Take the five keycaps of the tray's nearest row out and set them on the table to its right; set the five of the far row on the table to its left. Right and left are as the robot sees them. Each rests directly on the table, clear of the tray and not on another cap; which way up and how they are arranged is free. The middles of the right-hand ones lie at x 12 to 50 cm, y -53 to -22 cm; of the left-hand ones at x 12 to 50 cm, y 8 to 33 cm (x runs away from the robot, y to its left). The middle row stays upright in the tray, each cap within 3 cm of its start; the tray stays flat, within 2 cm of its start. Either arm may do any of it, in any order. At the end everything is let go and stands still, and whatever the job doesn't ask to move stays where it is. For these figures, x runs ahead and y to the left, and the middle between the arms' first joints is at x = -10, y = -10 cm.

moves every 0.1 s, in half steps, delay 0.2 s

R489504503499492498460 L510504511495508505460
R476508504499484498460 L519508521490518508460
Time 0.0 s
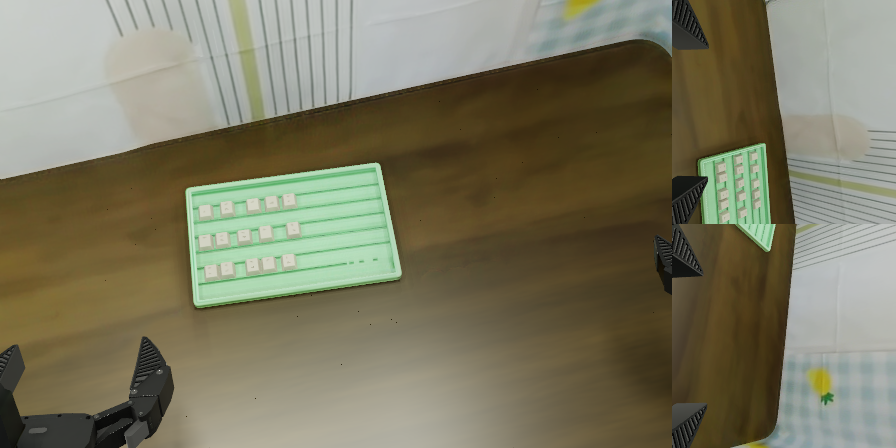C566 R581663331464559572589500545108e600648207 L439665300493558581600501507108e446650170

R465510508497476495460 L528508536487526511460
R459514508498474493460e558482533 L531512543484528515460
R456512510498472493460 L534510547484530515472e415496617
R459516506496472493464 L536510546482532514482e392466613
R458514510496472493477 L524512545484530517492
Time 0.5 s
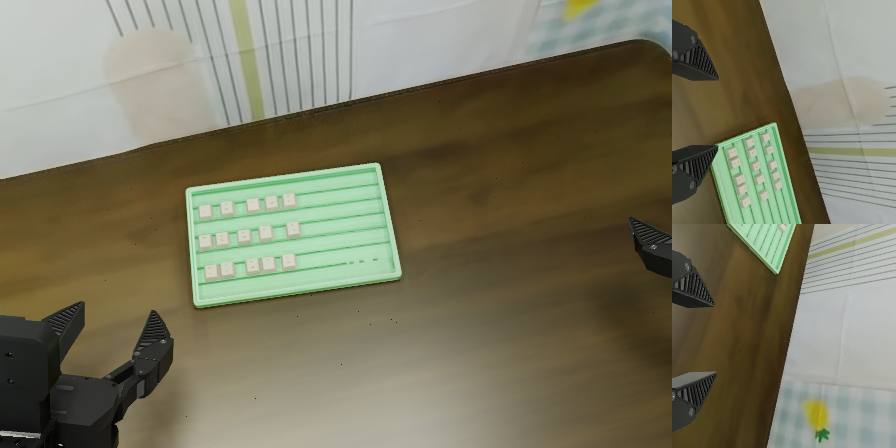C566 R574664333455561565581498558062e608646211 L445668305501566575599509491062e434653186

R456512510498470493490 L519512548484528517500
R458512512498470493500 L530514545482530516500e423428613
R458514510495472495500 L526514546482530516500
R458512510497472495500 L528514546482530516500
R458512510498472493500 L530514545484530517500
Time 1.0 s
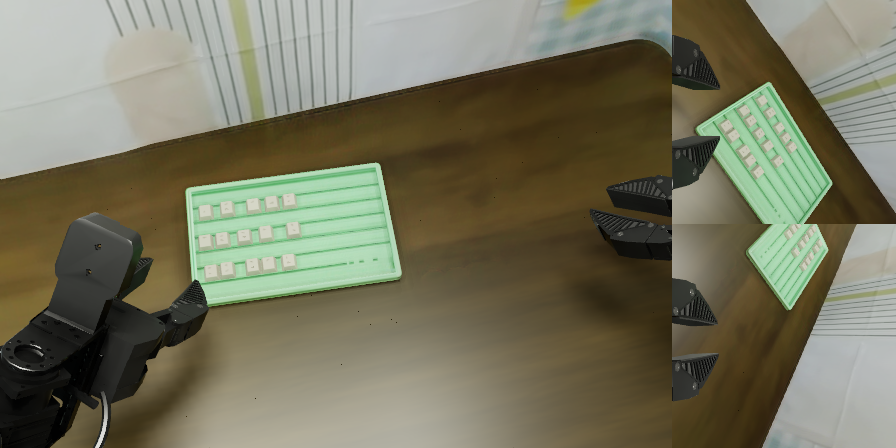C566 R563669335443567548562496579027e621641224 L455672316513579559589517458045e410639217

R458514510498472493500 L529514542484530517500
R456510510498470493500 L531512541482532516500
R458512510498472493500 L533512543482532516500e502404599
R458512512498472493500 L530514545484530517500e513402596
R458512510496472493500 L524514545483530518500
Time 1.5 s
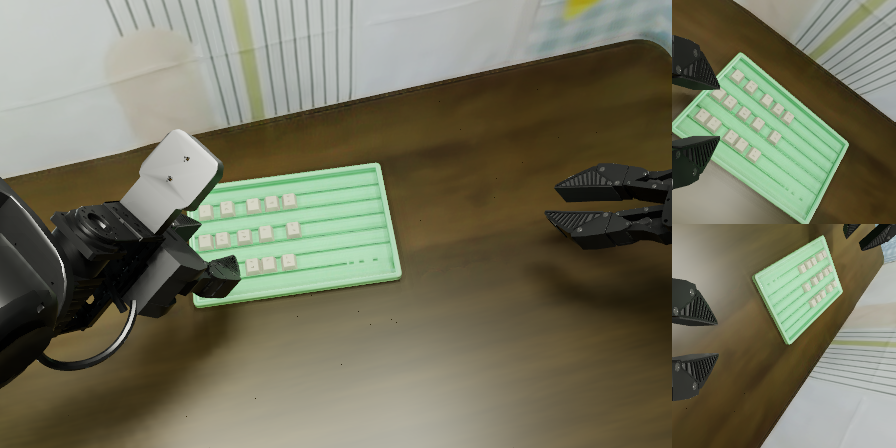C566 R552672337437571531540495592027e626636240 L465676326517590541571518432045e406621243

R458510512498472493500 L524514543483530518500
R458510512498472493500 L524514543483530518500
R460512513498472493500 L522516543483530518500
R460510513498472493500 L520516544483528518500
R464510514498474493500 L517514541484524517500
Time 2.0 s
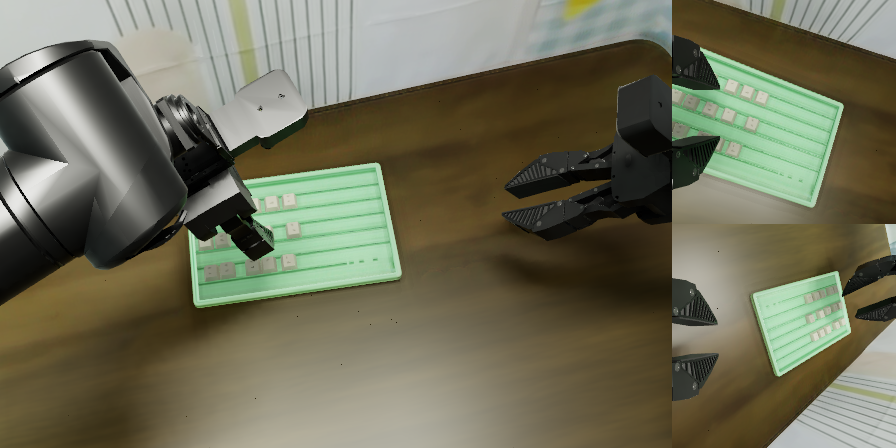C566 R541675338435575512515497599027e626632256 L474680336513597521546513412045e416601264

R476504513501484496500 L507508529491516510500
R479504509500488498500 L502508523494512509500
R480506505499486498500 L505508520492512508500
R480504505499488498500 L513506522492512508500
R484502506499490498500 L505504520494510507500
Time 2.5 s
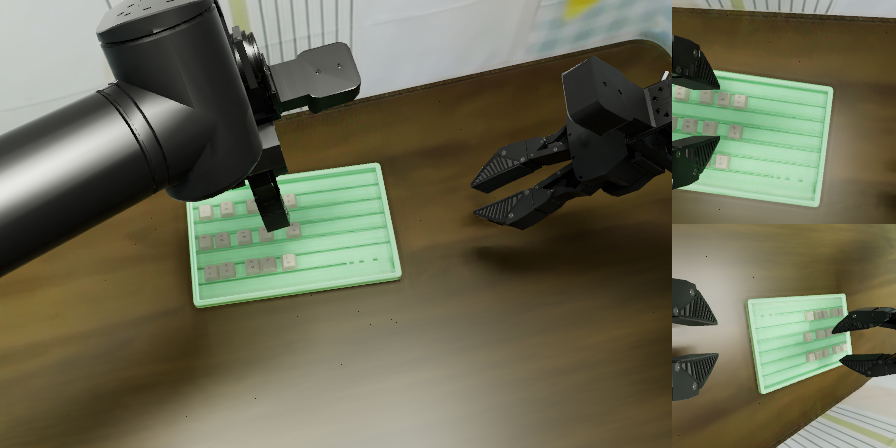C566 R535677340437578500498498600027e622630267 L478683343507599509529506405045e430593274

R486502505500492498500 L502504515497508505500
R493502504 L500502510
R494502501500496500500 L502502509497504503500
R491504502499494498500 L503502511497506503500
R489504503499492498500 L505504512497508503500
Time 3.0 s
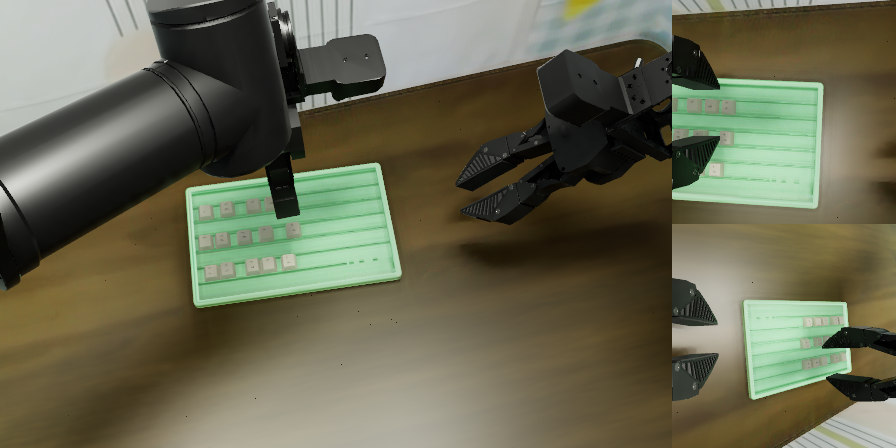C566 R531678341439579494490499599027e618630272 L481684347502600503520502402045e441592278

R489500503500492500500 L503504511497506503500
R495500503 L501502506
hold
hold
hold
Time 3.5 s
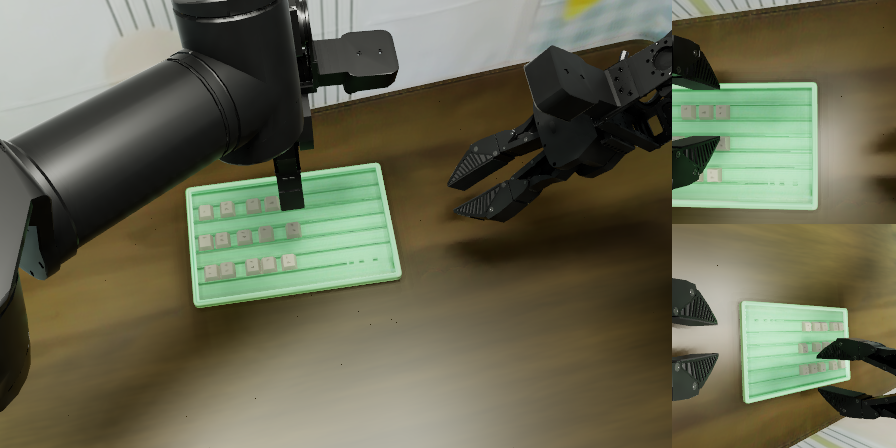C566 R529679342440579491485500599027e616629274 L483684349500600500515500401045e446593279

L498518501500500500481
L500534502500500500481
L502538500498500501486
L504530501498500500495
L502522500
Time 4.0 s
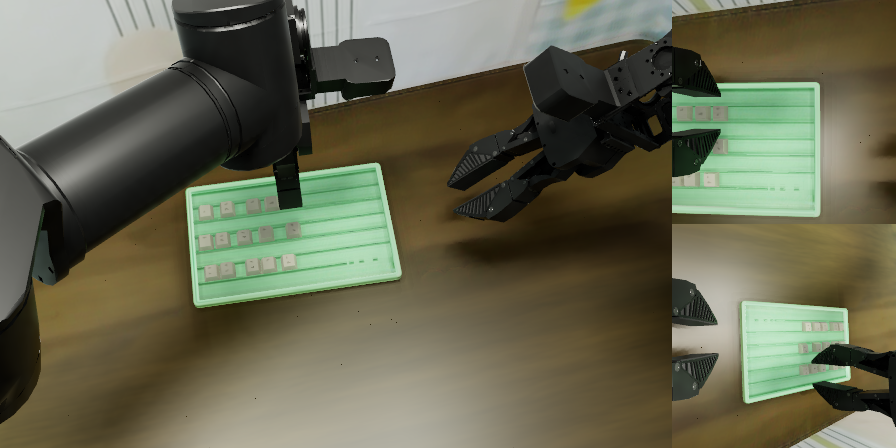C566 R529679342440579491485500599027e616629274 L482688349500600500515500401029e447595279

L500518502
L501516502
L502512500e503520497
L500512500e501522496
L505514497
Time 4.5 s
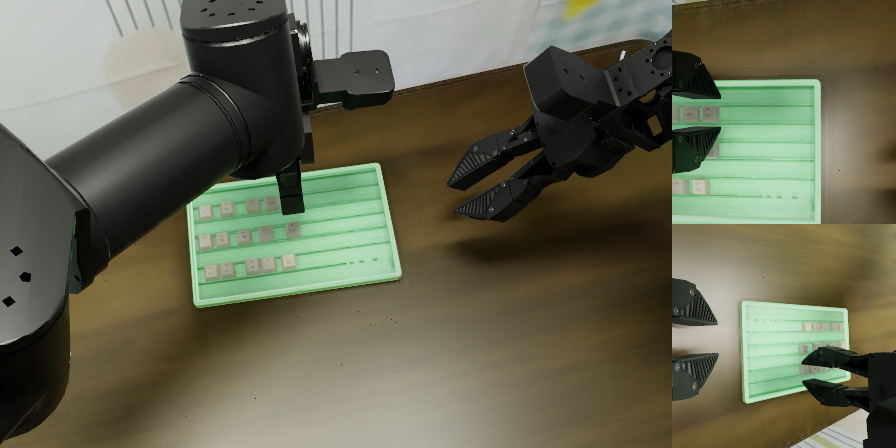C566 R529679342440579491485500599027e616629274 L482693349500600500515500401027e450598279

L502514499
L504506499
L504502501
hold
hold
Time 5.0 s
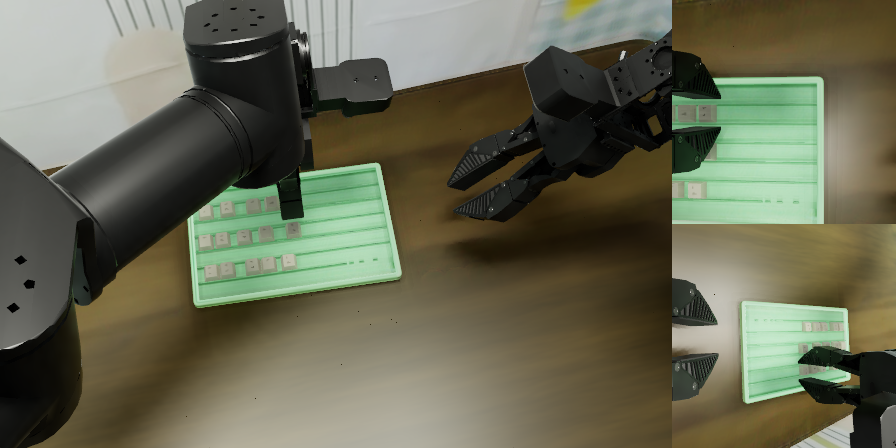C566 R529679342440579491485500599027e616629274 L482696349500600499515499401027e450602279

L502500500502500500483
L502500500502500500483
L502500499500500500488
L500500500500500500495
L500500500500500500495
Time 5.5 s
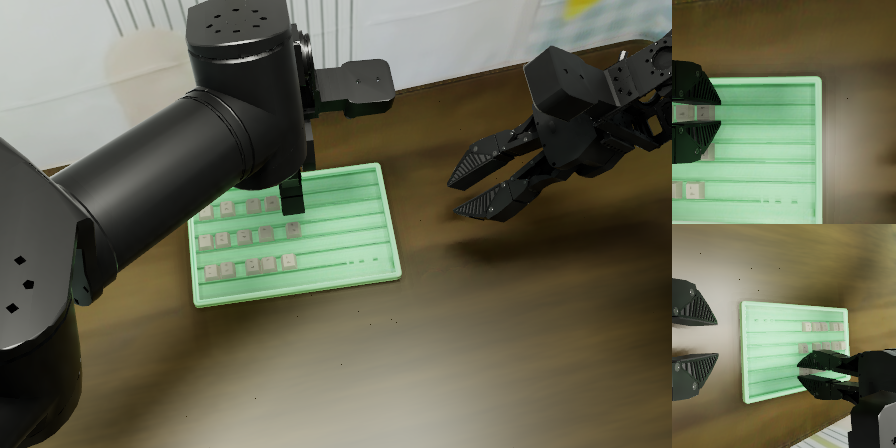C566 R529679342440579491485500599027e616629274 L483696349500600500515500401015e450601279

L500500500500500500495
L500500500500500500505
R492500498 L500496500
R484500496 L500492500
R475500494 L500476500
R467500494 L500464500
R455498491 L474464498
R449498489 L449470491
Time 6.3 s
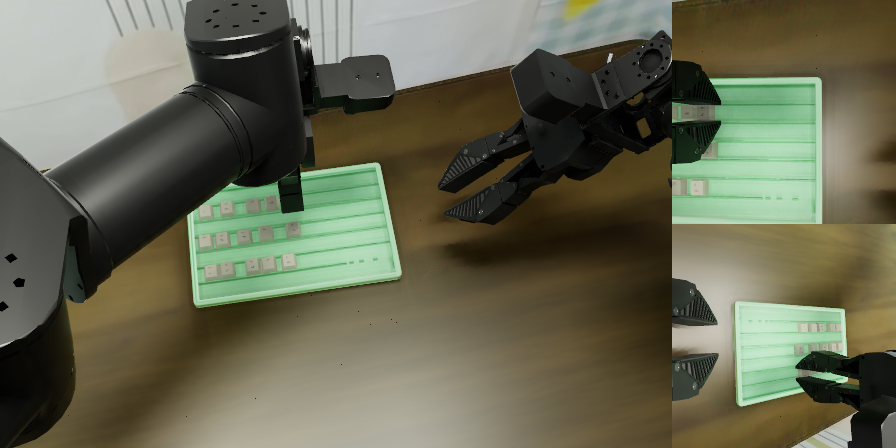C566 R526679341440579491485500599027e614630275 L483693349500600500515500401015e448600279

R447498489 L429484489
R449498489 L431494487e439504481
R451498488 L434500486e443508480
R446498487 L438502483
R439498487 L435500486
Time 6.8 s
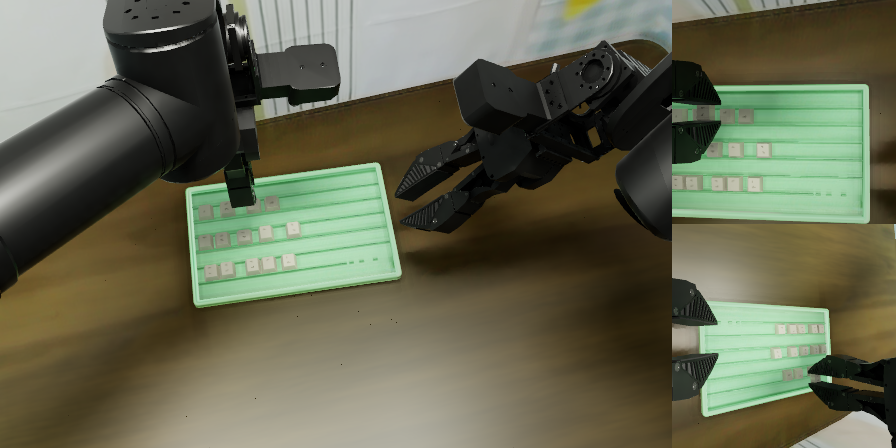C566 R514679338440579491485500599027e607633277 L468688347500600500516500401015e435597276

R437498487 L431500487
R439498487 L431500487
R439498487 L429500487
R441498488 L431498487
R441498488 L431500487
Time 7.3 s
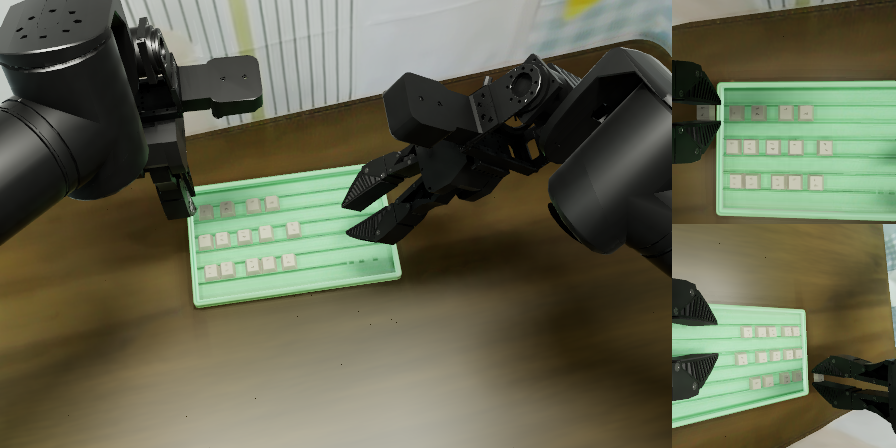C566 R499679335440579491485500599027e597636280 L451689344501600500515500401015e423596270

R439500487 L431500487
R440500485 L429500487
R442500486 L427500488
R441500488 L427500488
R441500488 L427500488e475510475
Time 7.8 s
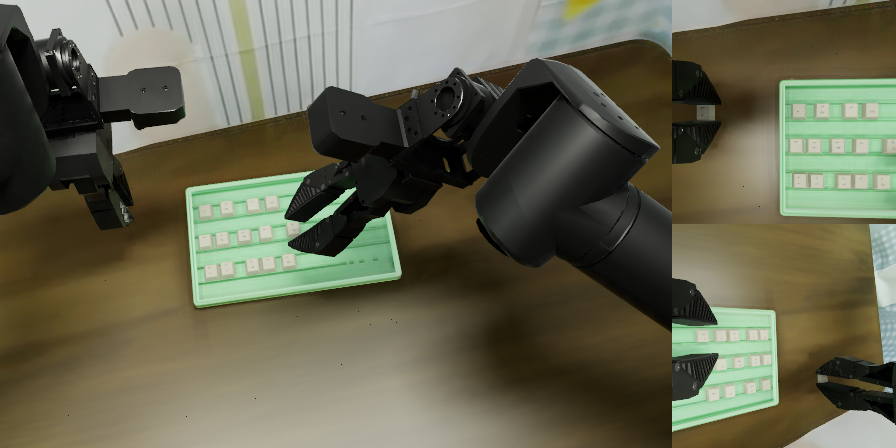C566 R484679331440579491485500599027e586637282 L433688341501600500515500401015e414596264

R451514490 L433506490e481514479
R463526493 L449516489
R475530494 L457516489
R479524493 L463514493
R483520494 L470512495
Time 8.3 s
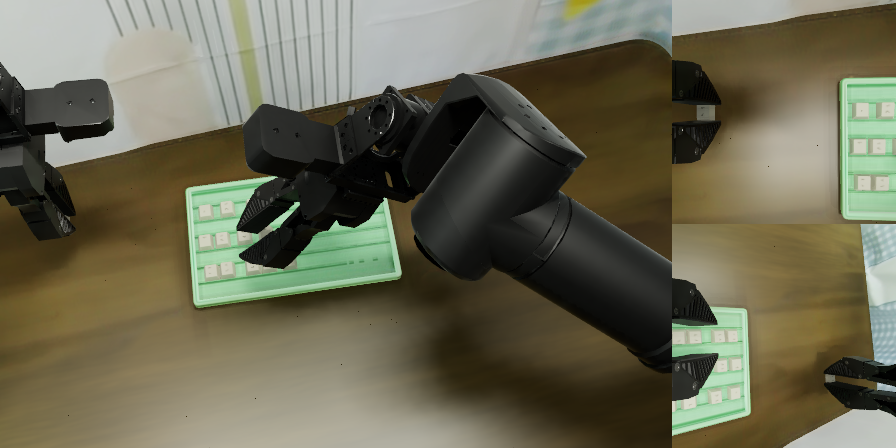C566 R471682329440579491485500599027e577638283 L418690338500600500515500401015e409597260

R491512496e498492508 L483508496
R495512497e502492509 L488510497
R501512502 L490514498
R498514500 L492516498
R496514499 L494516499
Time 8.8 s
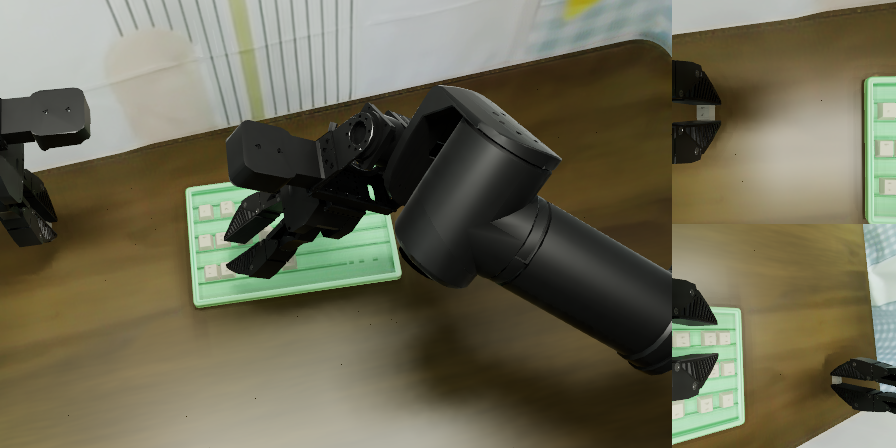C566 R468686328440579491485500599027e575638283 L412692338501600500515500401015e409599259

R497514497 L494514499
R497514497 L493514496
R499512498e502492509 L494512499
R499506498e504492509 L496508499
R503502503
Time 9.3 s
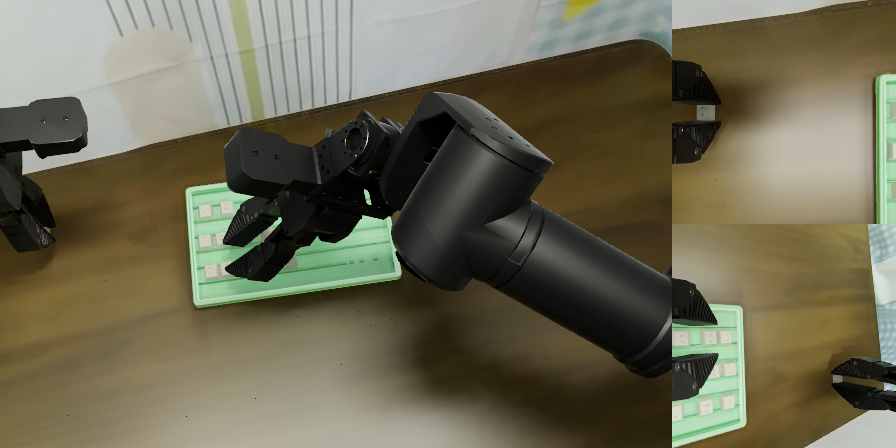C566 R468688328440579491485500599027e574638282 L411695337501600500515500401015e410600259

hold
hold
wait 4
R481508495 L500500500500500500514
R463514493 L500500500500500500511
R457512489 L500500500500500500508
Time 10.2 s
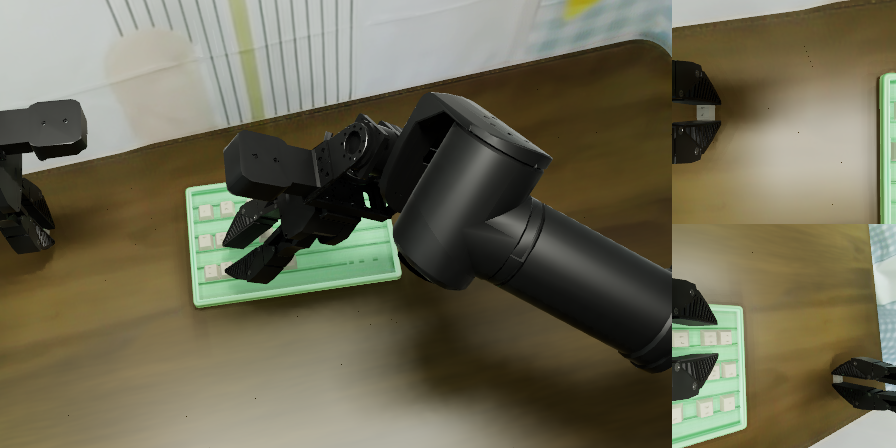C566 R467689328440579491485500599027e574638283 L410696337500600500515500401016e410601259

R466508496
R472506497e479486511
R478504499e484484515
R485502501
R492504500 L500494500
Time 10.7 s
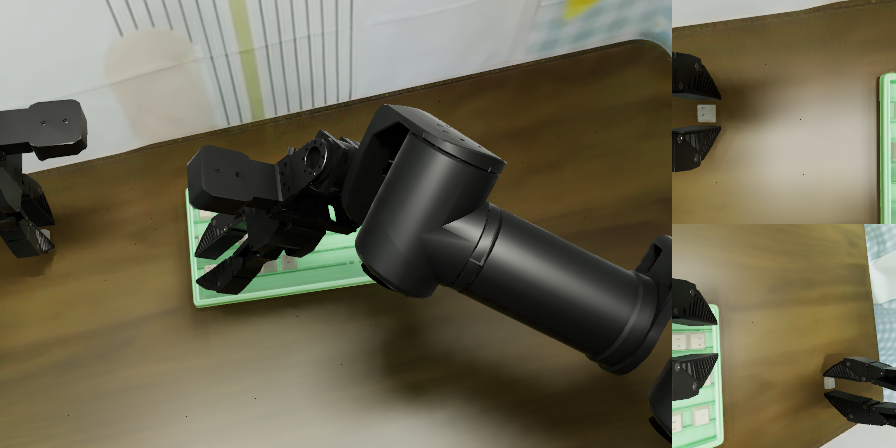C566 R459693326440579491485500599027e568637284 L410696337500600500515500401025e410601259

R496504499 L500490500
R498506500 L500484500
R498508500e502490509 L499484498
R499508498e503490511 L500486500
R503502503 L500492500
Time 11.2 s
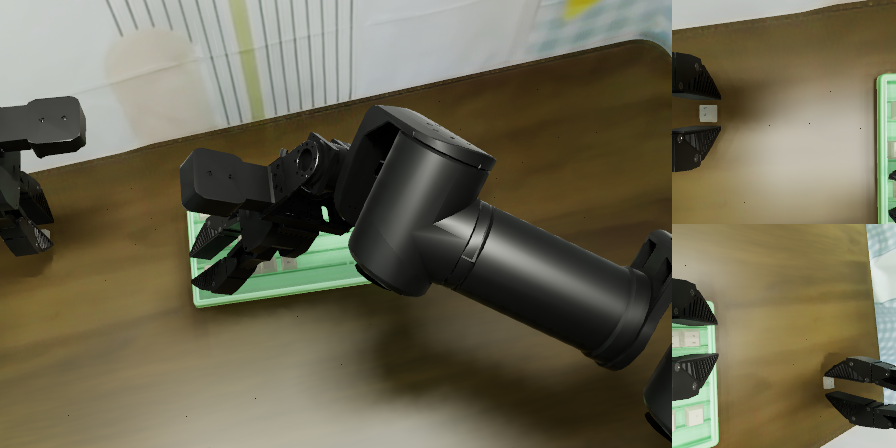C566 R457694326440579491485500599027e567636284 L411695337500600500515500401025e410600259

R503502503 L500496500
hold
hold
R501502502500500498483
R501502502500500498483
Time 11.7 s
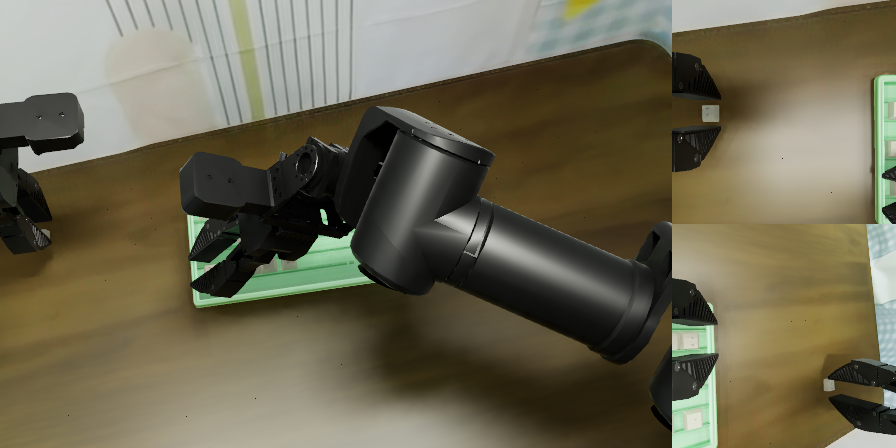C566 R457694326440579491484500599027e568635286 L411693337500600500515500401025e409599259

R500502500499500498487
R500502500498500500492
R500502500500500500492
R502502499500500500492
hold
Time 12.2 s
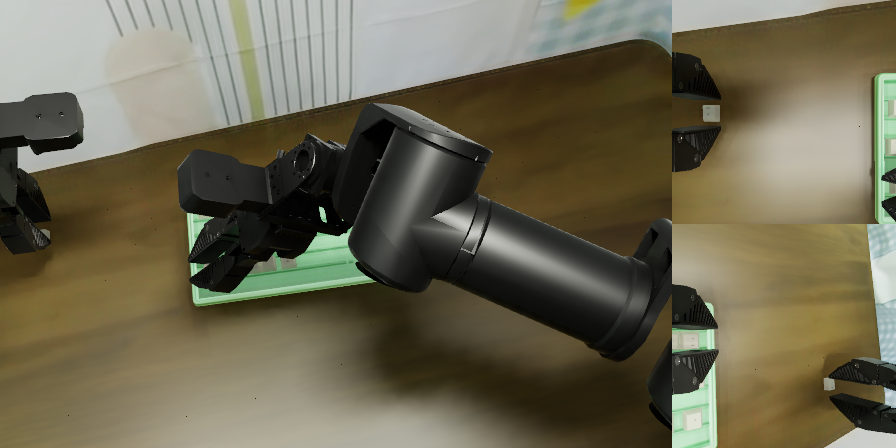C566 R457694326440580490484500599019e567635286 L411693337500600500515500401025e409599259

hold
hold
R500502500500500500514
R500502500500500500508
R500500500500500500505
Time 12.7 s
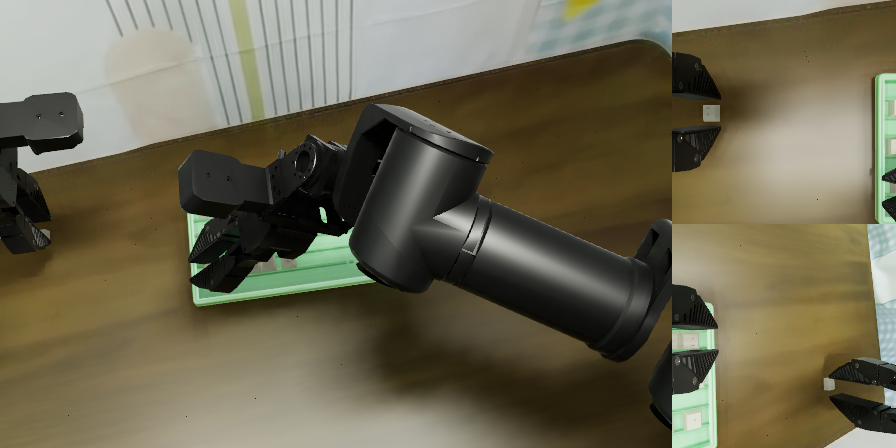C566 R457694326440579491484500599020e568635286 L411693337500600500515500401025e409599259

R502498500
Re504490509
Re502490509
hold
hold
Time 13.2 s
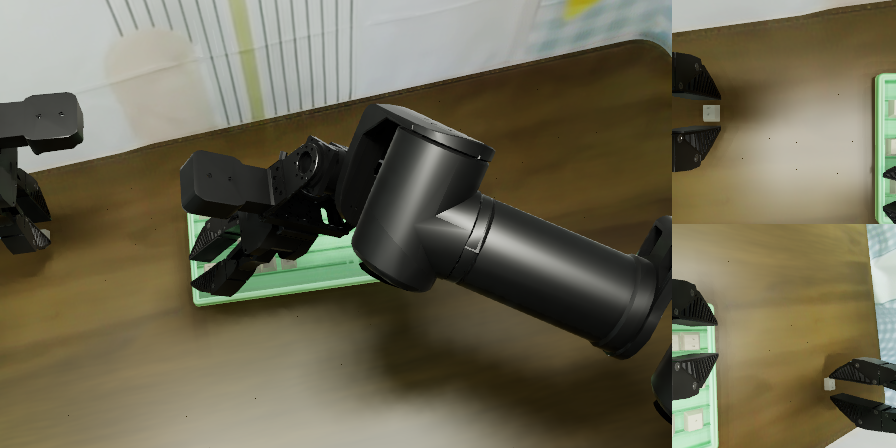C566 R457694326440579491485500599026e568634286 L411693337500600500515500401025e409599259

hold
R498498500500500500484
R498498500500500500484
R498498500500498500488
R498500500500498500491
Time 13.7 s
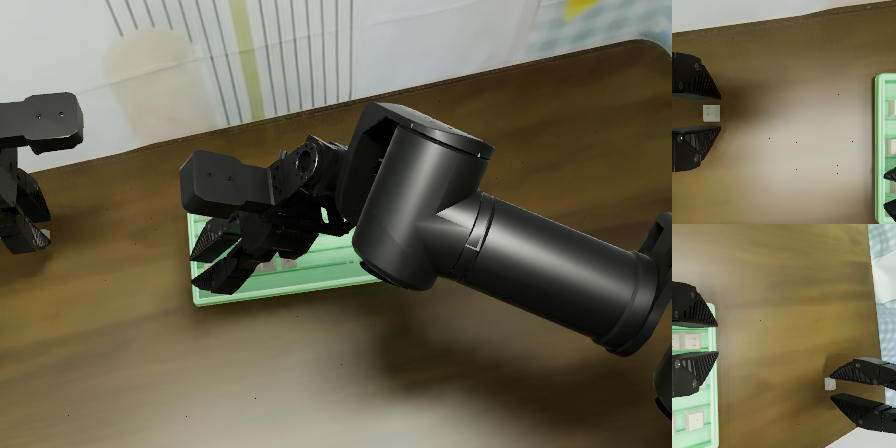C566 R457694326440580491485500599021e568634287 L411693337500600500515500401025e409599259

R498500500500500500492
R498500500500500500492
hold
R498500500500500500514
R498500500500500500508
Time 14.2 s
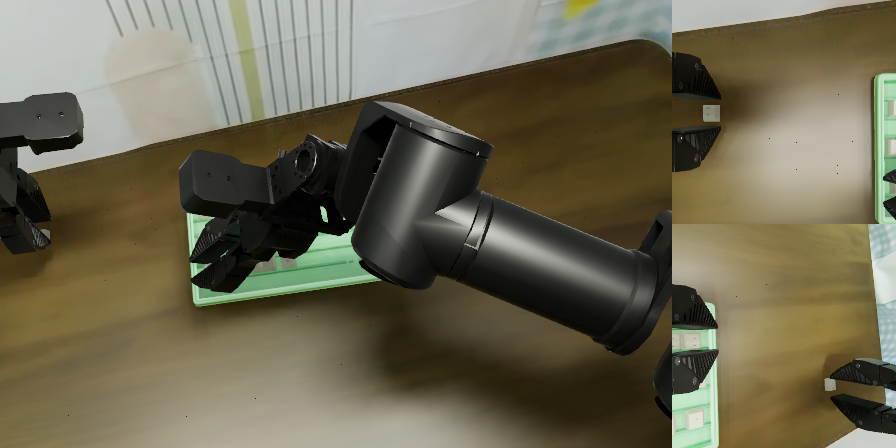C566 R457694326440580490484500599019e568634287 L411693337500600500515500401025e409599259

R500498500500500500505
R502496500
hold
Re502492507
Re502492507
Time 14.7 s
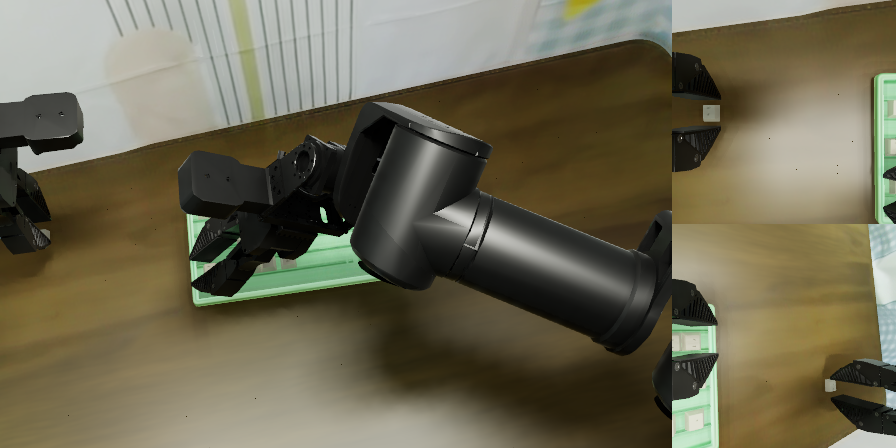C566 R457694326441580490484500599026e568634287 L411693337500600500515500401025e409599259

hold
hold
hold
hold
hold
hold
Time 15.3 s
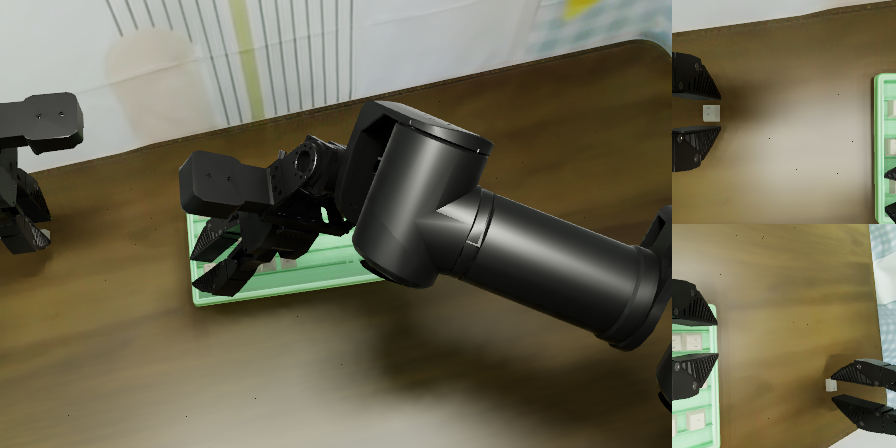C566 R458694326441580490484500599026e569633288 L411693337500600500515500401025e409599259

hold
R498500501500500500484
R498500501500500500484
R500500500500500500488
R499500498500500500492
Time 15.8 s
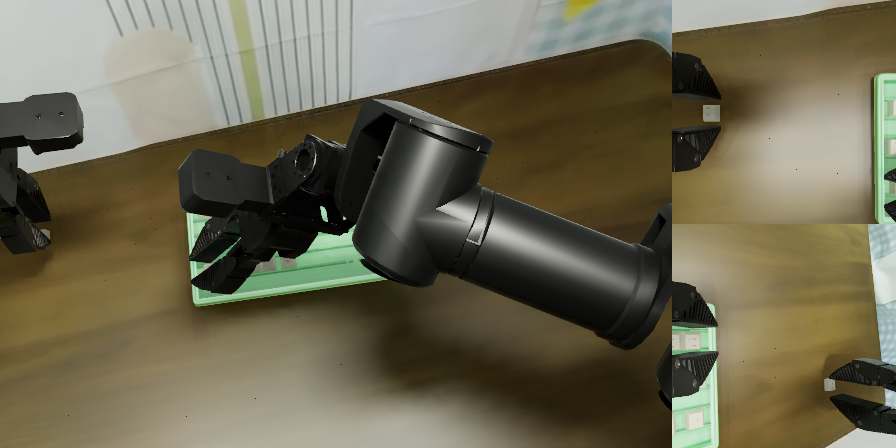C566 R457694326440580490484500599021e569633288 L411693337500600500515500401025e409599259

R498500500500500500492
R500500500500500500492
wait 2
R500500500500500500514
R500502500500500500508
R500490500500500500505
R500480500
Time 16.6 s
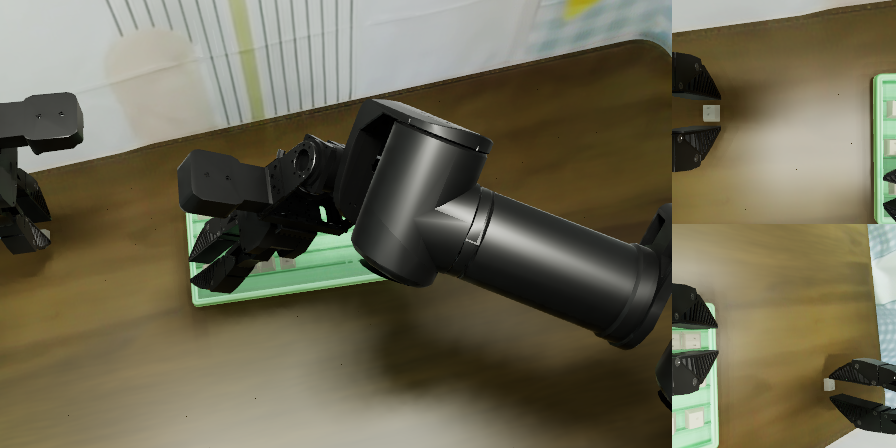C566 R457694326440580490484500599021e569633288 L411693337500600500515500401025e409599259

R500482502
R501492502
hold
hold
hold
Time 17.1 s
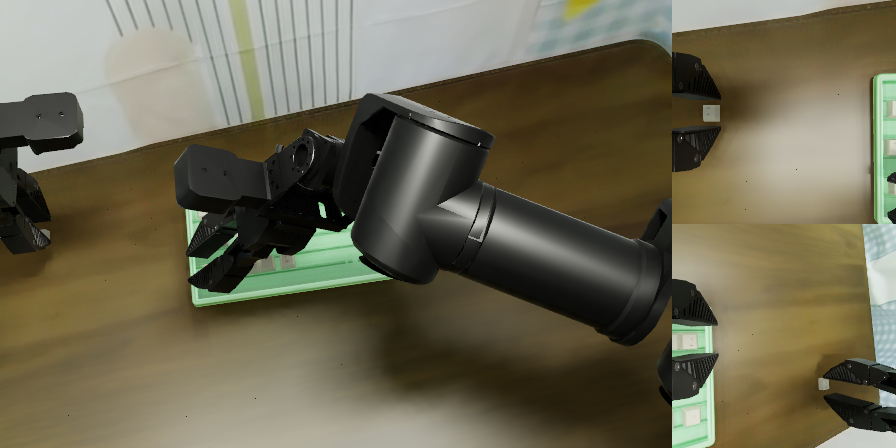C566 R457691326440580491484500599027e569632288 L411693337500600500515500401025e409599259

R500506502
R500512502
R498514501
R498514500
R500510500
R500506500
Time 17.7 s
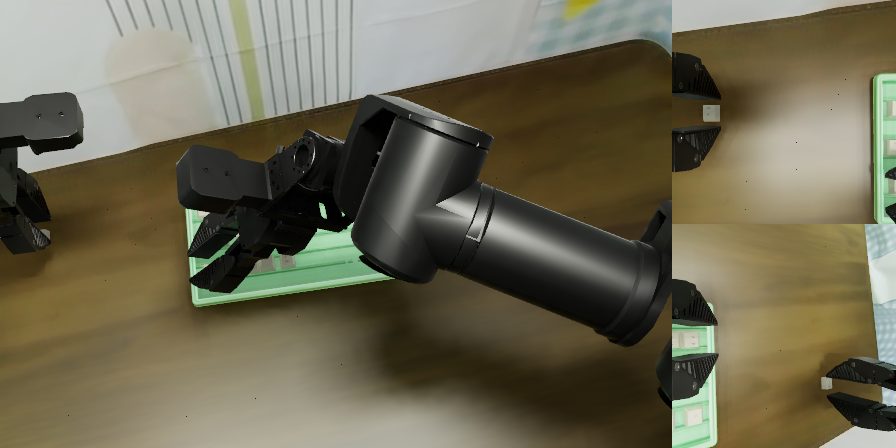C566 R457693326440580490484500599027e568632288 L411693337500600500515500401025e409599259

hold
hold
R498502500500500500484
R498502500500500500484
R498500500500500500488
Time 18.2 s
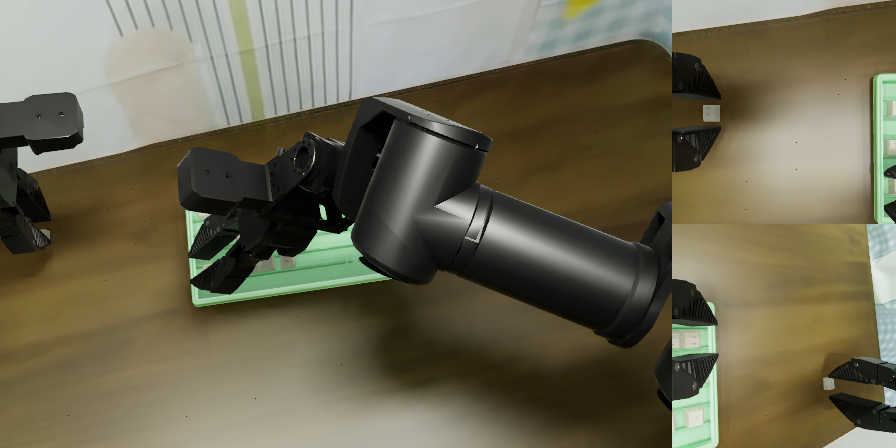C566 R457694326440580490484500599025e568632288 L411693337500600500515500401025e409599259

R500500500500500500492
R500500500500500500492
R500500500500500500492
R500500500500500500514
R500500500500500500508
R500498500500500500505
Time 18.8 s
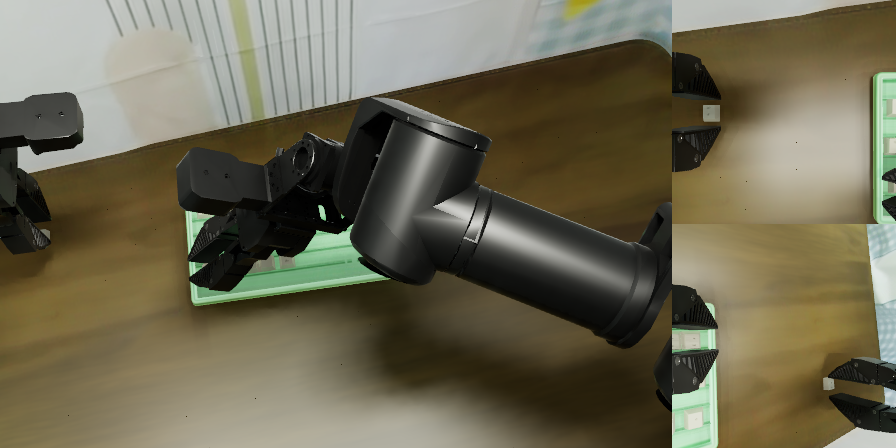C566 R457694326440580490484500599019e568632288 L411693337500600500515500401025e409599259

hold
hold
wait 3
R500498500500500500484
R500498500500500500484
R500500500500500500488
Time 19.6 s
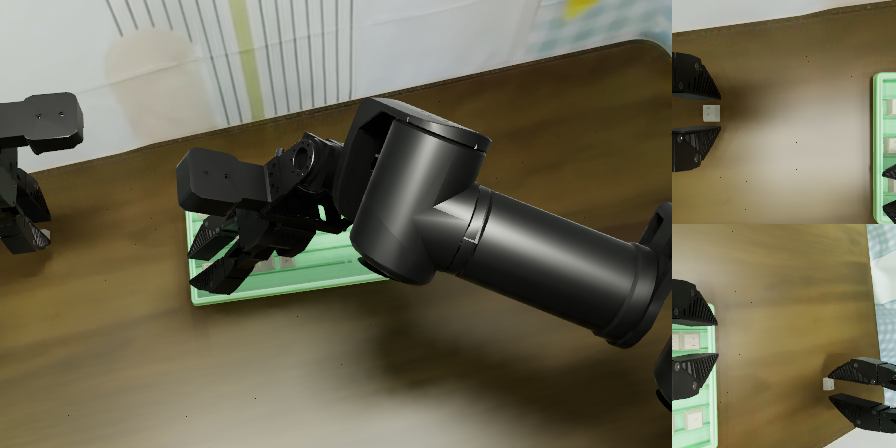C566 R457694326440580490484500599025e568632288 L411693337500600500515500401025e409599259

R500500500500500500492
R500500500500500500492
R500500500500500500492
R500500500500500500514
R500500500500500500508
R500498500500500500505
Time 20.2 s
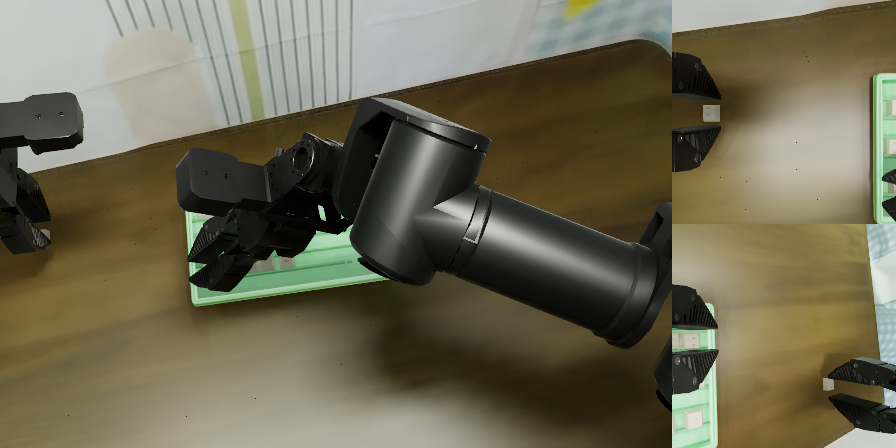C566 R457694326440580490484500599020e568632288 L411693337500600500515500401025e409599259

R500498500
R500498500
Re502492507
hold
hold
hold
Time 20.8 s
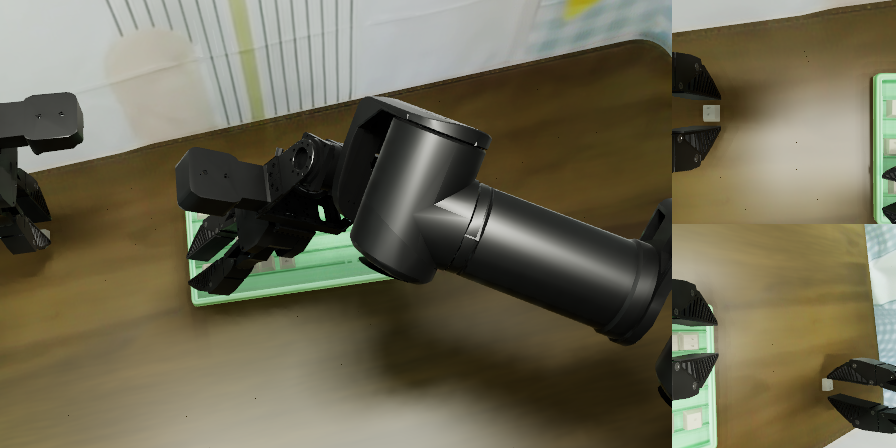C566 R457693326440580490484501599026e568632289 L411693337500600500515500401025e409599259

hold
hold
R500500500500500500484
R500500502500500500484
R500500502500500500488
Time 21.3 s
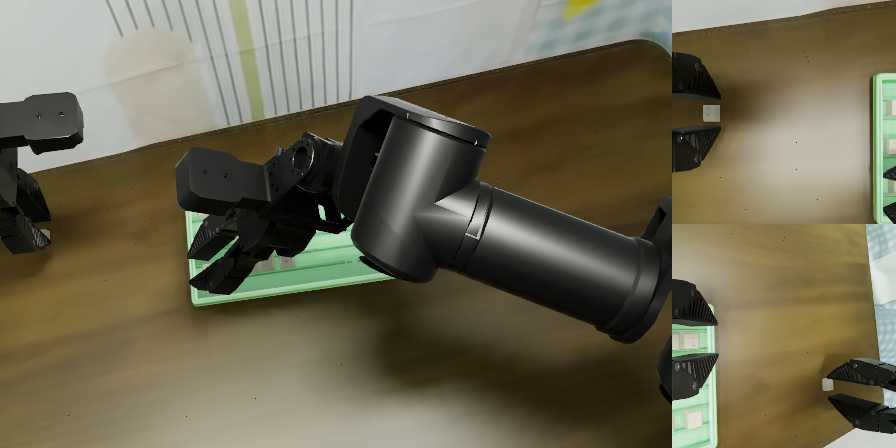C566 R457693326440580490484500599026e569632289 L411693337500600500515500401025e409599259

R500500500500500500495
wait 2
R500496500 L506494501
R500492502500500500506 L512490501
R500478502 L524488504
R501464502 L532486506
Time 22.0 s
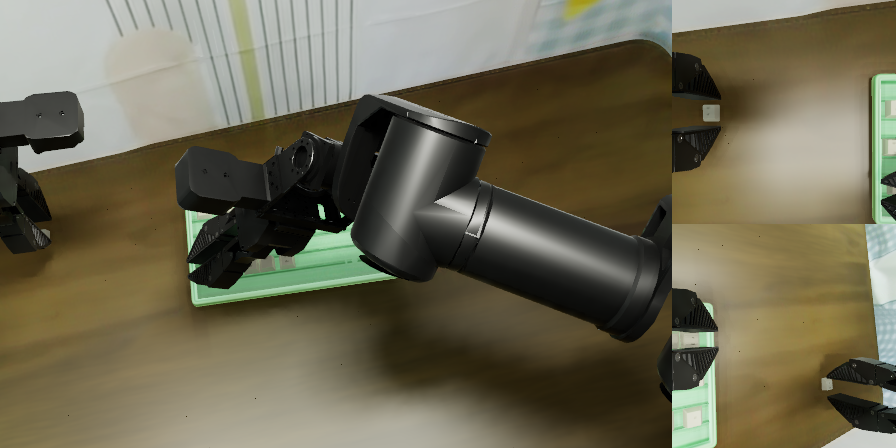C566 R457693326440580490484500599015e569631289 L411693337500600500515500401025e409599259

R525462500 L546488507
R550470498 L557494510
R569486496 L559498510
R572496493 L557498510
R568502492 L551500509
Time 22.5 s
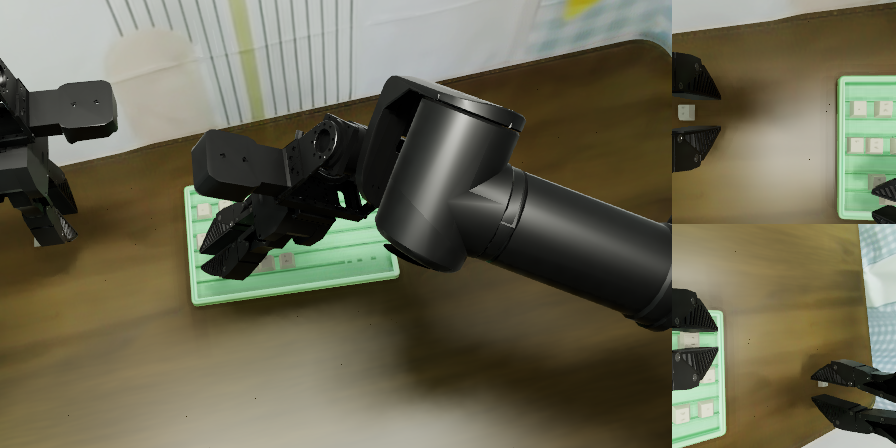C566 R463686326440580490484500599015e575630290 L420690339500600500516500401025e410597260

R568502492 L557500510
R570502491 L563500511
R567502494 L566500510
R568502492 L564502510
R570500493 L566502510
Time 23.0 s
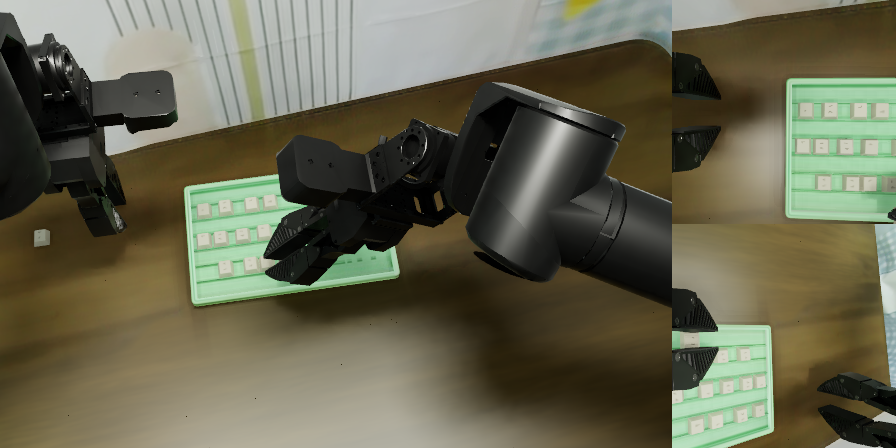C566 R481686325440580490484500599015e592630287 L434690341500600500516500401025e415598264

R568500492 L564502508
R568500492 L564502508e531516516
R572500491 L566502510e537518517
R567502494 L566504508
R567502494 L560502509
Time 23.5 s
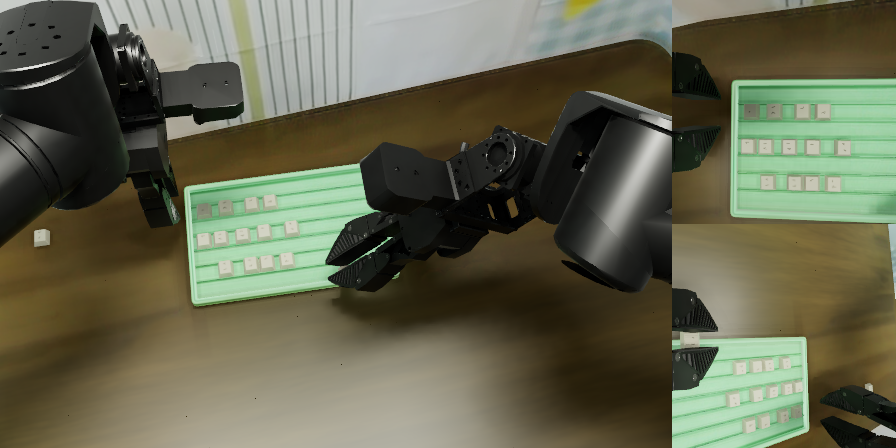C566 R498686323440580490484500599015e608628282 L450690344500600500515500401025e423599269

R570502491 L559502510
R570502493 L562502509
R562510493 L555504510
R551516494 L546506507
R543520494 L540506506
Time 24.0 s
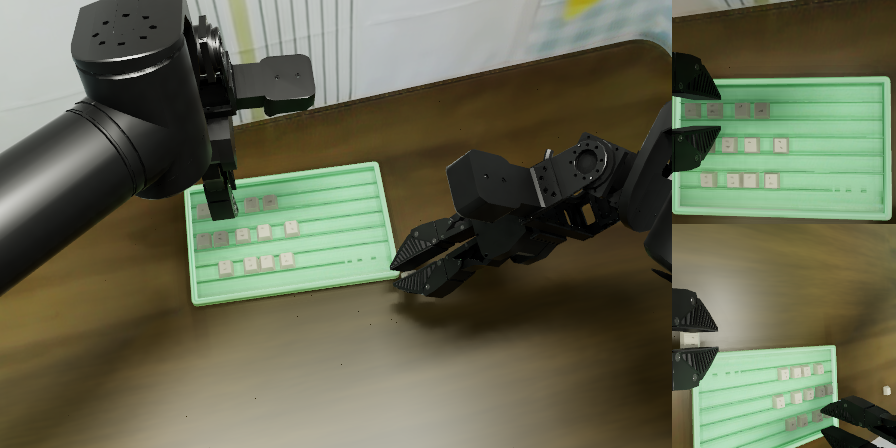C566 R513686322440580490484500599015e621623276 L464690346500600500515500401025e432601273

R536516496 L532506506
R530512497 L528504505
R517508498e507504487 L514502501
R510510500e502508490 L510506500
R507514498 L510508502
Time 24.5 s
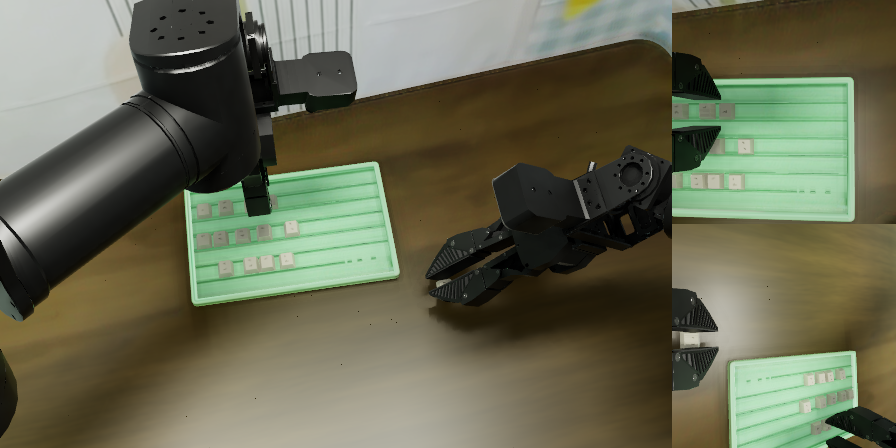C566 R524689320440580490484500599015e628619272 L474691348500600500515500401025e440602276

R507516498 L514510501
R508514500 L512508501
R508514500 L512508501
R508514500 L512508503
R506512499 L510508500
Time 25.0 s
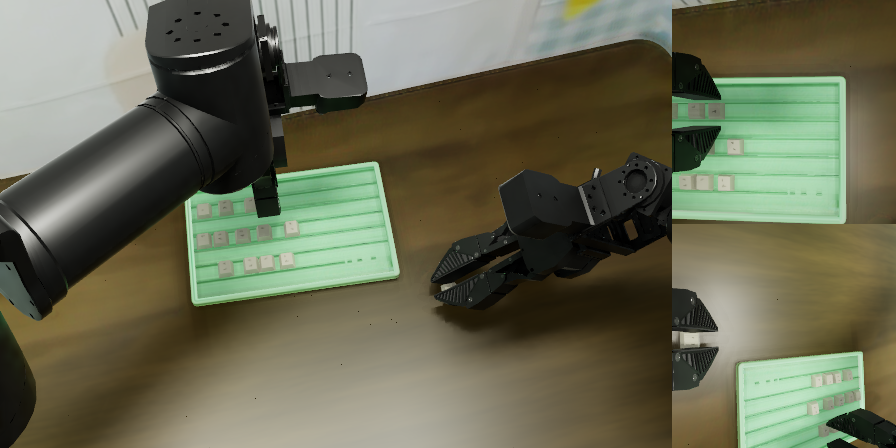C566 R525691320440579490484500599015e628620270 L476692348500600500515500401025e442603277

R504508499 L504504499
R502504499 L502502500
Le504510499
hold
L505504497
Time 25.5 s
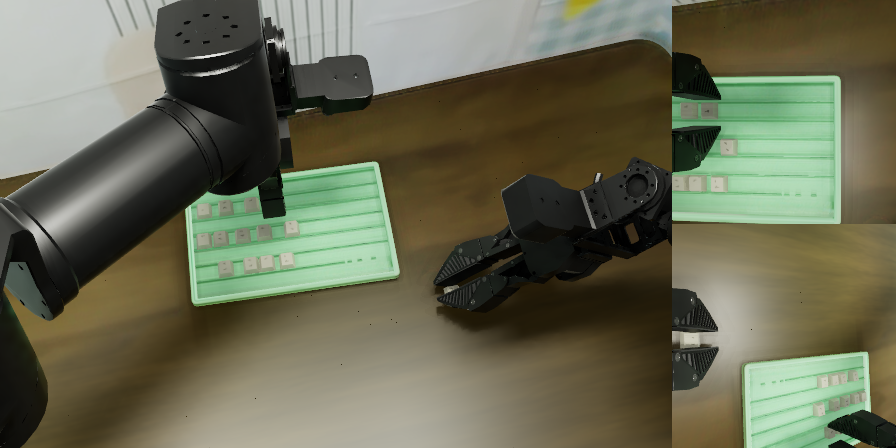C566 R526693320440580490484500599015e628620269 L477693348500600500515500401025e443604277

hold
hold
hold
hold
hold
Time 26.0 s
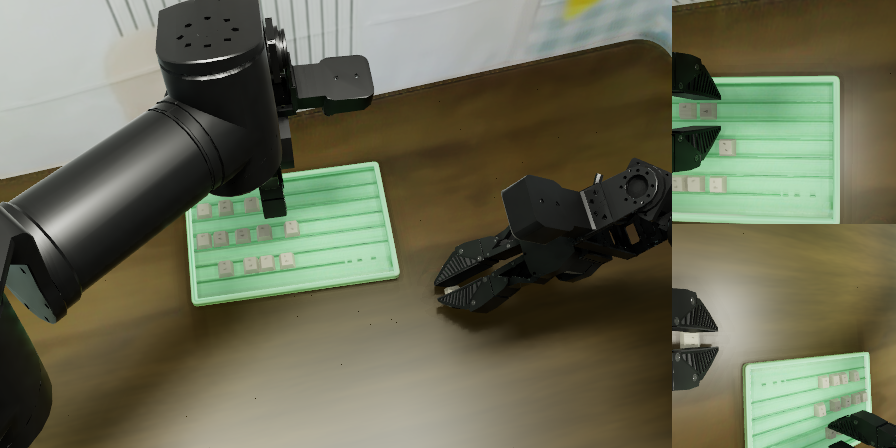C566 R526694320440580490484500599015e628620269 L478693348500600500515500401025e443605277

hold
R500494502500500500514 L498504501
R500488502500500500512 L498508501
R500484502500500500509 L498510501
R500484500 L500510502
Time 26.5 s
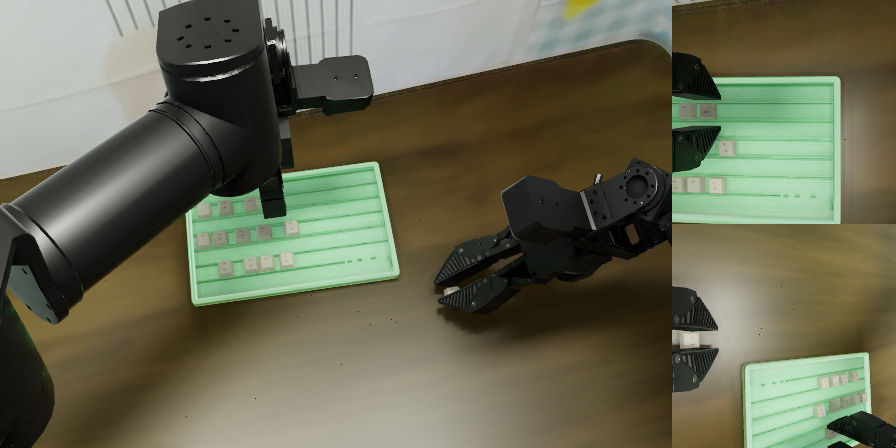C566 R526693320440580490484500599017e628620269 L478694348500600500515500401025e444605277

R500486500 L499510504
R500492502 L500506502
R500496502
hold
hold
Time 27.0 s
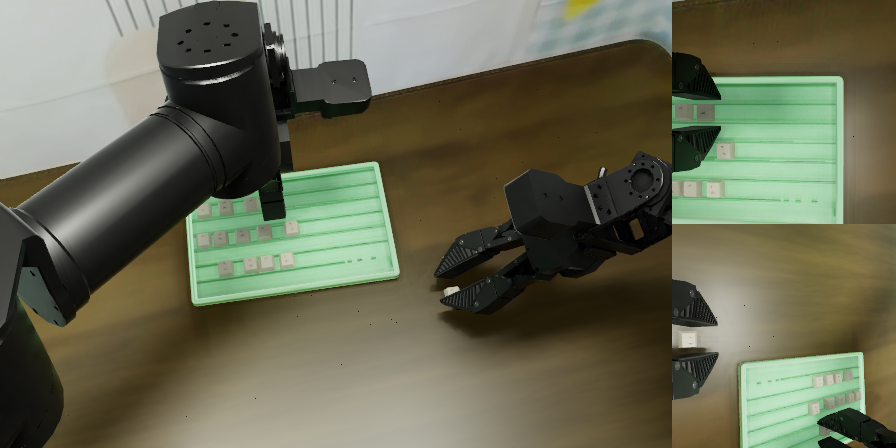C566 R526691320440580490484500599025e629619270 L477696348500600500516500401025e445606277

L500502500500502500485
L500502500500502500485
L498502500500500502488
L498500500500500502495
hold
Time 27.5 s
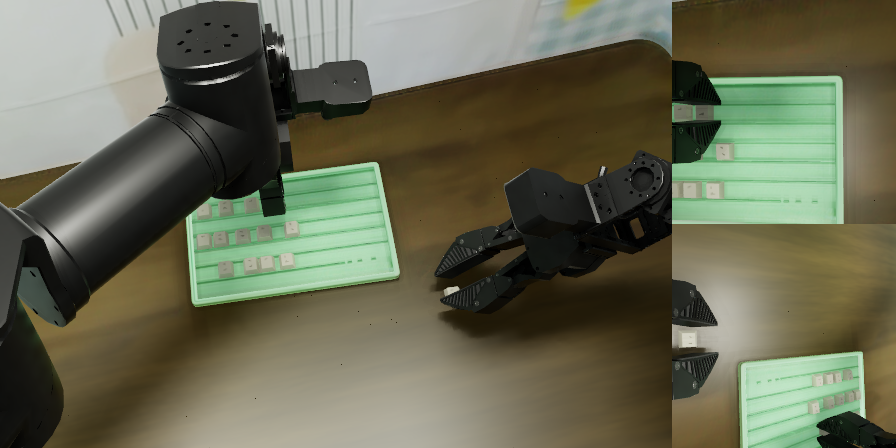C566 R526690320440580490484500599025e629619270 L477696349500600500515500401015e445606277

hold
L500500500500500500506
L500496500
L500492500
R489492501 L500476500
R477486502 L502464500
R452484503 L478464499
R437488503 L452470492
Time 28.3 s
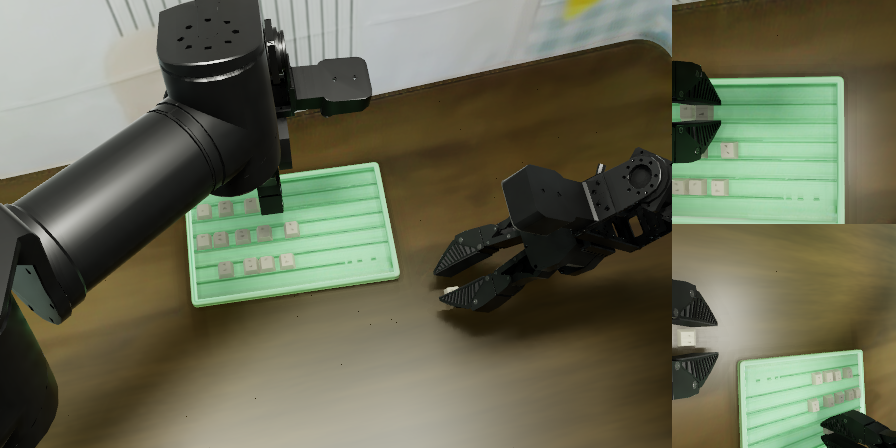C566 R525690321441580490484500599025e627620271 L477693348499600500515500401015e443605276

R429490505 L433482490
R428496507 L435492488
R433498506 L439498489
R431498506 L437496489
R428500507 L435496488
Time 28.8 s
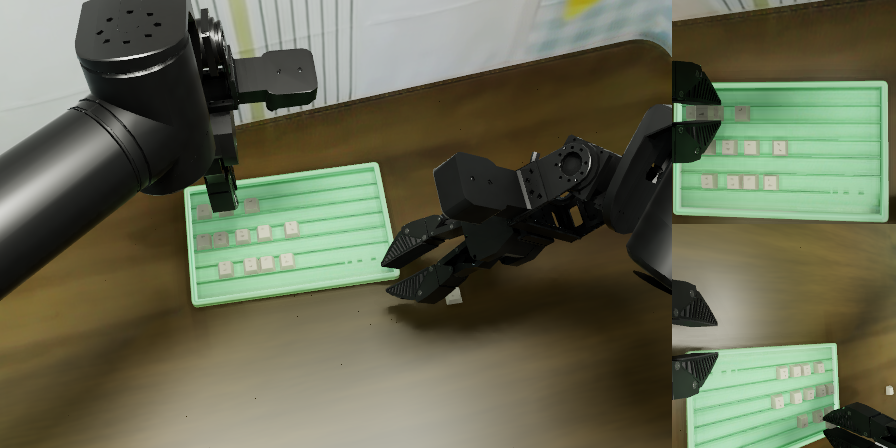C566 R510688322440580490484501599025e617626277 L463689346500600500515500401015e431602273

R430500507 L436496490
R432500508 L436498490
R432498510 L434498490e461506474
R433498506e435518513 L435498488e465506475
R432500508e434516510 L441498488
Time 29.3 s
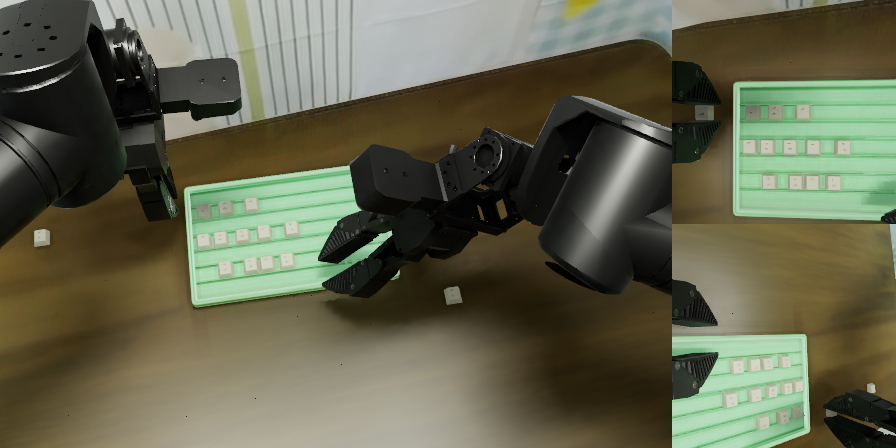C566 R492688324440580490484501599025e602631283 L445689343499600500515500401015e421601268

R429500505 L437496489
R435500507 L434496492
R438500507 L438506493
R447504507 L450514494
R455504505 L458516494
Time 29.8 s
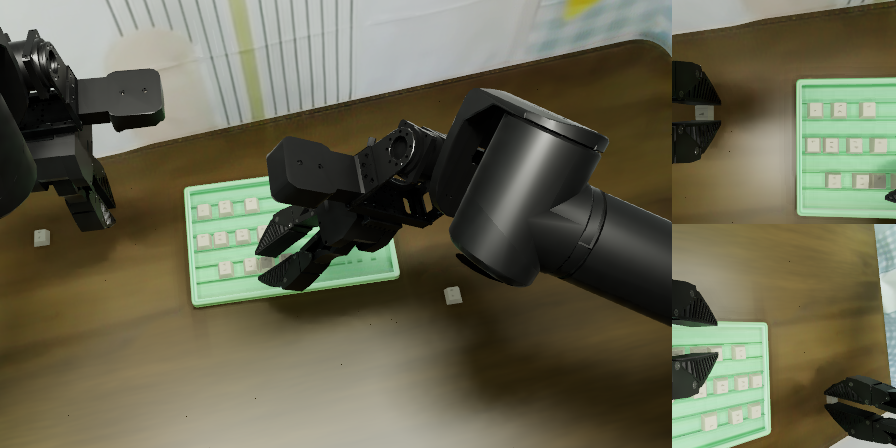C566 R475688325440579490484501599025e586633286 L429689340500600500515500401015e413601262

R464504505 L467512494
R470502505 L472510495
R483500504 L484506498
R487504503 L492510500
R487508503 L496512501
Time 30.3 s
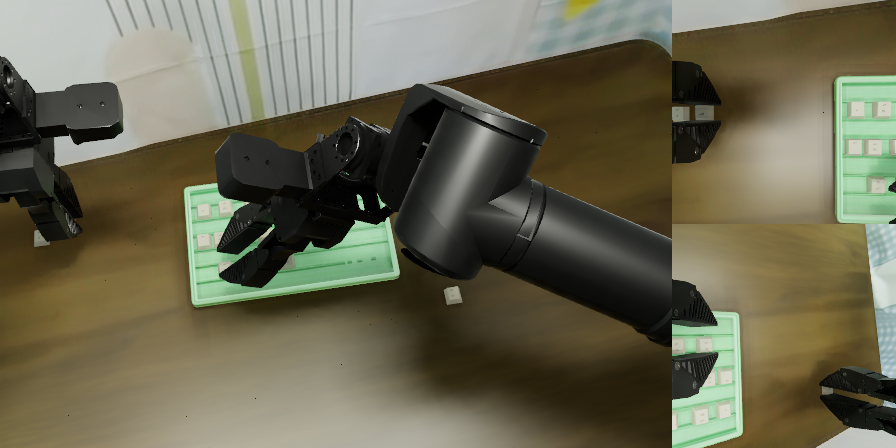C566 R466688326440580490484501599025e577633288 L420692339500600500515500401015e411602260

R487508501 L496514499
R489508503 L496512501
R489508503 L496512501
R487508501 L496512501
R489504501 L498510500
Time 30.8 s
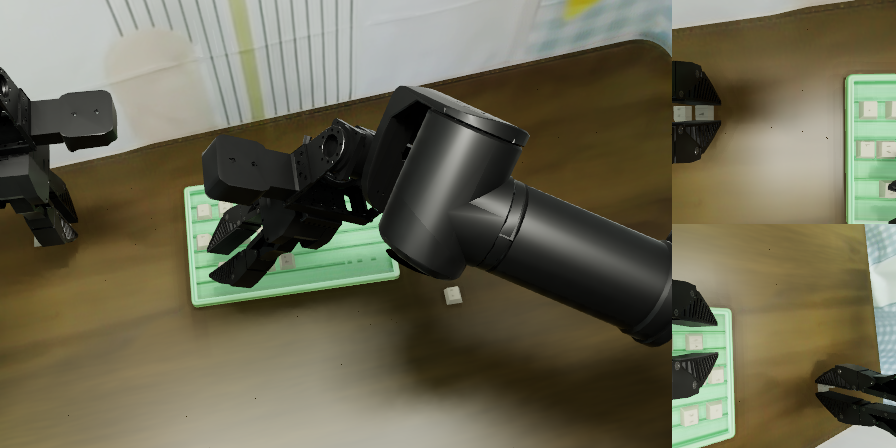C566 R463690327440580490484501599025e574633288 L417695339500600500515500401015e411603260

R495502503 L500504500
Re502492507
Re504494507
hold
hold
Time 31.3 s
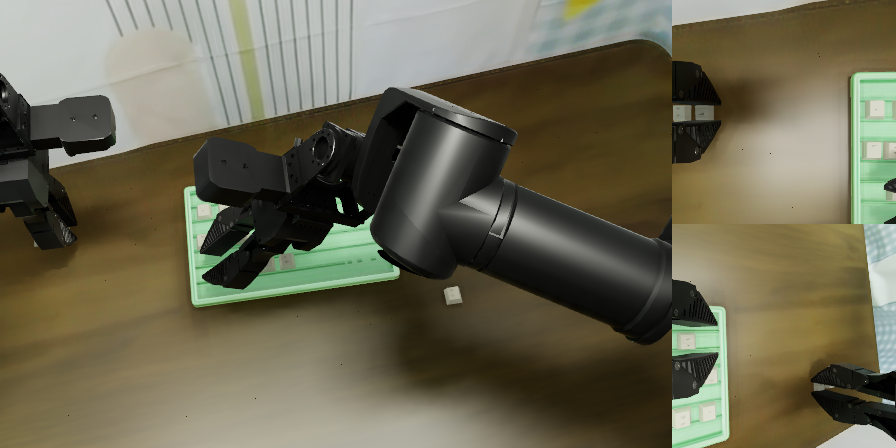C566 R461690327440579490484501599025e572632288 L417696338500600500515500401015e411604260

hold
hold
R500506498 L502494500500500500514
R500510498 L502490500500500500512
R502512499 L500486500500500500509
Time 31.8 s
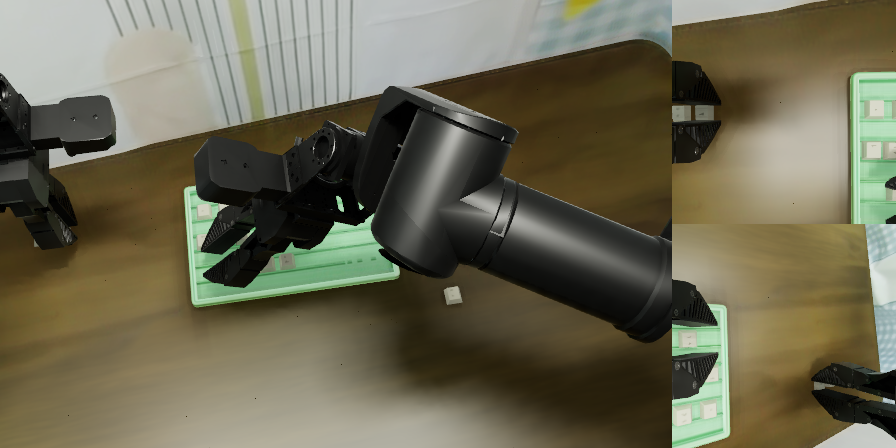C566 R461691327440580490484500599025e572632289 L417696338500600500515500401016e411604260

R502512500 L498484500
R502512500 L498484501
R500508500 L500490502
L500496500
hold
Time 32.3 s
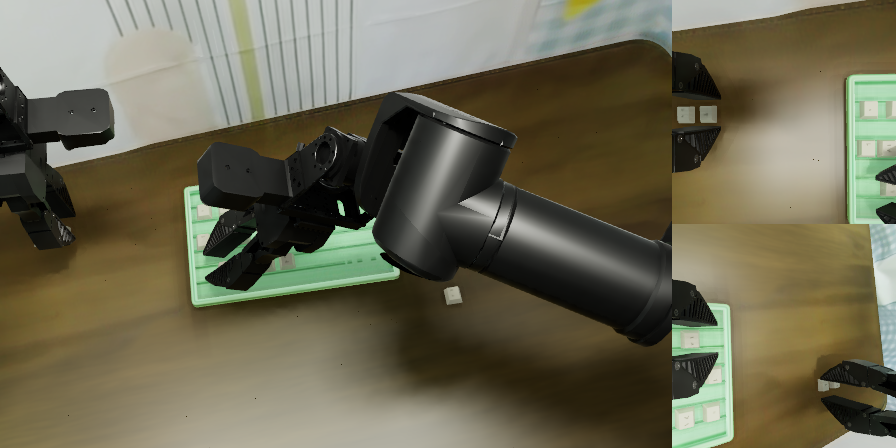C566 R462693327440580490484500599025e572633288 L417693339500600500515500401026e411602259

hold
hold
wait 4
R500500500500500500485
R500500500500500500485
R500500500500500500488
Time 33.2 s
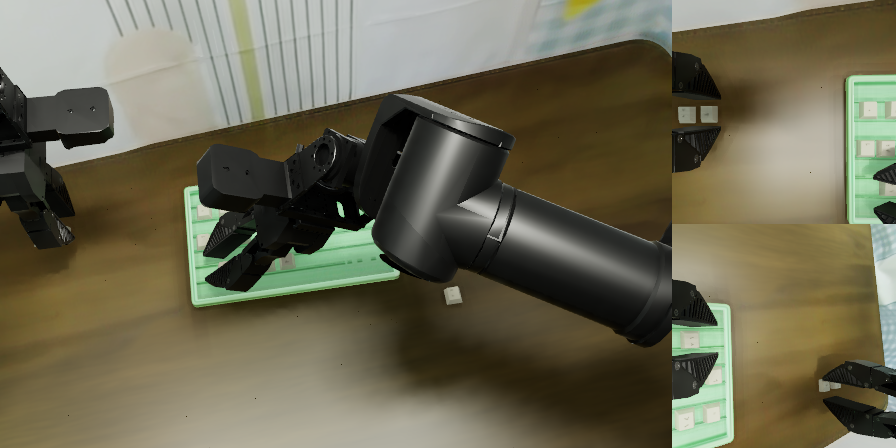C566 R461693327440580490484500599024e572633288 L417693339500600500515500401026e410602259

R500500500500500500495
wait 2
R500496502
R500492502500500500506
R500476502 L510494502
R500462502 L520488503
R526462504 L539486508
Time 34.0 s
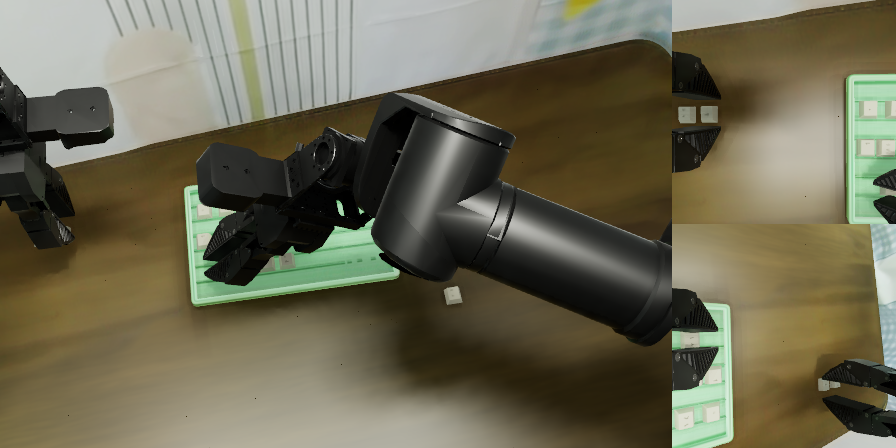C566 R461692327441580490484500599015e573632288 L417693339500600500515500401026e411602259

R554470505 L553486509
R573486506 L563492511
R574496502 L561498511
R574502500 L560500509
R574500500 L560502509
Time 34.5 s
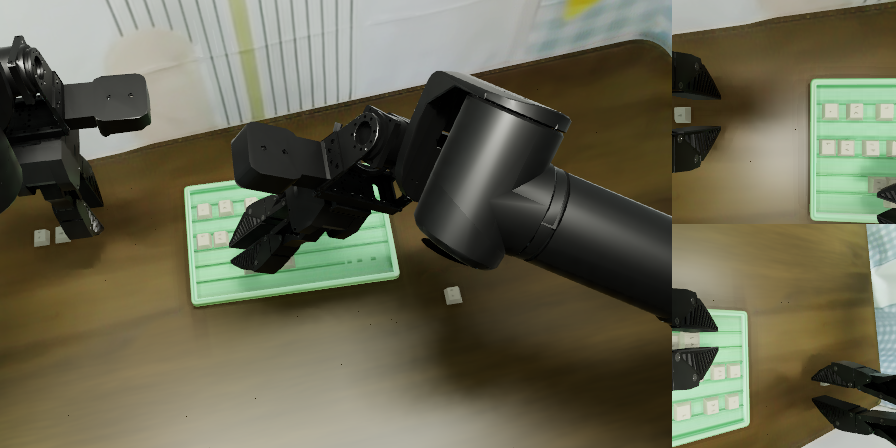C566 R470686328440580490484500599015e581631289 L426690340499600500515500401026e412601261

R574500500 L562502509
R574500502 L562502507
R574500502 L562502509
R574500502 L562504509
R574500502 L560504509
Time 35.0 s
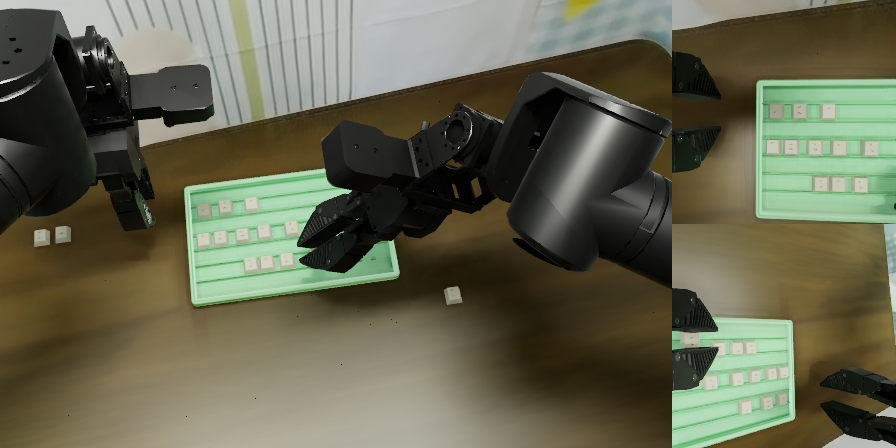C566 R490686328440580490484500599015e599630286 L442690343499600500515500401026e419602266

R574500502 L556504508
R574500500 L557502510
R574502500 L557502510
R568510500 L553504509e536516513
R557516502 L546508507e533516510
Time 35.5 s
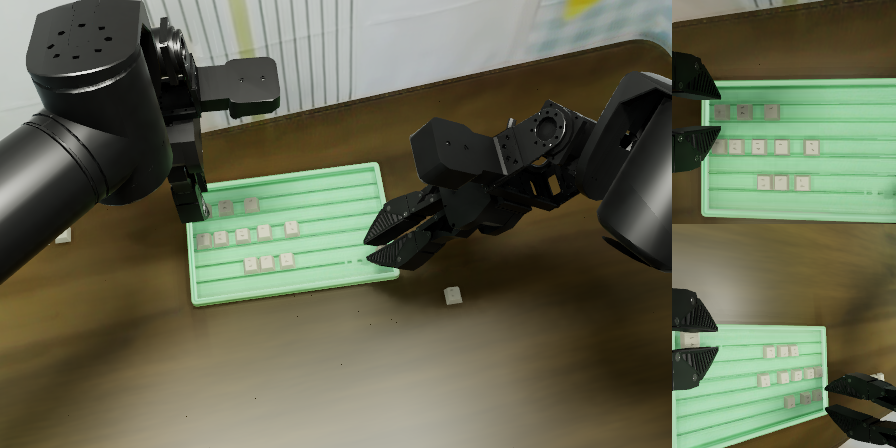C566 R508686329440580490484500599015e613626280 L457690345500600500515500401026e427603271

R548516499 L541510502
R539514499e519500480 L530506503
R531510499e515502483 L524506504
R517506498 L514504501
R513510499 L510506500
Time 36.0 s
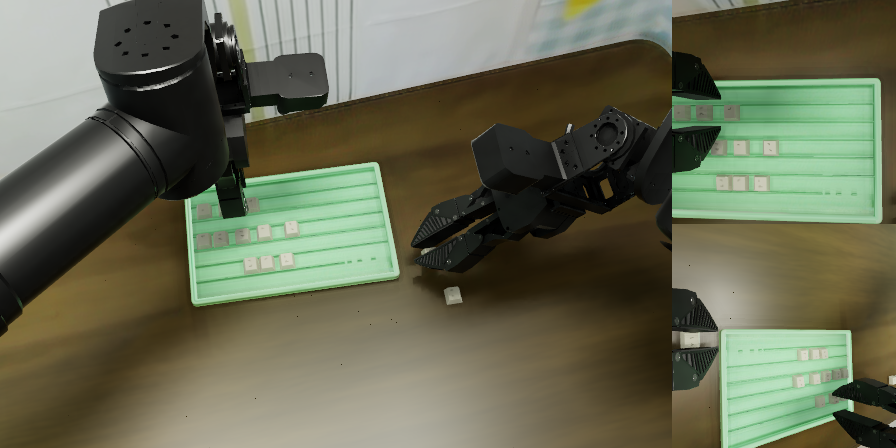C566 R519688329440580490484500599015e621623276 L467691347500600500514500401026e434605274

R508512500 L510508502
R510514500 L512510501
R508514500 L510510500
R508514500 L510510500
R508514500 L510508500
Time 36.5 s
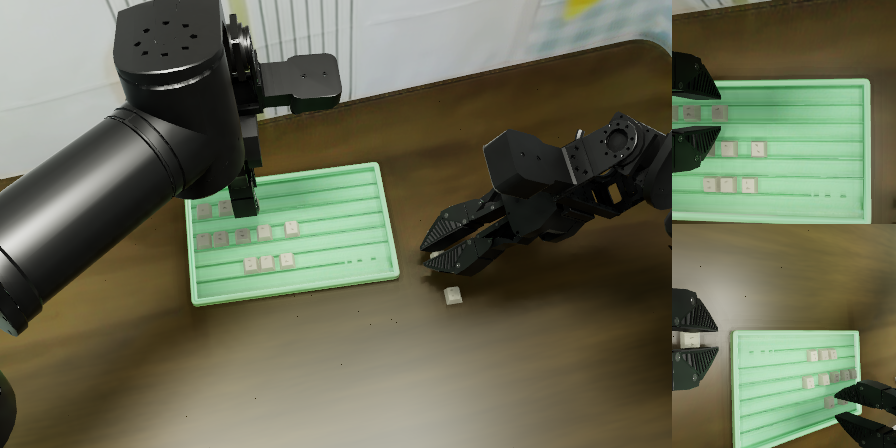C566 R522691329440579490484500599015e622624274 L470692347500600500515500401026e437606274

R508512500 L508508500
R506508499 L506506501
R504502499 L502504500
hold
hold
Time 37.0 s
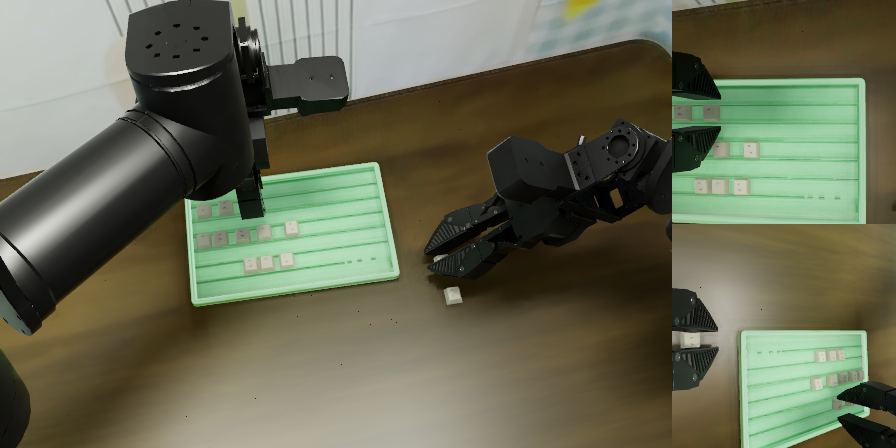C566 R524693329440580490484500599015e622624273 L471693348500600500515500401026e439607275

hold
R500496500500502500514 L502506500
R500490500500502500512 L502510500
R500486500500500500509 L502512499
R500484500 L500512498
R500484500 L500510500
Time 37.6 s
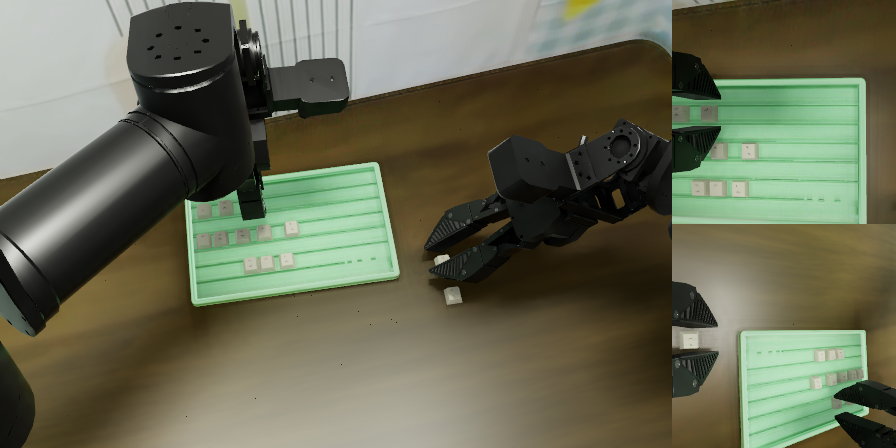C566 R524693329440580491485500599023e623624273 L472694348500600500515500401026e440607275

R500490502 L500506500
R500496502
hold
hold
hold
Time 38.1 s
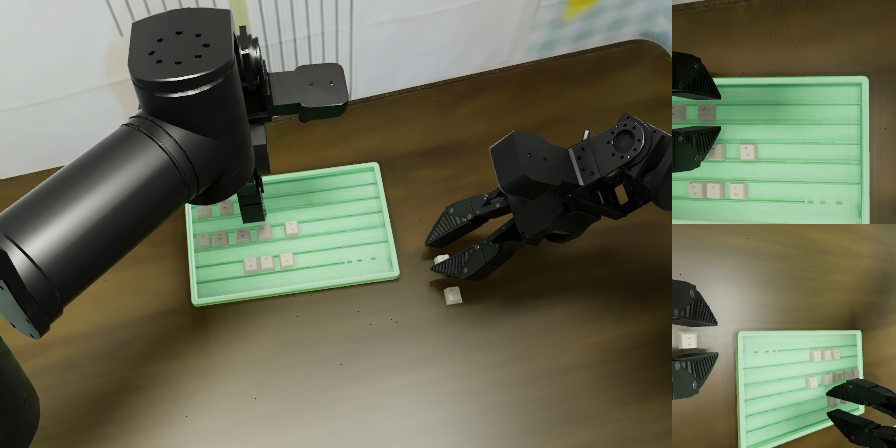C566 R524691329440580491484500599025e623623273 L472696348500600500515500401026e440608275

L502500500500500500484
L500500500500500500484
L500500500500500500488
hold
hold
hold
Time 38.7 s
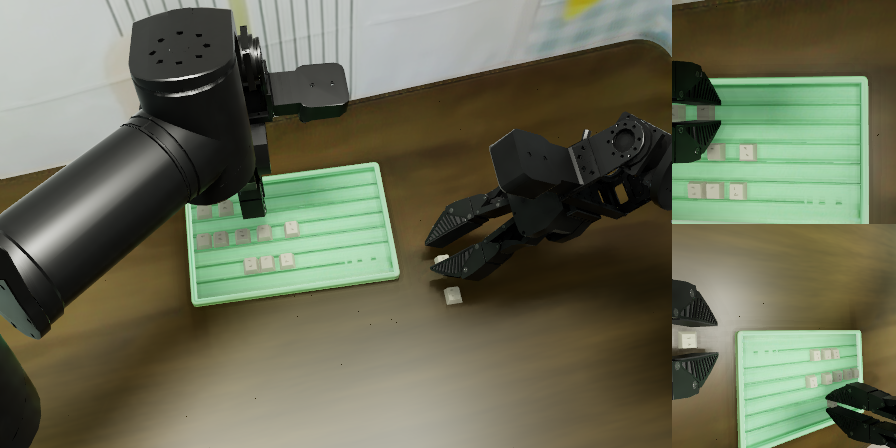C566 R524690329440580491484500599025e623623274 L472696348500600500515500401015e440608275

R492492500 L500496500500500500506
R482486500 L500492500
R460484496 L500476500
R448488495 L500464500
R433492496 L480466499
R426496498 L458472494
R443498498 L460482494
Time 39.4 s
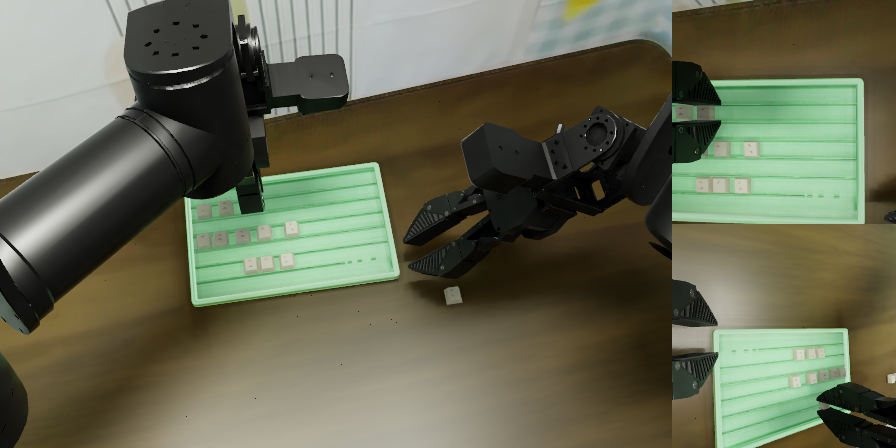C566 R517688329440580490485501599025e619625276 L472692348500600500515500401015e439606275

R449498500 L456490493
R446500501 L443496490
R441500498 L431498489
R442500500 L437498489
R440500500 L435498488
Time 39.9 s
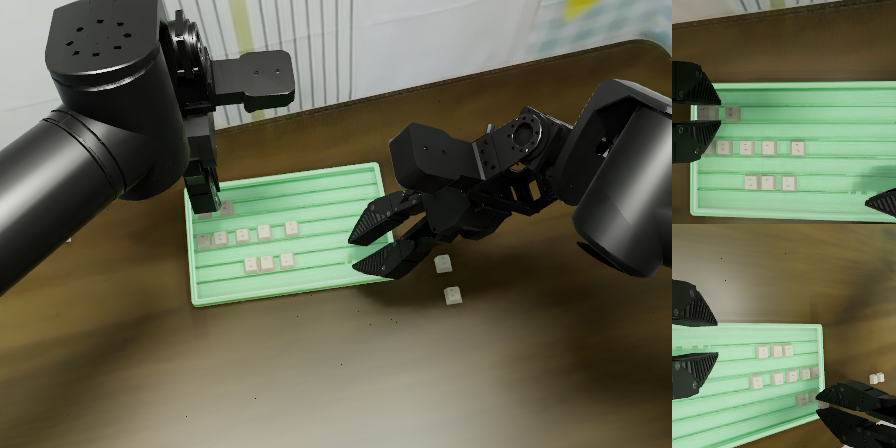C566 R502688329440580490485501599025e608629281 L459689346500600500515500401015e429604272

R443500498 L434498490
R443500498e447516507 L434498490
R440500500e443514506 L433498490
R441500496 L433498490
R449502500 L440506491
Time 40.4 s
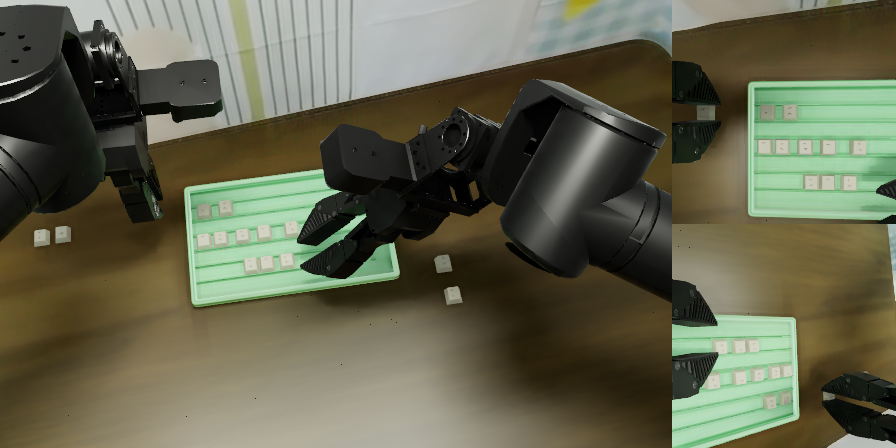C566 R488688329441580491485500599025e596632285 L443689343500600500515500401015e419603266

R454504501 L450514494
R461504501 L456518493
R469504501 L465514493
R475504500 L470510495
R485502501 L482506498e496512493
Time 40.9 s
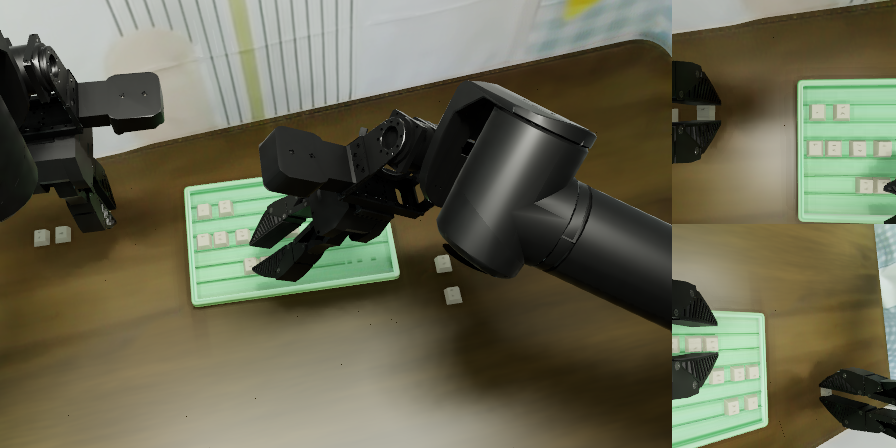C566 R475688328440579490484500599025e584634286 L429691341500600500515500401015e414603262

R491506502 L488510497e499514496
R493508502 L497514497
R490508500 L492514498
R489506501 L492512500
R489506501 L494512501
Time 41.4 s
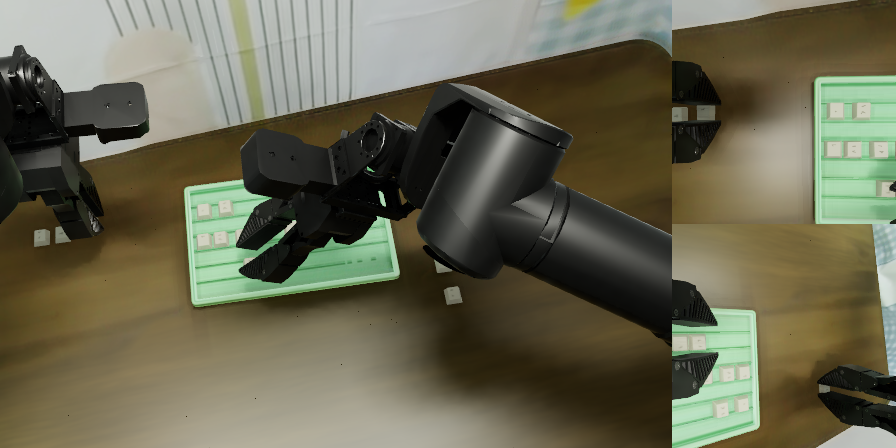C566 R471689328440580490484501599025e581634287 L425693340500600500515500401015e413605261

R489506501 L496512501
R492506500 L496508499
R496504501 L498504500
hold
hold
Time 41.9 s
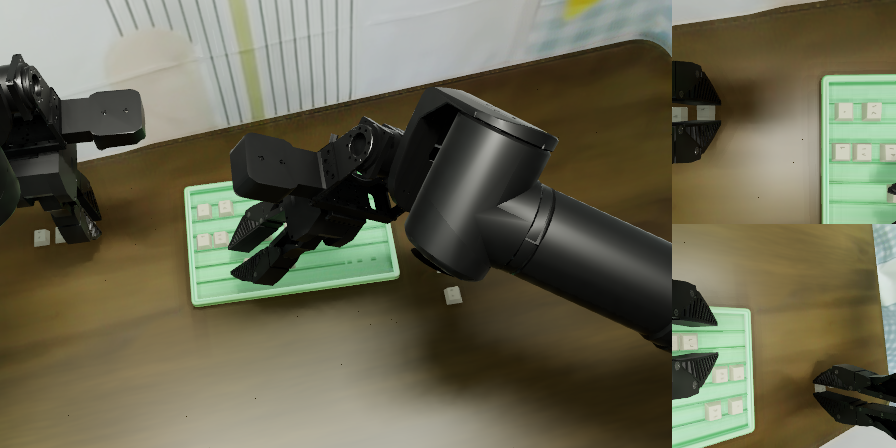C566 R469690328440580490484501599025e578634287 L424696340500600500515500401015e414606261

hold
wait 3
R500504500 L500494500500500500514
R500508500 L500490500500500500512
R500512500 L500484500500500500509
R500514500 L500482500
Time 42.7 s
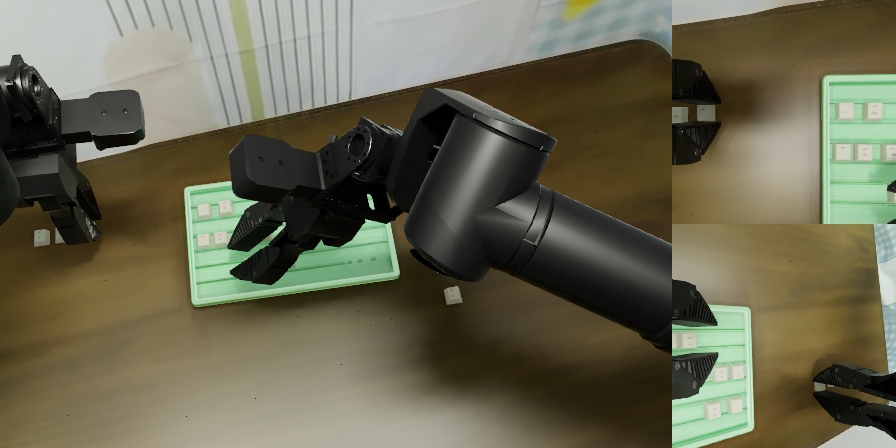C566 R469691328440580491484500599025e578634287 L424696340500600500515500401020e414606261

R500512500 L500484502
R500508498 L500490502
R500504498 L500496500
L500498500
hold
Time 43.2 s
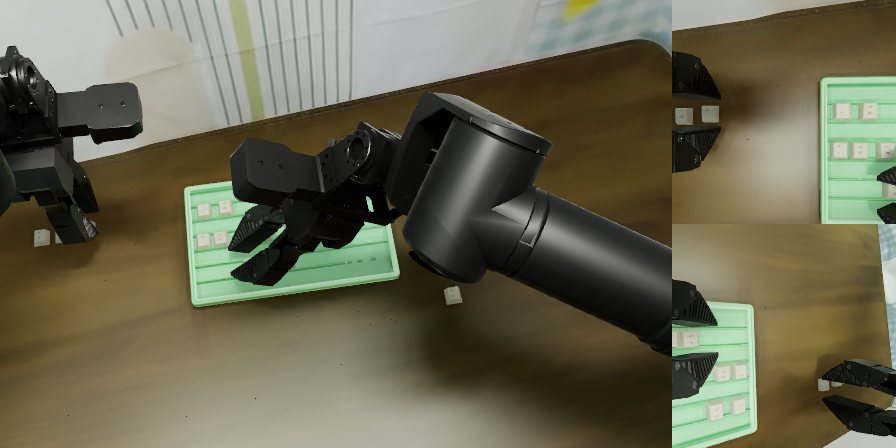C566 R468693328440580491484500599025e578635286 L424693340500600500515500401026e413605261

hold
R500502498500500500485
R500500498500500500485
R500500500500500500488
R500500500500500500495
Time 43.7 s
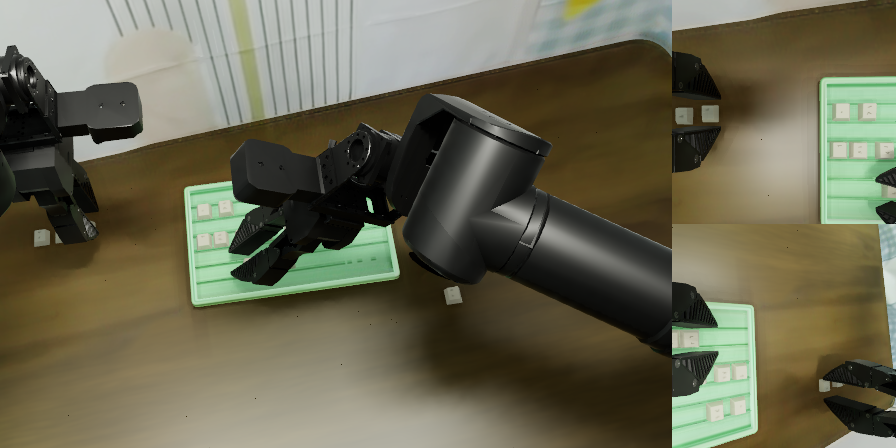C566 R468693328440580491484500599019e578635286 L424693340500600500515500401026e413605261

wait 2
R500496500 L504496501
R500492502500500500506 L510492500
R500476502 L520488503
R500462502 L526488504
R527462509 L537490507
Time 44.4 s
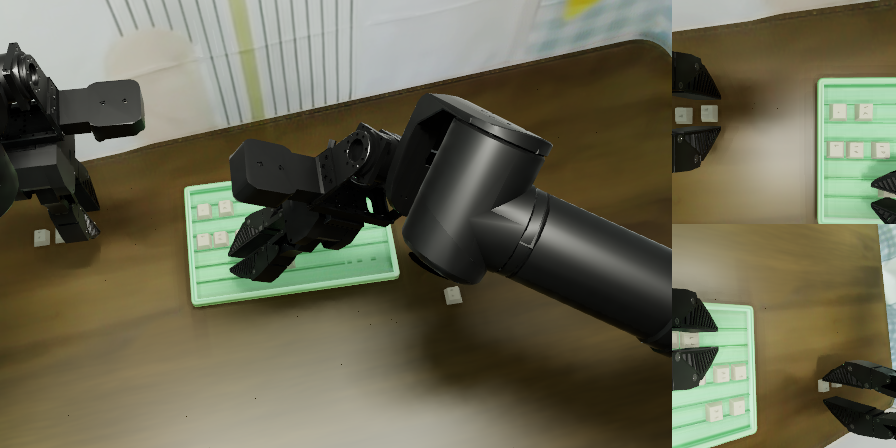C566 R468692328441580491484500599014e579634286 L425692340500600500515500401026e413605261

R556470514 L546492507
R574486518 L548496508
R573496514 L544498507
R573500514 L544500507
R547500510 L528500505
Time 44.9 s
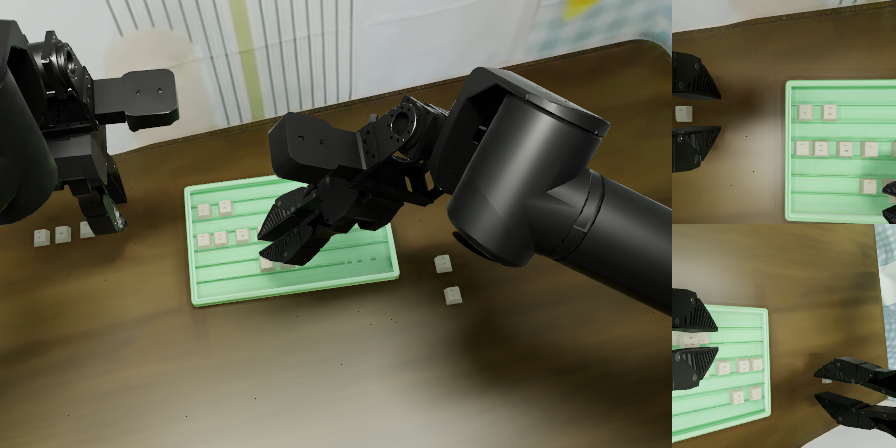C566 R477686330440580491484500599014e586632287 L433690342500600500515500401026e415604263

R547500510 L532502504
R558498506 L542502506
R577502515 L556502508
R545500509 L534502502
R545500509 L532502504
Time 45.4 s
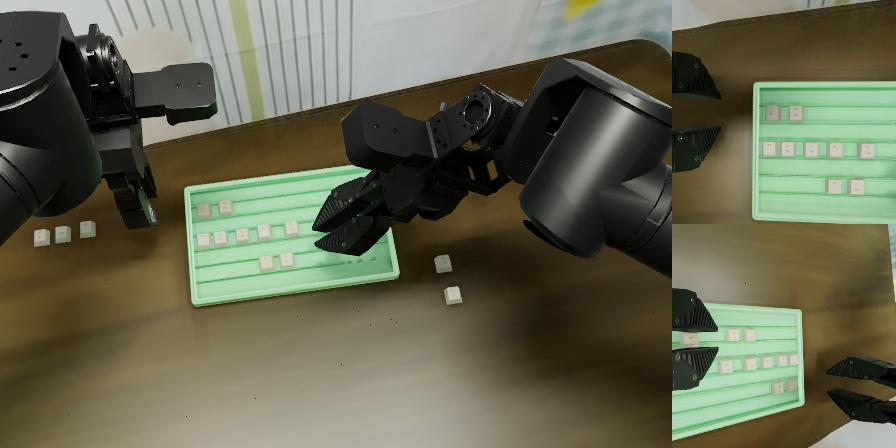C566 R492686333440580491484500599014e598631285 L442690343500600500516500401026e419605266

R558498508 L542502506
R578502517 L554502507
R548500508 L530504503
R542508506 L528506505
R542512504 L532508506
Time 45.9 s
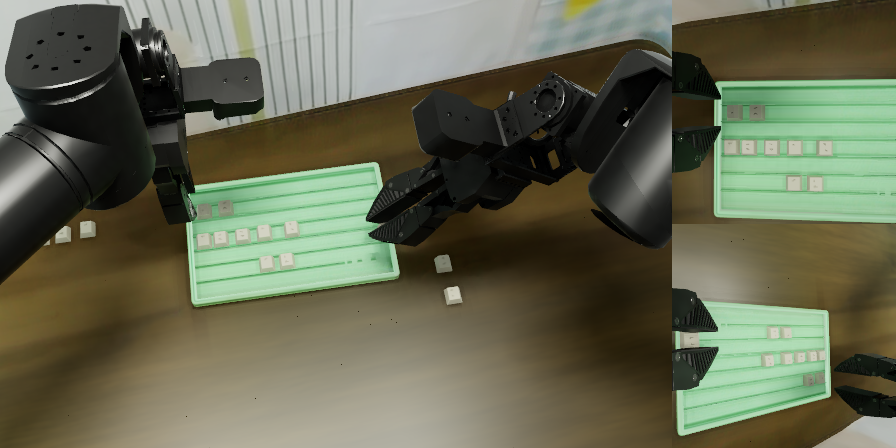C566 R508686336440580491484500599014e609628282 L453690345500600500515500401026e425605269

R549518510 L538508505
R539514508e514502485 L526506502
R532510506e512504486 L520506503
R518506502 L514504503
R512510501 L510506500
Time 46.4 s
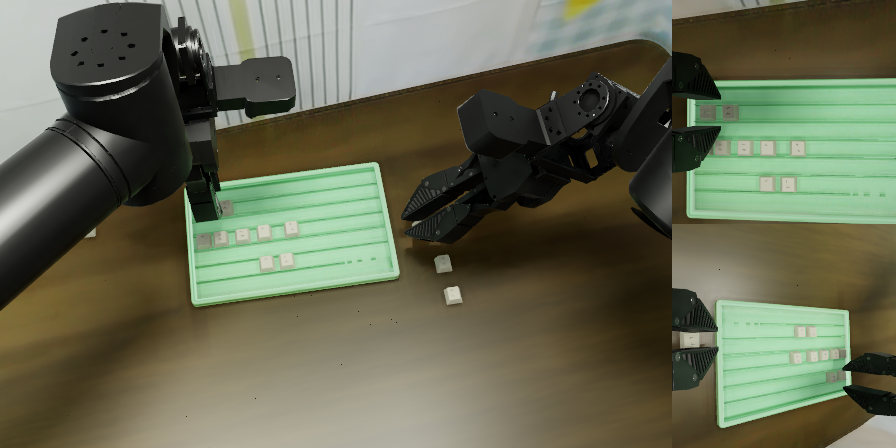C566 R518688338440580491484500599014e614627279 L460691346500600500515500401026e430606271

R510512502 L508508500
R510514502 L510510500
R508514502 L508510502
R508514502 L508508502
R508514502 L508508500
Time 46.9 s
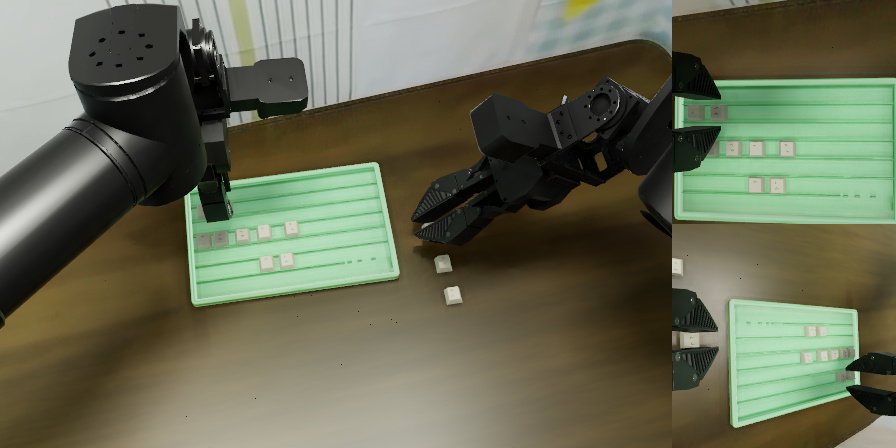C566 R520691338440580491484500599014e615627277 L462692346500600500515500401026e432607272

R508512500 L508508500
R504508499 L504506499
R502504500 L502504500
hold
hold
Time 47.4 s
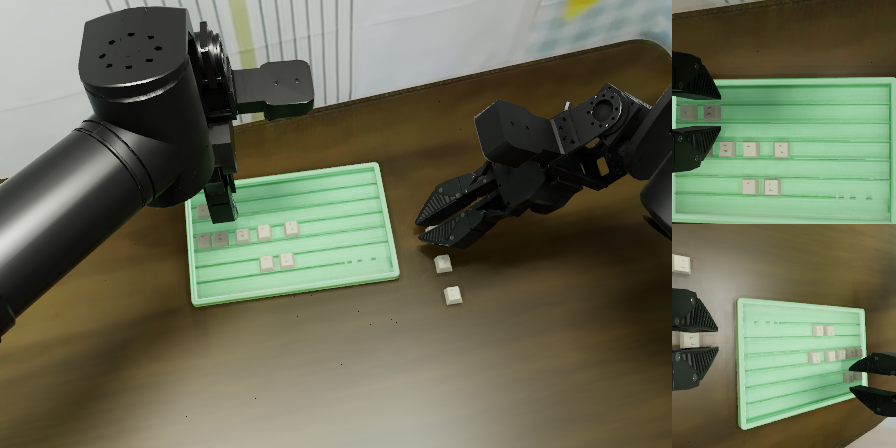C566 R522693338440580490484500599014e615627277 L464693346500600500515500401026e433607272

hold
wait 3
R500494500500500500514 L502504500
R500488500500500500512 L502508500
R500484500500500500509 L502512500
R502484500 L500512500
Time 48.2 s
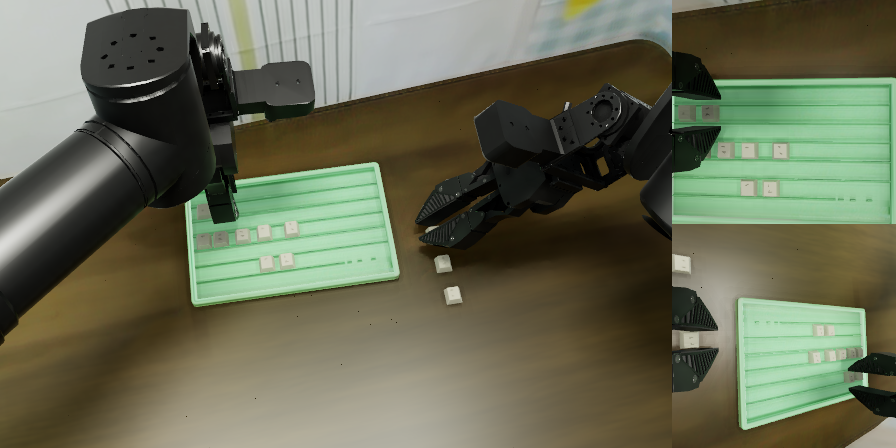C566 R521693338440580491484500599020e615627277 L464694347500600500515500401026e433608272

R502486500 L500510500
R502490500 L500506500
R500494500
hold
hold
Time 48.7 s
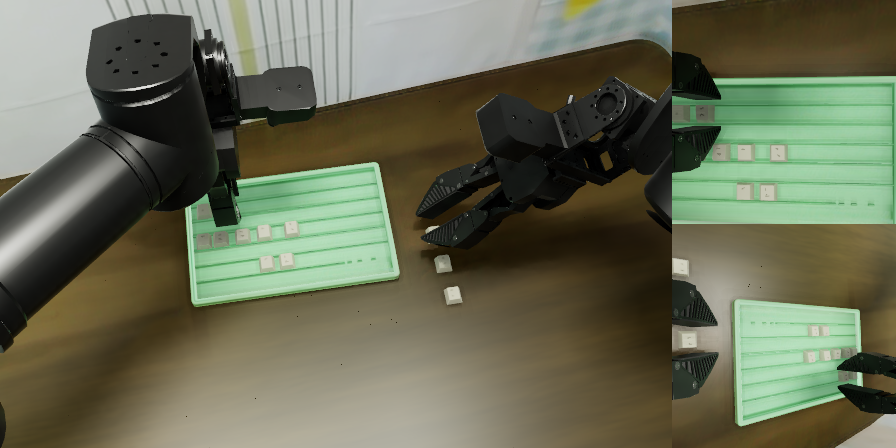C566 R522691339440580491484500599025e616627277 L464696347500600500515500401026e435609272

hold
L500500500500500500484
L500500500500500500484
L500500500500500500488
hold
hold
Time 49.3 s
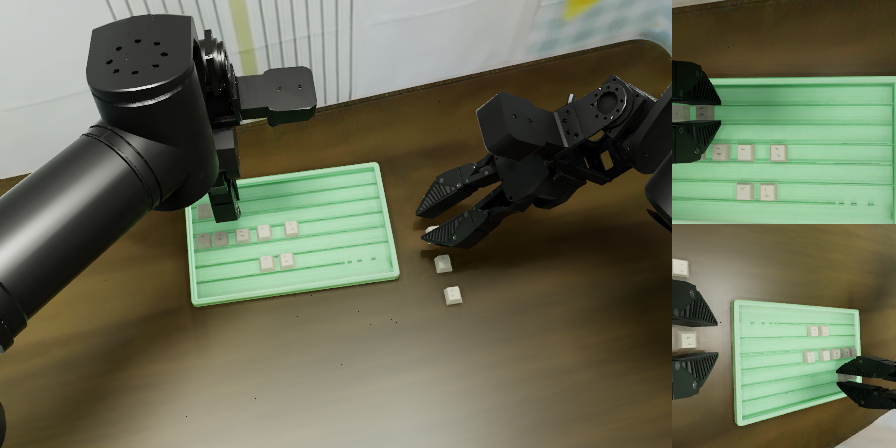C566 R522690339440580491484500599025e616627277 L464696347500600500515500401015e434609272

hold
R480490497 L500496500500500500506
R461482492 L500492500
R437484487 L500478500
R429494487 L498466500
R447498489 L498472501
R447498489 L480478497
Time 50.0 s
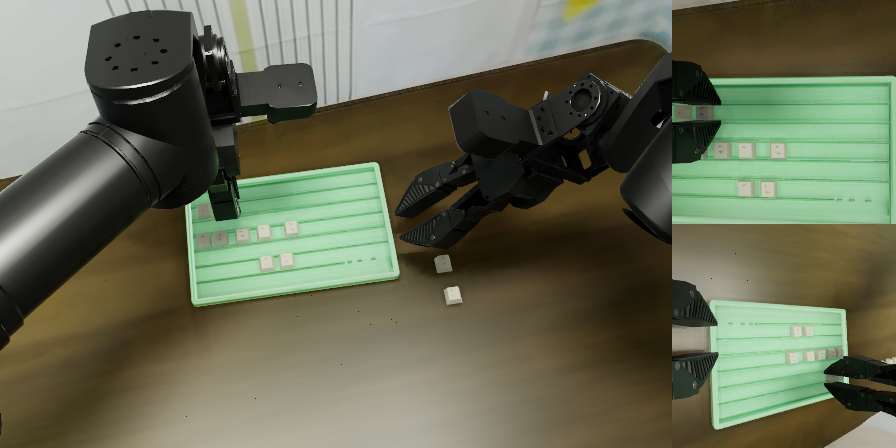C566 R513688337441580491485500599025e612628279 L464693346500600500515500401015e433608272

R437500489 L459478492
R446498487 L464482495
R449498489 L458490496
R444502492 L445496490
R446500487 L438498491
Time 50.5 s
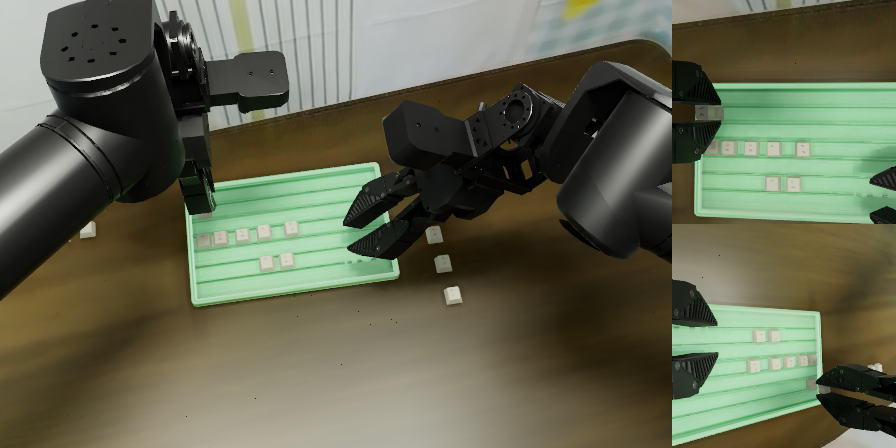C566 R500687334440580490484500599025e603631282 L458689346500600500515500401015e428605270

R447502489 L445498490
R441502490 L439496489
R445500489 L440496491
R453502490e459512500 L452506494
R460506494e461512499 L460514494
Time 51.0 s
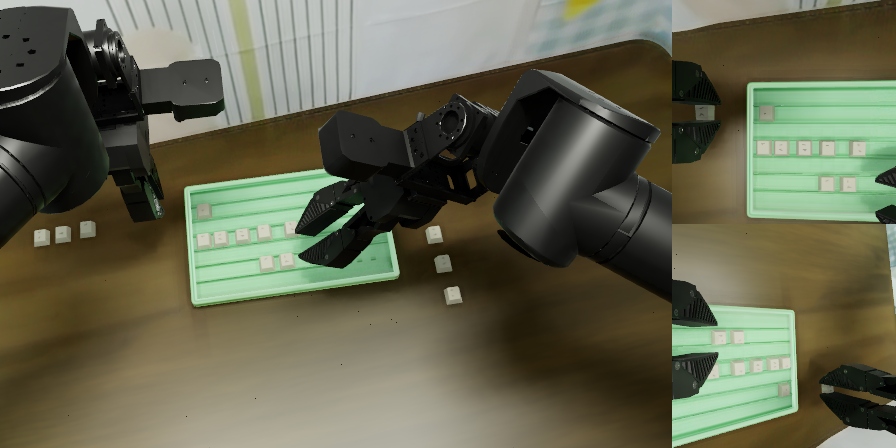C566 R486687331440580490484500599025e593633285 L442689343500600500515500401015e419604266

R462506488 L461518492
R471508493 L470516495
R476504496 L476512496
R486502499 L484506496
R490506500 L490508498
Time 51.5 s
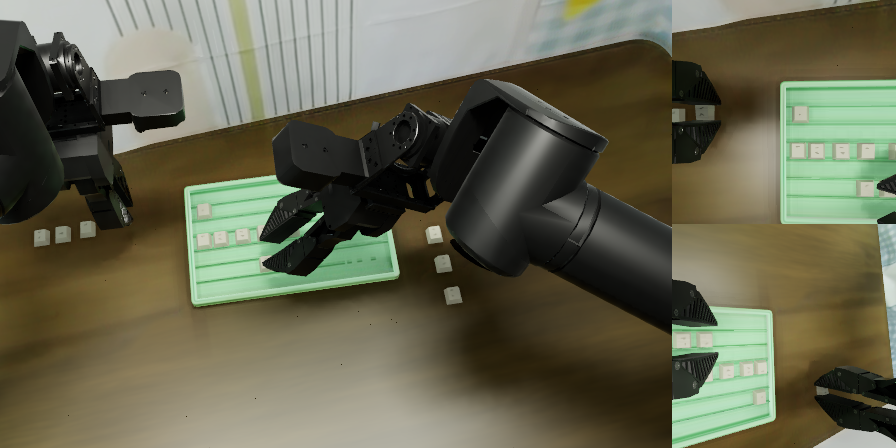C566 R478688329440580490484500599025e585635285 L434691342500600500514500401015e416605263

R490510500 L492512498
R488510497 L493514496
R488508497 L495514497
R490508498 L494514499
R488508499 L494512499
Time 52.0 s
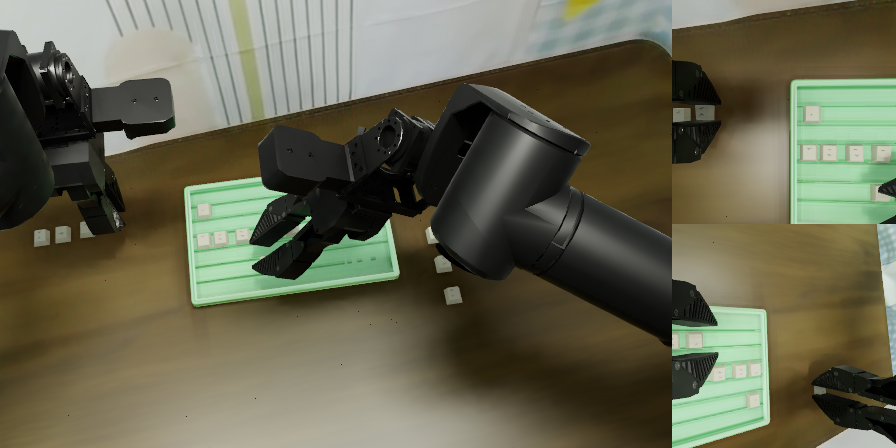C566 R475689329440580490484500599025e582636285 L431694342500600500515500401015e416606263

R492506500 L498508500
R496502499 L500502498
L500500498
hold
hold
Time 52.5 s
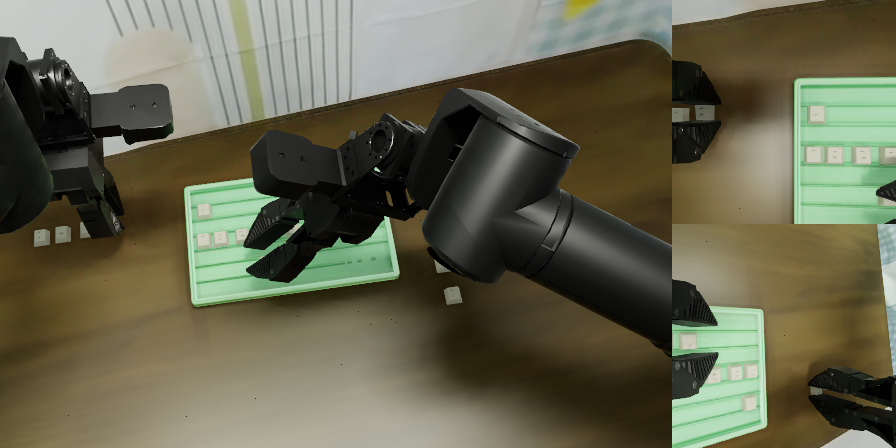C566 R473691328440580490484501599025e581636285 L430696342500600500515500401015e417607263

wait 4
R500504500 L500494500500500500514
R500508500 L500490500500500500512
R502514500 L500486502500500500508
R502514500 L500484502
R502512500 L500484502
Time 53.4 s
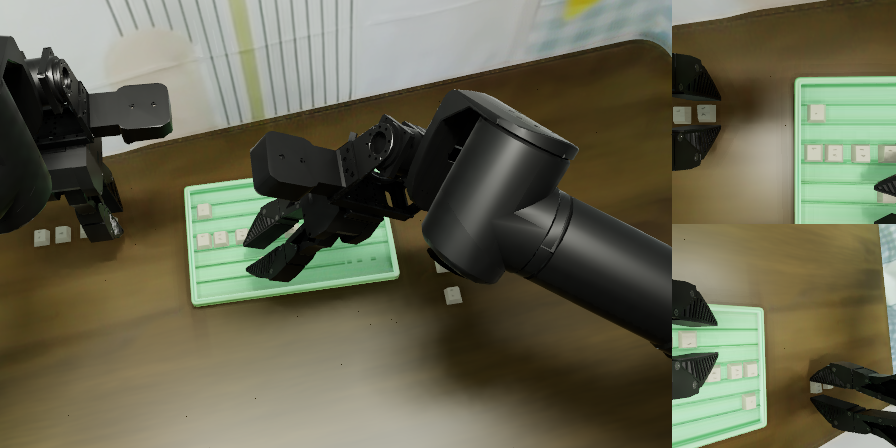C566 R473691329440580491484500599025e581636285 L430695341500600500515500401025e416606263

R500508500 L502490500
R500504498 L502496500
hold
hold
hold
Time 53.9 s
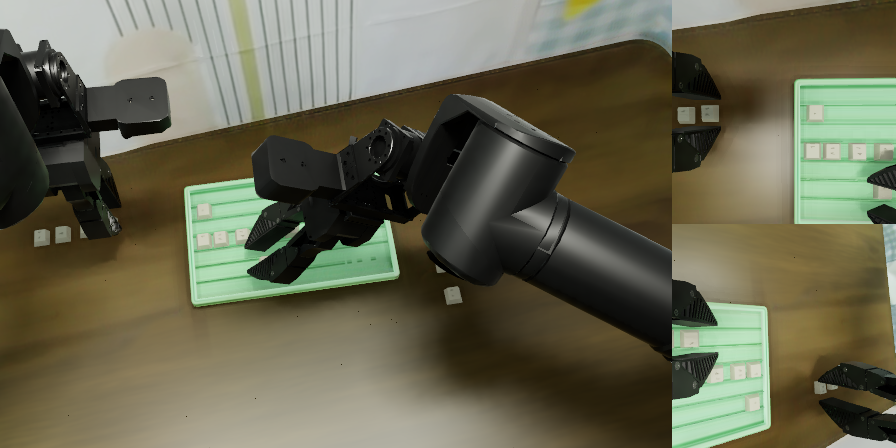C566 R473693329440580491484500599025e581636284 L430693342500600500515500401026e415605263

hold
R500502500500500500485
R500500500500500500485
R500500500500500500488
R500500500500500500495
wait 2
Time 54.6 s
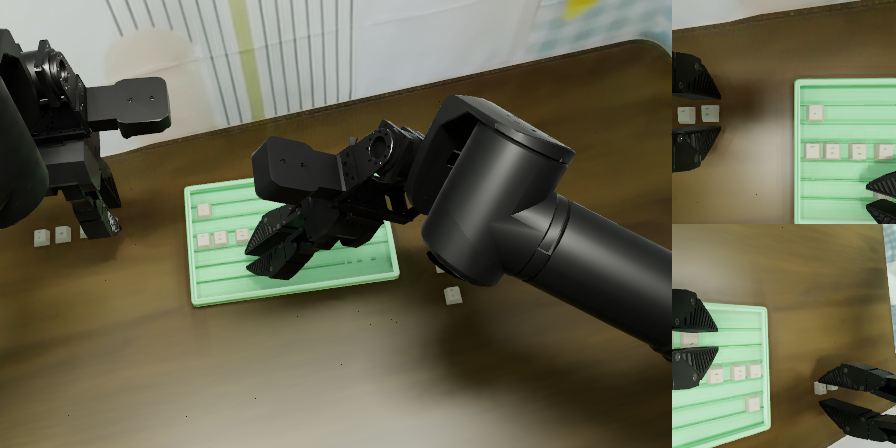C566 R473693329440580491484500599014e581636284 L430693342500600500515500401026e415605263

R500496502
R500492502500500500507
R500476502 L506496501
R500462502 L512492503
R523462514 L524488504
R548470522 L534486504
R565484530 L538490505
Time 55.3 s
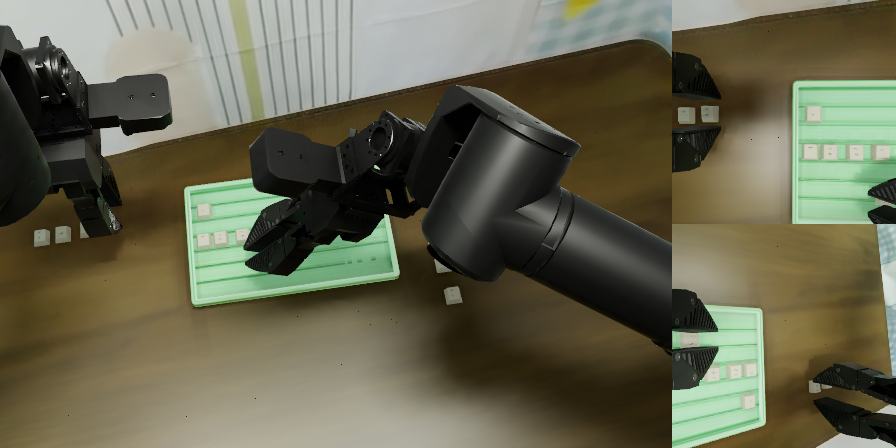C566 R474689329440580490484500599014e582635285 L431692342500600500515500401026e416605263

R565492530 L540496506
R566500526 L538498505
R566500526 L538498505
R566498526 L538500505
R566498526 L538500505
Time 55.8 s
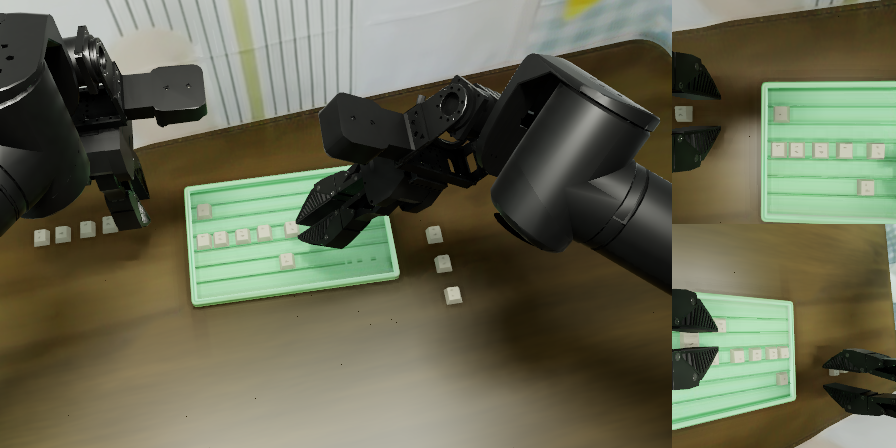C566 R488686335440580491484500599014e592633286 L439690343500600500515500401026e418605265

R568500527 L538500503
R568502527 L538502503
R566502526 L538502503
R560508525 L534506504
R551514521 L528508503
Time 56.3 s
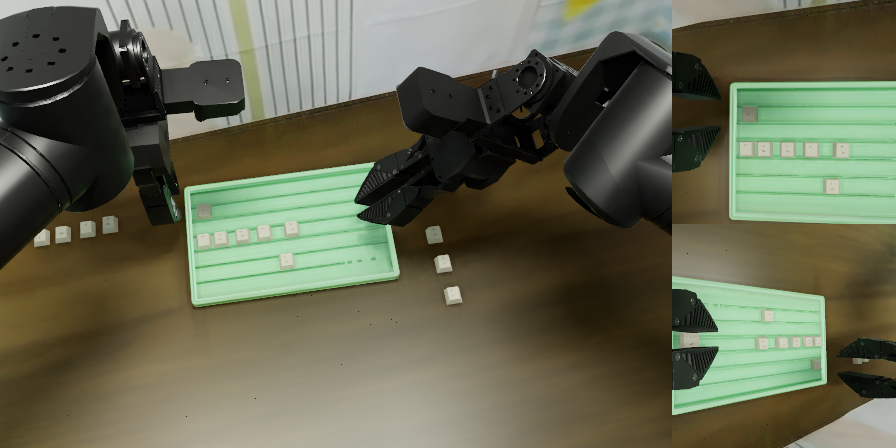C566 R505686342440580491484500599014e603629284 L449690344500600500515500401026e423605268

R541516516 L524510502
R532512512 L518508502
R526510511 L514506501
R515506506 L508506502
R510508502 L506506501
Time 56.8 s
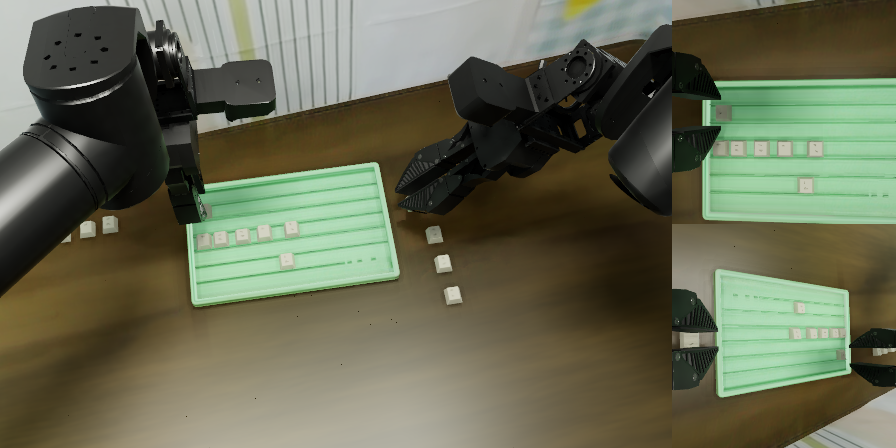C566 R516689347440580491484499599014e608628283 L455691345500600500515500401026e427606270

R506510501 L506508499
R508512502e495510495 L506508499
R506512501e495510495 L506508499
R504512501 L506506501
R506512501 L506506499
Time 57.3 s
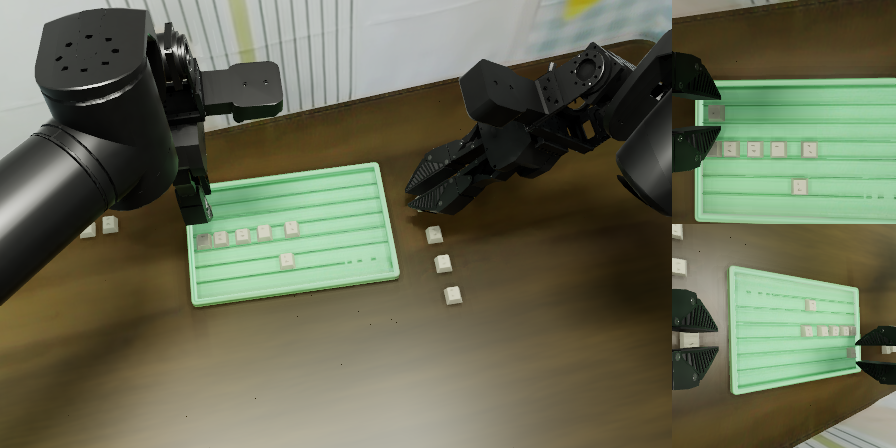C566 R519691348441580491484500599014e608628282 L457692345500600500515500401026e428607270

R504508501 L506506499
R501504502 L504506499
L502504500
hold
hold
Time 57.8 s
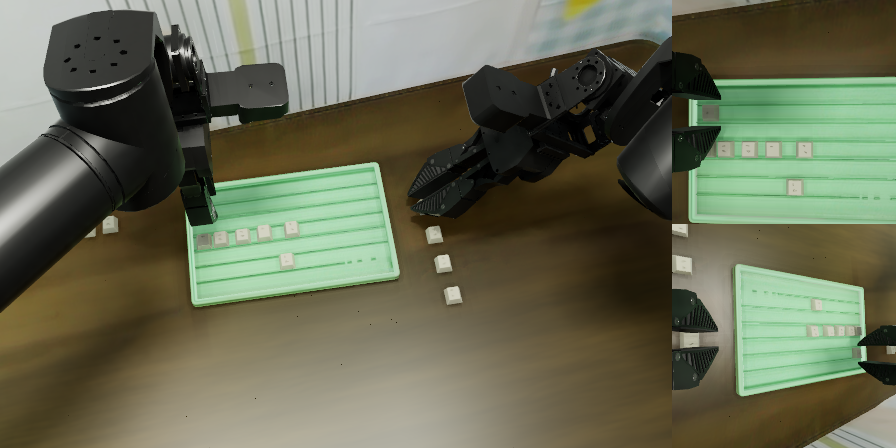C566 R520694348440580490484500599014e608629281 L458693345500600500515500401026e429607271

hold
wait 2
R500494500500500500514 L500504500
R500488500500500500513 L500510500
R500484500500500500509 L500512500
R500482500 L500512500
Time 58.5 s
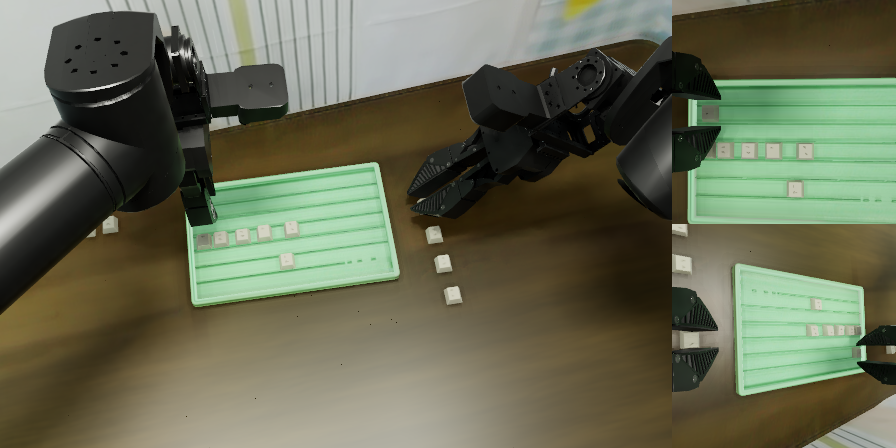C566 R519693348440580490484500599020e607629281 L458694346500600500515500401026e429607271

R498484500 L500510500
R498490500 L500506498
R500494500
hold
hold
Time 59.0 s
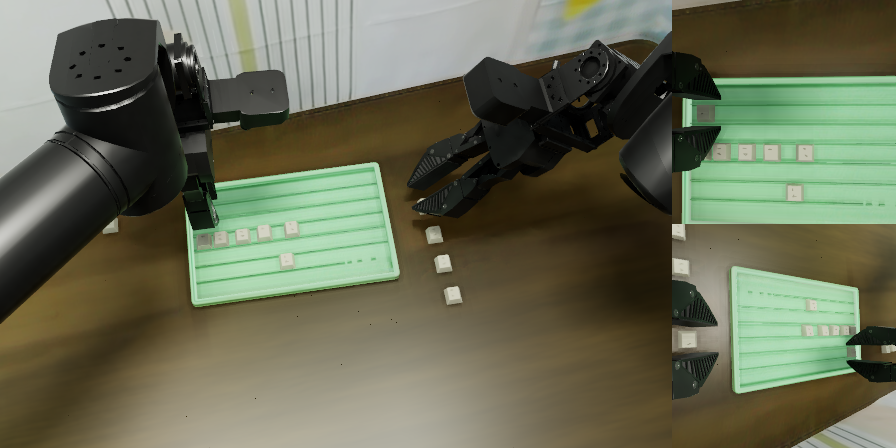C566 R519691348440580491484500599025e608628282 L458696346500600500515500401026e430608271

hold
hold
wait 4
L500500502500500500485
L500500502500500500485
L500500500500500500488
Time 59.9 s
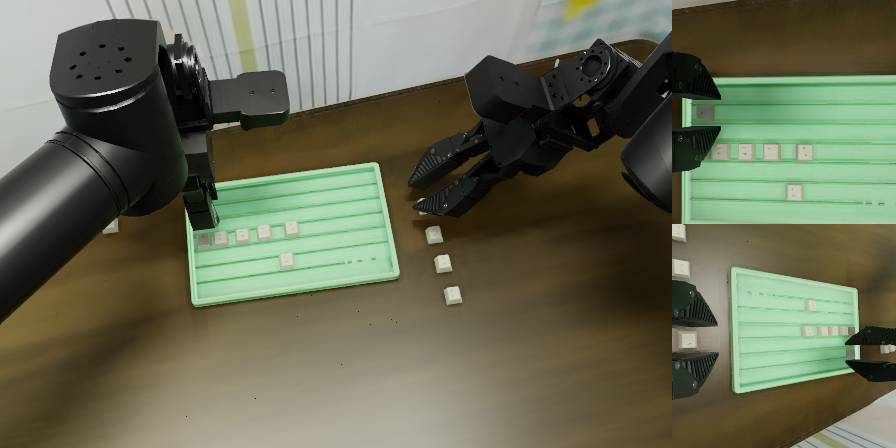C566 R520690348440580491484500599025e608628282 L458696345500600500515500401024e430608271

L502500500500500500495
hold
hold
L498500500500500500506
hold
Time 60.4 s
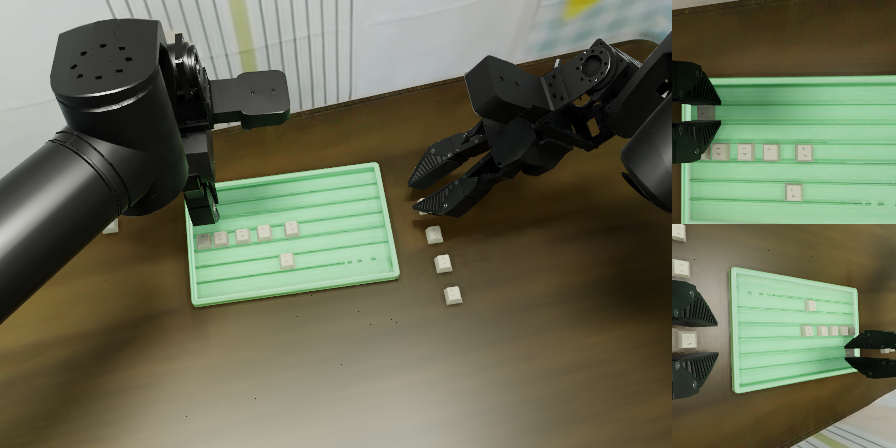C566 R520690348440580491484500599025e608628282 L458696346500600500515500401015e430608271

R480490491 L498496500
R459480482 L500492500
R438484474 L500478500
R433494471 L500468500
R447500474 L500472502
R445500474 L485478501
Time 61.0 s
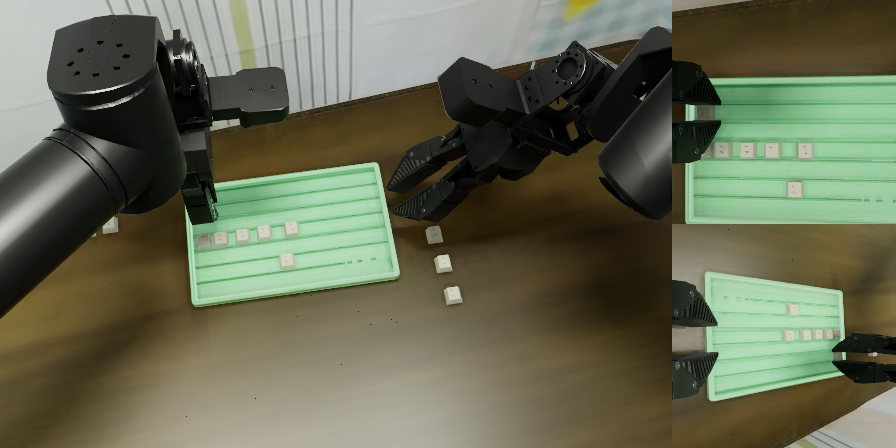C566 R511688344440580491485500599025e605629282 L458694345500600499515499401015e429608270

R439500473 L470478497
R443498473 L469482499
R446500476 L460490496
R440502475 L446494493
R445500474 L448496495
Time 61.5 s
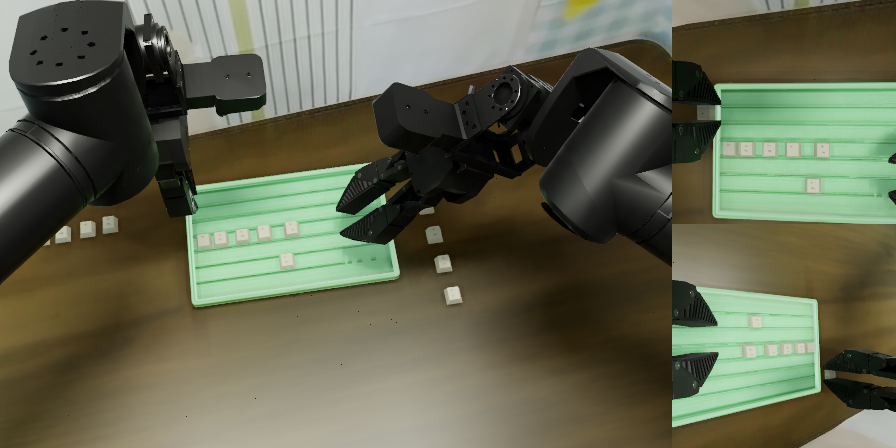C566 R499687338440580490484500599025e599632283 L453689345500600500515500401015e425605269

R452500478 L464506497
R459504484 L470516497
R461504482 L468520496
R470504487 L476516496
R476504490 L482512498
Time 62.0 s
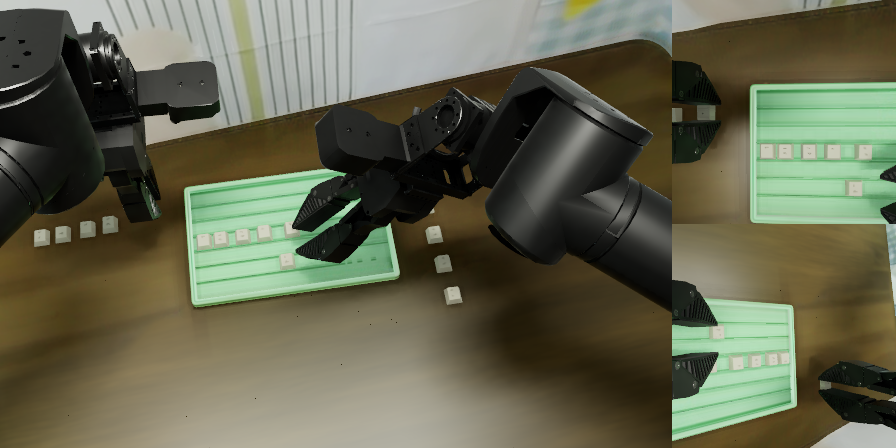C566 R486688333440580490484500599025e591635284 L441691344500600500515500401015e420605266

R485504494 L488508499
R488506497 L492510498
R490508498 L492512498
R489510495e485510492 L492512498
R489510495e485510492 L492512498
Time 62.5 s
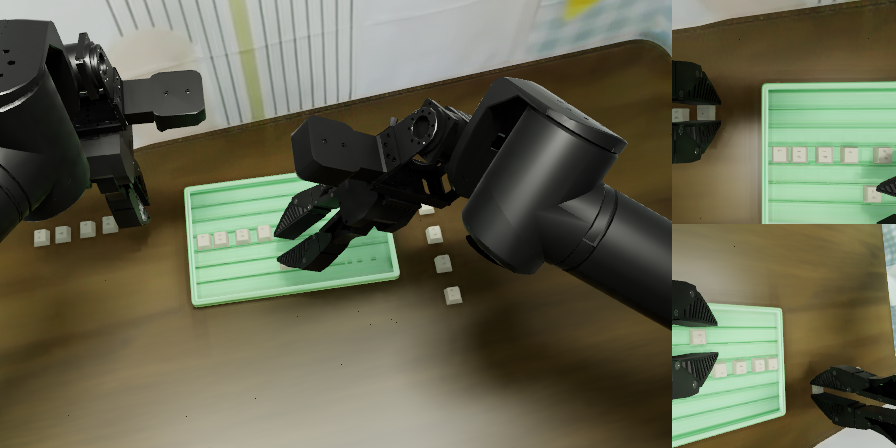C566 R481688331440579490484500599025e587636284 L438693343500600500515500401015e419606265

R488512491 L494512499
R491510496 L496510499
R495508497 L498506500
R497504497
hold
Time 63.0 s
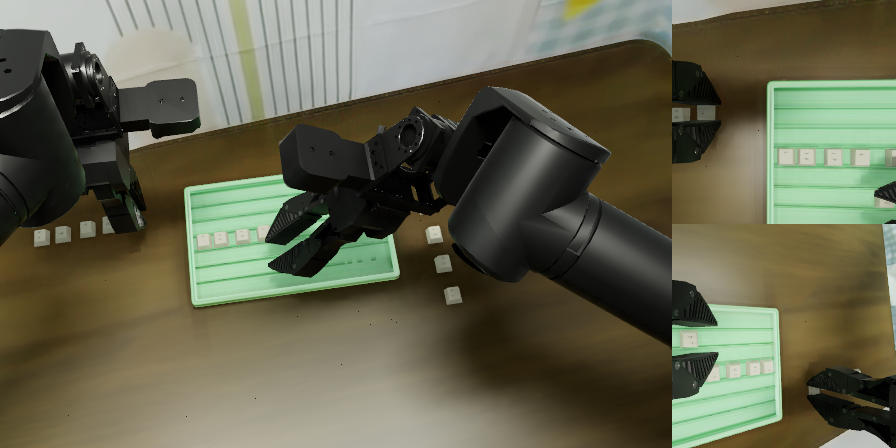C566 R479690330440580490484500599025e585637283 L437696343500600500515500401015e420607265

hold
hold
hold
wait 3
R500504500 L500494500500500500514
R500508500 L502488500500500500512
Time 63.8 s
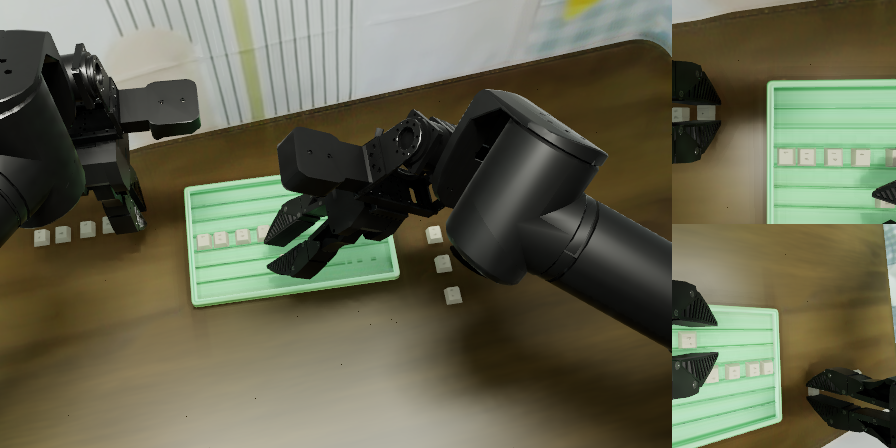C566 R479691330440580490484500599025e585637283 L437696343500600500515500401015e420607265

R502512500 L500484500500500500509
R502512500 L500484502
R502512500 L498484500
R500508500 L500490500
L500494500
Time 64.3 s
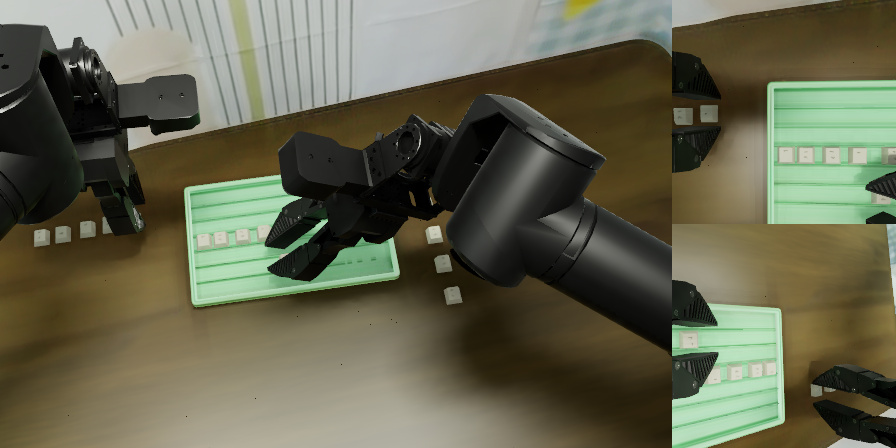C566 R479692330440580491484500599025e585638282 L437694343500600500515500401026e419606265

L500496500
hold
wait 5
R500500500500500500485
R500500500500500500485
R500500500500500500489
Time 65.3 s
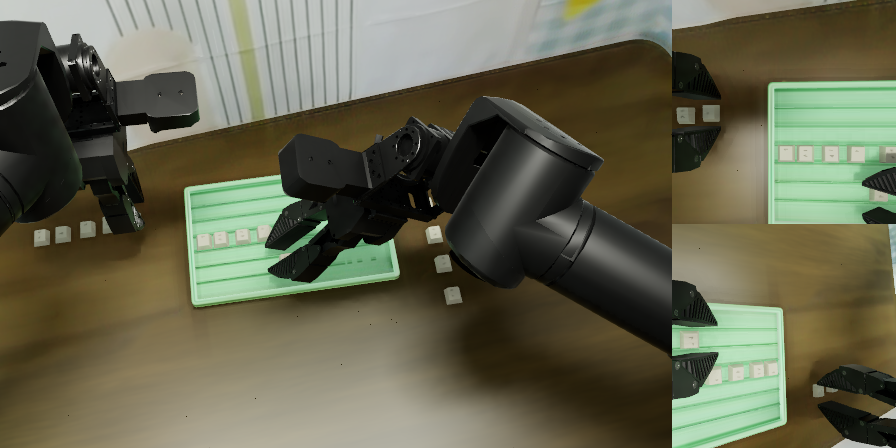C566 R479693330440580490484500599024e585638282 L437693343500600500515500401026e419606265

R500500500500500500495
hold
hold
R500496500500500500506 L498494500500500500514
R500492502 L494486499500500500514
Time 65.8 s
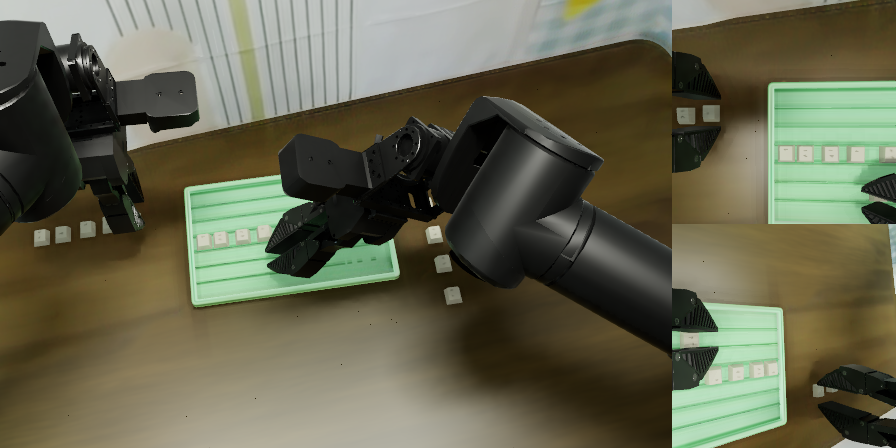C566 R479693330440580490484500599014e585638282 L437693343500600500515500401026e419606265

R500476502 L492480498500500500511
R500462502 L492476498
R520460519 L492474498
R541468535 L492474498
R556484547 L492478498
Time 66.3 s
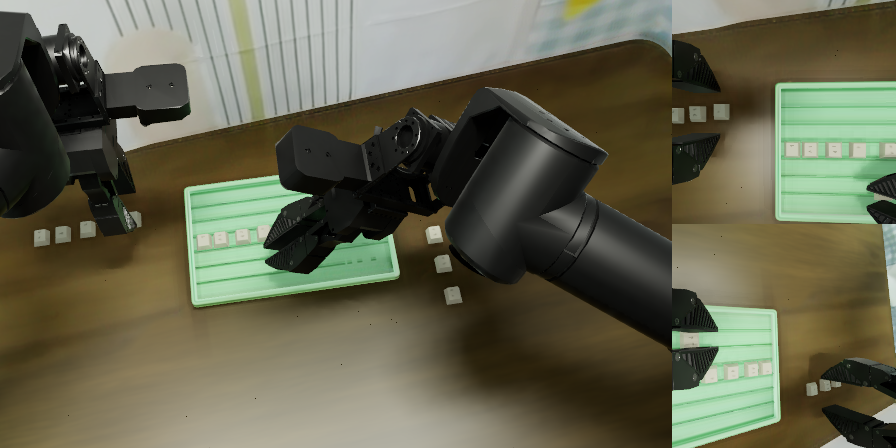C566 R479689330440580490484500599014e585637283 L435689342500600499515499401040e416604264

R558492547 L492482498
R555498543 L494484499
R555498544 L494484499
R557498545 L492484498
R557498545 L490486498
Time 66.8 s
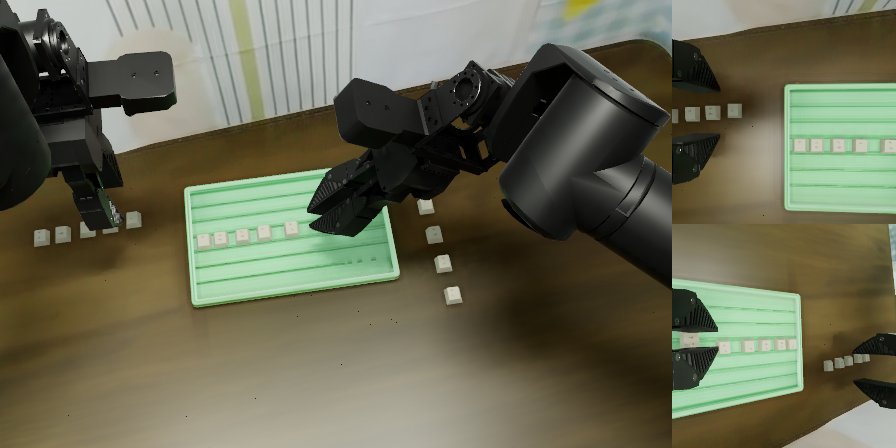C566 R492686340440580490484500599014e592633285 L433684342500600499515499401040e414601263

R555496544 L491486496
R557496545 L491484496
R555496544 L490486498
R548506539 L490488498
R539512532 L491492496
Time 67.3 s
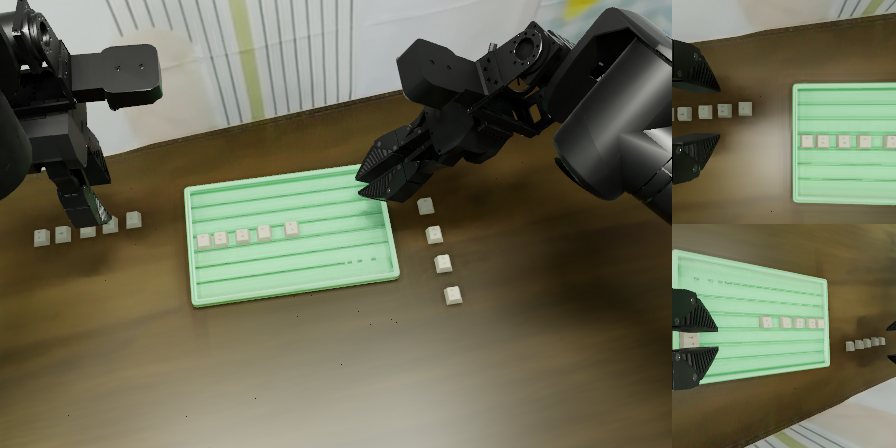C566 R505686350440580490484500599014e597629286 L431680341500600499515499401040e412600261

R535514527 L493494496
R527508523 L494494499
R522506518 L494494499
R514502512 L496498499
R509504506 L498500500
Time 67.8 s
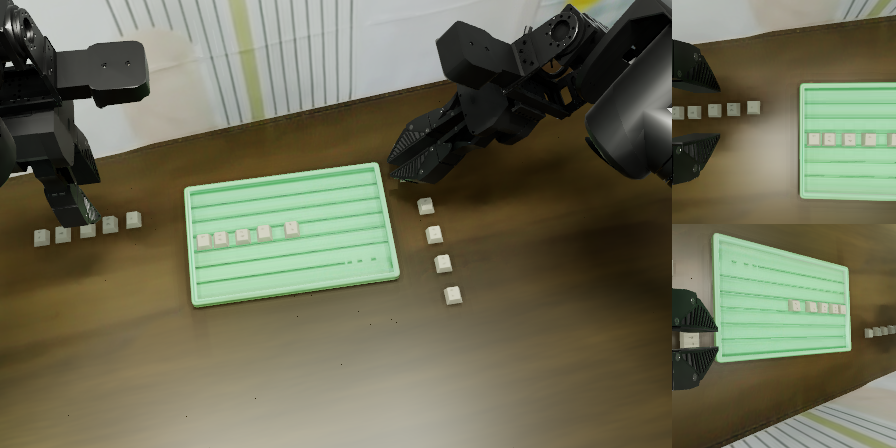C566 R513689356440580490484500599014e598628288 L429678340500600499515499401040e410599260

R507508506 L498500500
R507510506 L496500499
R505510503 L496500499
R503510503 L499500498
R503512505 L499500498
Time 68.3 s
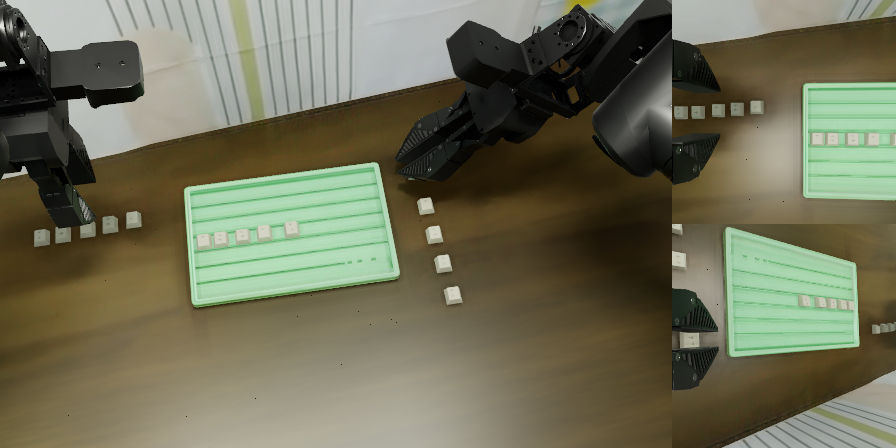C566 R516692358440580490484500599014e598628288 L428678340500600499515500401040e410598260

R503508503 L498500500
hold
hold
hold
hold
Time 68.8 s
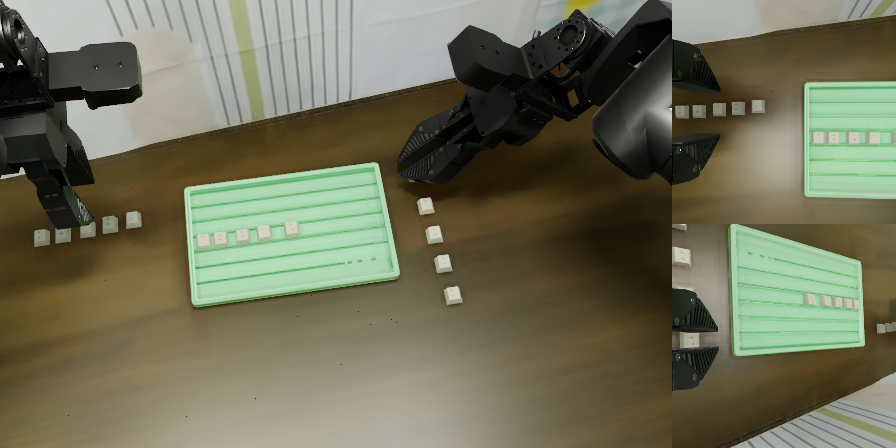C566 R517694359440580490484500599014e597628288 L428678339500600500515500401040e409598259

R500498502500500500531
R500498502500500500531
R500480500500500500524
R500460500500500500510
R504442499
R511436499
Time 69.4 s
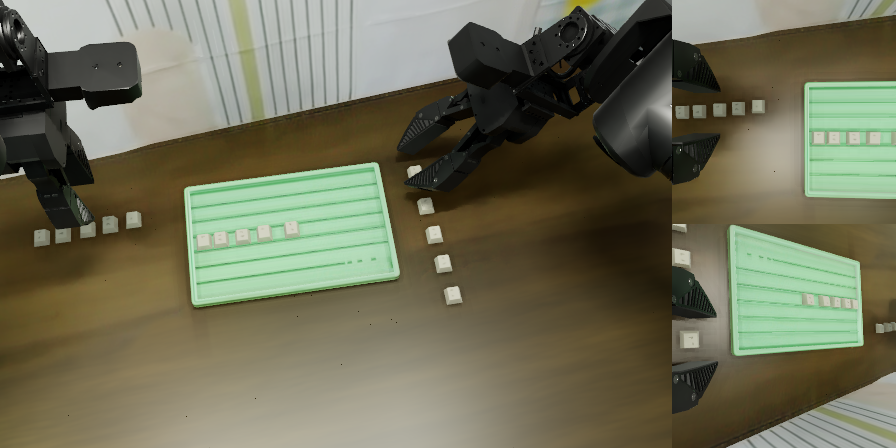C566 R517692359441580490484500599043e598627288 L427678339500600500515500401040e409598259

R518438494
R523440491
R516464494
R504490499
hold
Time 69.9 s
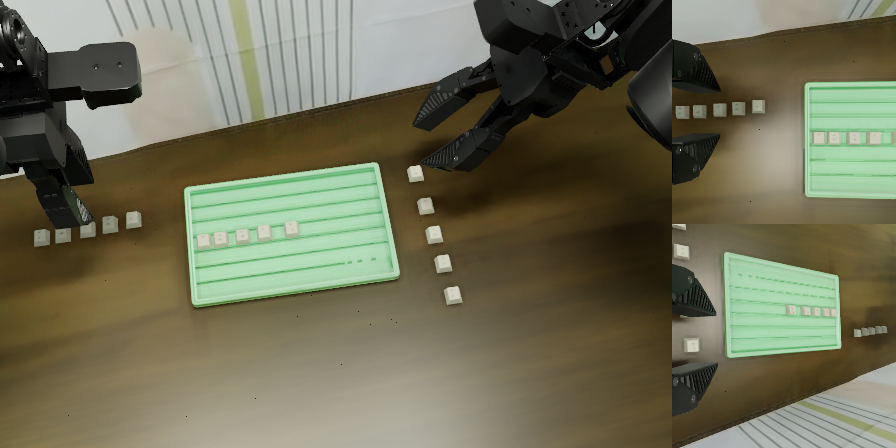C566 R521677358440580491484500599045e604624288 L427678339500600500515500401040e409598259

hold
hold
hold
hold
hold
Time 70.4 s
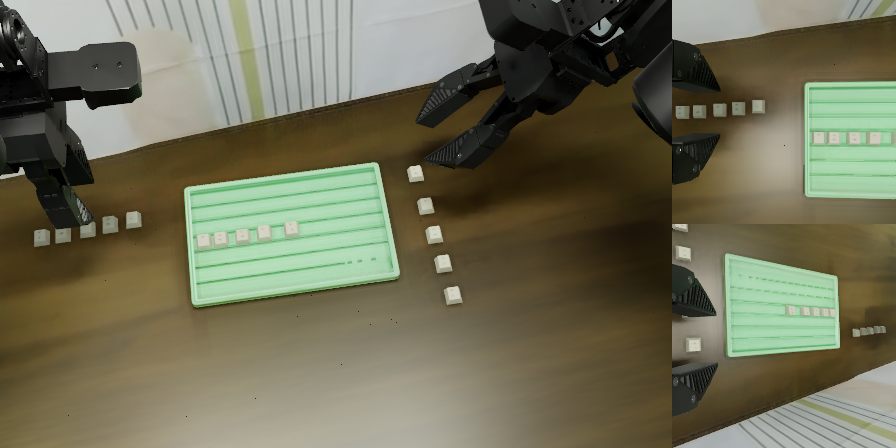C566 R521677358440580491484500599045e605623288 L427678339500600500515500401040e409598259

hold
hold
hold
hold
hold
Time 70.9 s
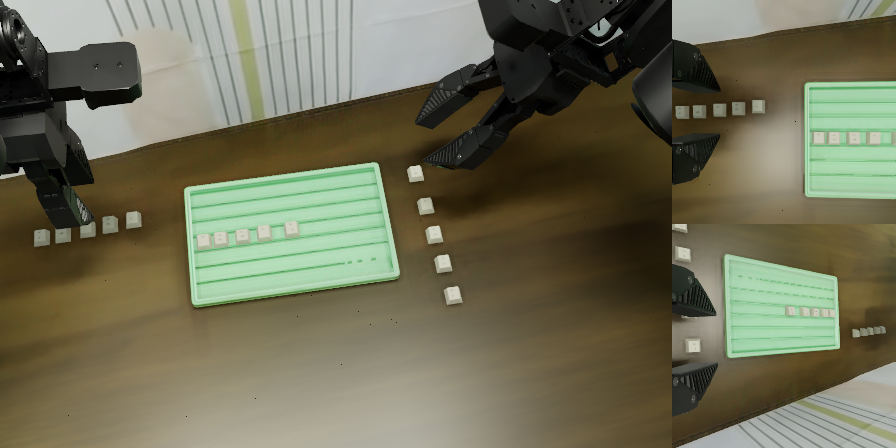C566 R521677358440580491484500599045e605623288 L427678339500600500515500401040e409598259

hold
hold
hold
hold
hold
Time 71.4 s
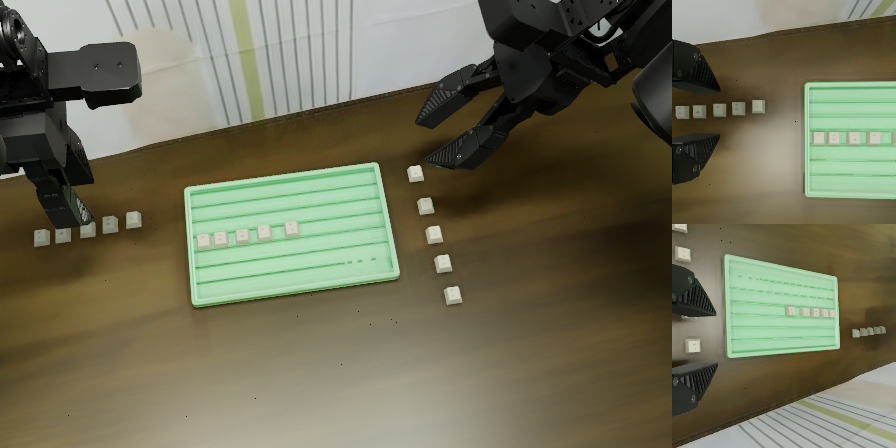C566 R521677358440580491484500599045e605623288 L427678339500600500515500401040e409598259

done
